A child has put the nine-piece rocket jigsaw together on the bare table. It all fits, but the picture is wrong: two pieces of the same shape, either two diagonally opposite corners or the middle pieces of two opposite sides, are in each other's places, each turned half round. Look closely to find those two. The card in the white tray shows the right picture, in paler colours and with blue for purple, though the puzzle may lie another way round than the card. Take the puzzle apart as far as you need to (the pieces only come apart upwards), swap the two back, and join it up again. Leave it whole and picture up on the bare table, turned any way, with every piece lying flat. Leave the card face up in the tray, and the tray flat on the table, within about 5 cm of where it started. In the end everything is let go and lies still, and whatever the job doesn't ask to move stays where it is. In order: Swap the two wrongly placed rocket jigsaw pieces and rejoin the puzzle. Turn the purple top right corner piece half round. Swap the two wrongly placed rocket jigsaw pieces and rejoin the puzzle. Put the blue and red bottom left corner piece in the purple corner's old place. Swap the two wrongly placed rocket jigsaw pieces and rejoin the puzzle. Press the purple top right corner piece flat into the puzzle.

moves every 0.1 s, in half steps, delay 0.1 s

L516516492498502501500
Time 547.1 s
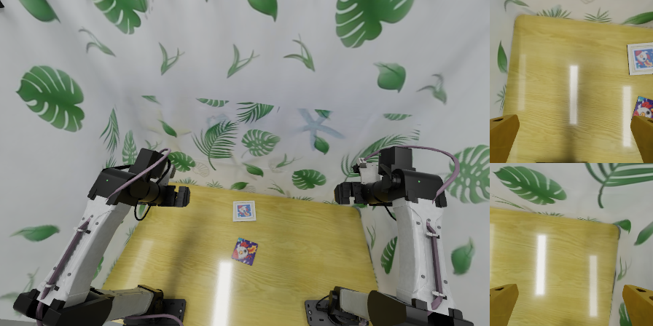C548 R586634343502587550600501494094 L437638342500589546600500501094

L530532485498504501500
L557556471496508500500
L571566459498508501500
L584578453497508499500
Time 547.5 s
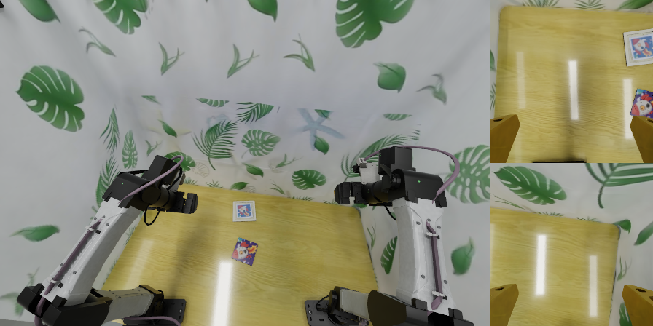C548 R586634343502587550600501494094 L444646339502591541600501494094

L584584453497506499500
L585588455496504497500
L587588456496504497500
L588590457495504498500
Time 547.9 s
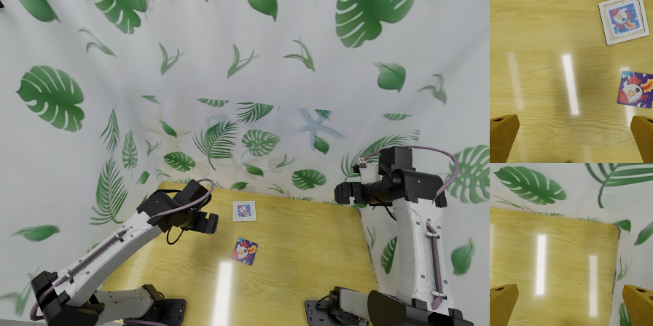C548 R586634343502587550600501494094 L461662330506593537599500483094

L592596460493504499500
L592602460491504500500
L594600459491506500500
L591596458491506500500
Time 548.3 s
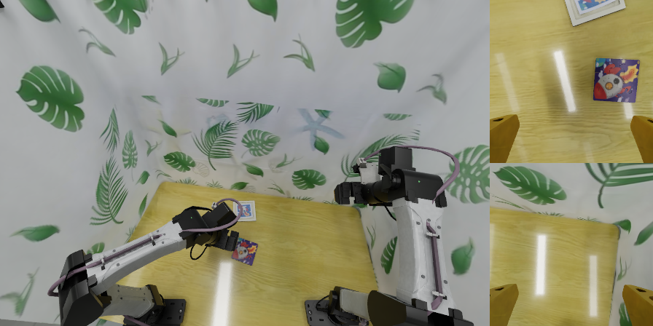C548 R586634343502587550600501494094 L479679323510594532597498475094

L589594459488508499500
L570584465487506502500
L553578468488504504500
L528556477489502505500
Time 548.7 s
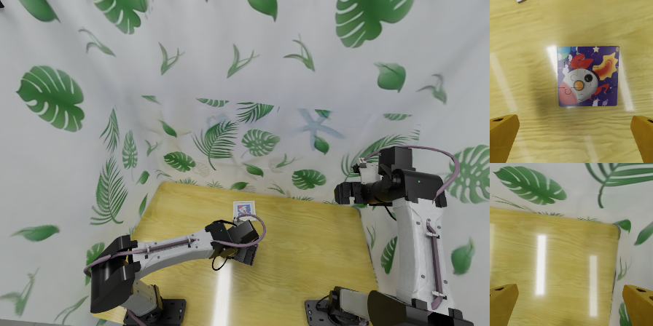C548 R586634343502587550600501494094 L493694317511596527595497469094

L512538485491500505500
L503522492495498503500
L504516494496498502500
L503512496
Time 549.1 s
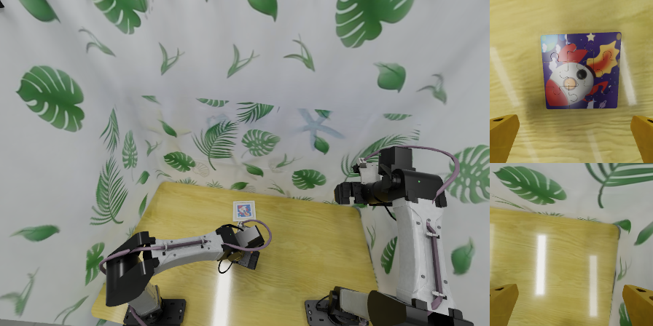C548 R586634343502587550600501494094 L495700315508597523595500469094

L504508495
L504504495
L504504495
L504504495
L504504495
L504504495
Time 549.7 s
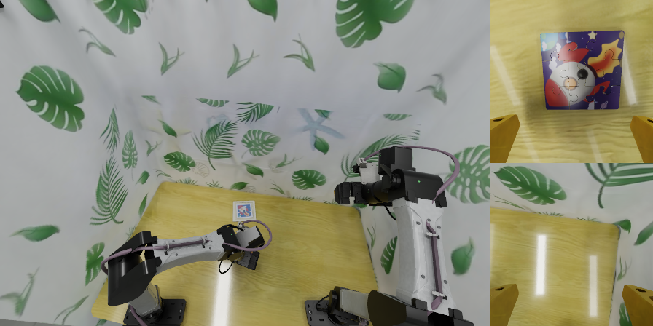C548 R586634343502587550600501494094 L495701315507597523595500469094

L503502496
hold
hold
hold
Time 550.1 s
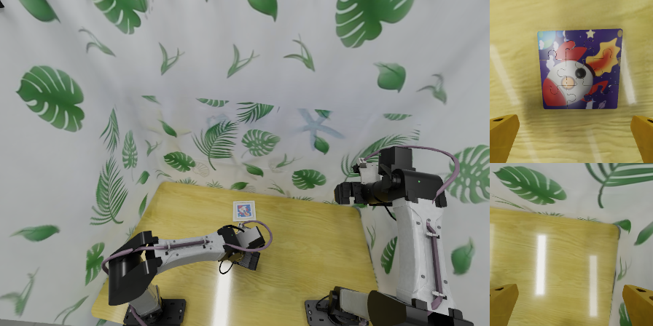C548 R586634343502587550600501494094 L495702314508597522595500470094

L510506497488500499500
L518514495479498499500
L524526494469498500500
L532526497464498500500
L522524507473498500500
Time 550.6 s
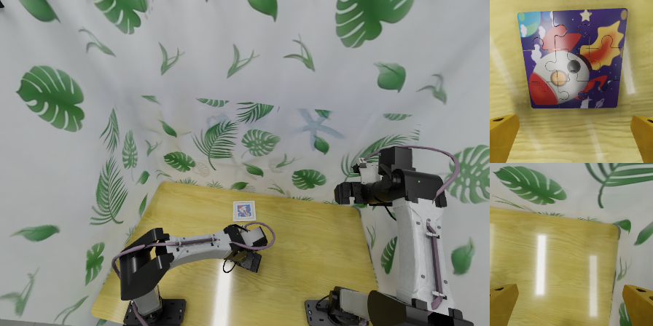C548 R586634343502587550600501494094 L496707312504599511595499470094

L510520511483498502500
L502510513491502500500
L502502517496502500500
L504496516
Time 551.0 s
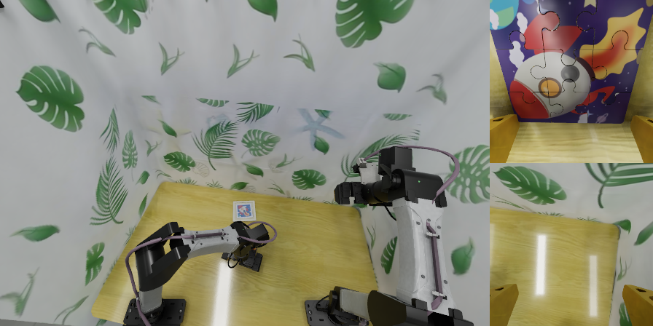C548 R586634343502587550600501494094 L497712312501600501596499472094

L504494516
L503494514
L504494516
L504494516
L504494516
L504494512
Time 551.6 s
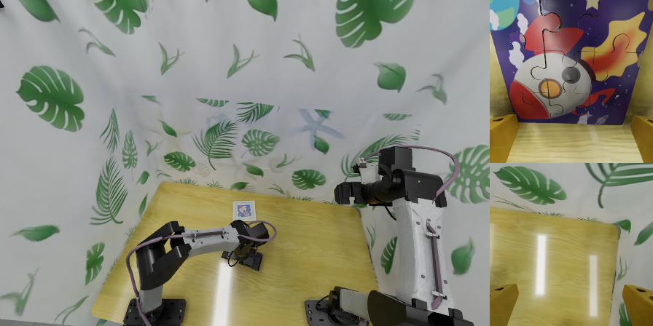C548 R586634343502587550600501494094 L497712313501600500596499472094

L503496505
L503496501
L501496502
hold
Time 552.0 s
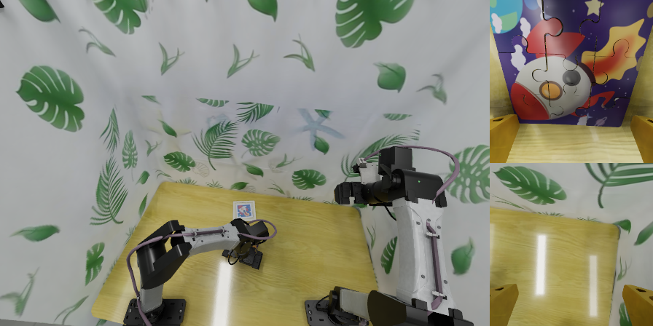C548 R586634343502587550600501494094 L497712314502600501596499471094

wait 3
L505488502503500496500
L508478503504500494500
L509474504505502493500
L512472505504504491500
L512478505504506494500
L512484505503508496500
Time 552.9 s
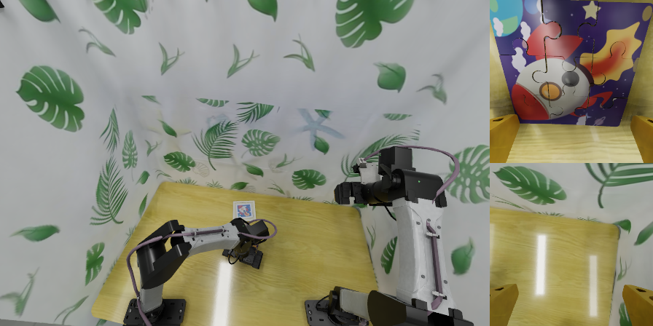C548 R586634343502587550600501494094 L498711314502600501595498470094

L505492509501506497500
L497502508500504500500
L491508509
L492510506499502503500
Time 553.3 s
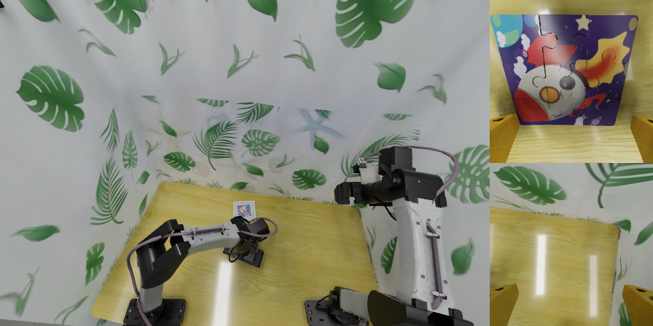C548 R586634343502587550600501494094 L498710316503600501595498468094

L492510502
L496510500
L497506499
L497506499
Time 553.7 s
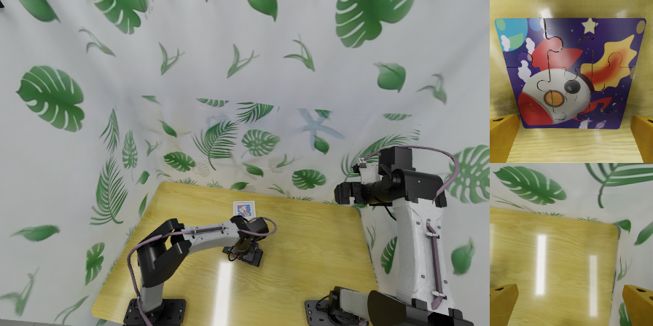C548 R586634343502587550600501494094 L497711316502600501595498468094

L497504499
L497504499
L497504499
L497504499
L497504499
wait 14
L497500499
L496500502
hold
hold
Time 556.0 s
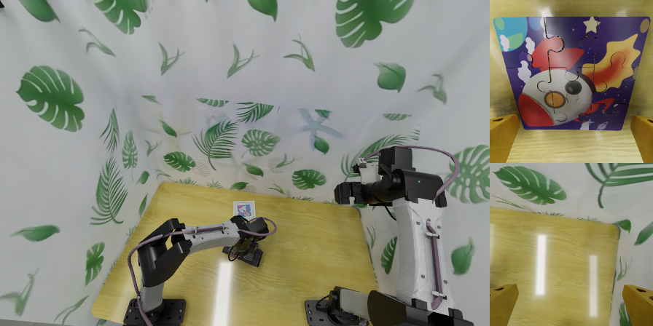C548 R586634343502587550600501494094 L497711316502600500595498467094

L496510497497500504500
L493522495495500507500
L495518498496500505500
L498506501
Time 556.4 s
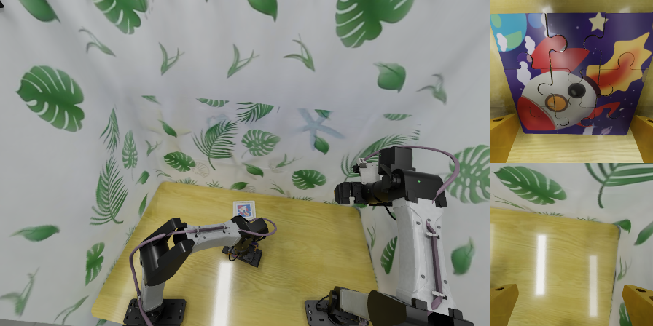C548 R586634343502587550600501494094 L497712316500600499595500467094

L498506501
L500504500500500500500
L500504500
L498504501
L497504499
L497504499
L497504499
L497504499
L497504499
L497504499
hold
L499502498499500503500
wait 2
L500502500499500503495
L500502500499500503495
L503502501499500503490
L503502501499500503490
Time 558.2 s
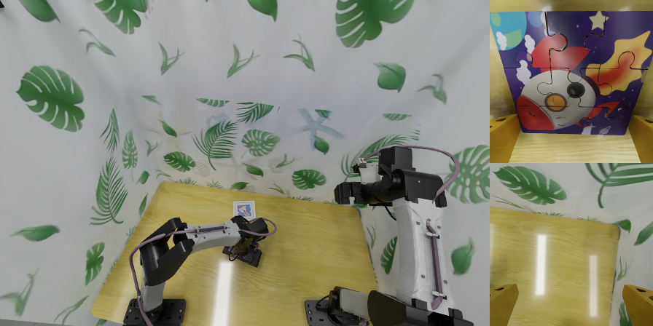C548 R586634343502587550600501494094 L497712316500600499595500467090

L503502501500500500492
L503502501500500500495
L503502501500500500495
L503502501500500500505
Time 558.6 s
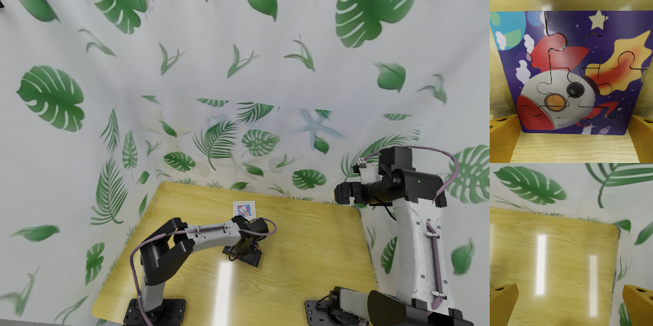C548 R586634343502587550600501494094 L497712316500600499595500467089

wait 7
L506488504503500496500
L510474506505500493500
L513460509508500489500
L519446511510500484500
L520440512512500483500
L522436513512500480500
L502448530512510485500
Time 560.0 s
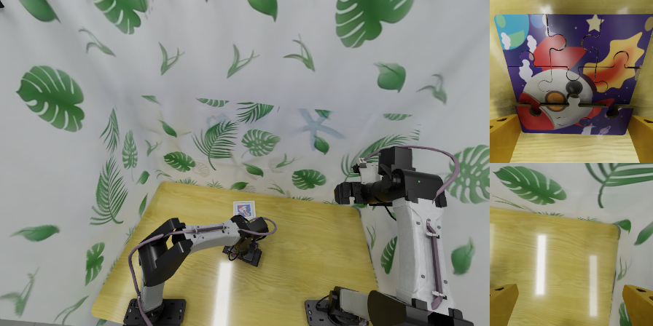C548 R586634343502587550600501494094 L497711316501600500595499467089

L484462548511518490500
L452468583510532493500
L430468605512546494500
L420468617513558495500
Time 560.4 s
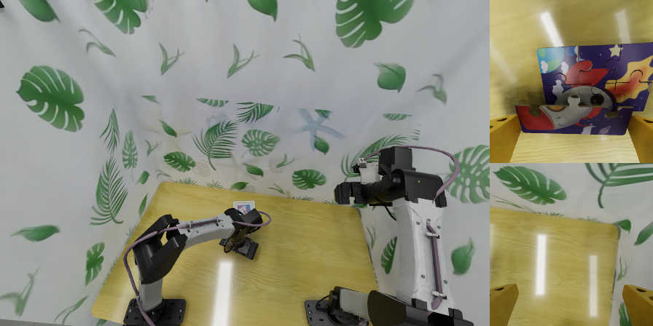C548 R586634343502587550600501494094 L491709325503600501592498461089

L419466615514566497500
L438476594510562497500
L455488579506556499500
L481504546503542501500
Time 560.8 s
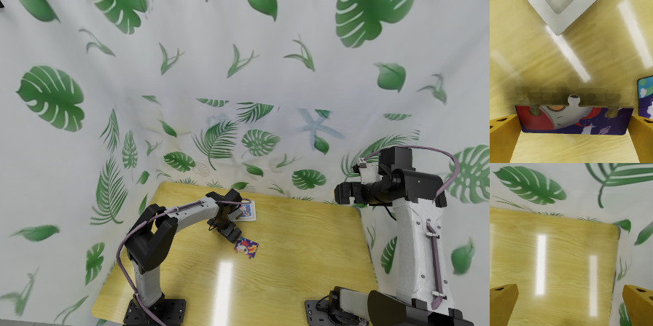C548 R586634343502587550600501494094 L476708341503600502581499441089

L494512519499528503500
L505506509500516500500
L507498510502508499500
L509494513504504498500
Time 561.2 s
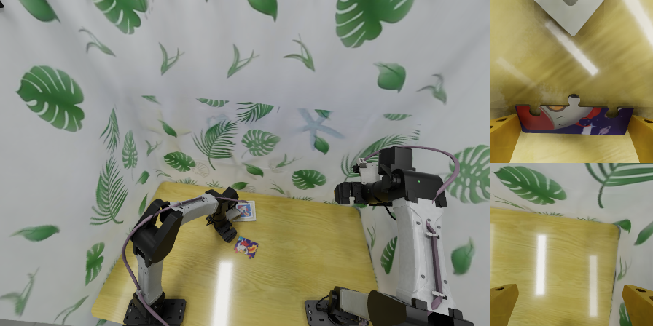C548 R586634343502587550600501494094 L473712342500600498572499431089

L508496512
L508496512504502498514
L506496508504502498506
L507496510
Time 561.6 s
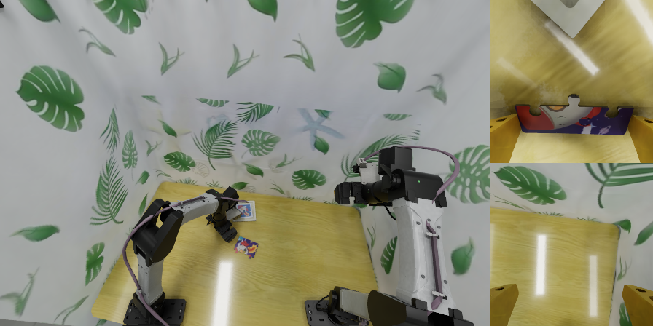C548 R586634343502587550600501494094 L473712343499600497572499430091

L506496508
L506496508
L506496508
L506496508
L506496508
L505496506
L505496504
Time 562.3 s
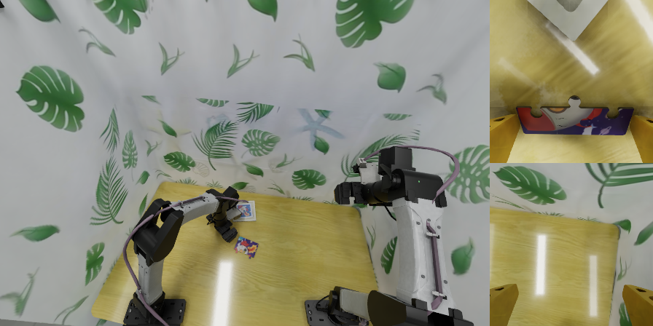C548 R586634343502587550600501494094 L473712343499600498571499430093

L505496504
L504496503
L504496503
L503496501
L501496502
L501496502
L501496502
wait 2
L504484503504500495500
L506470508508500494500
L507456510512500492500
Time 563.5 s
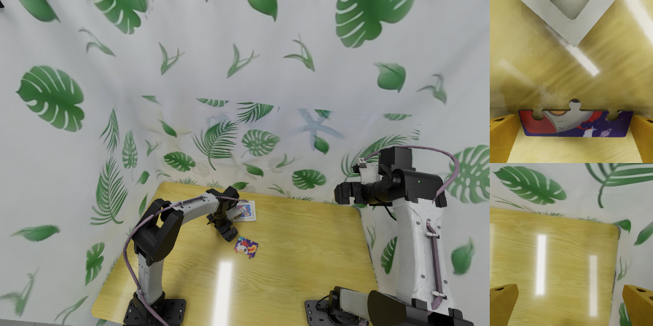C548 R586634343502587550600501494094 L473712344500600499571499430093

L508442512515500490500
L509448509512482489500
L508462503507466492500
L507476496503434492500
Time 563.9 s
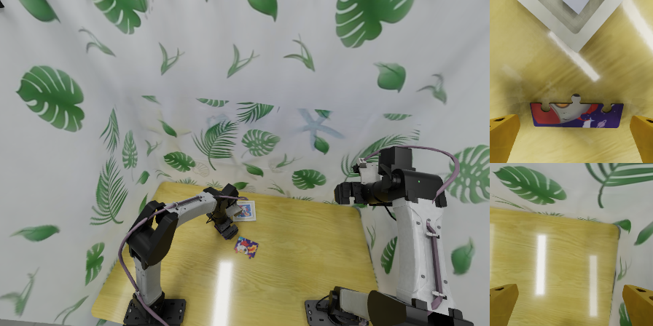C548 R586634343502587550600501494094 L474708345503600503573500432093

L507480492500408491500
L508480489499386489500
L511480486498374487500
L512480483498366487460
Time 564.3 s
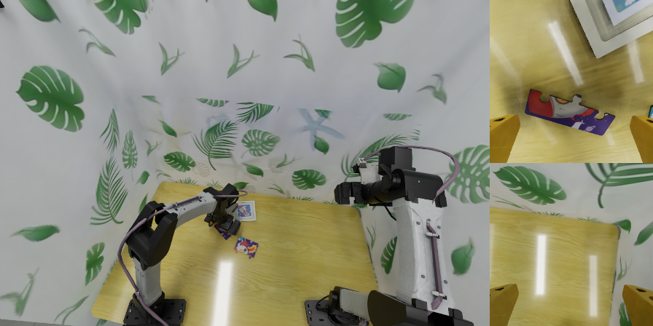C548 R586634343502587550600501494094 L476707346504600504594498467093

L510484479496362488460
L506486477494364488479
L503490476494368488500
L498502474492388493500
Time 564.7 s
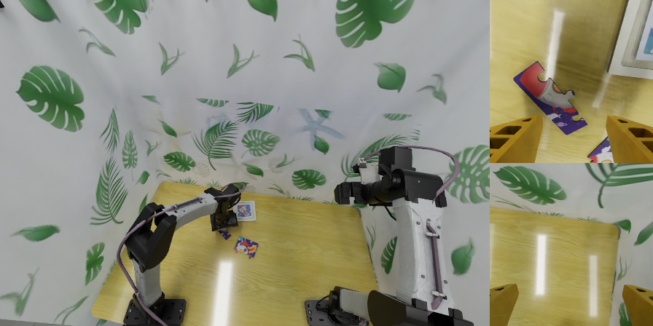C548 R586634343502587550600501494094 L478705347505600506595493530052

L496514471490406498500
L495524469487438502500
L495534464488462506500
L495538464488480506500
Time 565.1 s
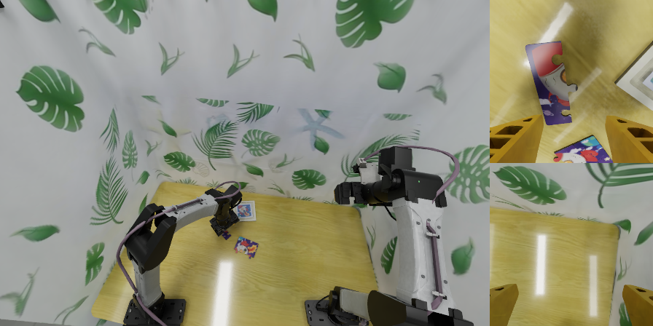C548 R586634343502587550600501494094 L479705347505600507575492566052

L493540463487488509500
L489532470488492508500
L488526472490494507500
L489522474492496506500
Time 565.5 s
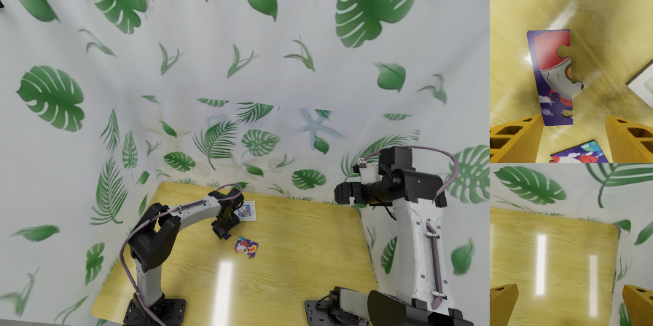C548 R586634343502587550600501494094 L479708346504600504571494570052

L489520474492496506500
L487520475492498506500
L486520478492498506500
L488516481493498504500
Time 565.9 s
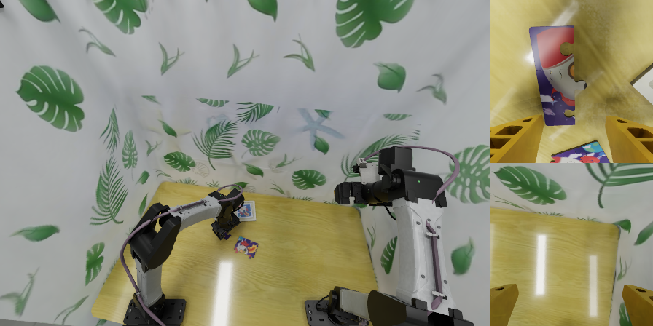C548 R586634343502587550600501494094 L479709345503600503571496571052

L494510488
L496504493
hold
hold
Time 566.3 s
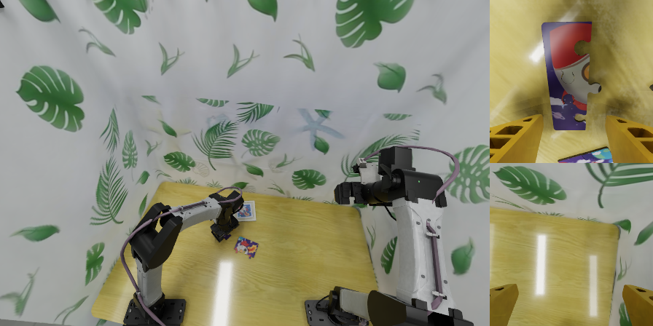C548 R586634343502587550600501494094 L478711343501600501570498571052

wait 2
L503500496
L506500495
L504500495
L504498498
L499508498499498503500
L497520495496500505500
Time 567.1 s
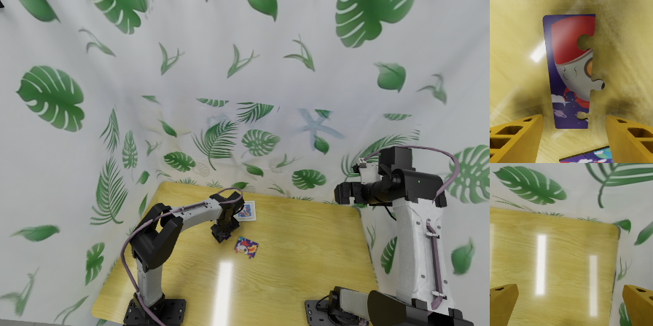C548 R586634343502587550600501494094 L478711342501600501570499571052

L497518495496500505500
L498510496
L500506500
L500504500
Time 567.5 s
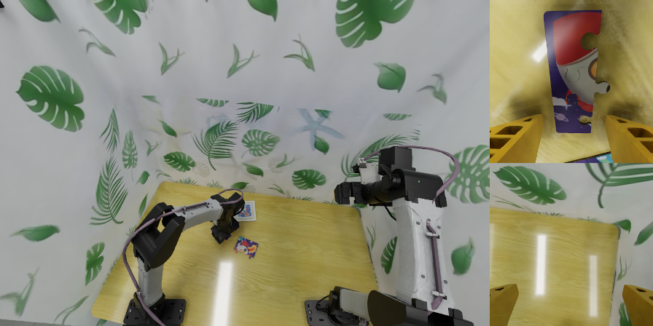C548 R586634343502587550600501494094 L478712342500600500570500571052

L501504502
L501504502
L501504502
L501504502
L501504502
L501504502
L501504502
L501504502
L500504500500500500495
L500502500500500500495
L499502498498500501490
L499502498498500501490
L497502499498500501490
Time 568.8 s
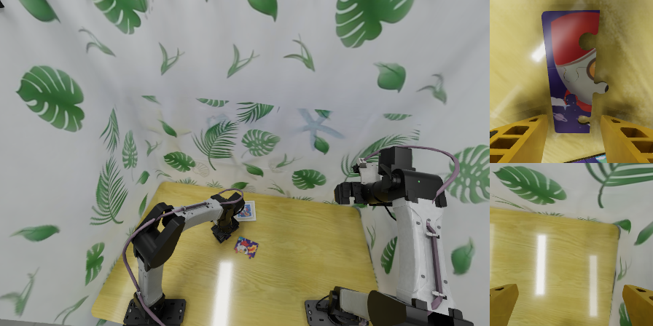C548 R586634343502587550600501494094 L478712342500600500570500571041

L497502499498500501490
L497502499499500503490
L497502499499500503490
L497502499498500501491
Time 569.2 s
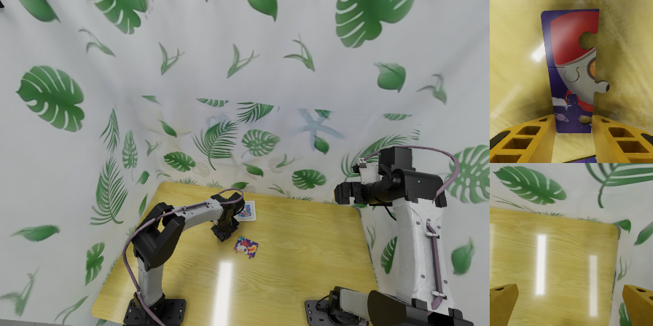C548 R586634343502587550600501494094 L478713342500600500570500571029

L499502498498500501495
L502488504504500498495
L505474506506500495495
L507460510512500492505
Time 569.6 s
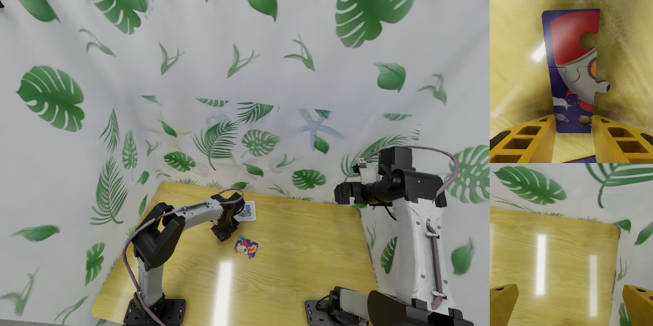C548 R586634343502587550600501494094 L478713342500600500570500571028

L511446512514500488500
L513440516516500487500
L513438516515500486500
L505454511513520491500
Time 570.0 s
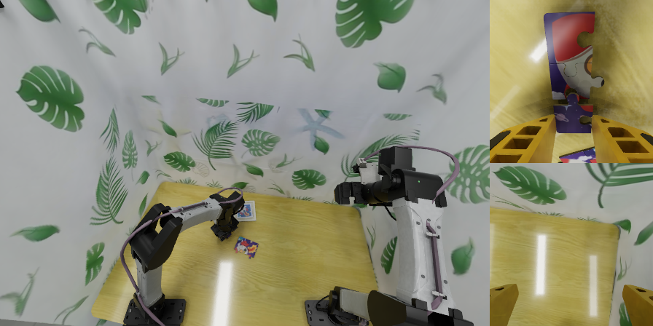C548 R586634343502587550600501494094 L478710342502600501570498571028

L501468506512538494500
L490470503513576495500
L483470497514604497500
L479466499516630496500
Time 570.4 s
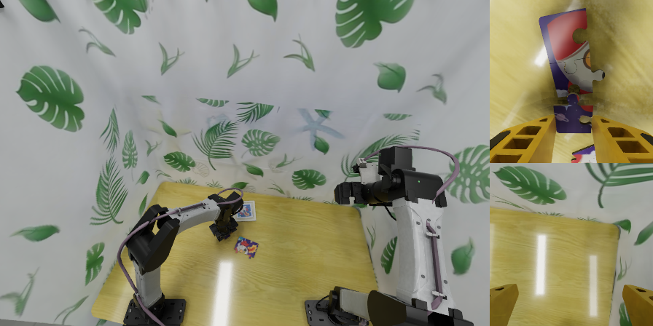C548 R586634343502587550600501494094 L477709340501600501583499556028

L481466503519644497500
L478468505519650497500
L475468504520654499500
L473468505520656499500
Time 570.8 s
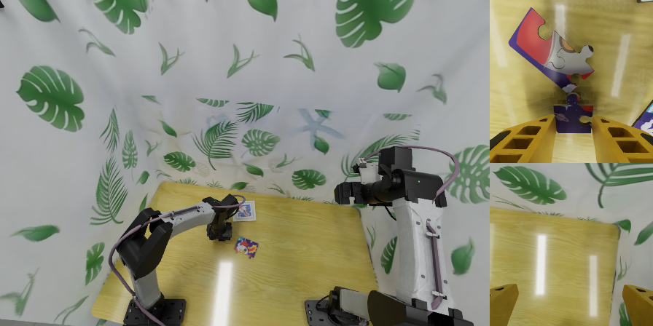C548 R586634343502587550600501494094 L474709335502600501600498492028

L474468506521658501500
L474470506521658501500
L476472506521658501500
L476472506521654501500
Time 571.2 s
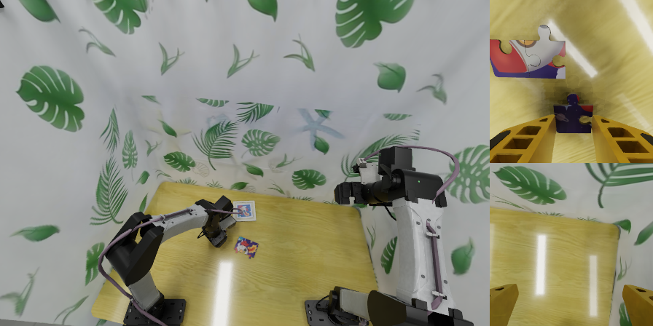C548 R586634343502587550600501494094 L468708330502600501567500426028

L476472506521650501500
L479482506516628501500
L482494505510606502500
L488504504505570502500
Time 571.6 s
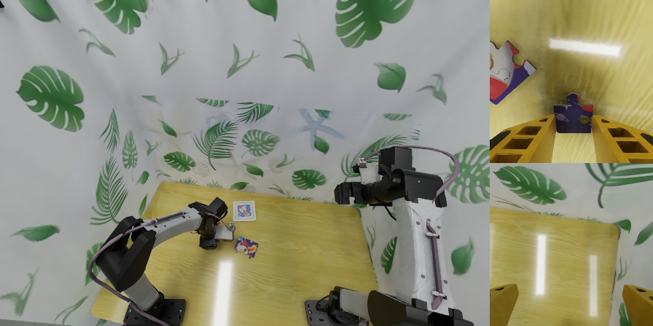C548 R586634343502587550600501494094 L461708327502600502506502400028

L491510505503542501500
L494512505501522502500
L494514505500512500500
L495508507502506499500
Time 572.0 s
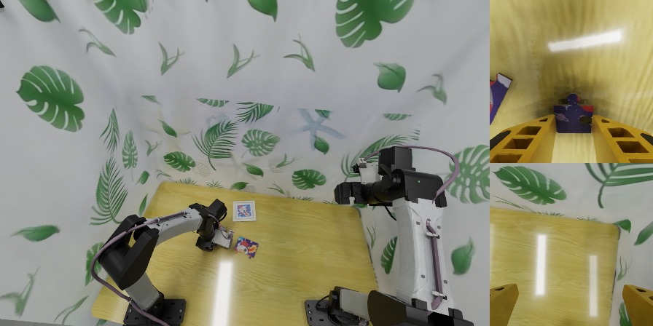C548 R586634343502587550600501494094 L459711326499600499484499401028

L497504508502504499500
L498500510504502498514
L499496512505502497510
L500494513507502496505
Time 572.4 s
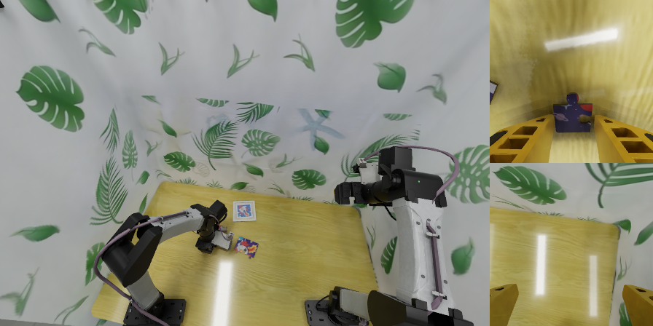C548 R586634343502587550600501494094 L458712325498600496483496402036

L500494513507502496500
L500494513507502496500
L500496513505502497500
L500496513505502497500
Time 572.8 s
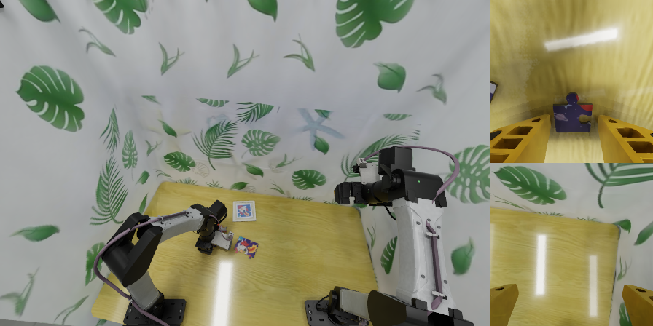C548 R586634343502587550600501494094 L458712325498600497482496402039

L500494513507500496500
L498494505
L499496503
L498494501
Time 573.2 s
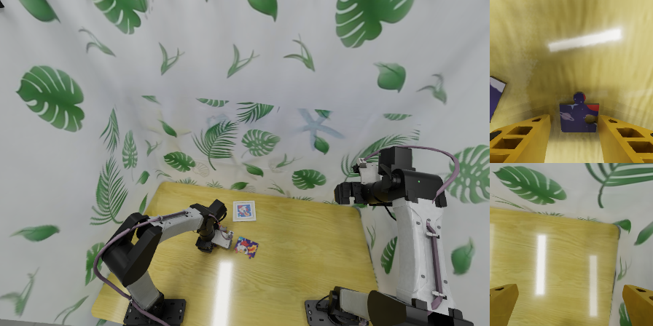C548 R586634343502587550600501494094 L459712327499600498482498402039

L498494501
L498494501
L501494502
L504496503
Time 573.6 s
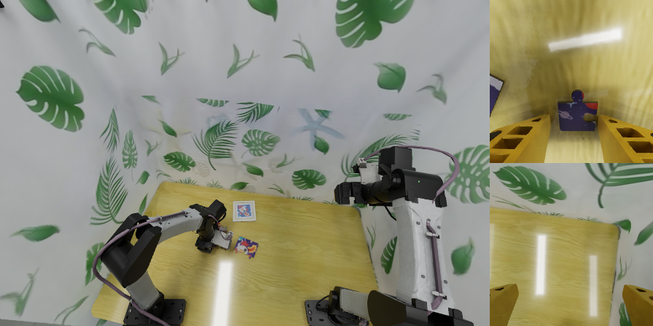C548 R586634343502587550600501494094 L458712327499600499482499402039

L504496503
L503496501
L503498501
hold
hold
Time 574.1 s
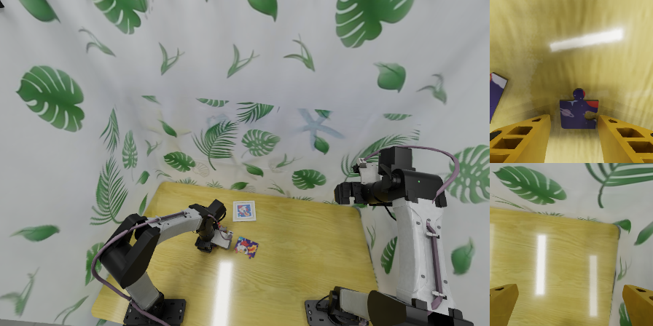C548 R586634343502587550600501494094 L458712327499600500482499402039

hold
L505486506504500495500
L508470512510500493500
L512458514513500491500
L512454514515500490500
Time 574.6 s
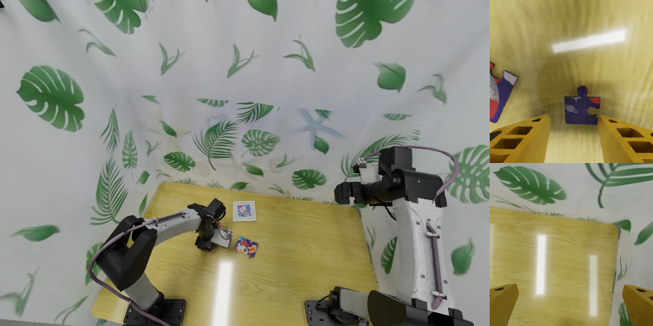C548 R586634343502587550600501494094 L459709328502600503482503402039

L526470507507480492500
L539484498501462493500
L568494492494424492500
L595494492490396489500
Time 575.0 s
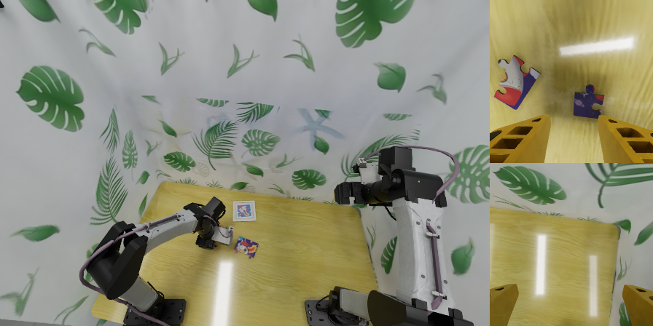C548 R586634343502587550600501494094 L463705328506600508492508401039

L609500489486370489500
L612504486483354488500
L612504486484348490540
L609504485482348491540
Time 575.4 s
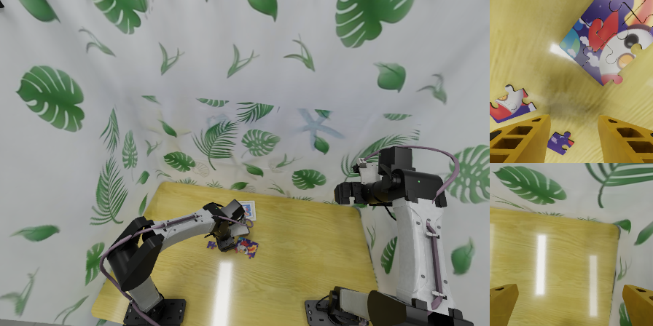C548 R586634343502587550600501494094 L481704327507600507546503411049

L588514487485368497534
L568528488485390501516
L539536485488426506507
L522540482489454510500
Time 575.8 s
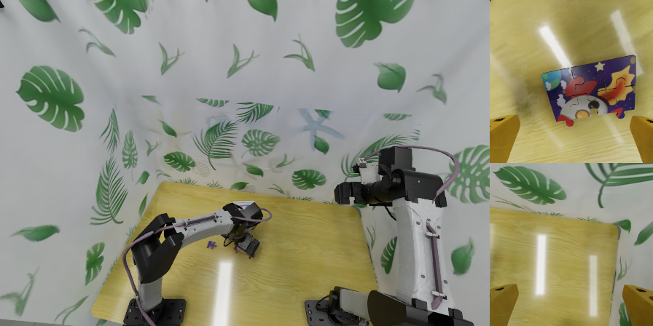C548 R586634343502587550600501494094 L496705326506600504588497453093

L513532482491476509500
L512526487495488507500
L512518492496492505500
L511514495497496504500
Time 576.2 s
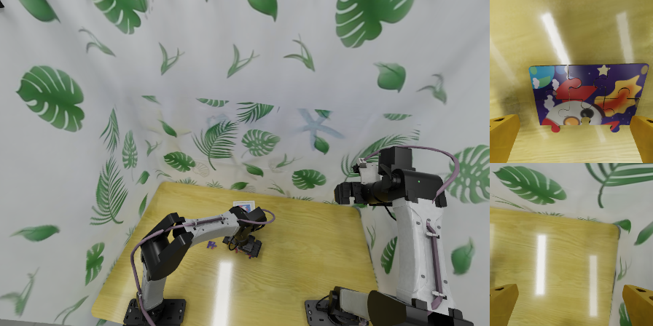C548 R586634343502587550600501494094 L497709324502600501594499465093

L512512496
L510510497
L509510495
L512510496
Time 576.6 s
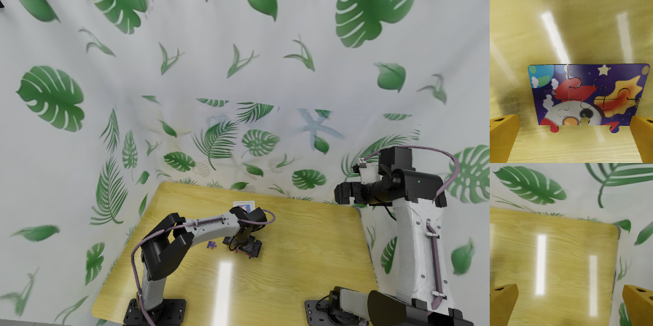C548 R586634343502587550600501494094 L497710324502600501594499466093

L507510496
L504504498
L502502499
hold
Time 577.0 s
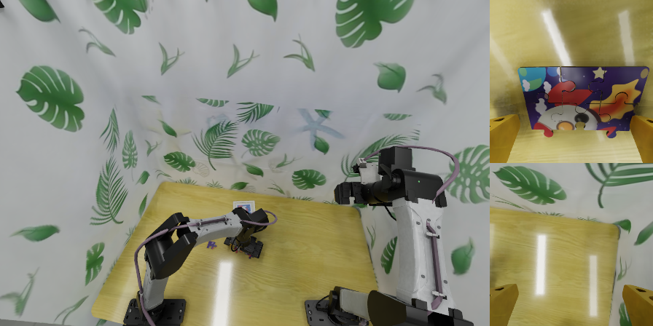C548 R586634343502587550600501494094 L498711324501600500594499466093

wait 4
L504500495
L508500489
L506500490
L504500494
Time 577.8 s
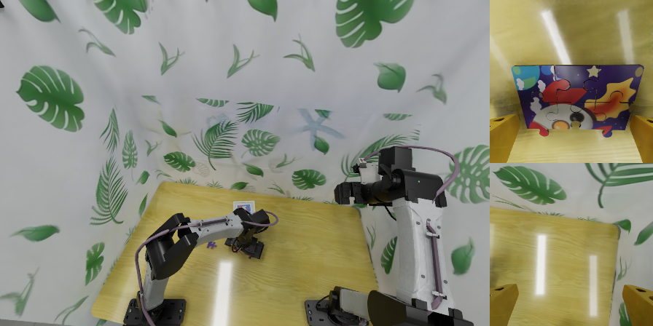C548 R586634343502587550600501494094 L499711323501600500594499466093

hold
hold
hold
L498500501
L497500504
L497500504
L497500504
L497500504
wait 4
L496510497497500504500
L494520496496500506500
L496516497
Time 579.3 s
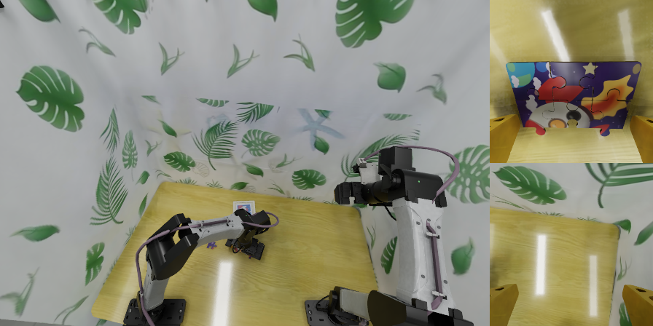C548 R586634343502587550600501494094 L499712322500600500594500466093

L497506499
L497504499
L497504499500500500500
L499504498
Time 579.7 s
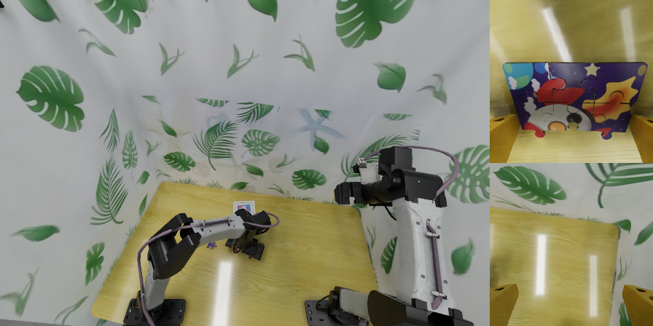C548 R586634343502587550600501494094 L499712322499600499594501466093

L497504499
L496504497
L496504497
L496504497
L496504497
L496504497
L496504497
L496504497
L496504497
L495504498
L495504498
L496502497497500499500
L499502498
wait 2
L499502498497500499495
L499502498497500499495
L499502498497500499490
L497502499498500501491
L497502499498500501492
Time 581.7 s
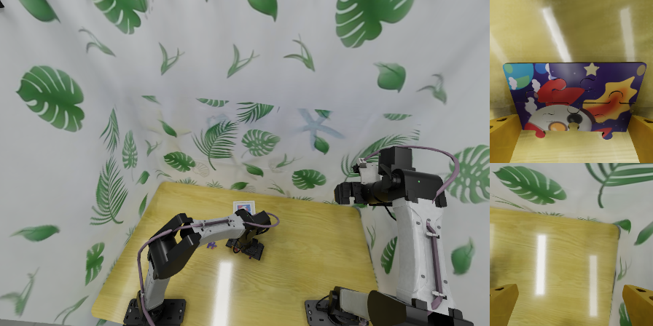C548 R586634343502587550600501494094 L499712322499600499594500466089

L497502499500500500495
L497502499500500500495
L497502499500500500505
hold
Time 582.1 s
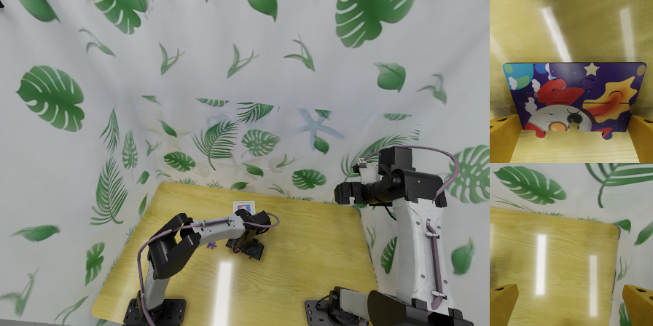C548 R586634343502587550600501494094 L499712322499600499594500466089

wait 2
L501488502501500497500
L506474504504500494500
L510460506507500487500
L513444509510500484500
L514440511510500484500
L518438513512500483500
L495454507505498488500
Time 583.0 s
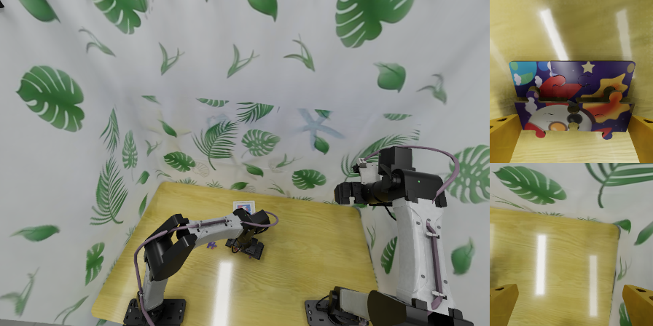C548 R586634343502587550600501494094 L499710322502600500594498467089

L472466503503494492500
L436468497497490495500
L416466493495486494500
L406460492496484493500
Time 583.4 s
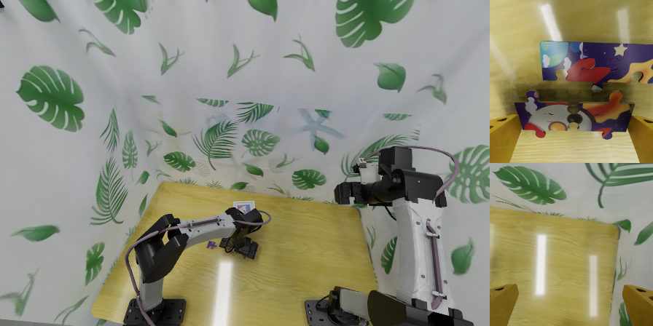C548 R586634343502587550600501494094 L491709321502600497596497471089

L403460491496484493500
L420476489494488496500
L435490486492492502500
L460504491493498504500
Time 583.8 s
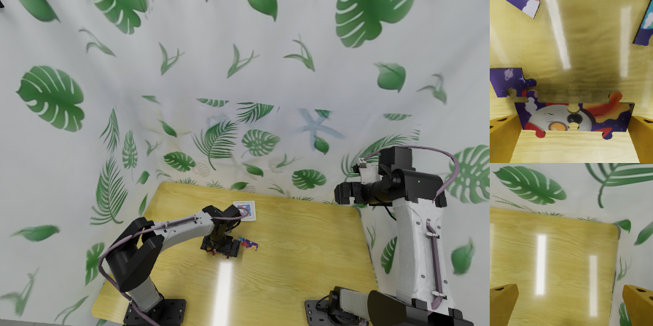C548 R586634343502587550600501494094 L474707319502600491598497482089

L474508497493500504500
L488504506496502502500
L491508505496502505500
L495504503
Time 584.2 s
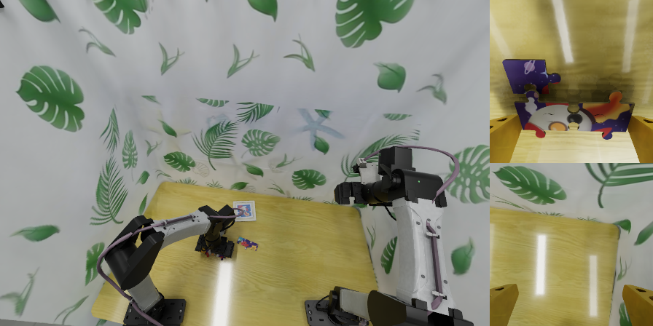C548 R586634343502587550600501494094 L469709319499599487599499484089

L499498503
L501492506
L503490505
L503490505
L503492505
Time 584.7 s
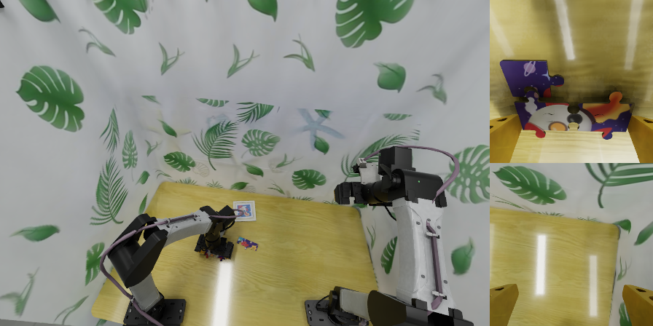C548 R586634343502587550600501494094 L469711318497599485599500484089

L504492507
L504492507
L504492507
L505492509
L505492509
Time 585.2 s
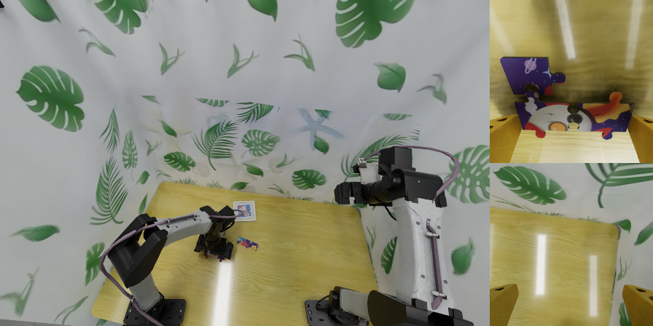C548 R586634343502587550600501494094 L468710318497599484599500483089

L505494509
L503496505
L502496504
L501496502
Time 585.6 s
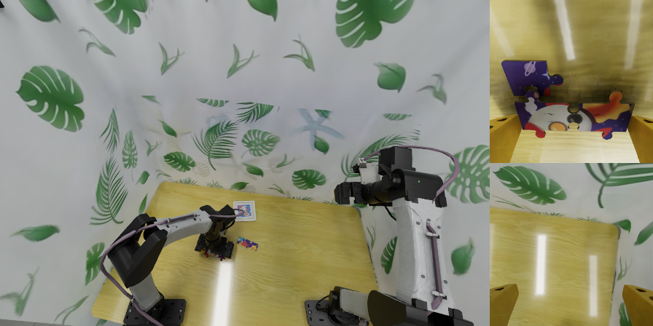C548 R586634343502587550600501494094 L469710319498599485599500483089

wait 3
L497498499502502499500
L494500496502504499500
L491504496
L490508494498504501500
L488512490496502505500
L487514488496502505500
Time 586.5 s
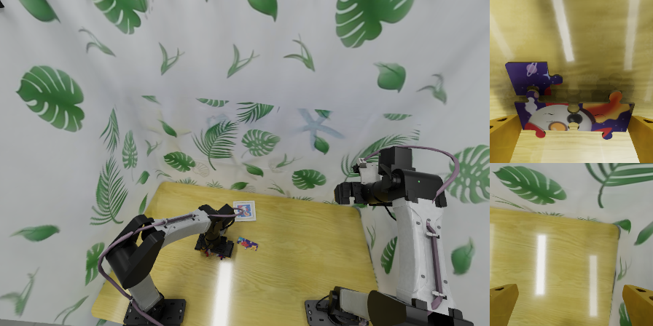C548 R586634343502587550600501494094 L469709319499599486598499482089

L490516489496500505500
L490516489496500505500
L490516489496500505500
L490516489496500505500
L490516489496500505500
L487516488494500505500
L489514488496500505500
L492512493
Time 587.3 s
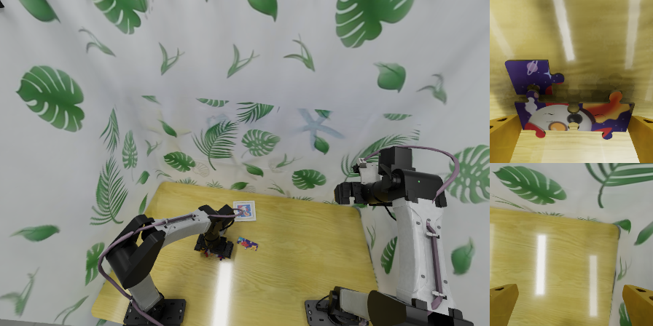C548 R586634343502587550600501494094 L468709318498599485598499482089

L495508496
L500504500
hold
hold
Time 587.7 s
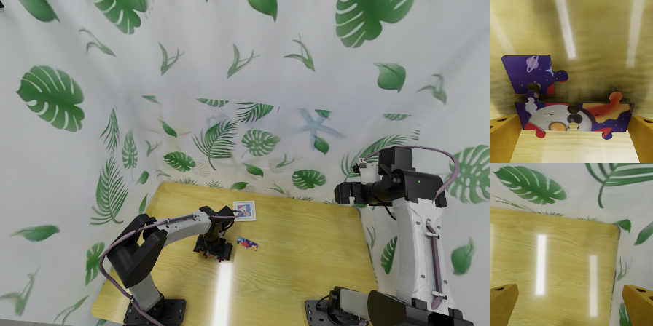C548 R586634343502587550600501494094 L468711317497599484598500482089

hold
L499502498498500501500
L501504497
L500504500
L502502504
L501502506
L503502510
L505502513
L504502516
L502502513
L502504508498502501500
L501502506
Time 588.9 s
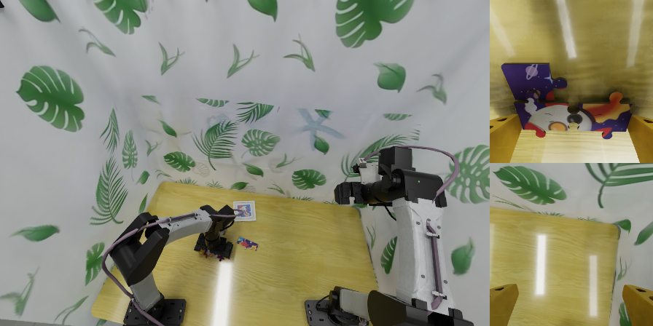C548 R586634343502587550600501494094 L468711318496598483598501482089

L504500507
L504500507
L504500507
L504500507
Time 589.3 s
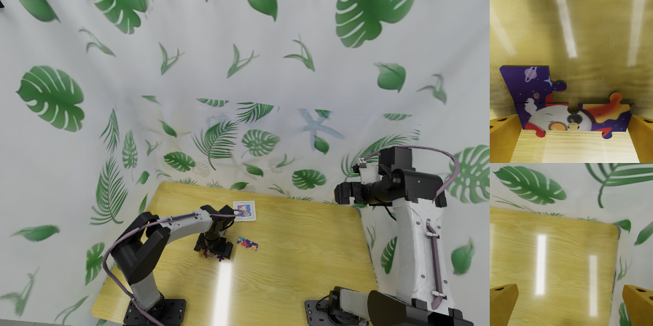C548 R586634343502587550600501494094 L468712318496598483598501481089

L504500507
L504500507
L504500507
L502500504500500500514
L501500502500500500506
hold
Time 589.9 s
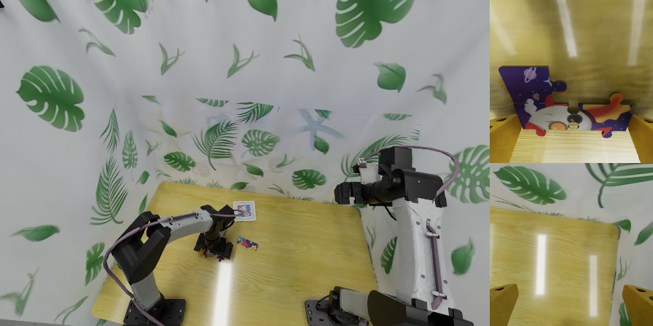C548 R586634343502587550600501494094 L468712318495598482598501481091

L502494504
L502494504
L502494504
L502494504
L502494504
L502494504
L504496503
L504496503
L504494503
L504496503
L504496503
L504496503
L504496503
L504496503
L504496503
L504496503
L502498504
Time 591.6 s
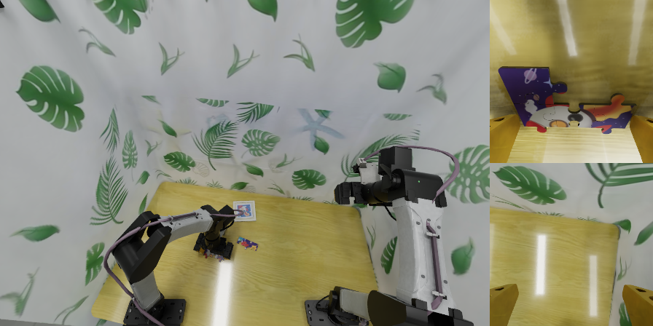C548 R586634343502587550600501494094 L468712319496598482598501481093

L501498502
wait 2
L505486504505500497500
L509470509512500492500
L512458514514498488500
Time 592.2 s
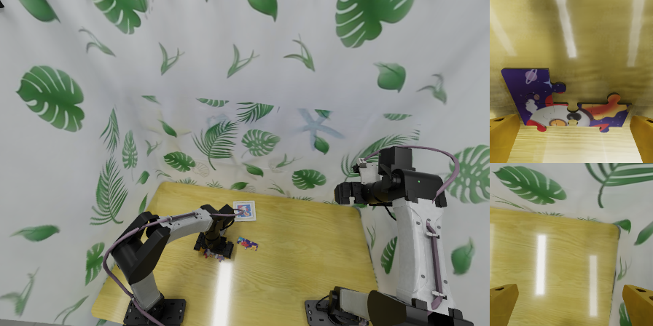C548 R586634343502587550600501494094 L468710319497599484598500481093

L511456512513498486500
L517474512509518491500
L522490511505536493500
L535502516506570495500
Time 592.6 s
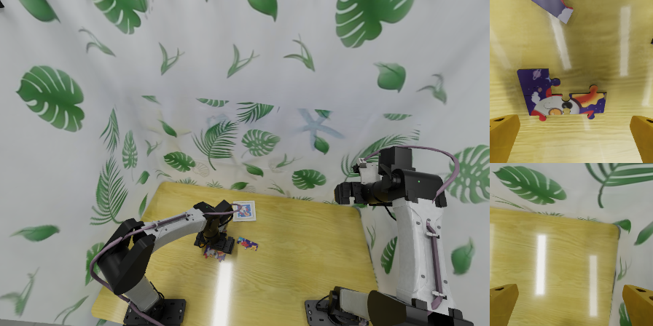C548 R586634343502587550600501494094 L471703322504600493597494478093

L544508520507598496500
L557514525510622497500
L560518526511634499500
L561518527514642502460
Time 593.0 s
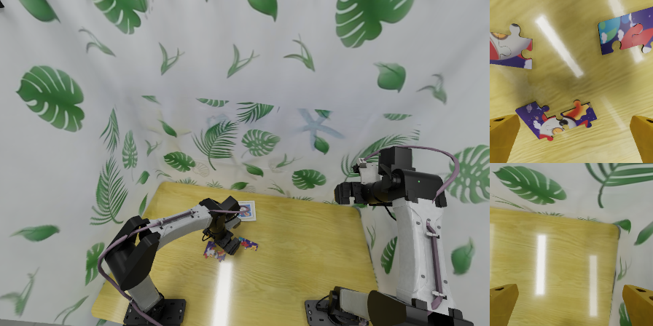C548 R586634343502587550600501494094 L478701326507600497577493437093

L562520529515646503460
L559520528516644505479
L557522527515640508500
L545532518510618511500
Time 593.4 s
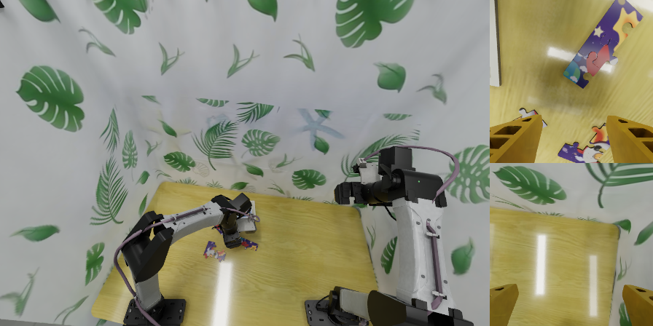C548 R586634343502587550600501494094 L486701331508600504519502402052

L534544510504598512500
L519554493496564513500
L510556484491538513500
L507550478490520512500
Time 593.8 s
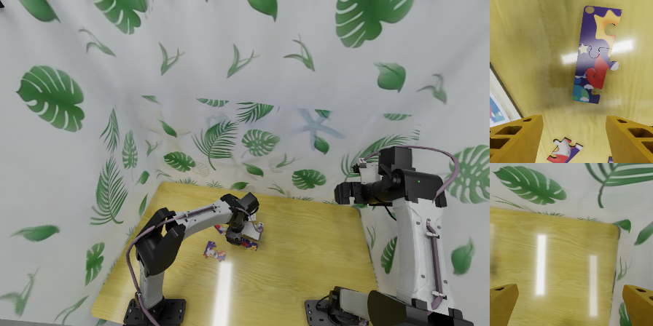C548 R586634343502587550600501494094 L489705334505600505475506403052

L507544478491512509500
L504536482492508506500
L502530486494504505500
L501528488494504505500
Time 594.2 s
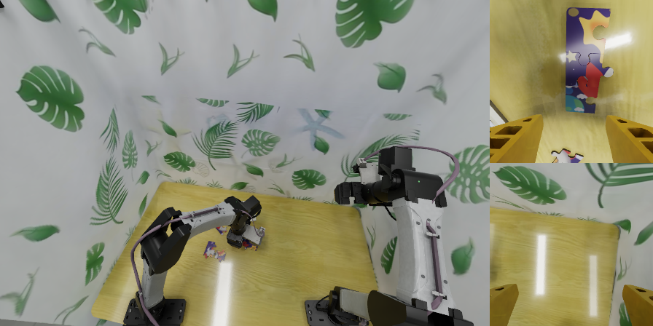C548 R586634343502587550600501494094 L490707332503600503470504405052

L501528488494504505500
L503528487493504504500
L503528487493502504500
L501522488493502504500
L502512490
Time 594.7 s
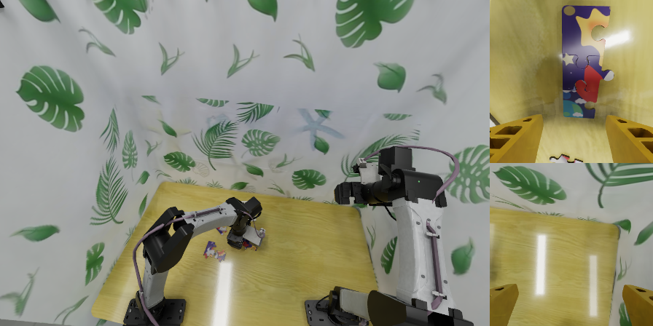C548 R586634343502587550600501494094 L490710332501600502469502405052

L502504495
L502502495
L503500496
hold
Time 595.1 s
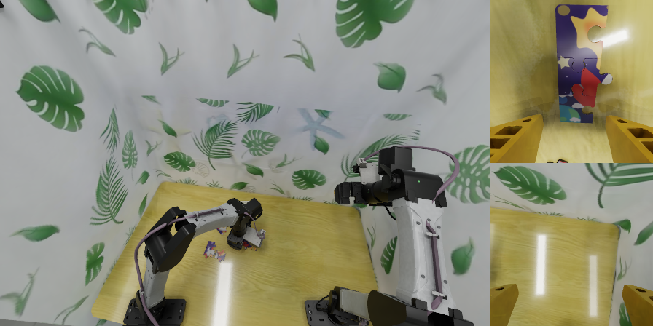C548 R586634343502587550600501494094 L490710331501600501468501405052

hold
hold
hold
hold
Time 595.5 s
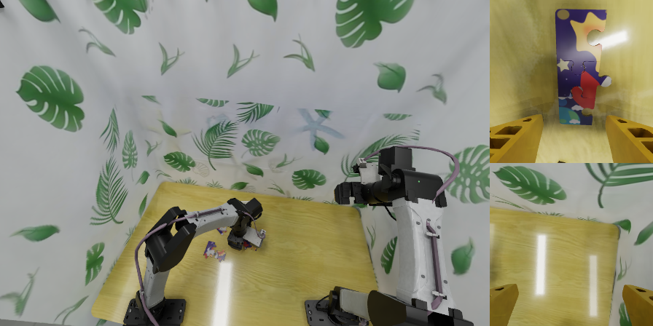C548 R586634343502587550600501494094 L490710331501600500468501405052

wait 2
L501500497
L504500494
L504500494
hold
L496512497497498504500
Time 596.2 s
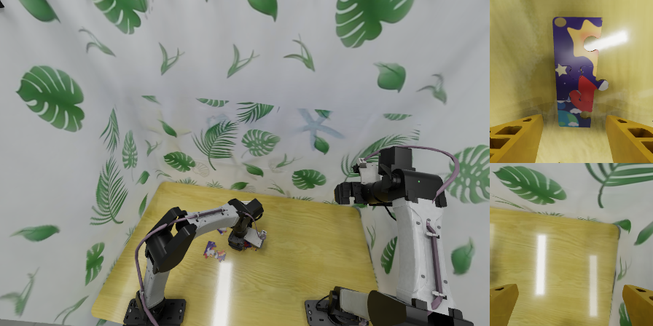C548 R586634343502587550600501494094 L491710330501600500467501405052

L491524496496498506500
L493522495496498506500
L494512496
L495504498
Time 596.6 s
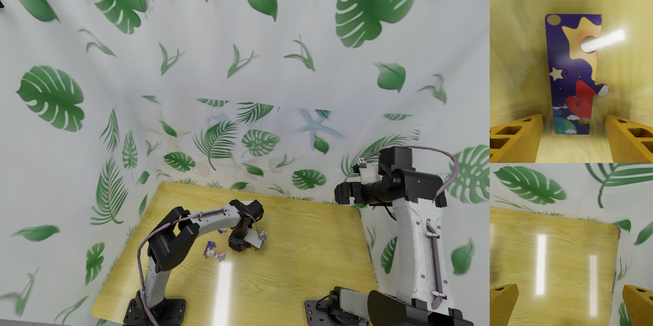C548 R586634343502587550600501494094 L491712330500600499467499405052

L497504499
L497504499
L497504499
L495504498
L495504498
L495504498
L496504497
L495504498
L496504500
L496504497
L497504499
L496504500
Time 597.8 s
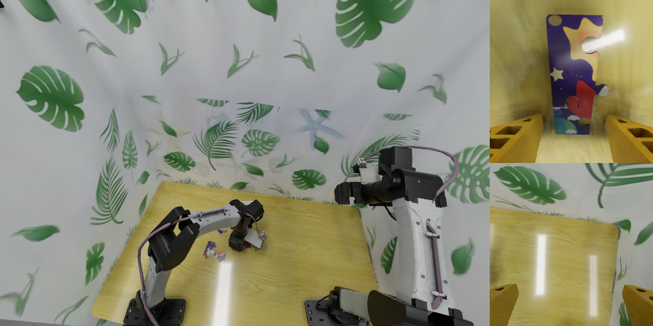C548 R586634343502587550600501494094 L491712330500600499468499405052

L496504500
L497504499
L497504499
L497502499
L497502499
L497504499
L497502499
L497502499500500500495
L499502498500500500495
L499502498500500500490
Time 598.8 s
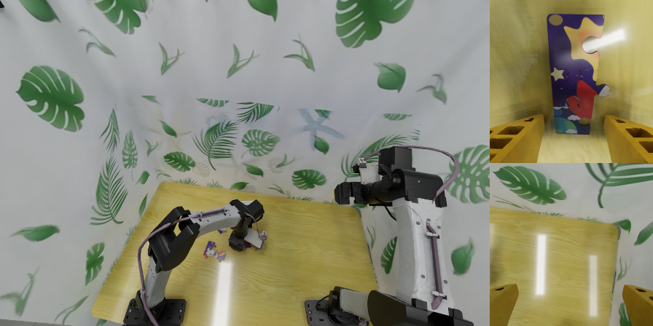C548 R586634343502587550600501494094 L491712330499600499468499405049

L499502498500500500490
L499500498497500499490
L500502496497500499490
L500502496497500499490
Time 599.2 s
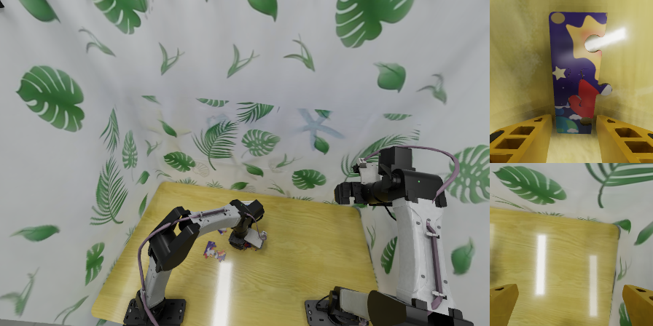C548 R586634343502587550600501494094 L491712330499600500468499405034

L500500496497500499490
L500502496497500499490
L500500496497500499495
L504488498500500496495
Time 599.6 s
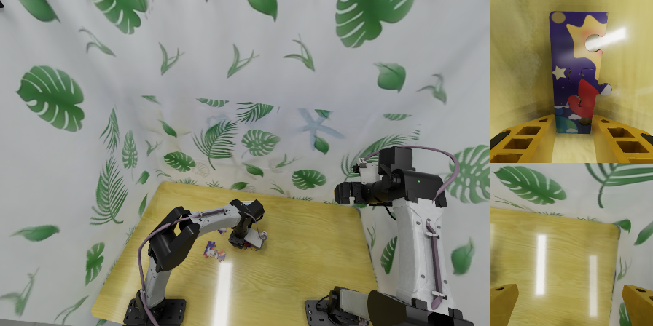C548 R586634343502587550600501494094 L491712331499600500468499405029

L507474501503500492495
L509460504505500488505
L513444507509500487500
L513440507510500484500
L516434510513500482500
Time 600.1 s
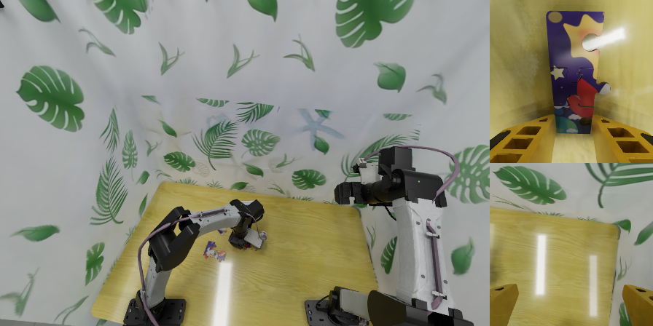C548 R586634343502587550600501494094 L491712330499600499468499405029

L511444512510480484500
L504458512506458486500
L496464513501420484500
L490462516498390483500
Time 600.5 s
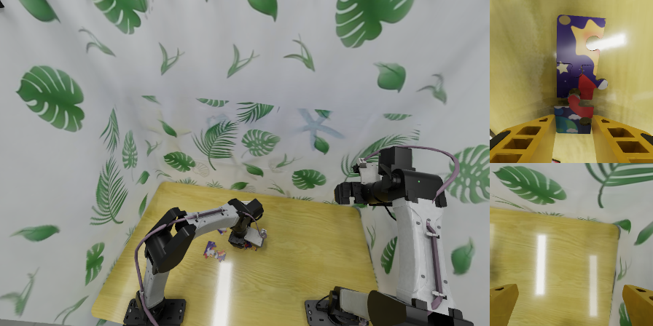C548 R586634343502587550600501494094 L491710329500600499478499402029

L489454523497364481500
L488450529496348479500
L488450529495340482500
L487452527494336483500
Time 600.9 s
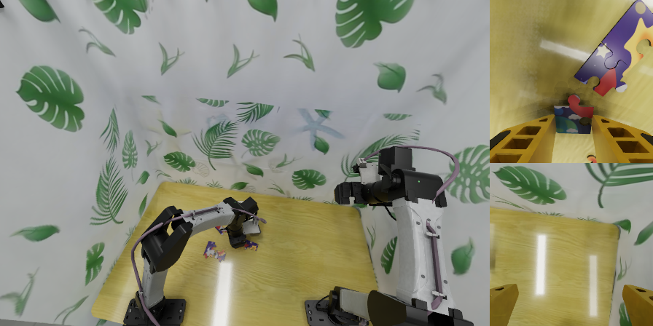C548 R586634343502587550600501494094 L489710330503600496541495409029

L487454527492336484500
L486454525490334485500
L487452527489334488500
L487454527487334488500
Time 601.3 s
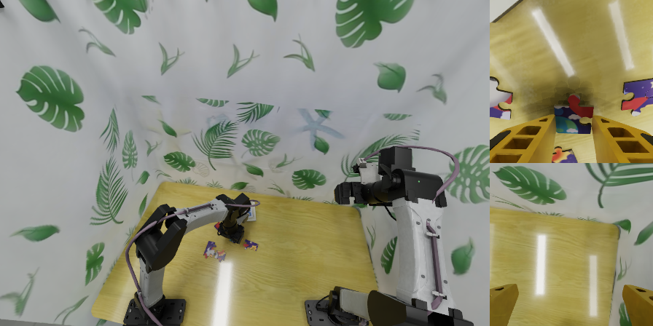C548 R586634343502587550600501494094 L487709334507599492594491467029

L487454527487338491500
L484456526487344491500
L487468522487368497500
L487478518488390499500
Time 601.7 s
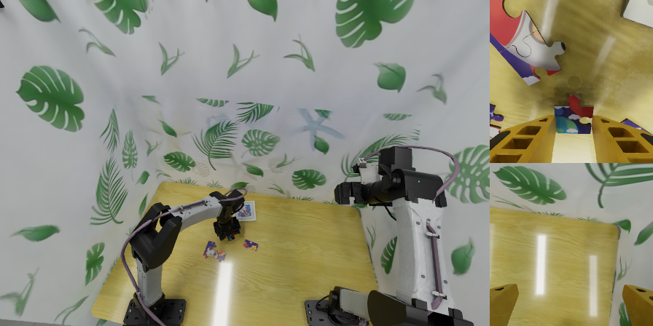C548 R586634343502587550600501494094 L483708338512599490590494543029

L488490517494428501500
L486500516496458502500
L485504514499478503500
L485506514499488503500
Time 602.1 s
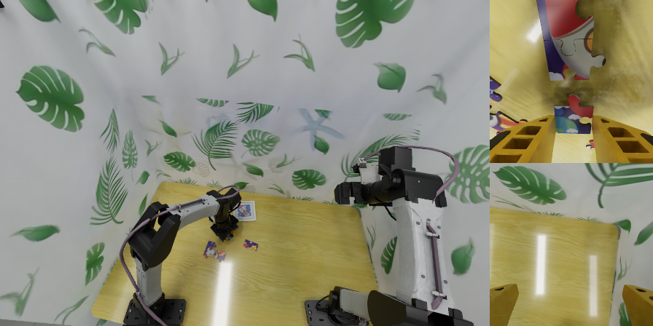C548 R586634343502587550600501494094 L481709340513599489570499572029

L489500514503494501500
L492494515504496498500
L497488515505496497500
L497488515505498497500
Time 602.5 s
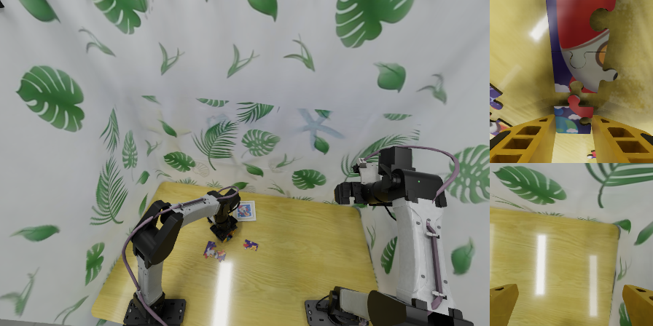C548 R586634343502587550600501494094 L479711340512598487568502574029

L497488515505498497500
L497488515505498497500
L497488513505498497500
L501488511505500497500
L504488507506500499500
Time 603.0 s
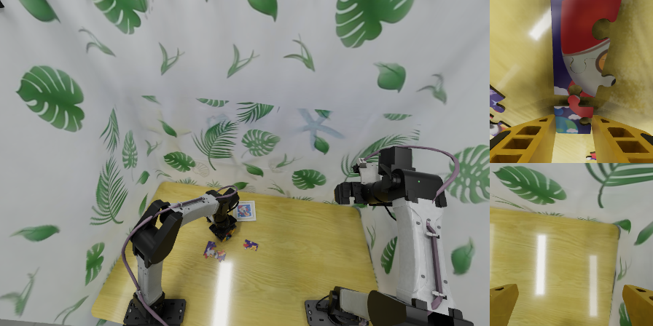C548 R586634343502587550600501494094 L479711341512598487567502575029

L504488507
L503488505
L503488505
L503488505
L502492504
L502496504
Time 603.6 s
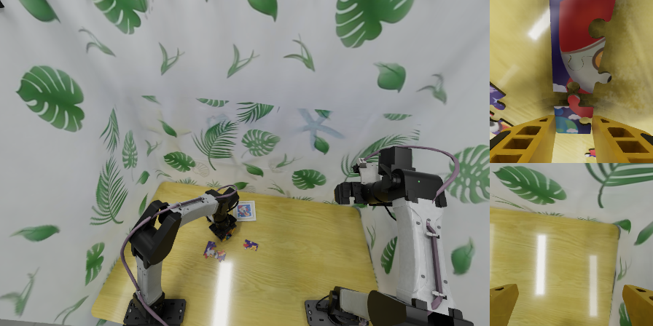C548 R586634343502587550600501494094 L479710341513598488567501575029

hold
hold
hold
L497500504500506500500
L494498505500514500500
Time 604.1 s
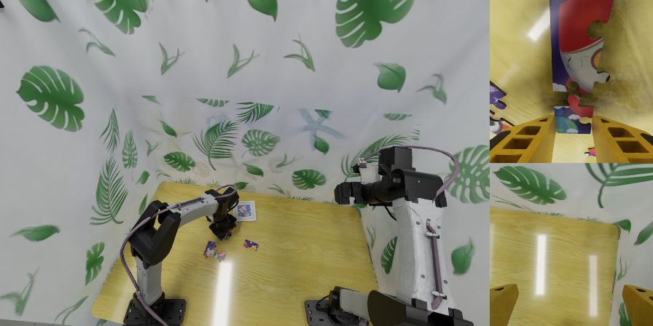C548 R586634343502587550600501494094 L479710341512599489567500575029

L496498506502514499500
L497498508502512499500
L495510503498508501500
L494518501495506503500
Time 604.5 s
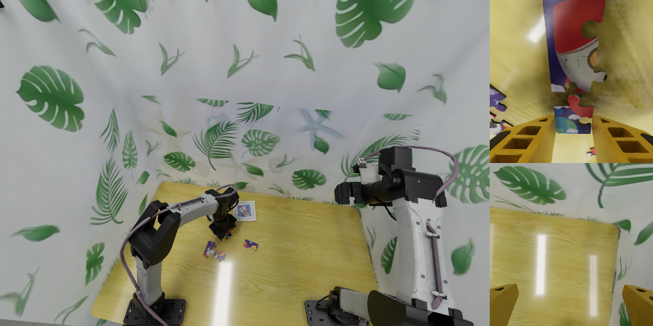C548 R586634343502587550600501494094 L479710341512599489570500572029

L494516501495504503500
L495512503
L495512503
L495514503
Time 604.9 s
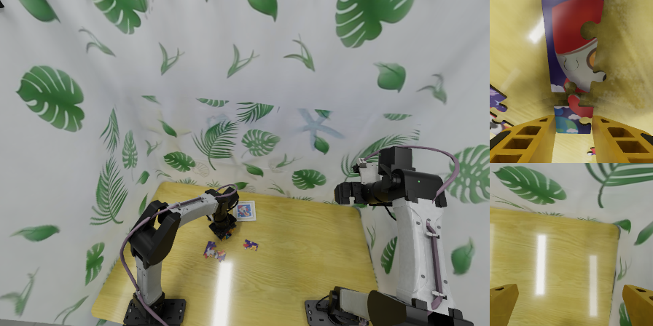C548 R586634343502587550600501494094 L479709341512599489570499571029

L494516501
L496516500
L495516498
L495516498
L495516498
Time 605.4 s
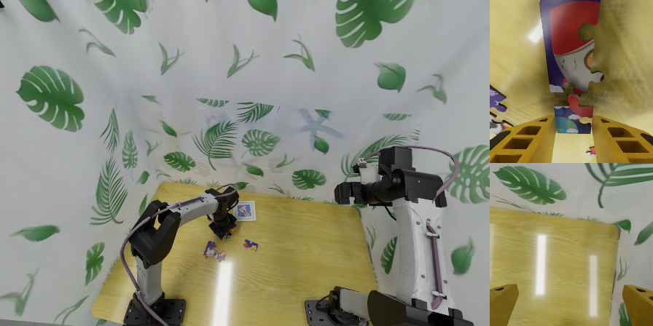C548 R586634343502587550600501494094 L479710342512599488570500571029

L497512499
L500504500
hold
hold
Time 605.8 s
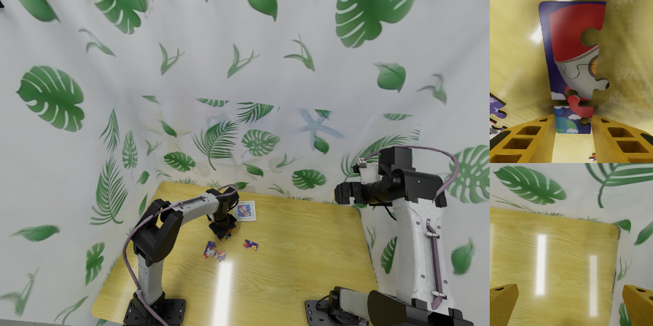C548 R586634343502587550600501494094 L478711342511599487571502570029

hold
L499500498
L496500497
L495502498
L493504499
L494502501
L494502501
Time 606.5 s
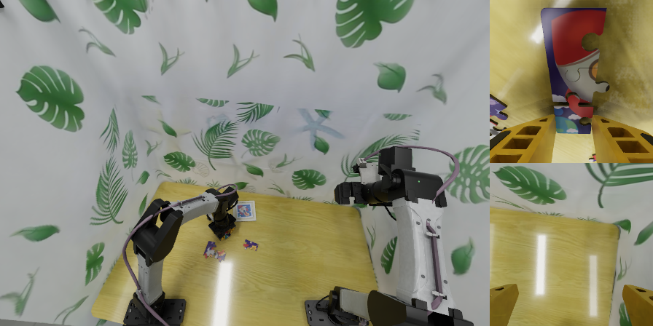C548 R586634343502587550600501494094 L478711342511598487571502571029

L494502501500502500500
L494502501500506500500
L496504500
L497504499
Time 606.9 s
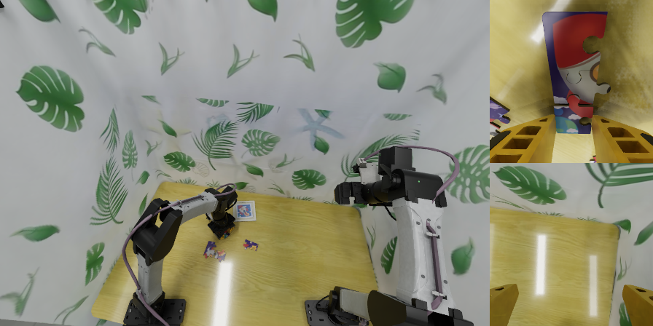C548 R586634343502587550600501494094 L477711343511598487572501570028

L499504498
hold
hold
hold
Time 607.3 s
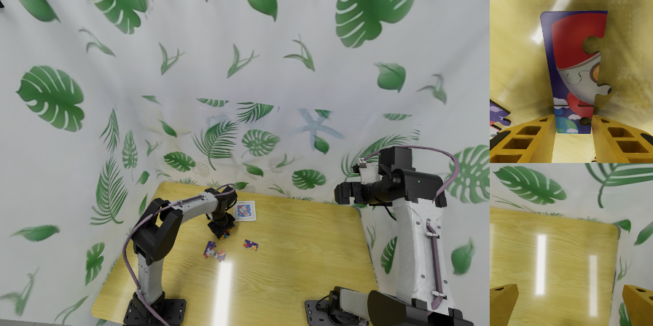C548 R586634343502587550600501494094 L477712343511598486573502569028

L499500498498500501514
L500500500498500501510
L502486504504500498505
L507470510508500494500
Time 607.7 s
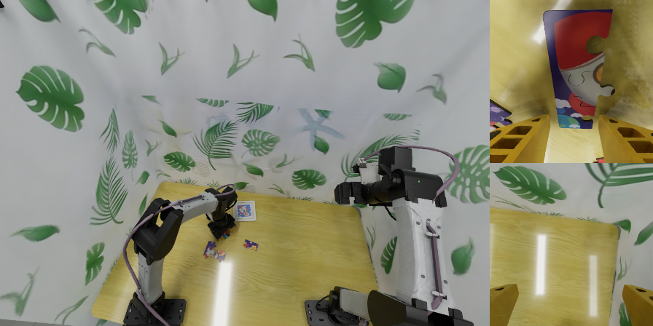C548 R586634343502587550600501494094 L476712342510598485573503569039

L509456513512500492500
L513444516516500487500
L509446518519516488500
L505454518520532490500
L496470518523564493500
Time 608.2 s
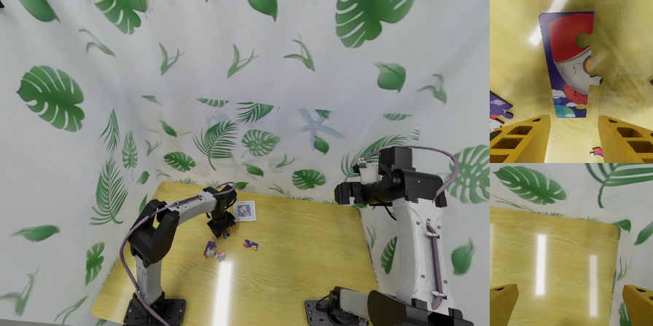C548 R586634343502587550600501494094 L477708343513599489575498566039

L489474523527588495500
L484474526530608498500
L483474529533622499500
L483472529534630501540
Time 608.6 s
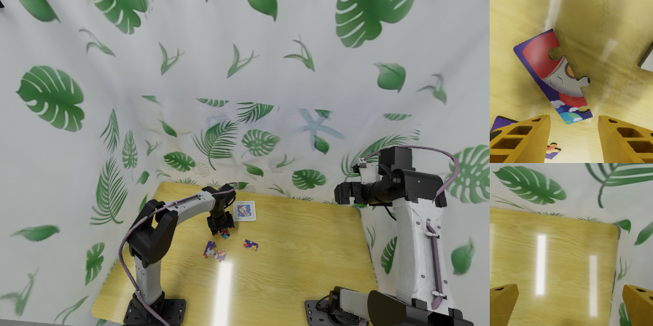C548 R586634343502587550600501494094 L476708344510599491595493530039

L481472530535632502540
L482474527532630506534
L478478523530628510516
L477492512520608512507
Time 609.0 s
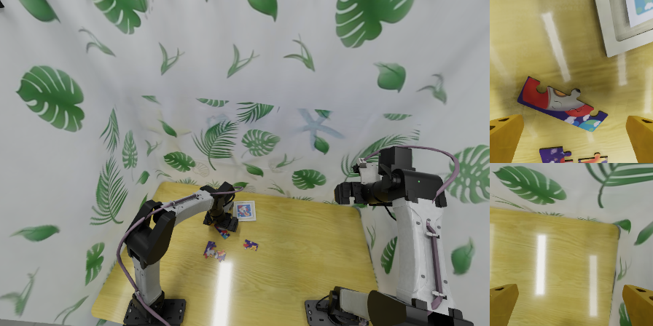C548 R586634343502587550600501494094 L474707346508600499594493467090

L478504505513590512500
L486514494505558509500
L493522486497534508500
L495526482495516507500
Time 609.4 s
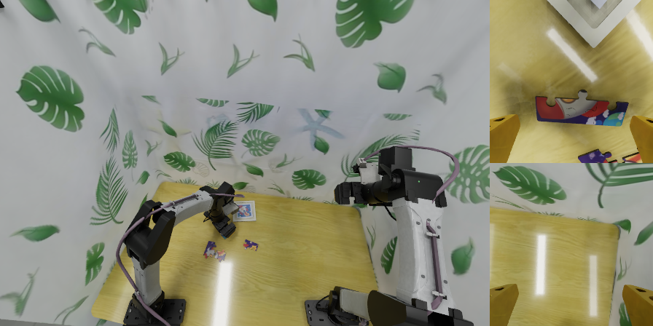C548 R586634343502587550600501494094 L472708346504600503573499432093

L499528480495508507500
L498520483496506505500
L499514485
L499510485
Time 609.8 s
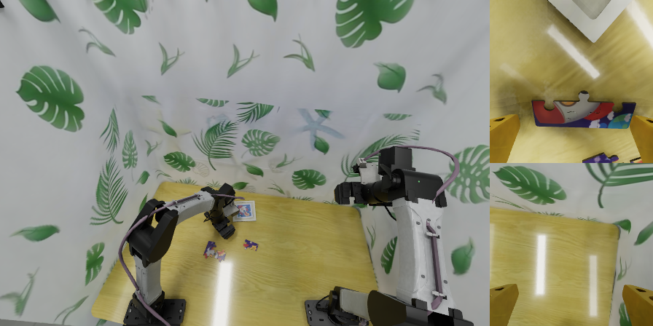C548 R586634343502587550600501494094 L471710346502600501571499429093

L499510485
L500510487
L499510485
L501508488
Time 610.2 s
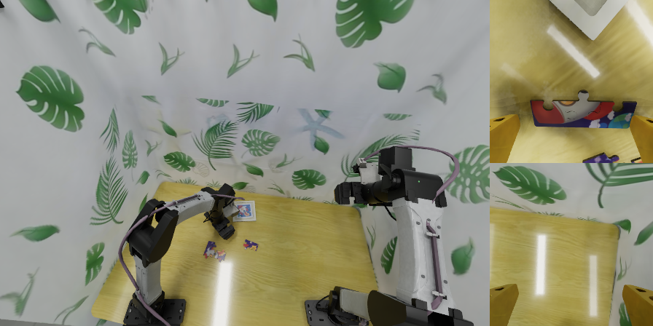C548 R586634343502587550600501494094 L471710345502600500570499429093

L501504493
hold
hold
hold
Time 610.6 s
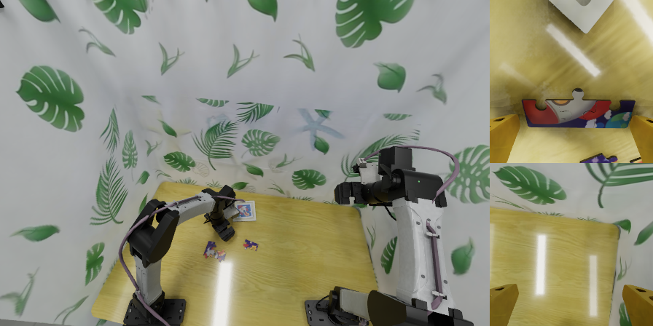C548 R586634343502587550600501494094 L471711344501600500569499428093

L504500498
L505500497
L505498497
hold
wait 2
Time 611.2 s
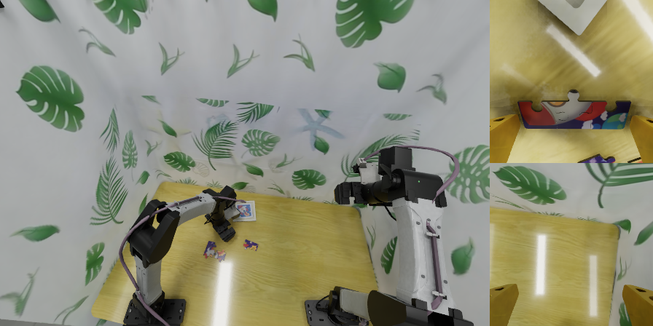C548 R586634343502587550600501494094 L471711343501600500569499427093

hold
L496510497497496504500
L495520496496498505500
L497516495496498505500
L498510496
L499504498
L500502500500498500500
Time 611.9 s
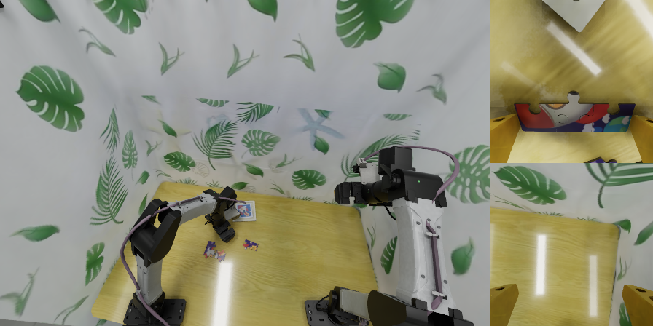C548 R586634343502587550600501494094 L471712343500600499569499427093

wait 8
L500502500498498501495
L500500500498498501495
L500502500498498501490
L500502500498498501490
L500502500498498501492
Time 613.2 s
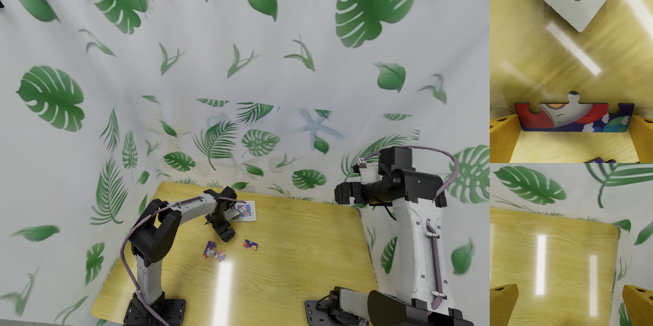C548 R586634343502587550600501494094 L471712343500600499569499428089

L500502500498500501495
L502488504503500496495
L505474509506500495505
L508460512510500493500
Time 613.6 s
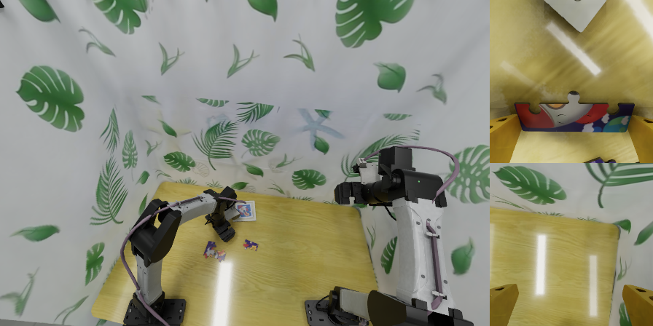C548 R586634343502587550600501494094 L471712343500600499569499428089

L510444515515500490500
L511438517517500489500
L510440515516500487500
L502458490509488491500
L494474462501476493500
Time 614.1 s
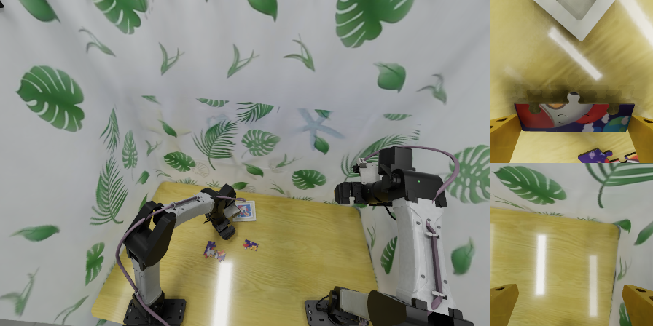C548 R586634343502587550600501494094 L472708344503600503570501428089

L486476424496456493500
L483472401495440491500
L484466389495428489500
L488466387493422486500
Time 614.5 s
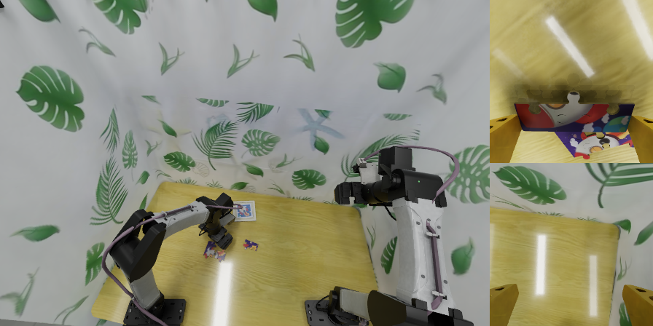C548 R586634343502587550600501494094 L468707331501600500583499444089

L488482401490428489500
L488498414487438496500
L494512440485458501500
L502516459487474505500
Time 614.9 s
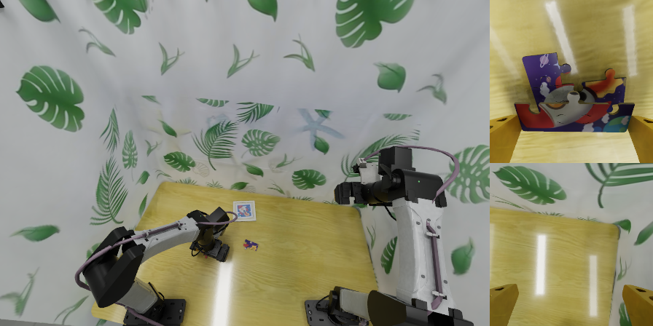C548 R586634343502587550600501494094 L465706317502600497596497472089

L507514474488486504500
L503516476488492504500
L503508483492496502500
L503500487495498498500
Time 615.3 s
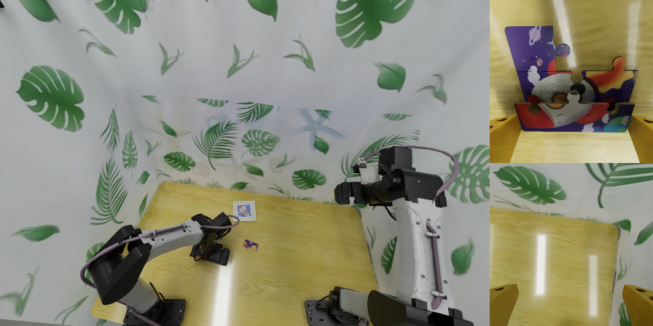C548 R586634343502587550600501494094 L466709313499600492598500480089

L502498490
L501498493
L501498493
L501498493
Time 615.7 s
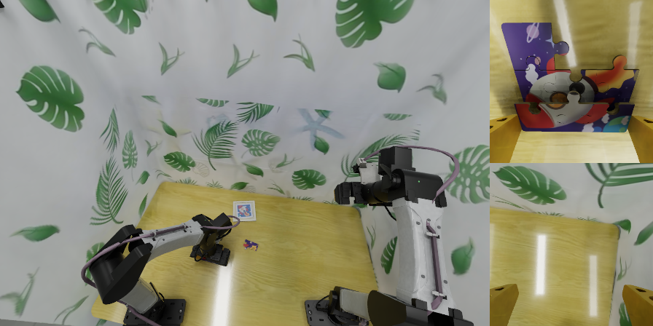C548 R586634343502587550600501494094 L466710313499600492598500481089

L501498493
L499498494
hold
hold
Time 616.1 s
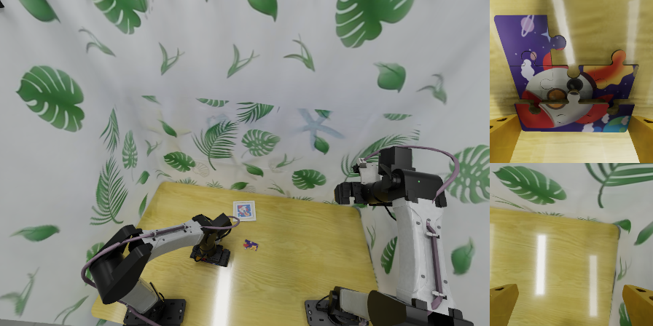C548 R586634343502587550600501494094 L466710312499600490598499481089

hold
L501496502
hold
hold
L501498502
L501498502
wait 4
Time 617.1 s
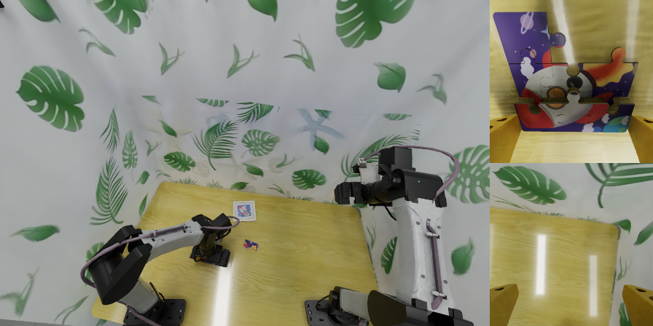C548 R586634343502587550600501494094 L466709312500599490598498481089

hold
L502500499
L504500498
L504500498
L504500498
L499510494496500505500
L495522489491500509500
L495520491493500508500
L496514493495500507500
L498508496
L498508496
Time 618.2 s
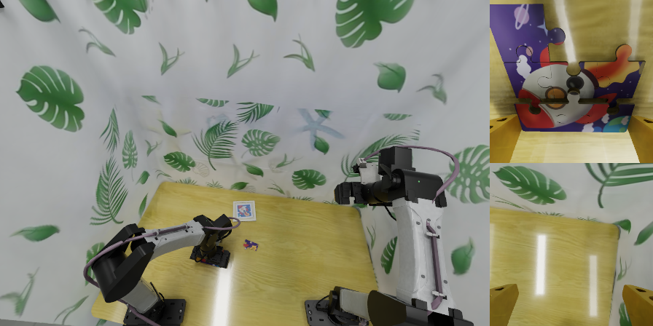C548 R586634343502587550600501494094 L466711311498599488598500480089

L498508496
L498508496
L498508496
L497508499
L497504499
L500502500
hold
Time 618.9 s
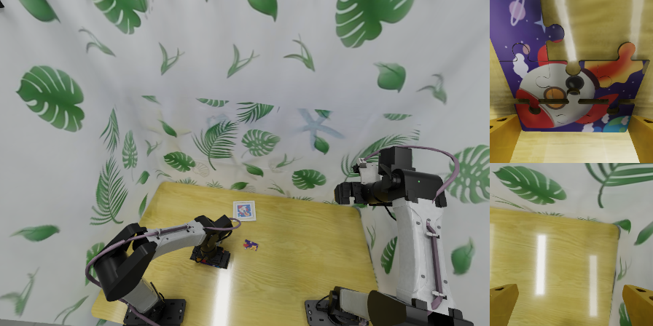C548 R586634343502587550600501494094 L466711311497599488598500481089

L500500504
L499500507
L500500509
L501500511
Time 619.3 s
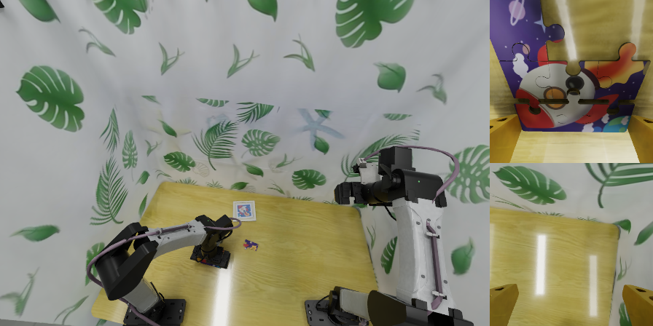C548 R586634343502587550600501494094 L466711311496599487598501481089

L502500513
L503502514
L502504513
L501504511500502500500
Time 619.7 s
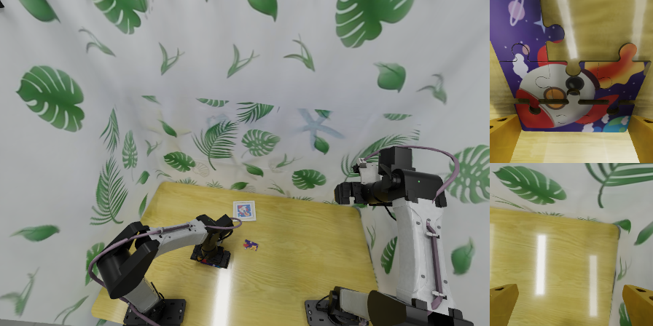C548 R586634343502587550600501494094 L466711311496599486598502481089

L500504509
L501504511
L500504504
L499504498
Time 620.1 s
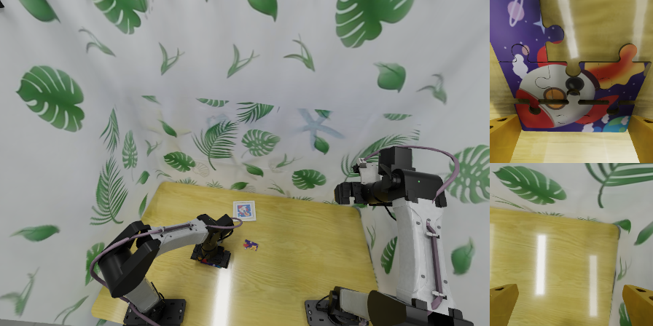C548 R586634343502587550600501494094 L466711311495599485598502481089

L500504496
L497504495
L495504496
L495504496
L496504500
L496504505
L497504508
L499504512
L499504512
L500504509
L500504509
L500504509
L500504509
L500504509
L500502509
L500502509
L502502508
L501500506
L503500510
L505500513
L504500516
L505502518
L504502516
L501502515
L500502513
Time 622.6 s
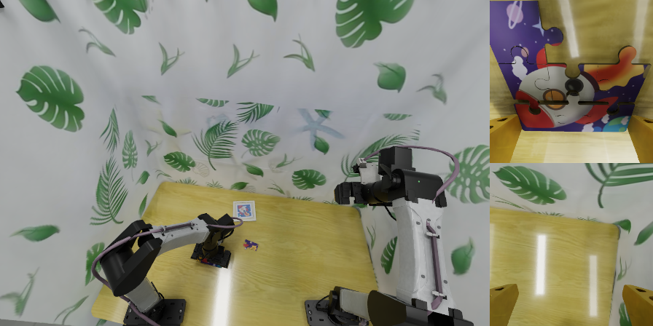C548 R586634343502587550600501494094 L466711311494599485598503481089

L500502513
L502502508
L501502502
L500502500
L498502496
L498502496
hold
L497502504
L497502508
L498502510
L500502513
L502502513
L502500513
L502500513
L501498511
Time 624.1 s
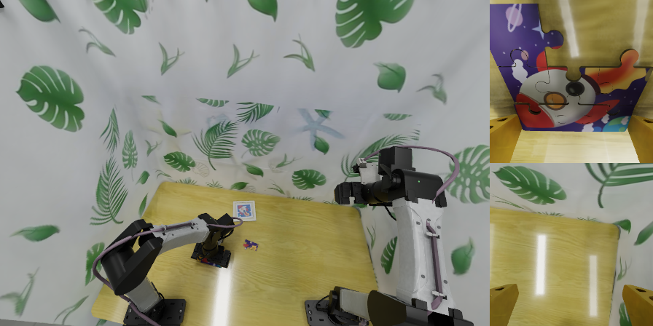C548 R586634343502587550600501494094 L466712311494599484598503480089

L501498511
L501500511
L501498511
L502498508
L501498506
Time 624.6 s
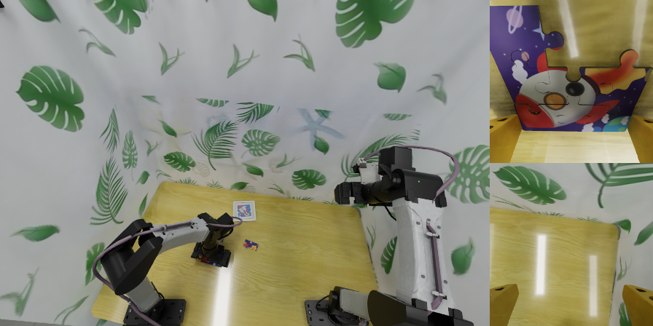C548 R586634343502587550600501494094 L466712312495599485598502480089

L503498505
L503498505
L502498504
hold
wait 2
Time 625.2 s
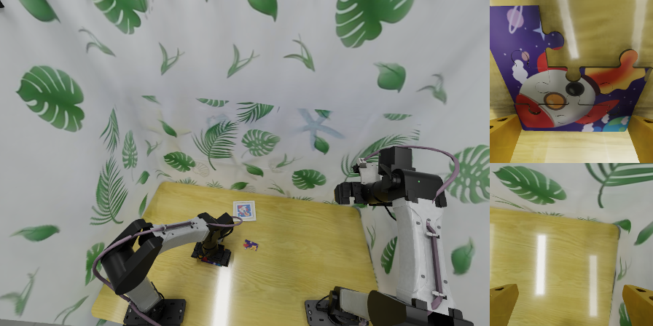C548 R586634343502587550600501494094 L466712312495599485598502480089

hold
hold
hold
L500498500499500498514
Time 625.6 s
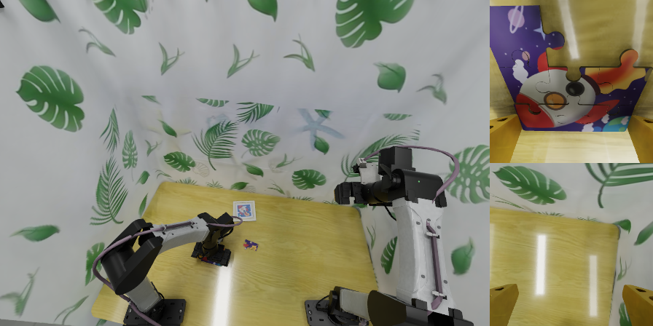C548 R586634343502587550600501494094 L466712313495599486598502480089

L500500500499500498506
hold
hold
hold
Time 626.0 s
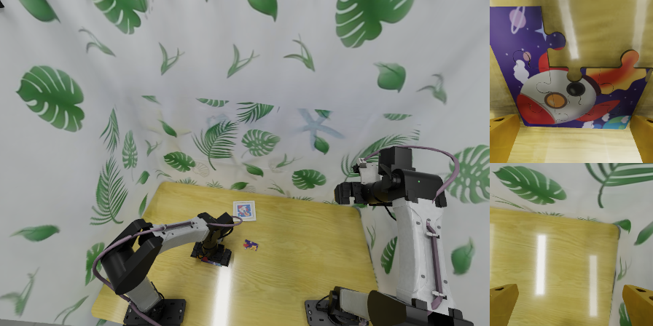C548 R586634343502587550600501494094 L466712313495599486598502480093

hold
L507484505504502494500
L512470510510500488500
L516454514516500483500
L520442517519500479500
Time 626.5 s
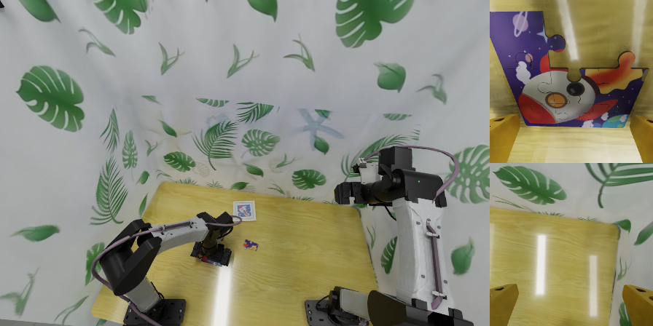C548 R586634343502587550600501494094 L466710313497599488598501480093

L531458518515502486500
L543476518509504491500
L572488526506508495500
L596498530505510497500
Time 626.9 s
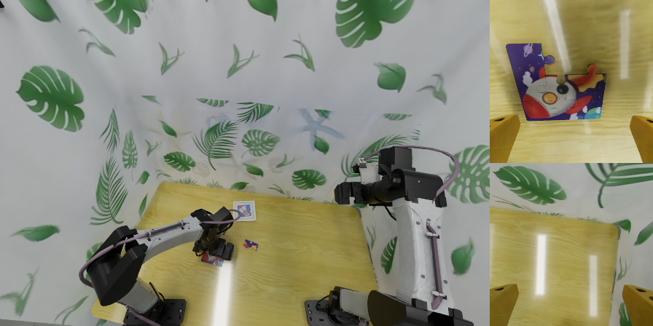C548 R586634343502587550600501494094 L471704318505600496598495479093

L612502535506512499500
L618500539508510498500
L615498540509510500488
L607500538510508502488
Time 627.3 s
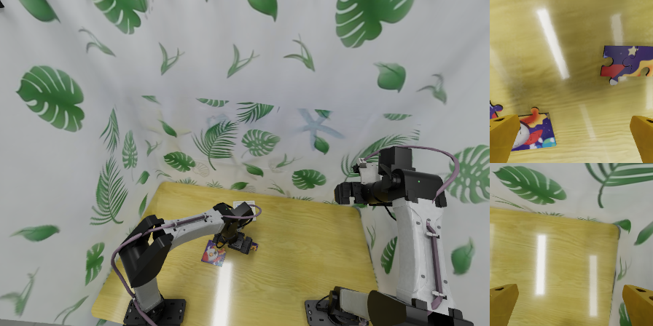C548 R586634343502587550600501494094 L491703325508600500595492470090

L583512527506506504494
L561522518504504507500
L530528498499502512500
L512530485496500511500
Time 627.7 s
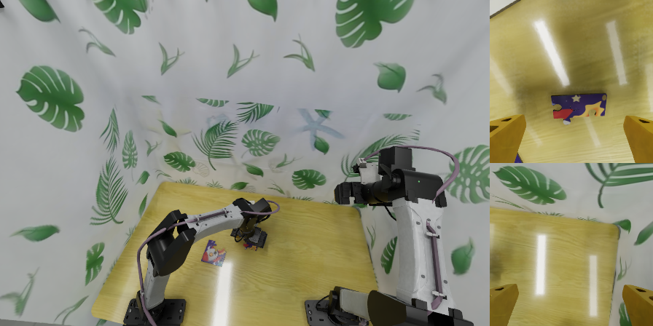C548 R586634343502587550600501494094 L505705331508600503593493465082

L503526479496498511500
L502524481496498509500
L501520484497498508500
L500516487497498508500
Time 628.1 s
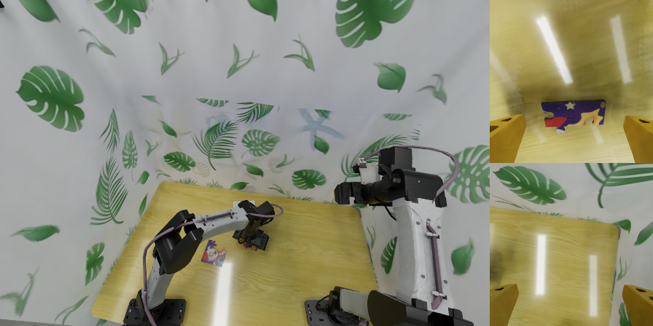C548 R586634343502587550600501494094 L506709330505600501593496464082

L501510488498498505500
L501508488
L501506488
L501506488
L501506488
L501506488
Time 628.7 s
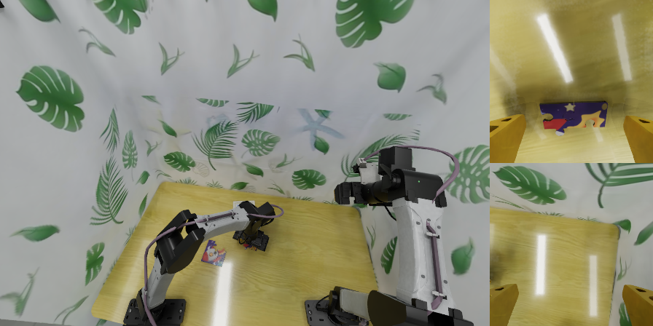C548 R586634343502587550600501494094 L506710329504600500593497465082

L500506491
L498504496
hold
hold
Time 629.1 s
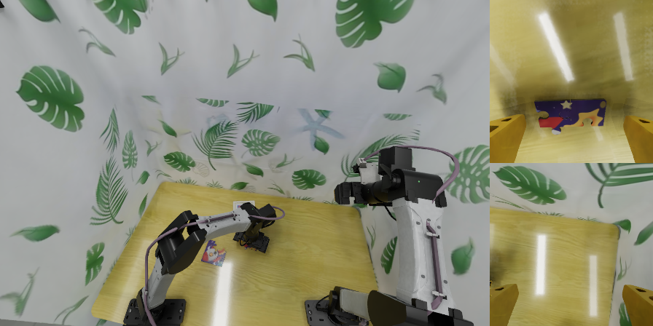C548 R586634343502587550600501494094 L506710328502600500594498465082

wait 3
L502500499
L498512496499500503500
L495524496496500506500
L495522496496500506500
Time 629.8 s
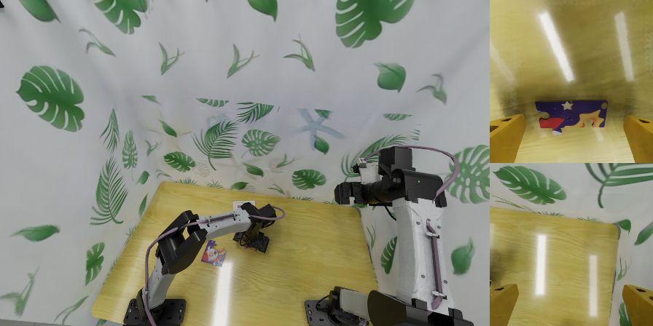C548 R586634343502587550600501494094 L506711328501600500594499465082

L496512497
L498504496
L498504496
L498504496
L499504498
L499504498
L498504496
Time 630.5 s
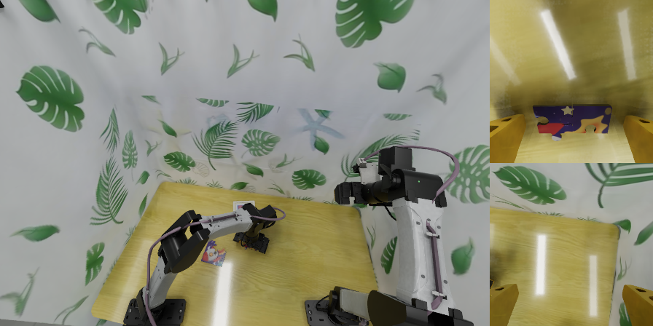C548 R586634343502587550600501494094 L506712328500600499594500466082

L498504496
L496504497
L497504499
L497504499
L499504498
L499504498
L497504499
L497504499
L498504496
L497502499500500500495
L498502501500500500495
L496502500498500501490
L496502500498500501490
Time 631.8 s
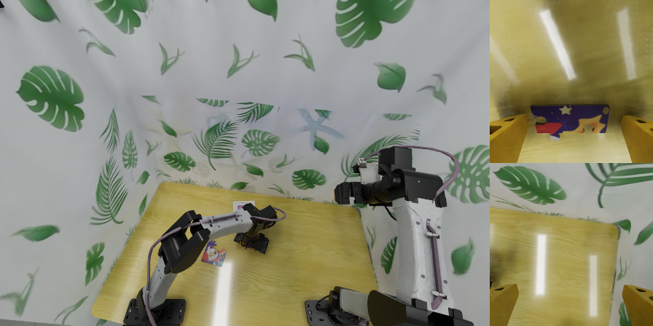C548 R586634343502587550600501494094 L506712327500600499594500465076

L496502502500500500490
L496502505500500500490
L495502503500500500490
L495500503499500503490
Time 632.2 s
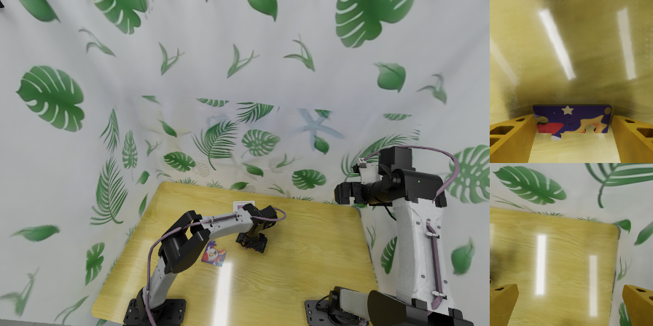C548 R586634343502587550600501494094 L506712327500600499594500465061

L494502501499500503491
L497502504500500500491
L496502505500500500495
L496500502500500500495
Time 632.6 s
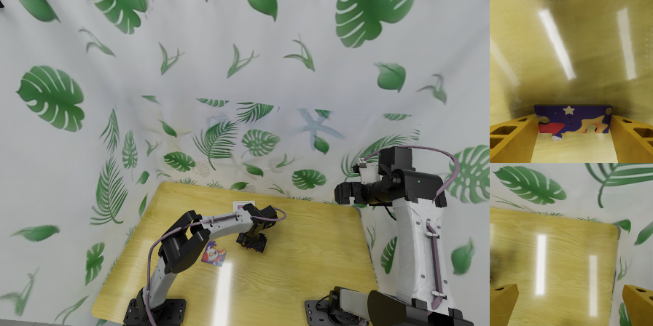C548 R586634343502587550600501494094 L506712327500600499594500465059

L496500500500500500495
L501488502503500496505
L505474504504500494500
L505460506507500492500
L511444508509500487500
L513440509511500486500
L513434509511500486500
L490442507512498485500
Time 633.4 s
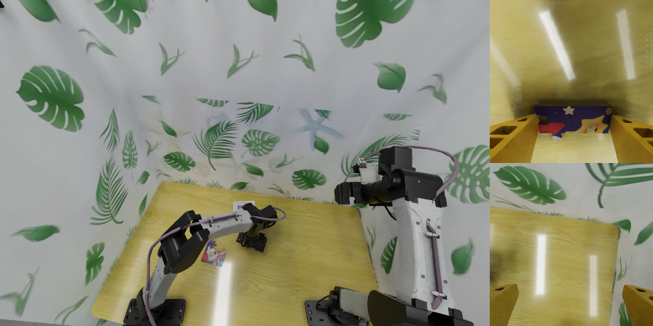C548 R586634343502587550600501494094 L506711328501600500594499465059

L469452505513494486500
L433454505515490486500
L409454510520484486500
L390450513523480484500
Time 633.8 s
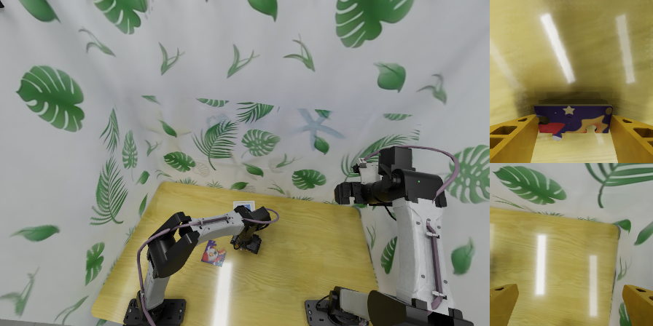C548 R586634343502587550600501494094 L498710326502600503595499468059

L390450513525482483500
L408466509519486488500
L427484506512490494500
L456498507505496497500
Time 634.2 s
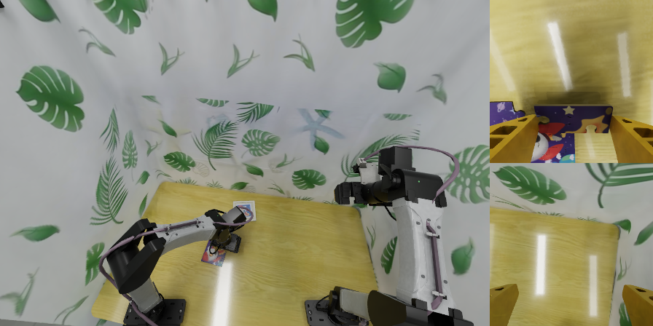C548 R586634343502587550600501494094 L480708327505599511598497478059

L473502509502498499500
L491496513504500498500
L495500512
L496498509
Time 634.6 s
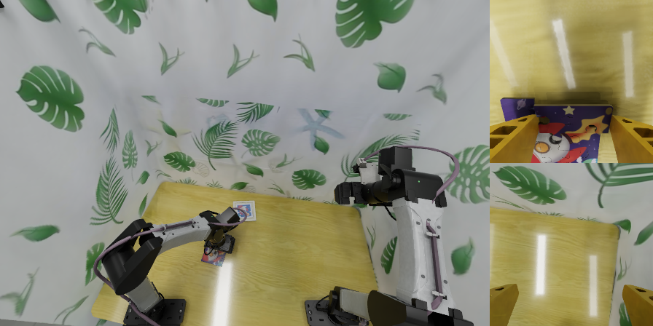C548 R586634343502587550600501494094 L474710327503599510598499480059

L497494508
L500490509
L502490508
L502490508
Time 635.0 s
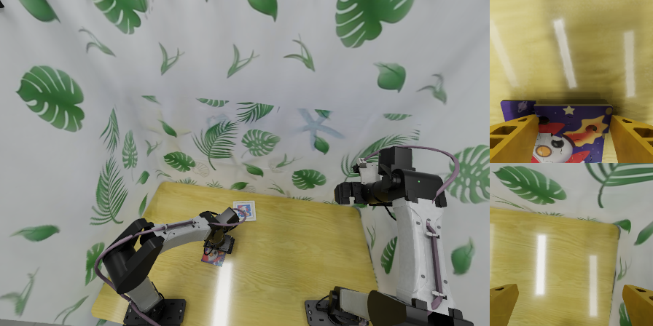C548 R586634343502587550600501494094 L474711327502599510598500480059

L502490508
L503490505
L503490505
L504490503
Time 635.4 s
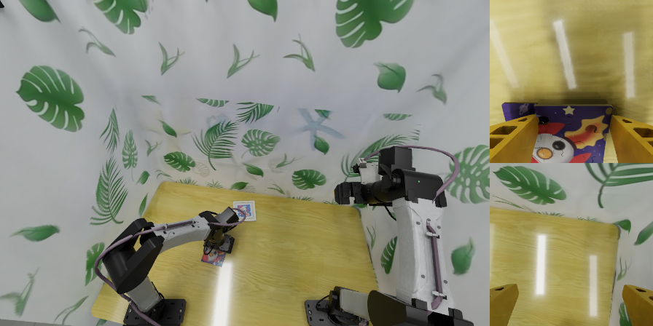C548 R586634343502587550600501494094 L474711327503599511598500480059

L504490503
L504490503
L504494503
hold
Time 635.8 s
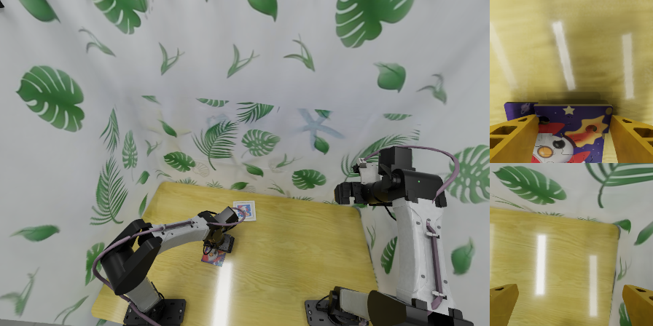C548 R586634343502587550600501494094 L474710328504599512598499480059

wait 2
L502498499500502500500
L502498499500504500500
L499506498496504502500
L497514495495502503500
L498512496
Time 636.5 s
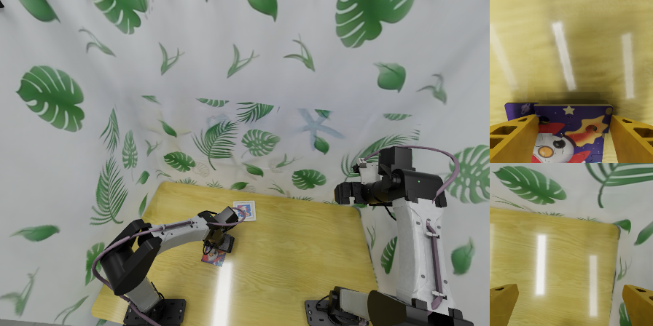C548 R586634343502587550600501494094 L474710328504599512598499478059

L498510496
L498510496
L500508496
L500510496
L500510496
L500508496
L500510496
L501508497
L501506497
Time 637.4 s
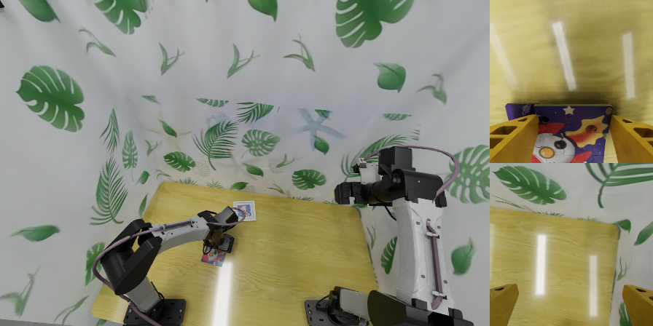C548 R586634343502587550600501494094 L473711328503599511598499478059

hold
hold
hold
hold
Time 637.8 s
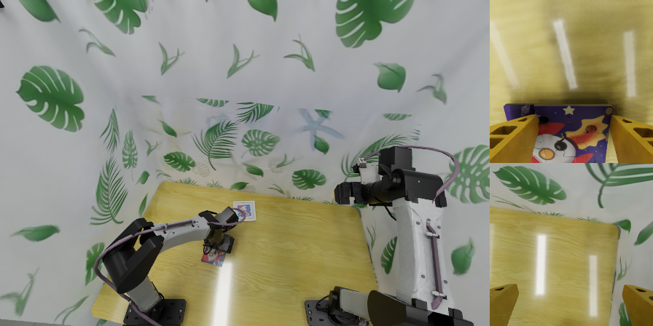C548 R586634343502587550600501494094 L473711328502599510598500478059

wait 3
L502500499
L503500496
L502502495
L500502491
L497502490
L496502488
L495502487
L494504488
L493504486
L493504486
L493504486
L494504492
L494504496
L496504500
L496504502
hold
hold
L498504496
L500502491
L498504487
L495504485
L494504488
L494504488
L494504488
L494504488
L494504488
L494504488
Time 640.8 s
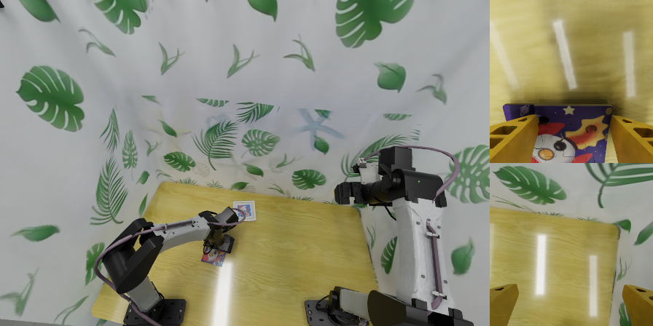C548 R586634343502587550600501494094 L473711327503599511598500478059

L495502491
L497502495
L497502495
L497502495
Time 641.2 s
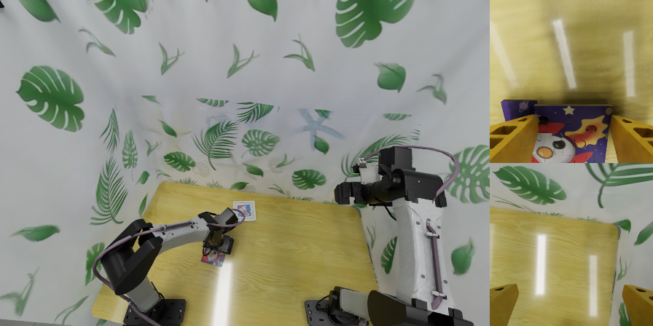C548 R586634343502587550600501494094 L473712326503599510598499479059

L498502496
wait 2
L499500498498502501500
L501498497498504501500
L501498497
hold
L500500496
L499500494
L499500494
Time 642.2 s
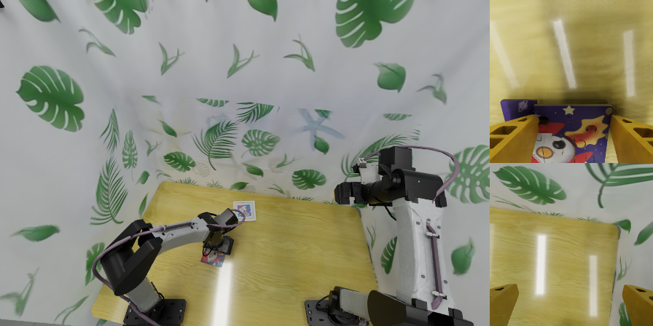C548 R586634343502587550600501494094 L473712326503599510598500479059

L500500496
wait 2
L499500503
L500500509
L502500513
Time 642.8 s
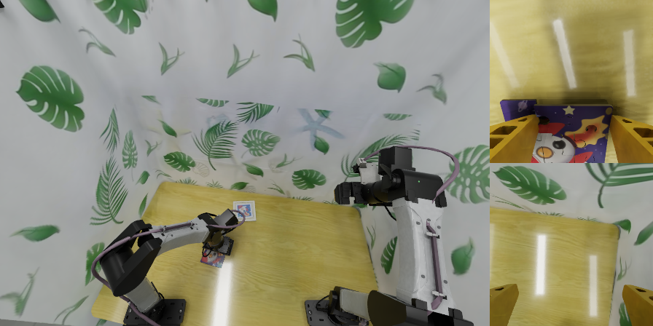C548 R586634343502587550600501494094 L473712325503599510598500478059

L503500514
L503500514
L505500513
L504500507
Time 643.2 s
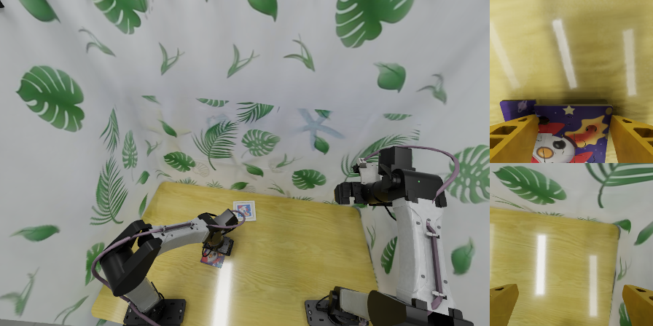C548 R586634343502587550600501494094 L473712325503599510597500477059

L504500503
L503500501
L499500498
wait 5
L501500497
L500500496
L499500494
L499500494
L499500494
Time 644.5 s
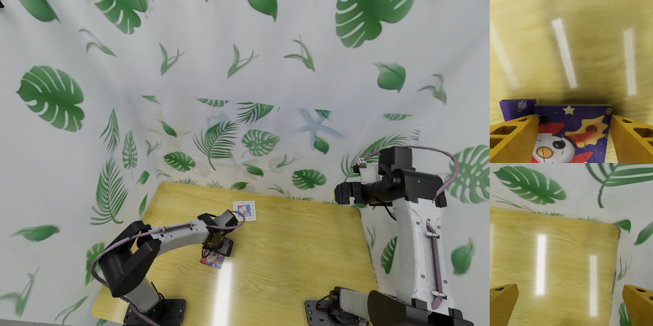C548 R586634343502587550600501494094 L473712324503599510597500477059

L498500496
hold
hold
hold
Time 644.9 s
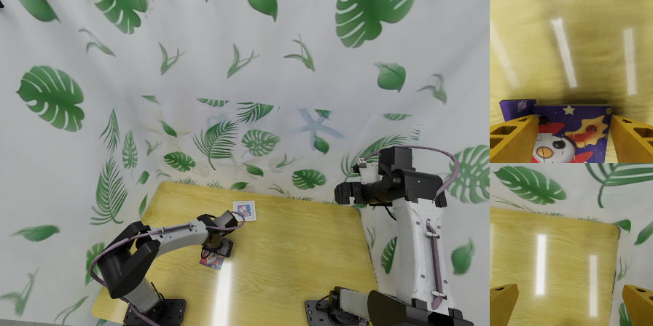C548 R586634343502587550600501494094 L472712324503599510597499477059

L501500506
L501500511
L503500514
L504500516
L504500516
L505500515
L505500511
L505500506
L505500502
L502500499
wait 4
L505486504505500497500
L509470509510502493500
L511466512512502492500
L512462519512500489500
L509476518510500493500
L505490515505500497500
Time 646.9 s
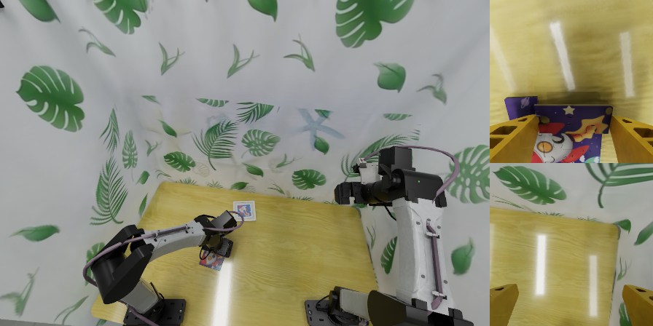C548 R586634343502587550600501494094 L473709323505599512597497477059

L504502512503500501500
L501508511501500502500
L501508511
L504506512
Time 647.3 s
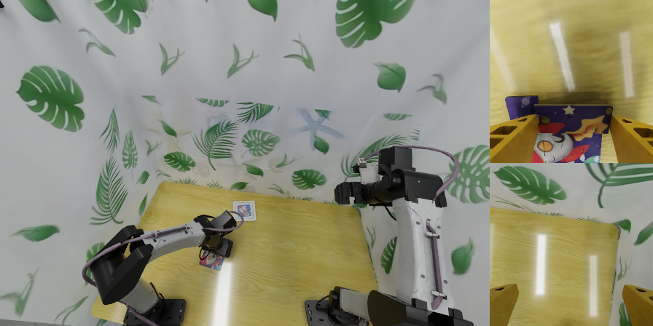C548 R586634343502587550600501494094 L473709323505599512597498477059

L505500513
L505500515
L505498515
L505498515
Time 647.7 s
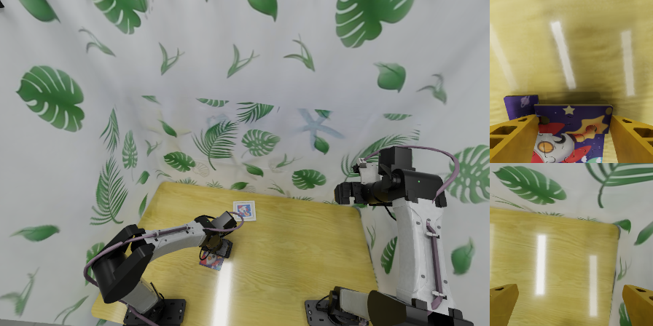C548 R586634343502587550600501494094 L472710323504599511597498477059

L505498513
L506496512
L507494510
L506494508
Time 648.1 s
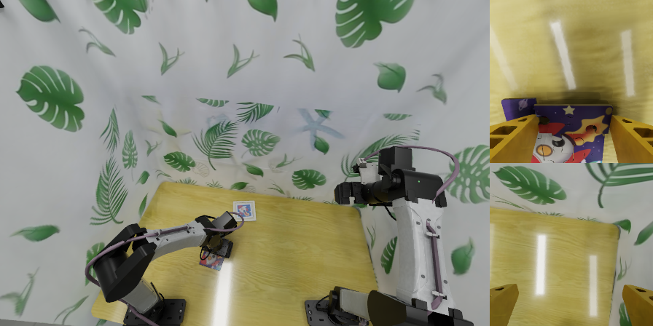C548 R586634343502587550600501494094 L473711323504599511597498477059

L506494508
L506494508
L505494506
L504496503
hold
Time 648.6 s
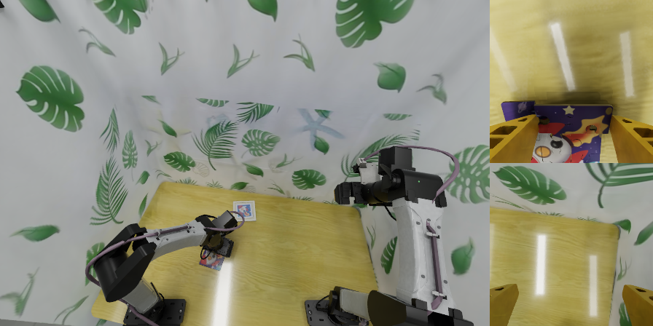C548 R586634343502587550600501494094 L473710324505599512597498476059

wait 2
L497500504
L497500504
L496508500497502504500
L492518497494500505500
L492514497496500505500
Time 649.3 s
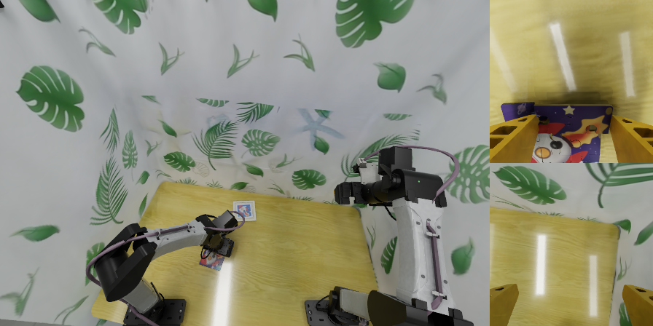C548 R586634343502587550600501494094 L474710324505599512597498475059

L493506499
L496502500
L496502500
L496502500
L496502500
L496502500
L495502498
L495502498
L495502498
L496502497
hold
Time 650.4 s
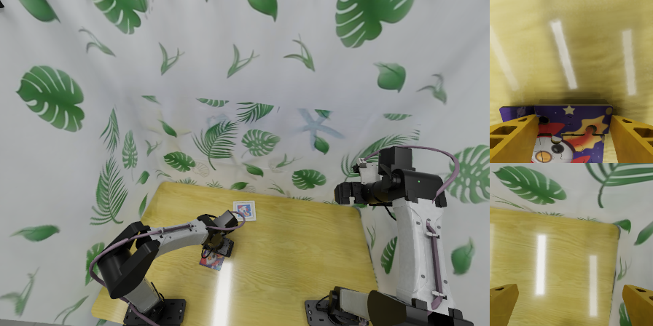C548 R586634343502587550600501494094 L473711324504599511597499476059

hold
L497500499500498500500
L496500502500496500500
L496502502
L496504500498496501500
L495504496
L496504493
L496504488
L495502487
L494504483
L493504481
L493504481
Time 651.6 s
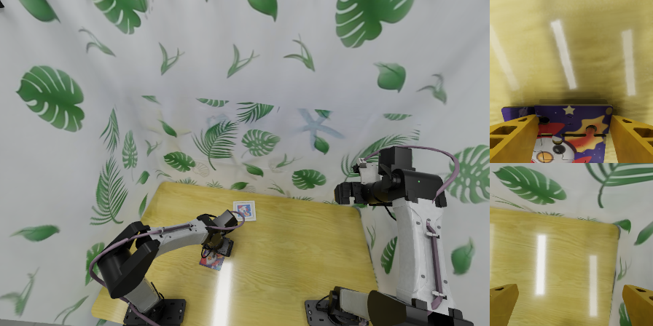C548 R586634343502587550600501494094 L473711325504599511597499476059

L490504480
L490504480
L490504480
L491504487
L492504493
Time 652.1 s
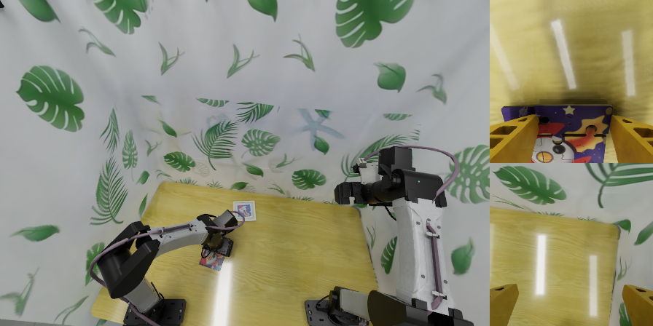C548 R586634343502587550600501494094 L473711324504599511597499477059

L495504498
L496504500
L497504499
L497504499
L497504495
L497504490
L497504486
L495504482
L492504484
L492504484
L493504486
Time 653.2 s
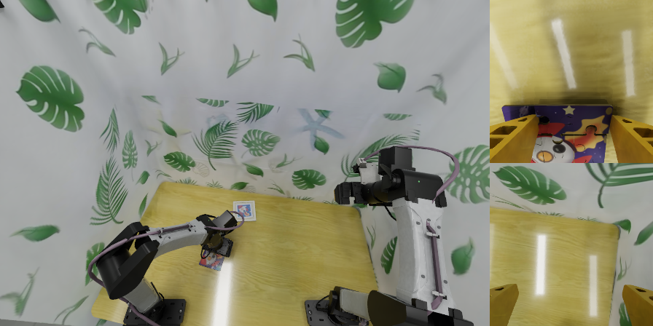C548 R586634343502587550600501494094 L472711324504599511597499478059

L495504487
L495504487
L495504489
L496502493
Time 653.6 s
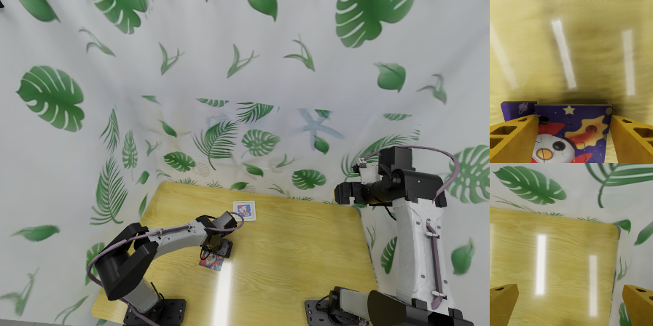C548 R586634343502587550600501494094 L472712323503599510597499478059

hold
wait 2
L499500498500504500500
L498500496500508500500
L498500492500508500500
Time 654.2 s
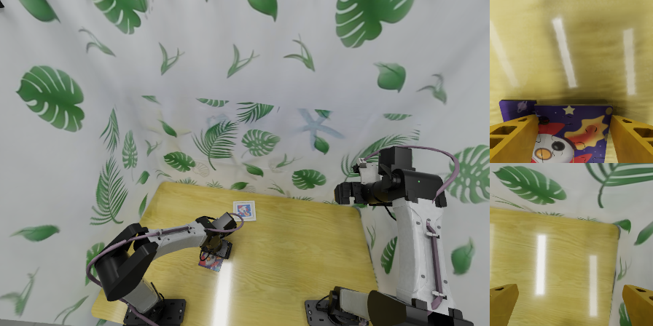C548 R586634343502587550600501494094 L471712322503599510598499478059

L497500490500508500500
L499500494500506500500
hold
L501500506
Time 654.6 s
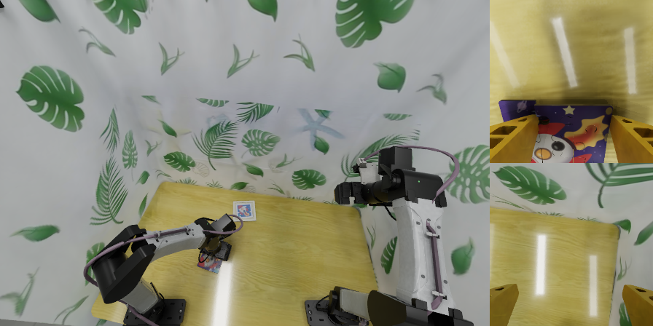C548 R586634343502587550600501494094 L471712321503599510597500477059

L501500511
L503500514
L504500516
L505500515
L507500514
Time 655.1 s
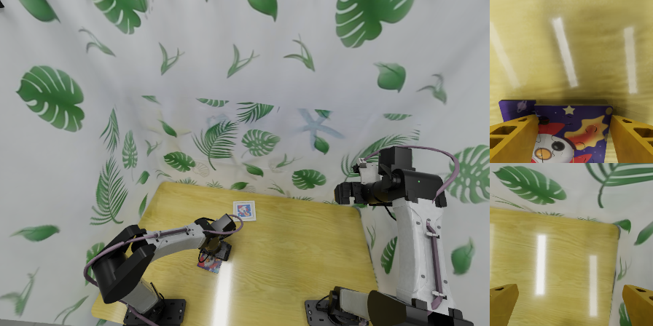C548 R586634343502587550600501494094 L471712321503599510597500476059

L507500510
L507500505
L505500502
L502500499
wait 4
L501500502500502500514
L501500502500502500511
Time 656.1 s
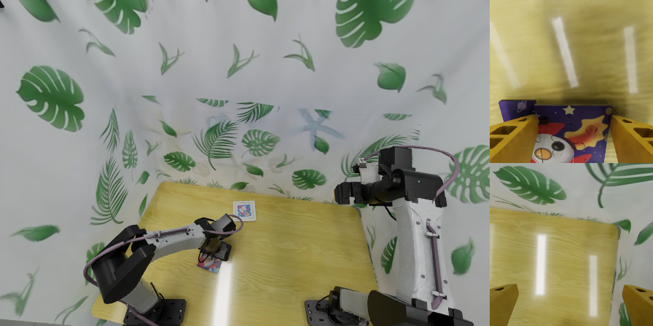C548 R586634343502587550600501494094 L471712321503599510597500475061

L500500500500502500505
hold
hold
hold
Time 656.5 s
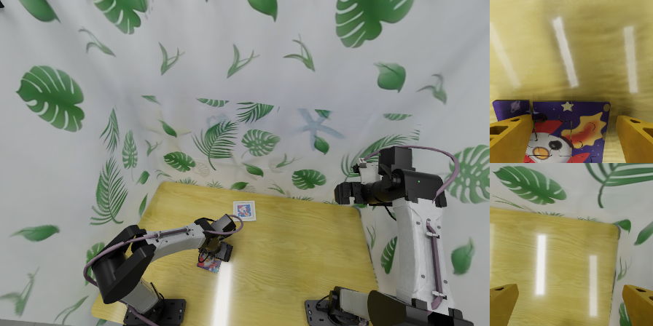C548 R586634343502587550600501494094 L471712321503599510597500475070

L503490505503500496500
L506482508505500493500
L491478513507500492500
L479476520508500494500
L452482529507500496500
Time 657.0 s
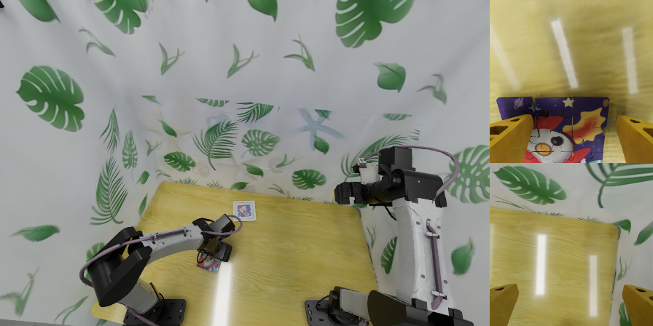C548 R586634343502587550600501494094 L470710321504599511597499474070

L430488535505500497500
L432496530
L447500525502504499500
L473502514499506498500
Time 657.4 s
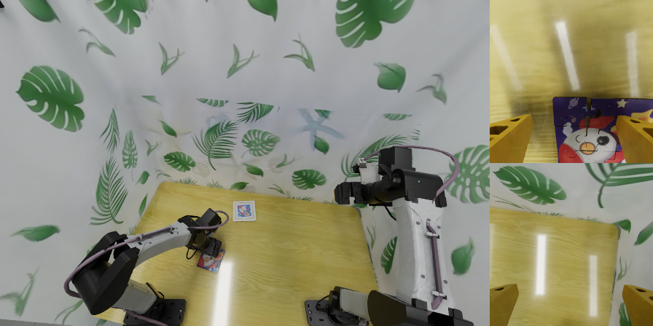C548 R586634343502587550600501494094 L459710325503599513597500477070

L487504509497506499500
L496502506
L498504505
L497508504496498500500
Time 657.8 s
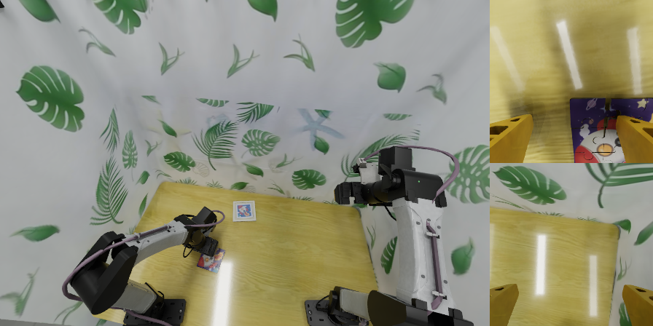C548 R586634343502587550600501494094 L456710325503599512596500473070

L498514501494498501500
L497516499492498502500
L497516499492498502500
L498514501494498501500
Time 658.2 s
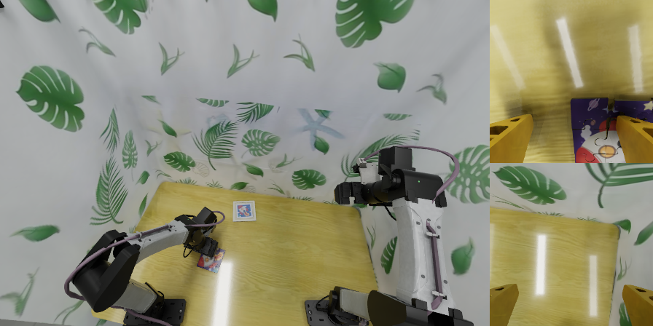C548 R586634343502587550600501494094 L455711325503599510596500473069

L498514501494498501500
L498514501495498503500
L496514502495498503500
L501500506500498500500
L504488512504498495500
L505478515508498494500
L507468519513498491500
L507468519513498491500
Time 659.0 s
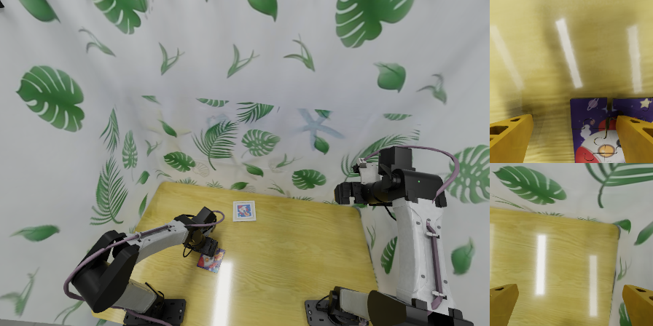C548 R586634343502587550600501494094 L456710325504599511596499473069

L506474517510498493500
L504484512506498495500
L503490510
L503490510
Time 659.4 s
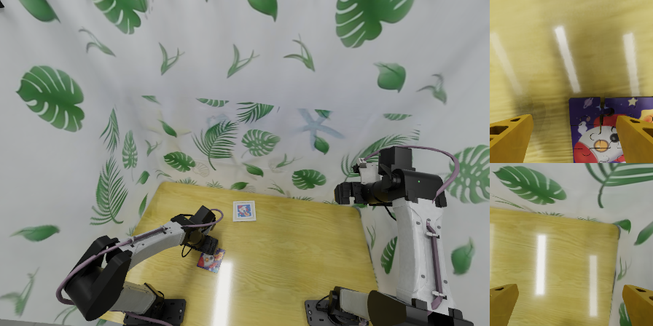C548 R586634343502587550600501494094 L456708326506599515596498473069

L503492510
L502492508
L503492510
L502492508
L502494508
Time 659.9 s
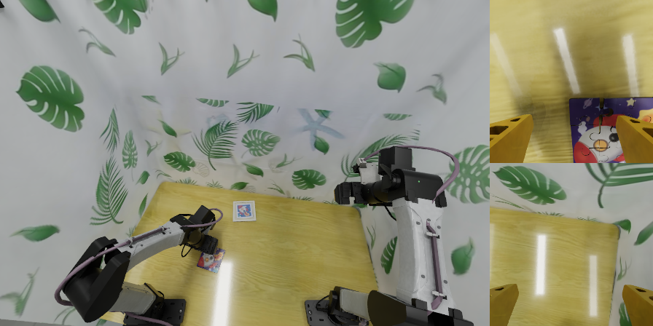C548 R586634343502587550600501494094 L457707327507598516596498473069

L503496505
L503496505
L504496503
L502496504
L502498504
L502498504
L502498504
L502498504
L502498504
L502498504
L502498504
L502498504
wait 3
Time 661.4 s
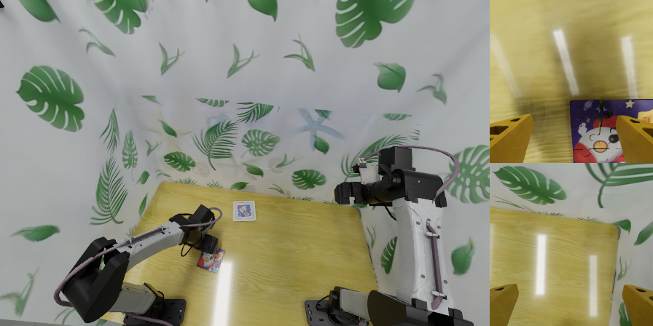C548 R586634343502587550600501494094 L457707327508598517596497474069

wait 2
L501492502504500498500
L505482504507500496500
L502488504507500496500
L500500500507500496500
L495522491502500499500
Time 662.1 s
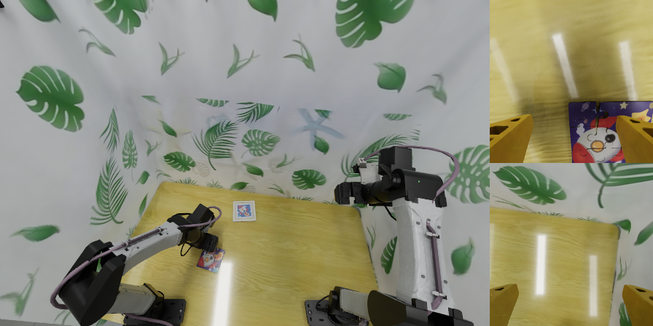C548 R586634343502587550600501494094 L458704329510597520596495474069

L486540478496500505500
L477546469488500508500
L477542469487500509500
L480536474488500508500
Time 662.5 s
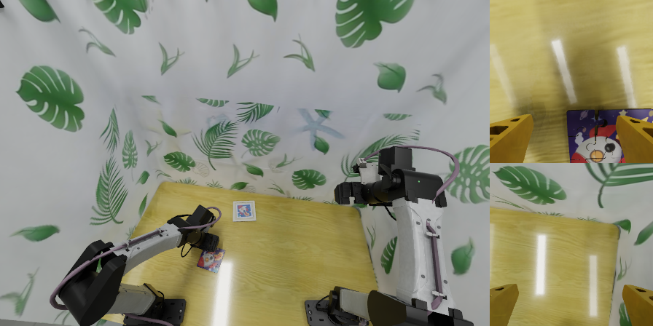C548 R586634343502587550600501494094 L458706330512597523596495474069

L480534474488500508500
L479536472487500509500
L480540470485500510500
L480540470485500510500
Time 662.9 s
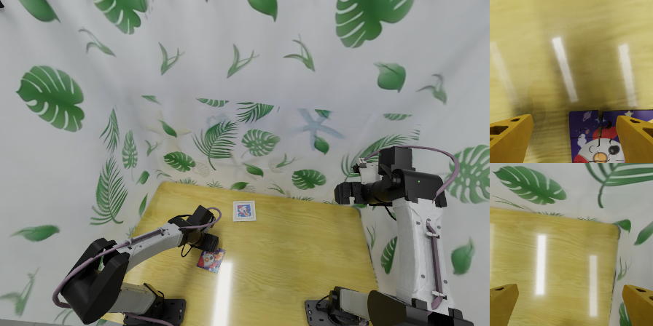C548 R586634343502587550600501494094 L457708329510597521596495474069

L480540470485500510500
L481534472487500509500
L481532472488500508500
L484528472490500507500
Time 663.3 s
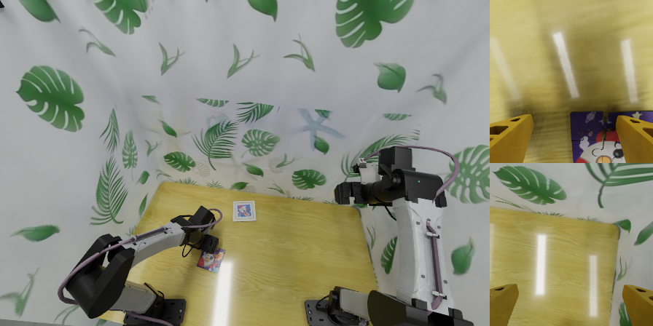C548 R586634343502587550600501494094 L457710329509598518596496474069

L484526472490500507500
L487512480495500503500
L491500487502500499500
L495486496507500496500
L500474500511500495500
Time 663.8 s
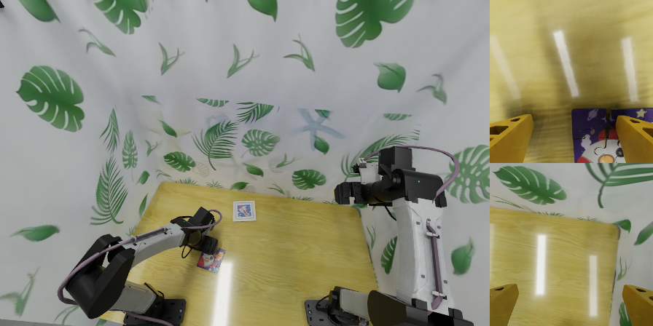C548 R586634343502587550600501494094 L456710328509598518596496474069

L498478501509500495500
L496486497505500497500
L495496494
L494500492
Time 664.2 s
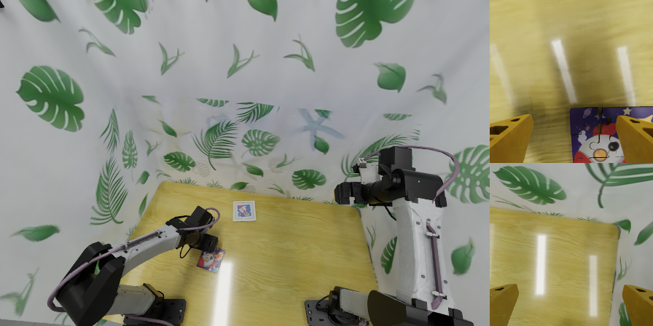C548 R586634343502587550600501494094 L457706329512596524596495474069

L493502490
L494502492
L493504490
L493504490
L493504490
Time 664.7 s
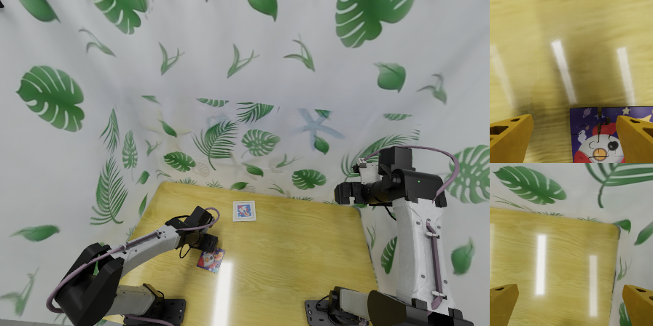C548 R586634343502587550600501494094 L457706329512596524596494473069

L496504493
L498502496
hold
hold
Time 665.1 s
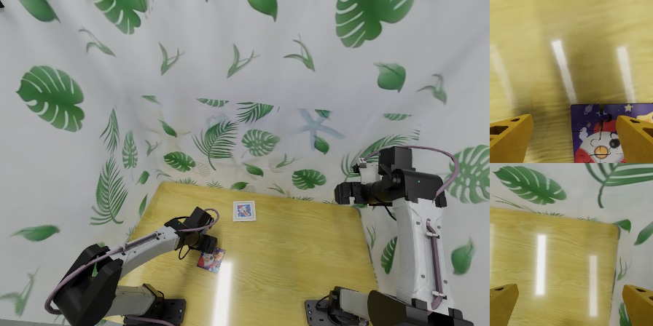C548 R586634343502587550600501494094 L457706328512596524596495474069

hold
L509502495494500501525
L519502493487498502525
L539500493479498502512
L562494498473498500500
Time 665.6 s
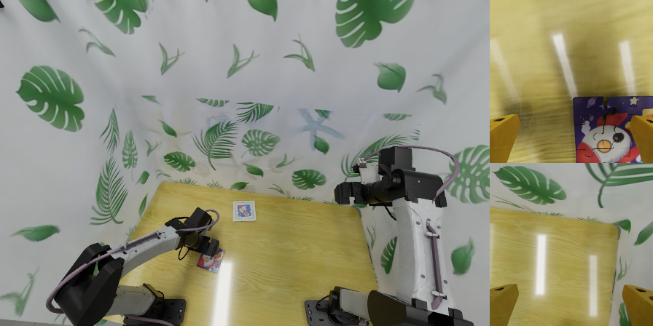C548 R586634343502587550600501494094 L456707326509598518596496474093

L566496502477496498500
L556504501479494497500
L539510498484494499500
L529512496488494499500
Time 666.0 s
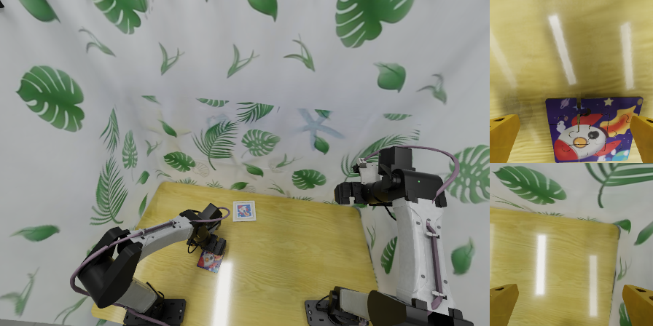C548 R586634343502587550600501494094 L462708325506600505597495474093

L524508499493496499500
L523506502495496498500
L521502505
L521500505
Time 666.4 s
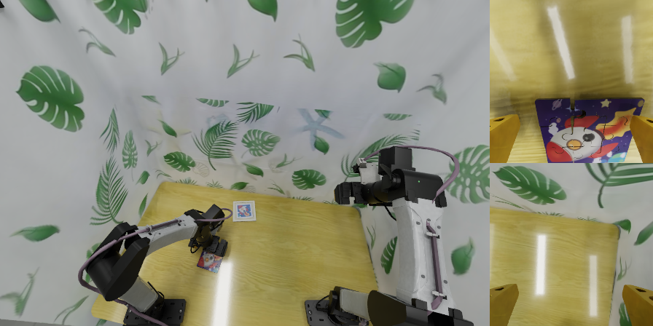C548 R586634343502587550600501494094 L463710323505600501597495476093

L520498508
L520498508
L520498508
L520498508
L516498505
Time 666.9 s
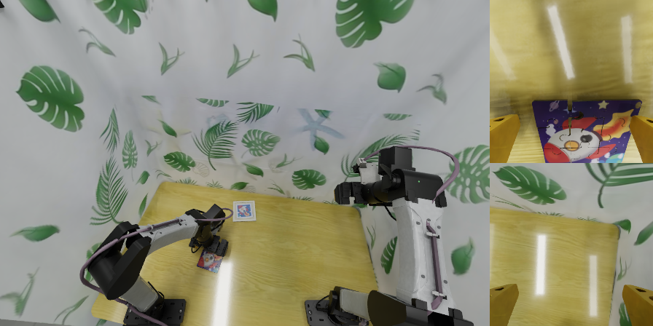C548 R586634343502587550600501494094 L464710324505600500597495476093

L508498503
L505500502
L501500502
hold
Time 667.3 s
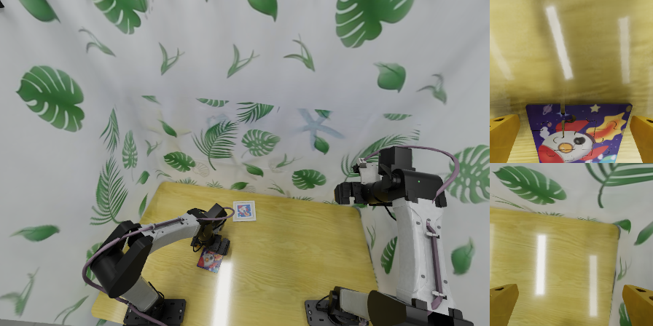C548 R586634343502587550600501494094 L466710324506600500597494477093

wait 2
L496510497497502504500
L495520494494502505500
L495516494494502505500
L495506496
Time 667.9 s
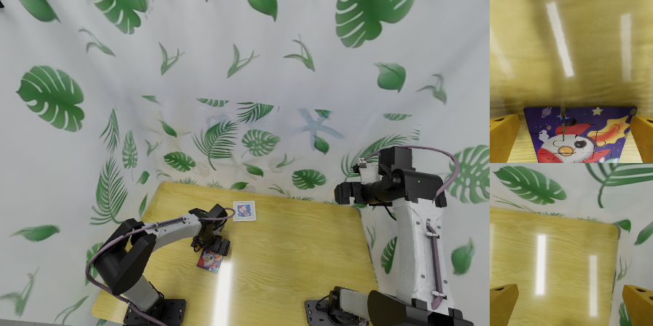C548 R586634343502587550600501494094 L465711324505600498597495477093

L499500498
L500500500500500500500
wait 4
L502500499
L506500499
L508500498
L508500498
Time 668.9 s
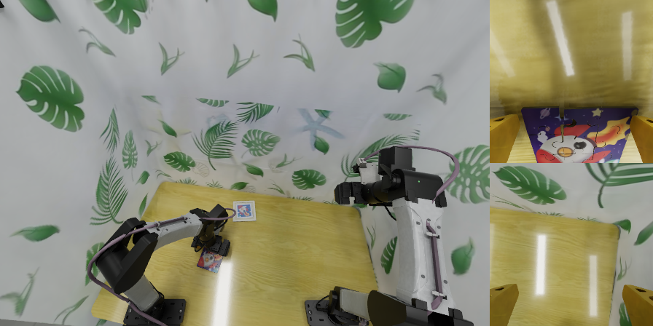C548 R586634343502587550600501494094 L466712324504600497597495477093

L506500499
L506500499
L506500499
L506500499
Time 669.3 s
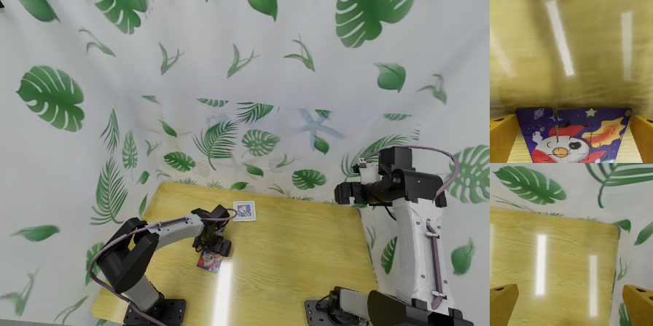C548 R586634343502587550600501494094 L467712323504600497597495477093

hold
hold
hold
hold
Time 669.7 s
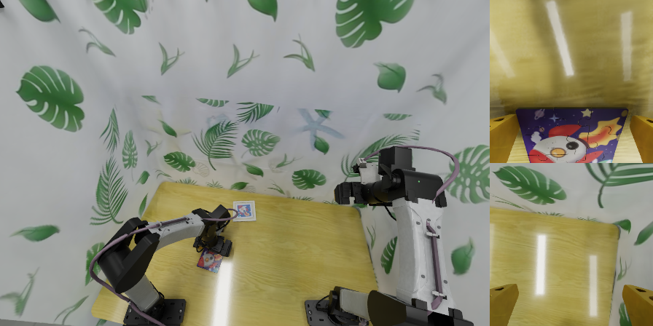C548 R586634343502587550600501494094 L467712323504600497597495477093

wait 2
L498498501502500499500
L496496502
L498488505505502497500
L502478508508502494500
L504466512513500491500
L507454514516500487500
L506436512516500487500
L504424512513500491500
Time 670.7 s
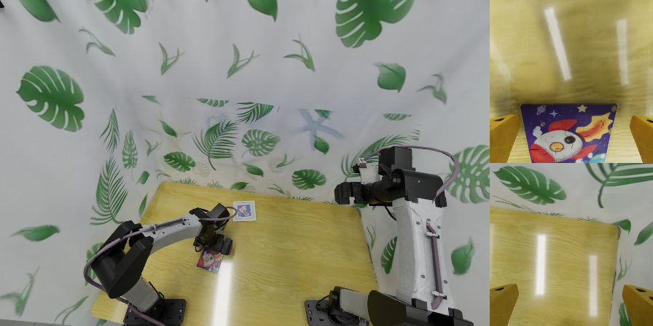C548 R586634343502587550600501494094 L468708324508600502597493477093

L504418512512500492500
L507418514512502492500
L504434512508502494500
L503446510508500494500
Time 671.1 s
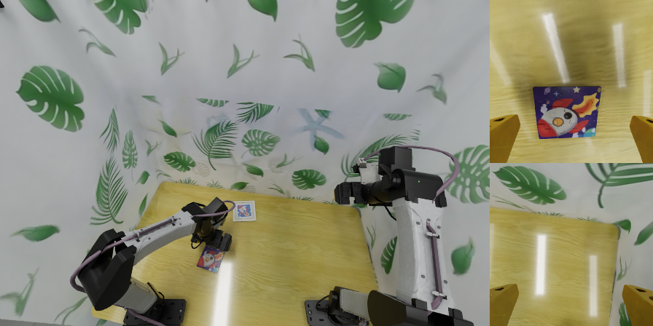C548 R586634343502587550600501494094 L469696325510599504597492477093

L501466506507500496500
L499476507507500496500
L498482505505502497500
L498484505505502497500
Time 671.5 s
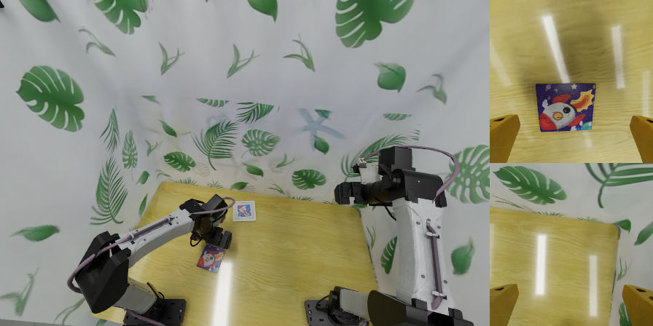C548 R586634343502587550600501494094 L469693325510599505597491477093

L498484505505500497500
L498486505507500496500
L498486505505500497500
L497492504
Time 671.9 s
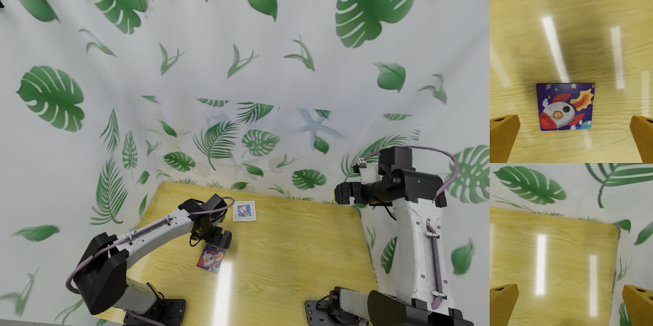C548 R586634343502587550600501494094 L469692325511599506597490477093

hold
hold
hold
hold
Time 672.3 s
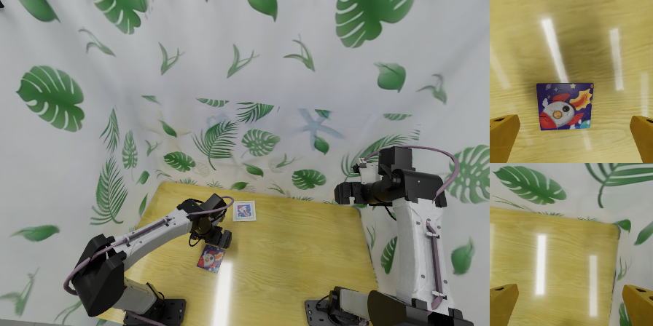C548 R586634343502587550600501494094 L469691325512599507597490476093

hold
hold
hold
hold
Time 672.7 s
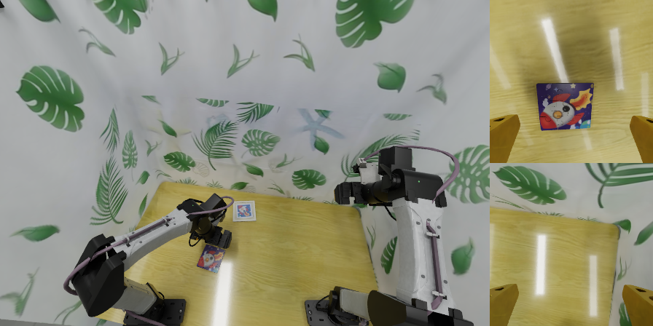C548 R586634343502587550600501494094 L469691325512599507597490476093

hold
hold
hold
hold
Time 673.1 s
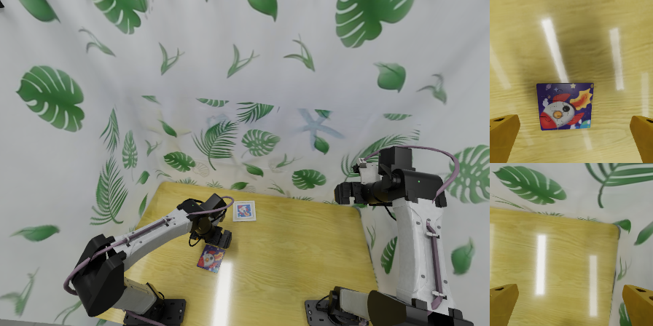C548 R586634343502587550600501494094 L469691325512599507597490476093

hold
hold
hold
hold
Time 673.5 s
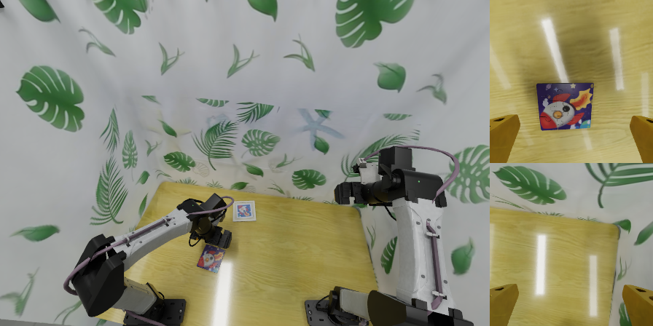C548 R586634343502587550600501494094 L469691325512599507597490476093

done
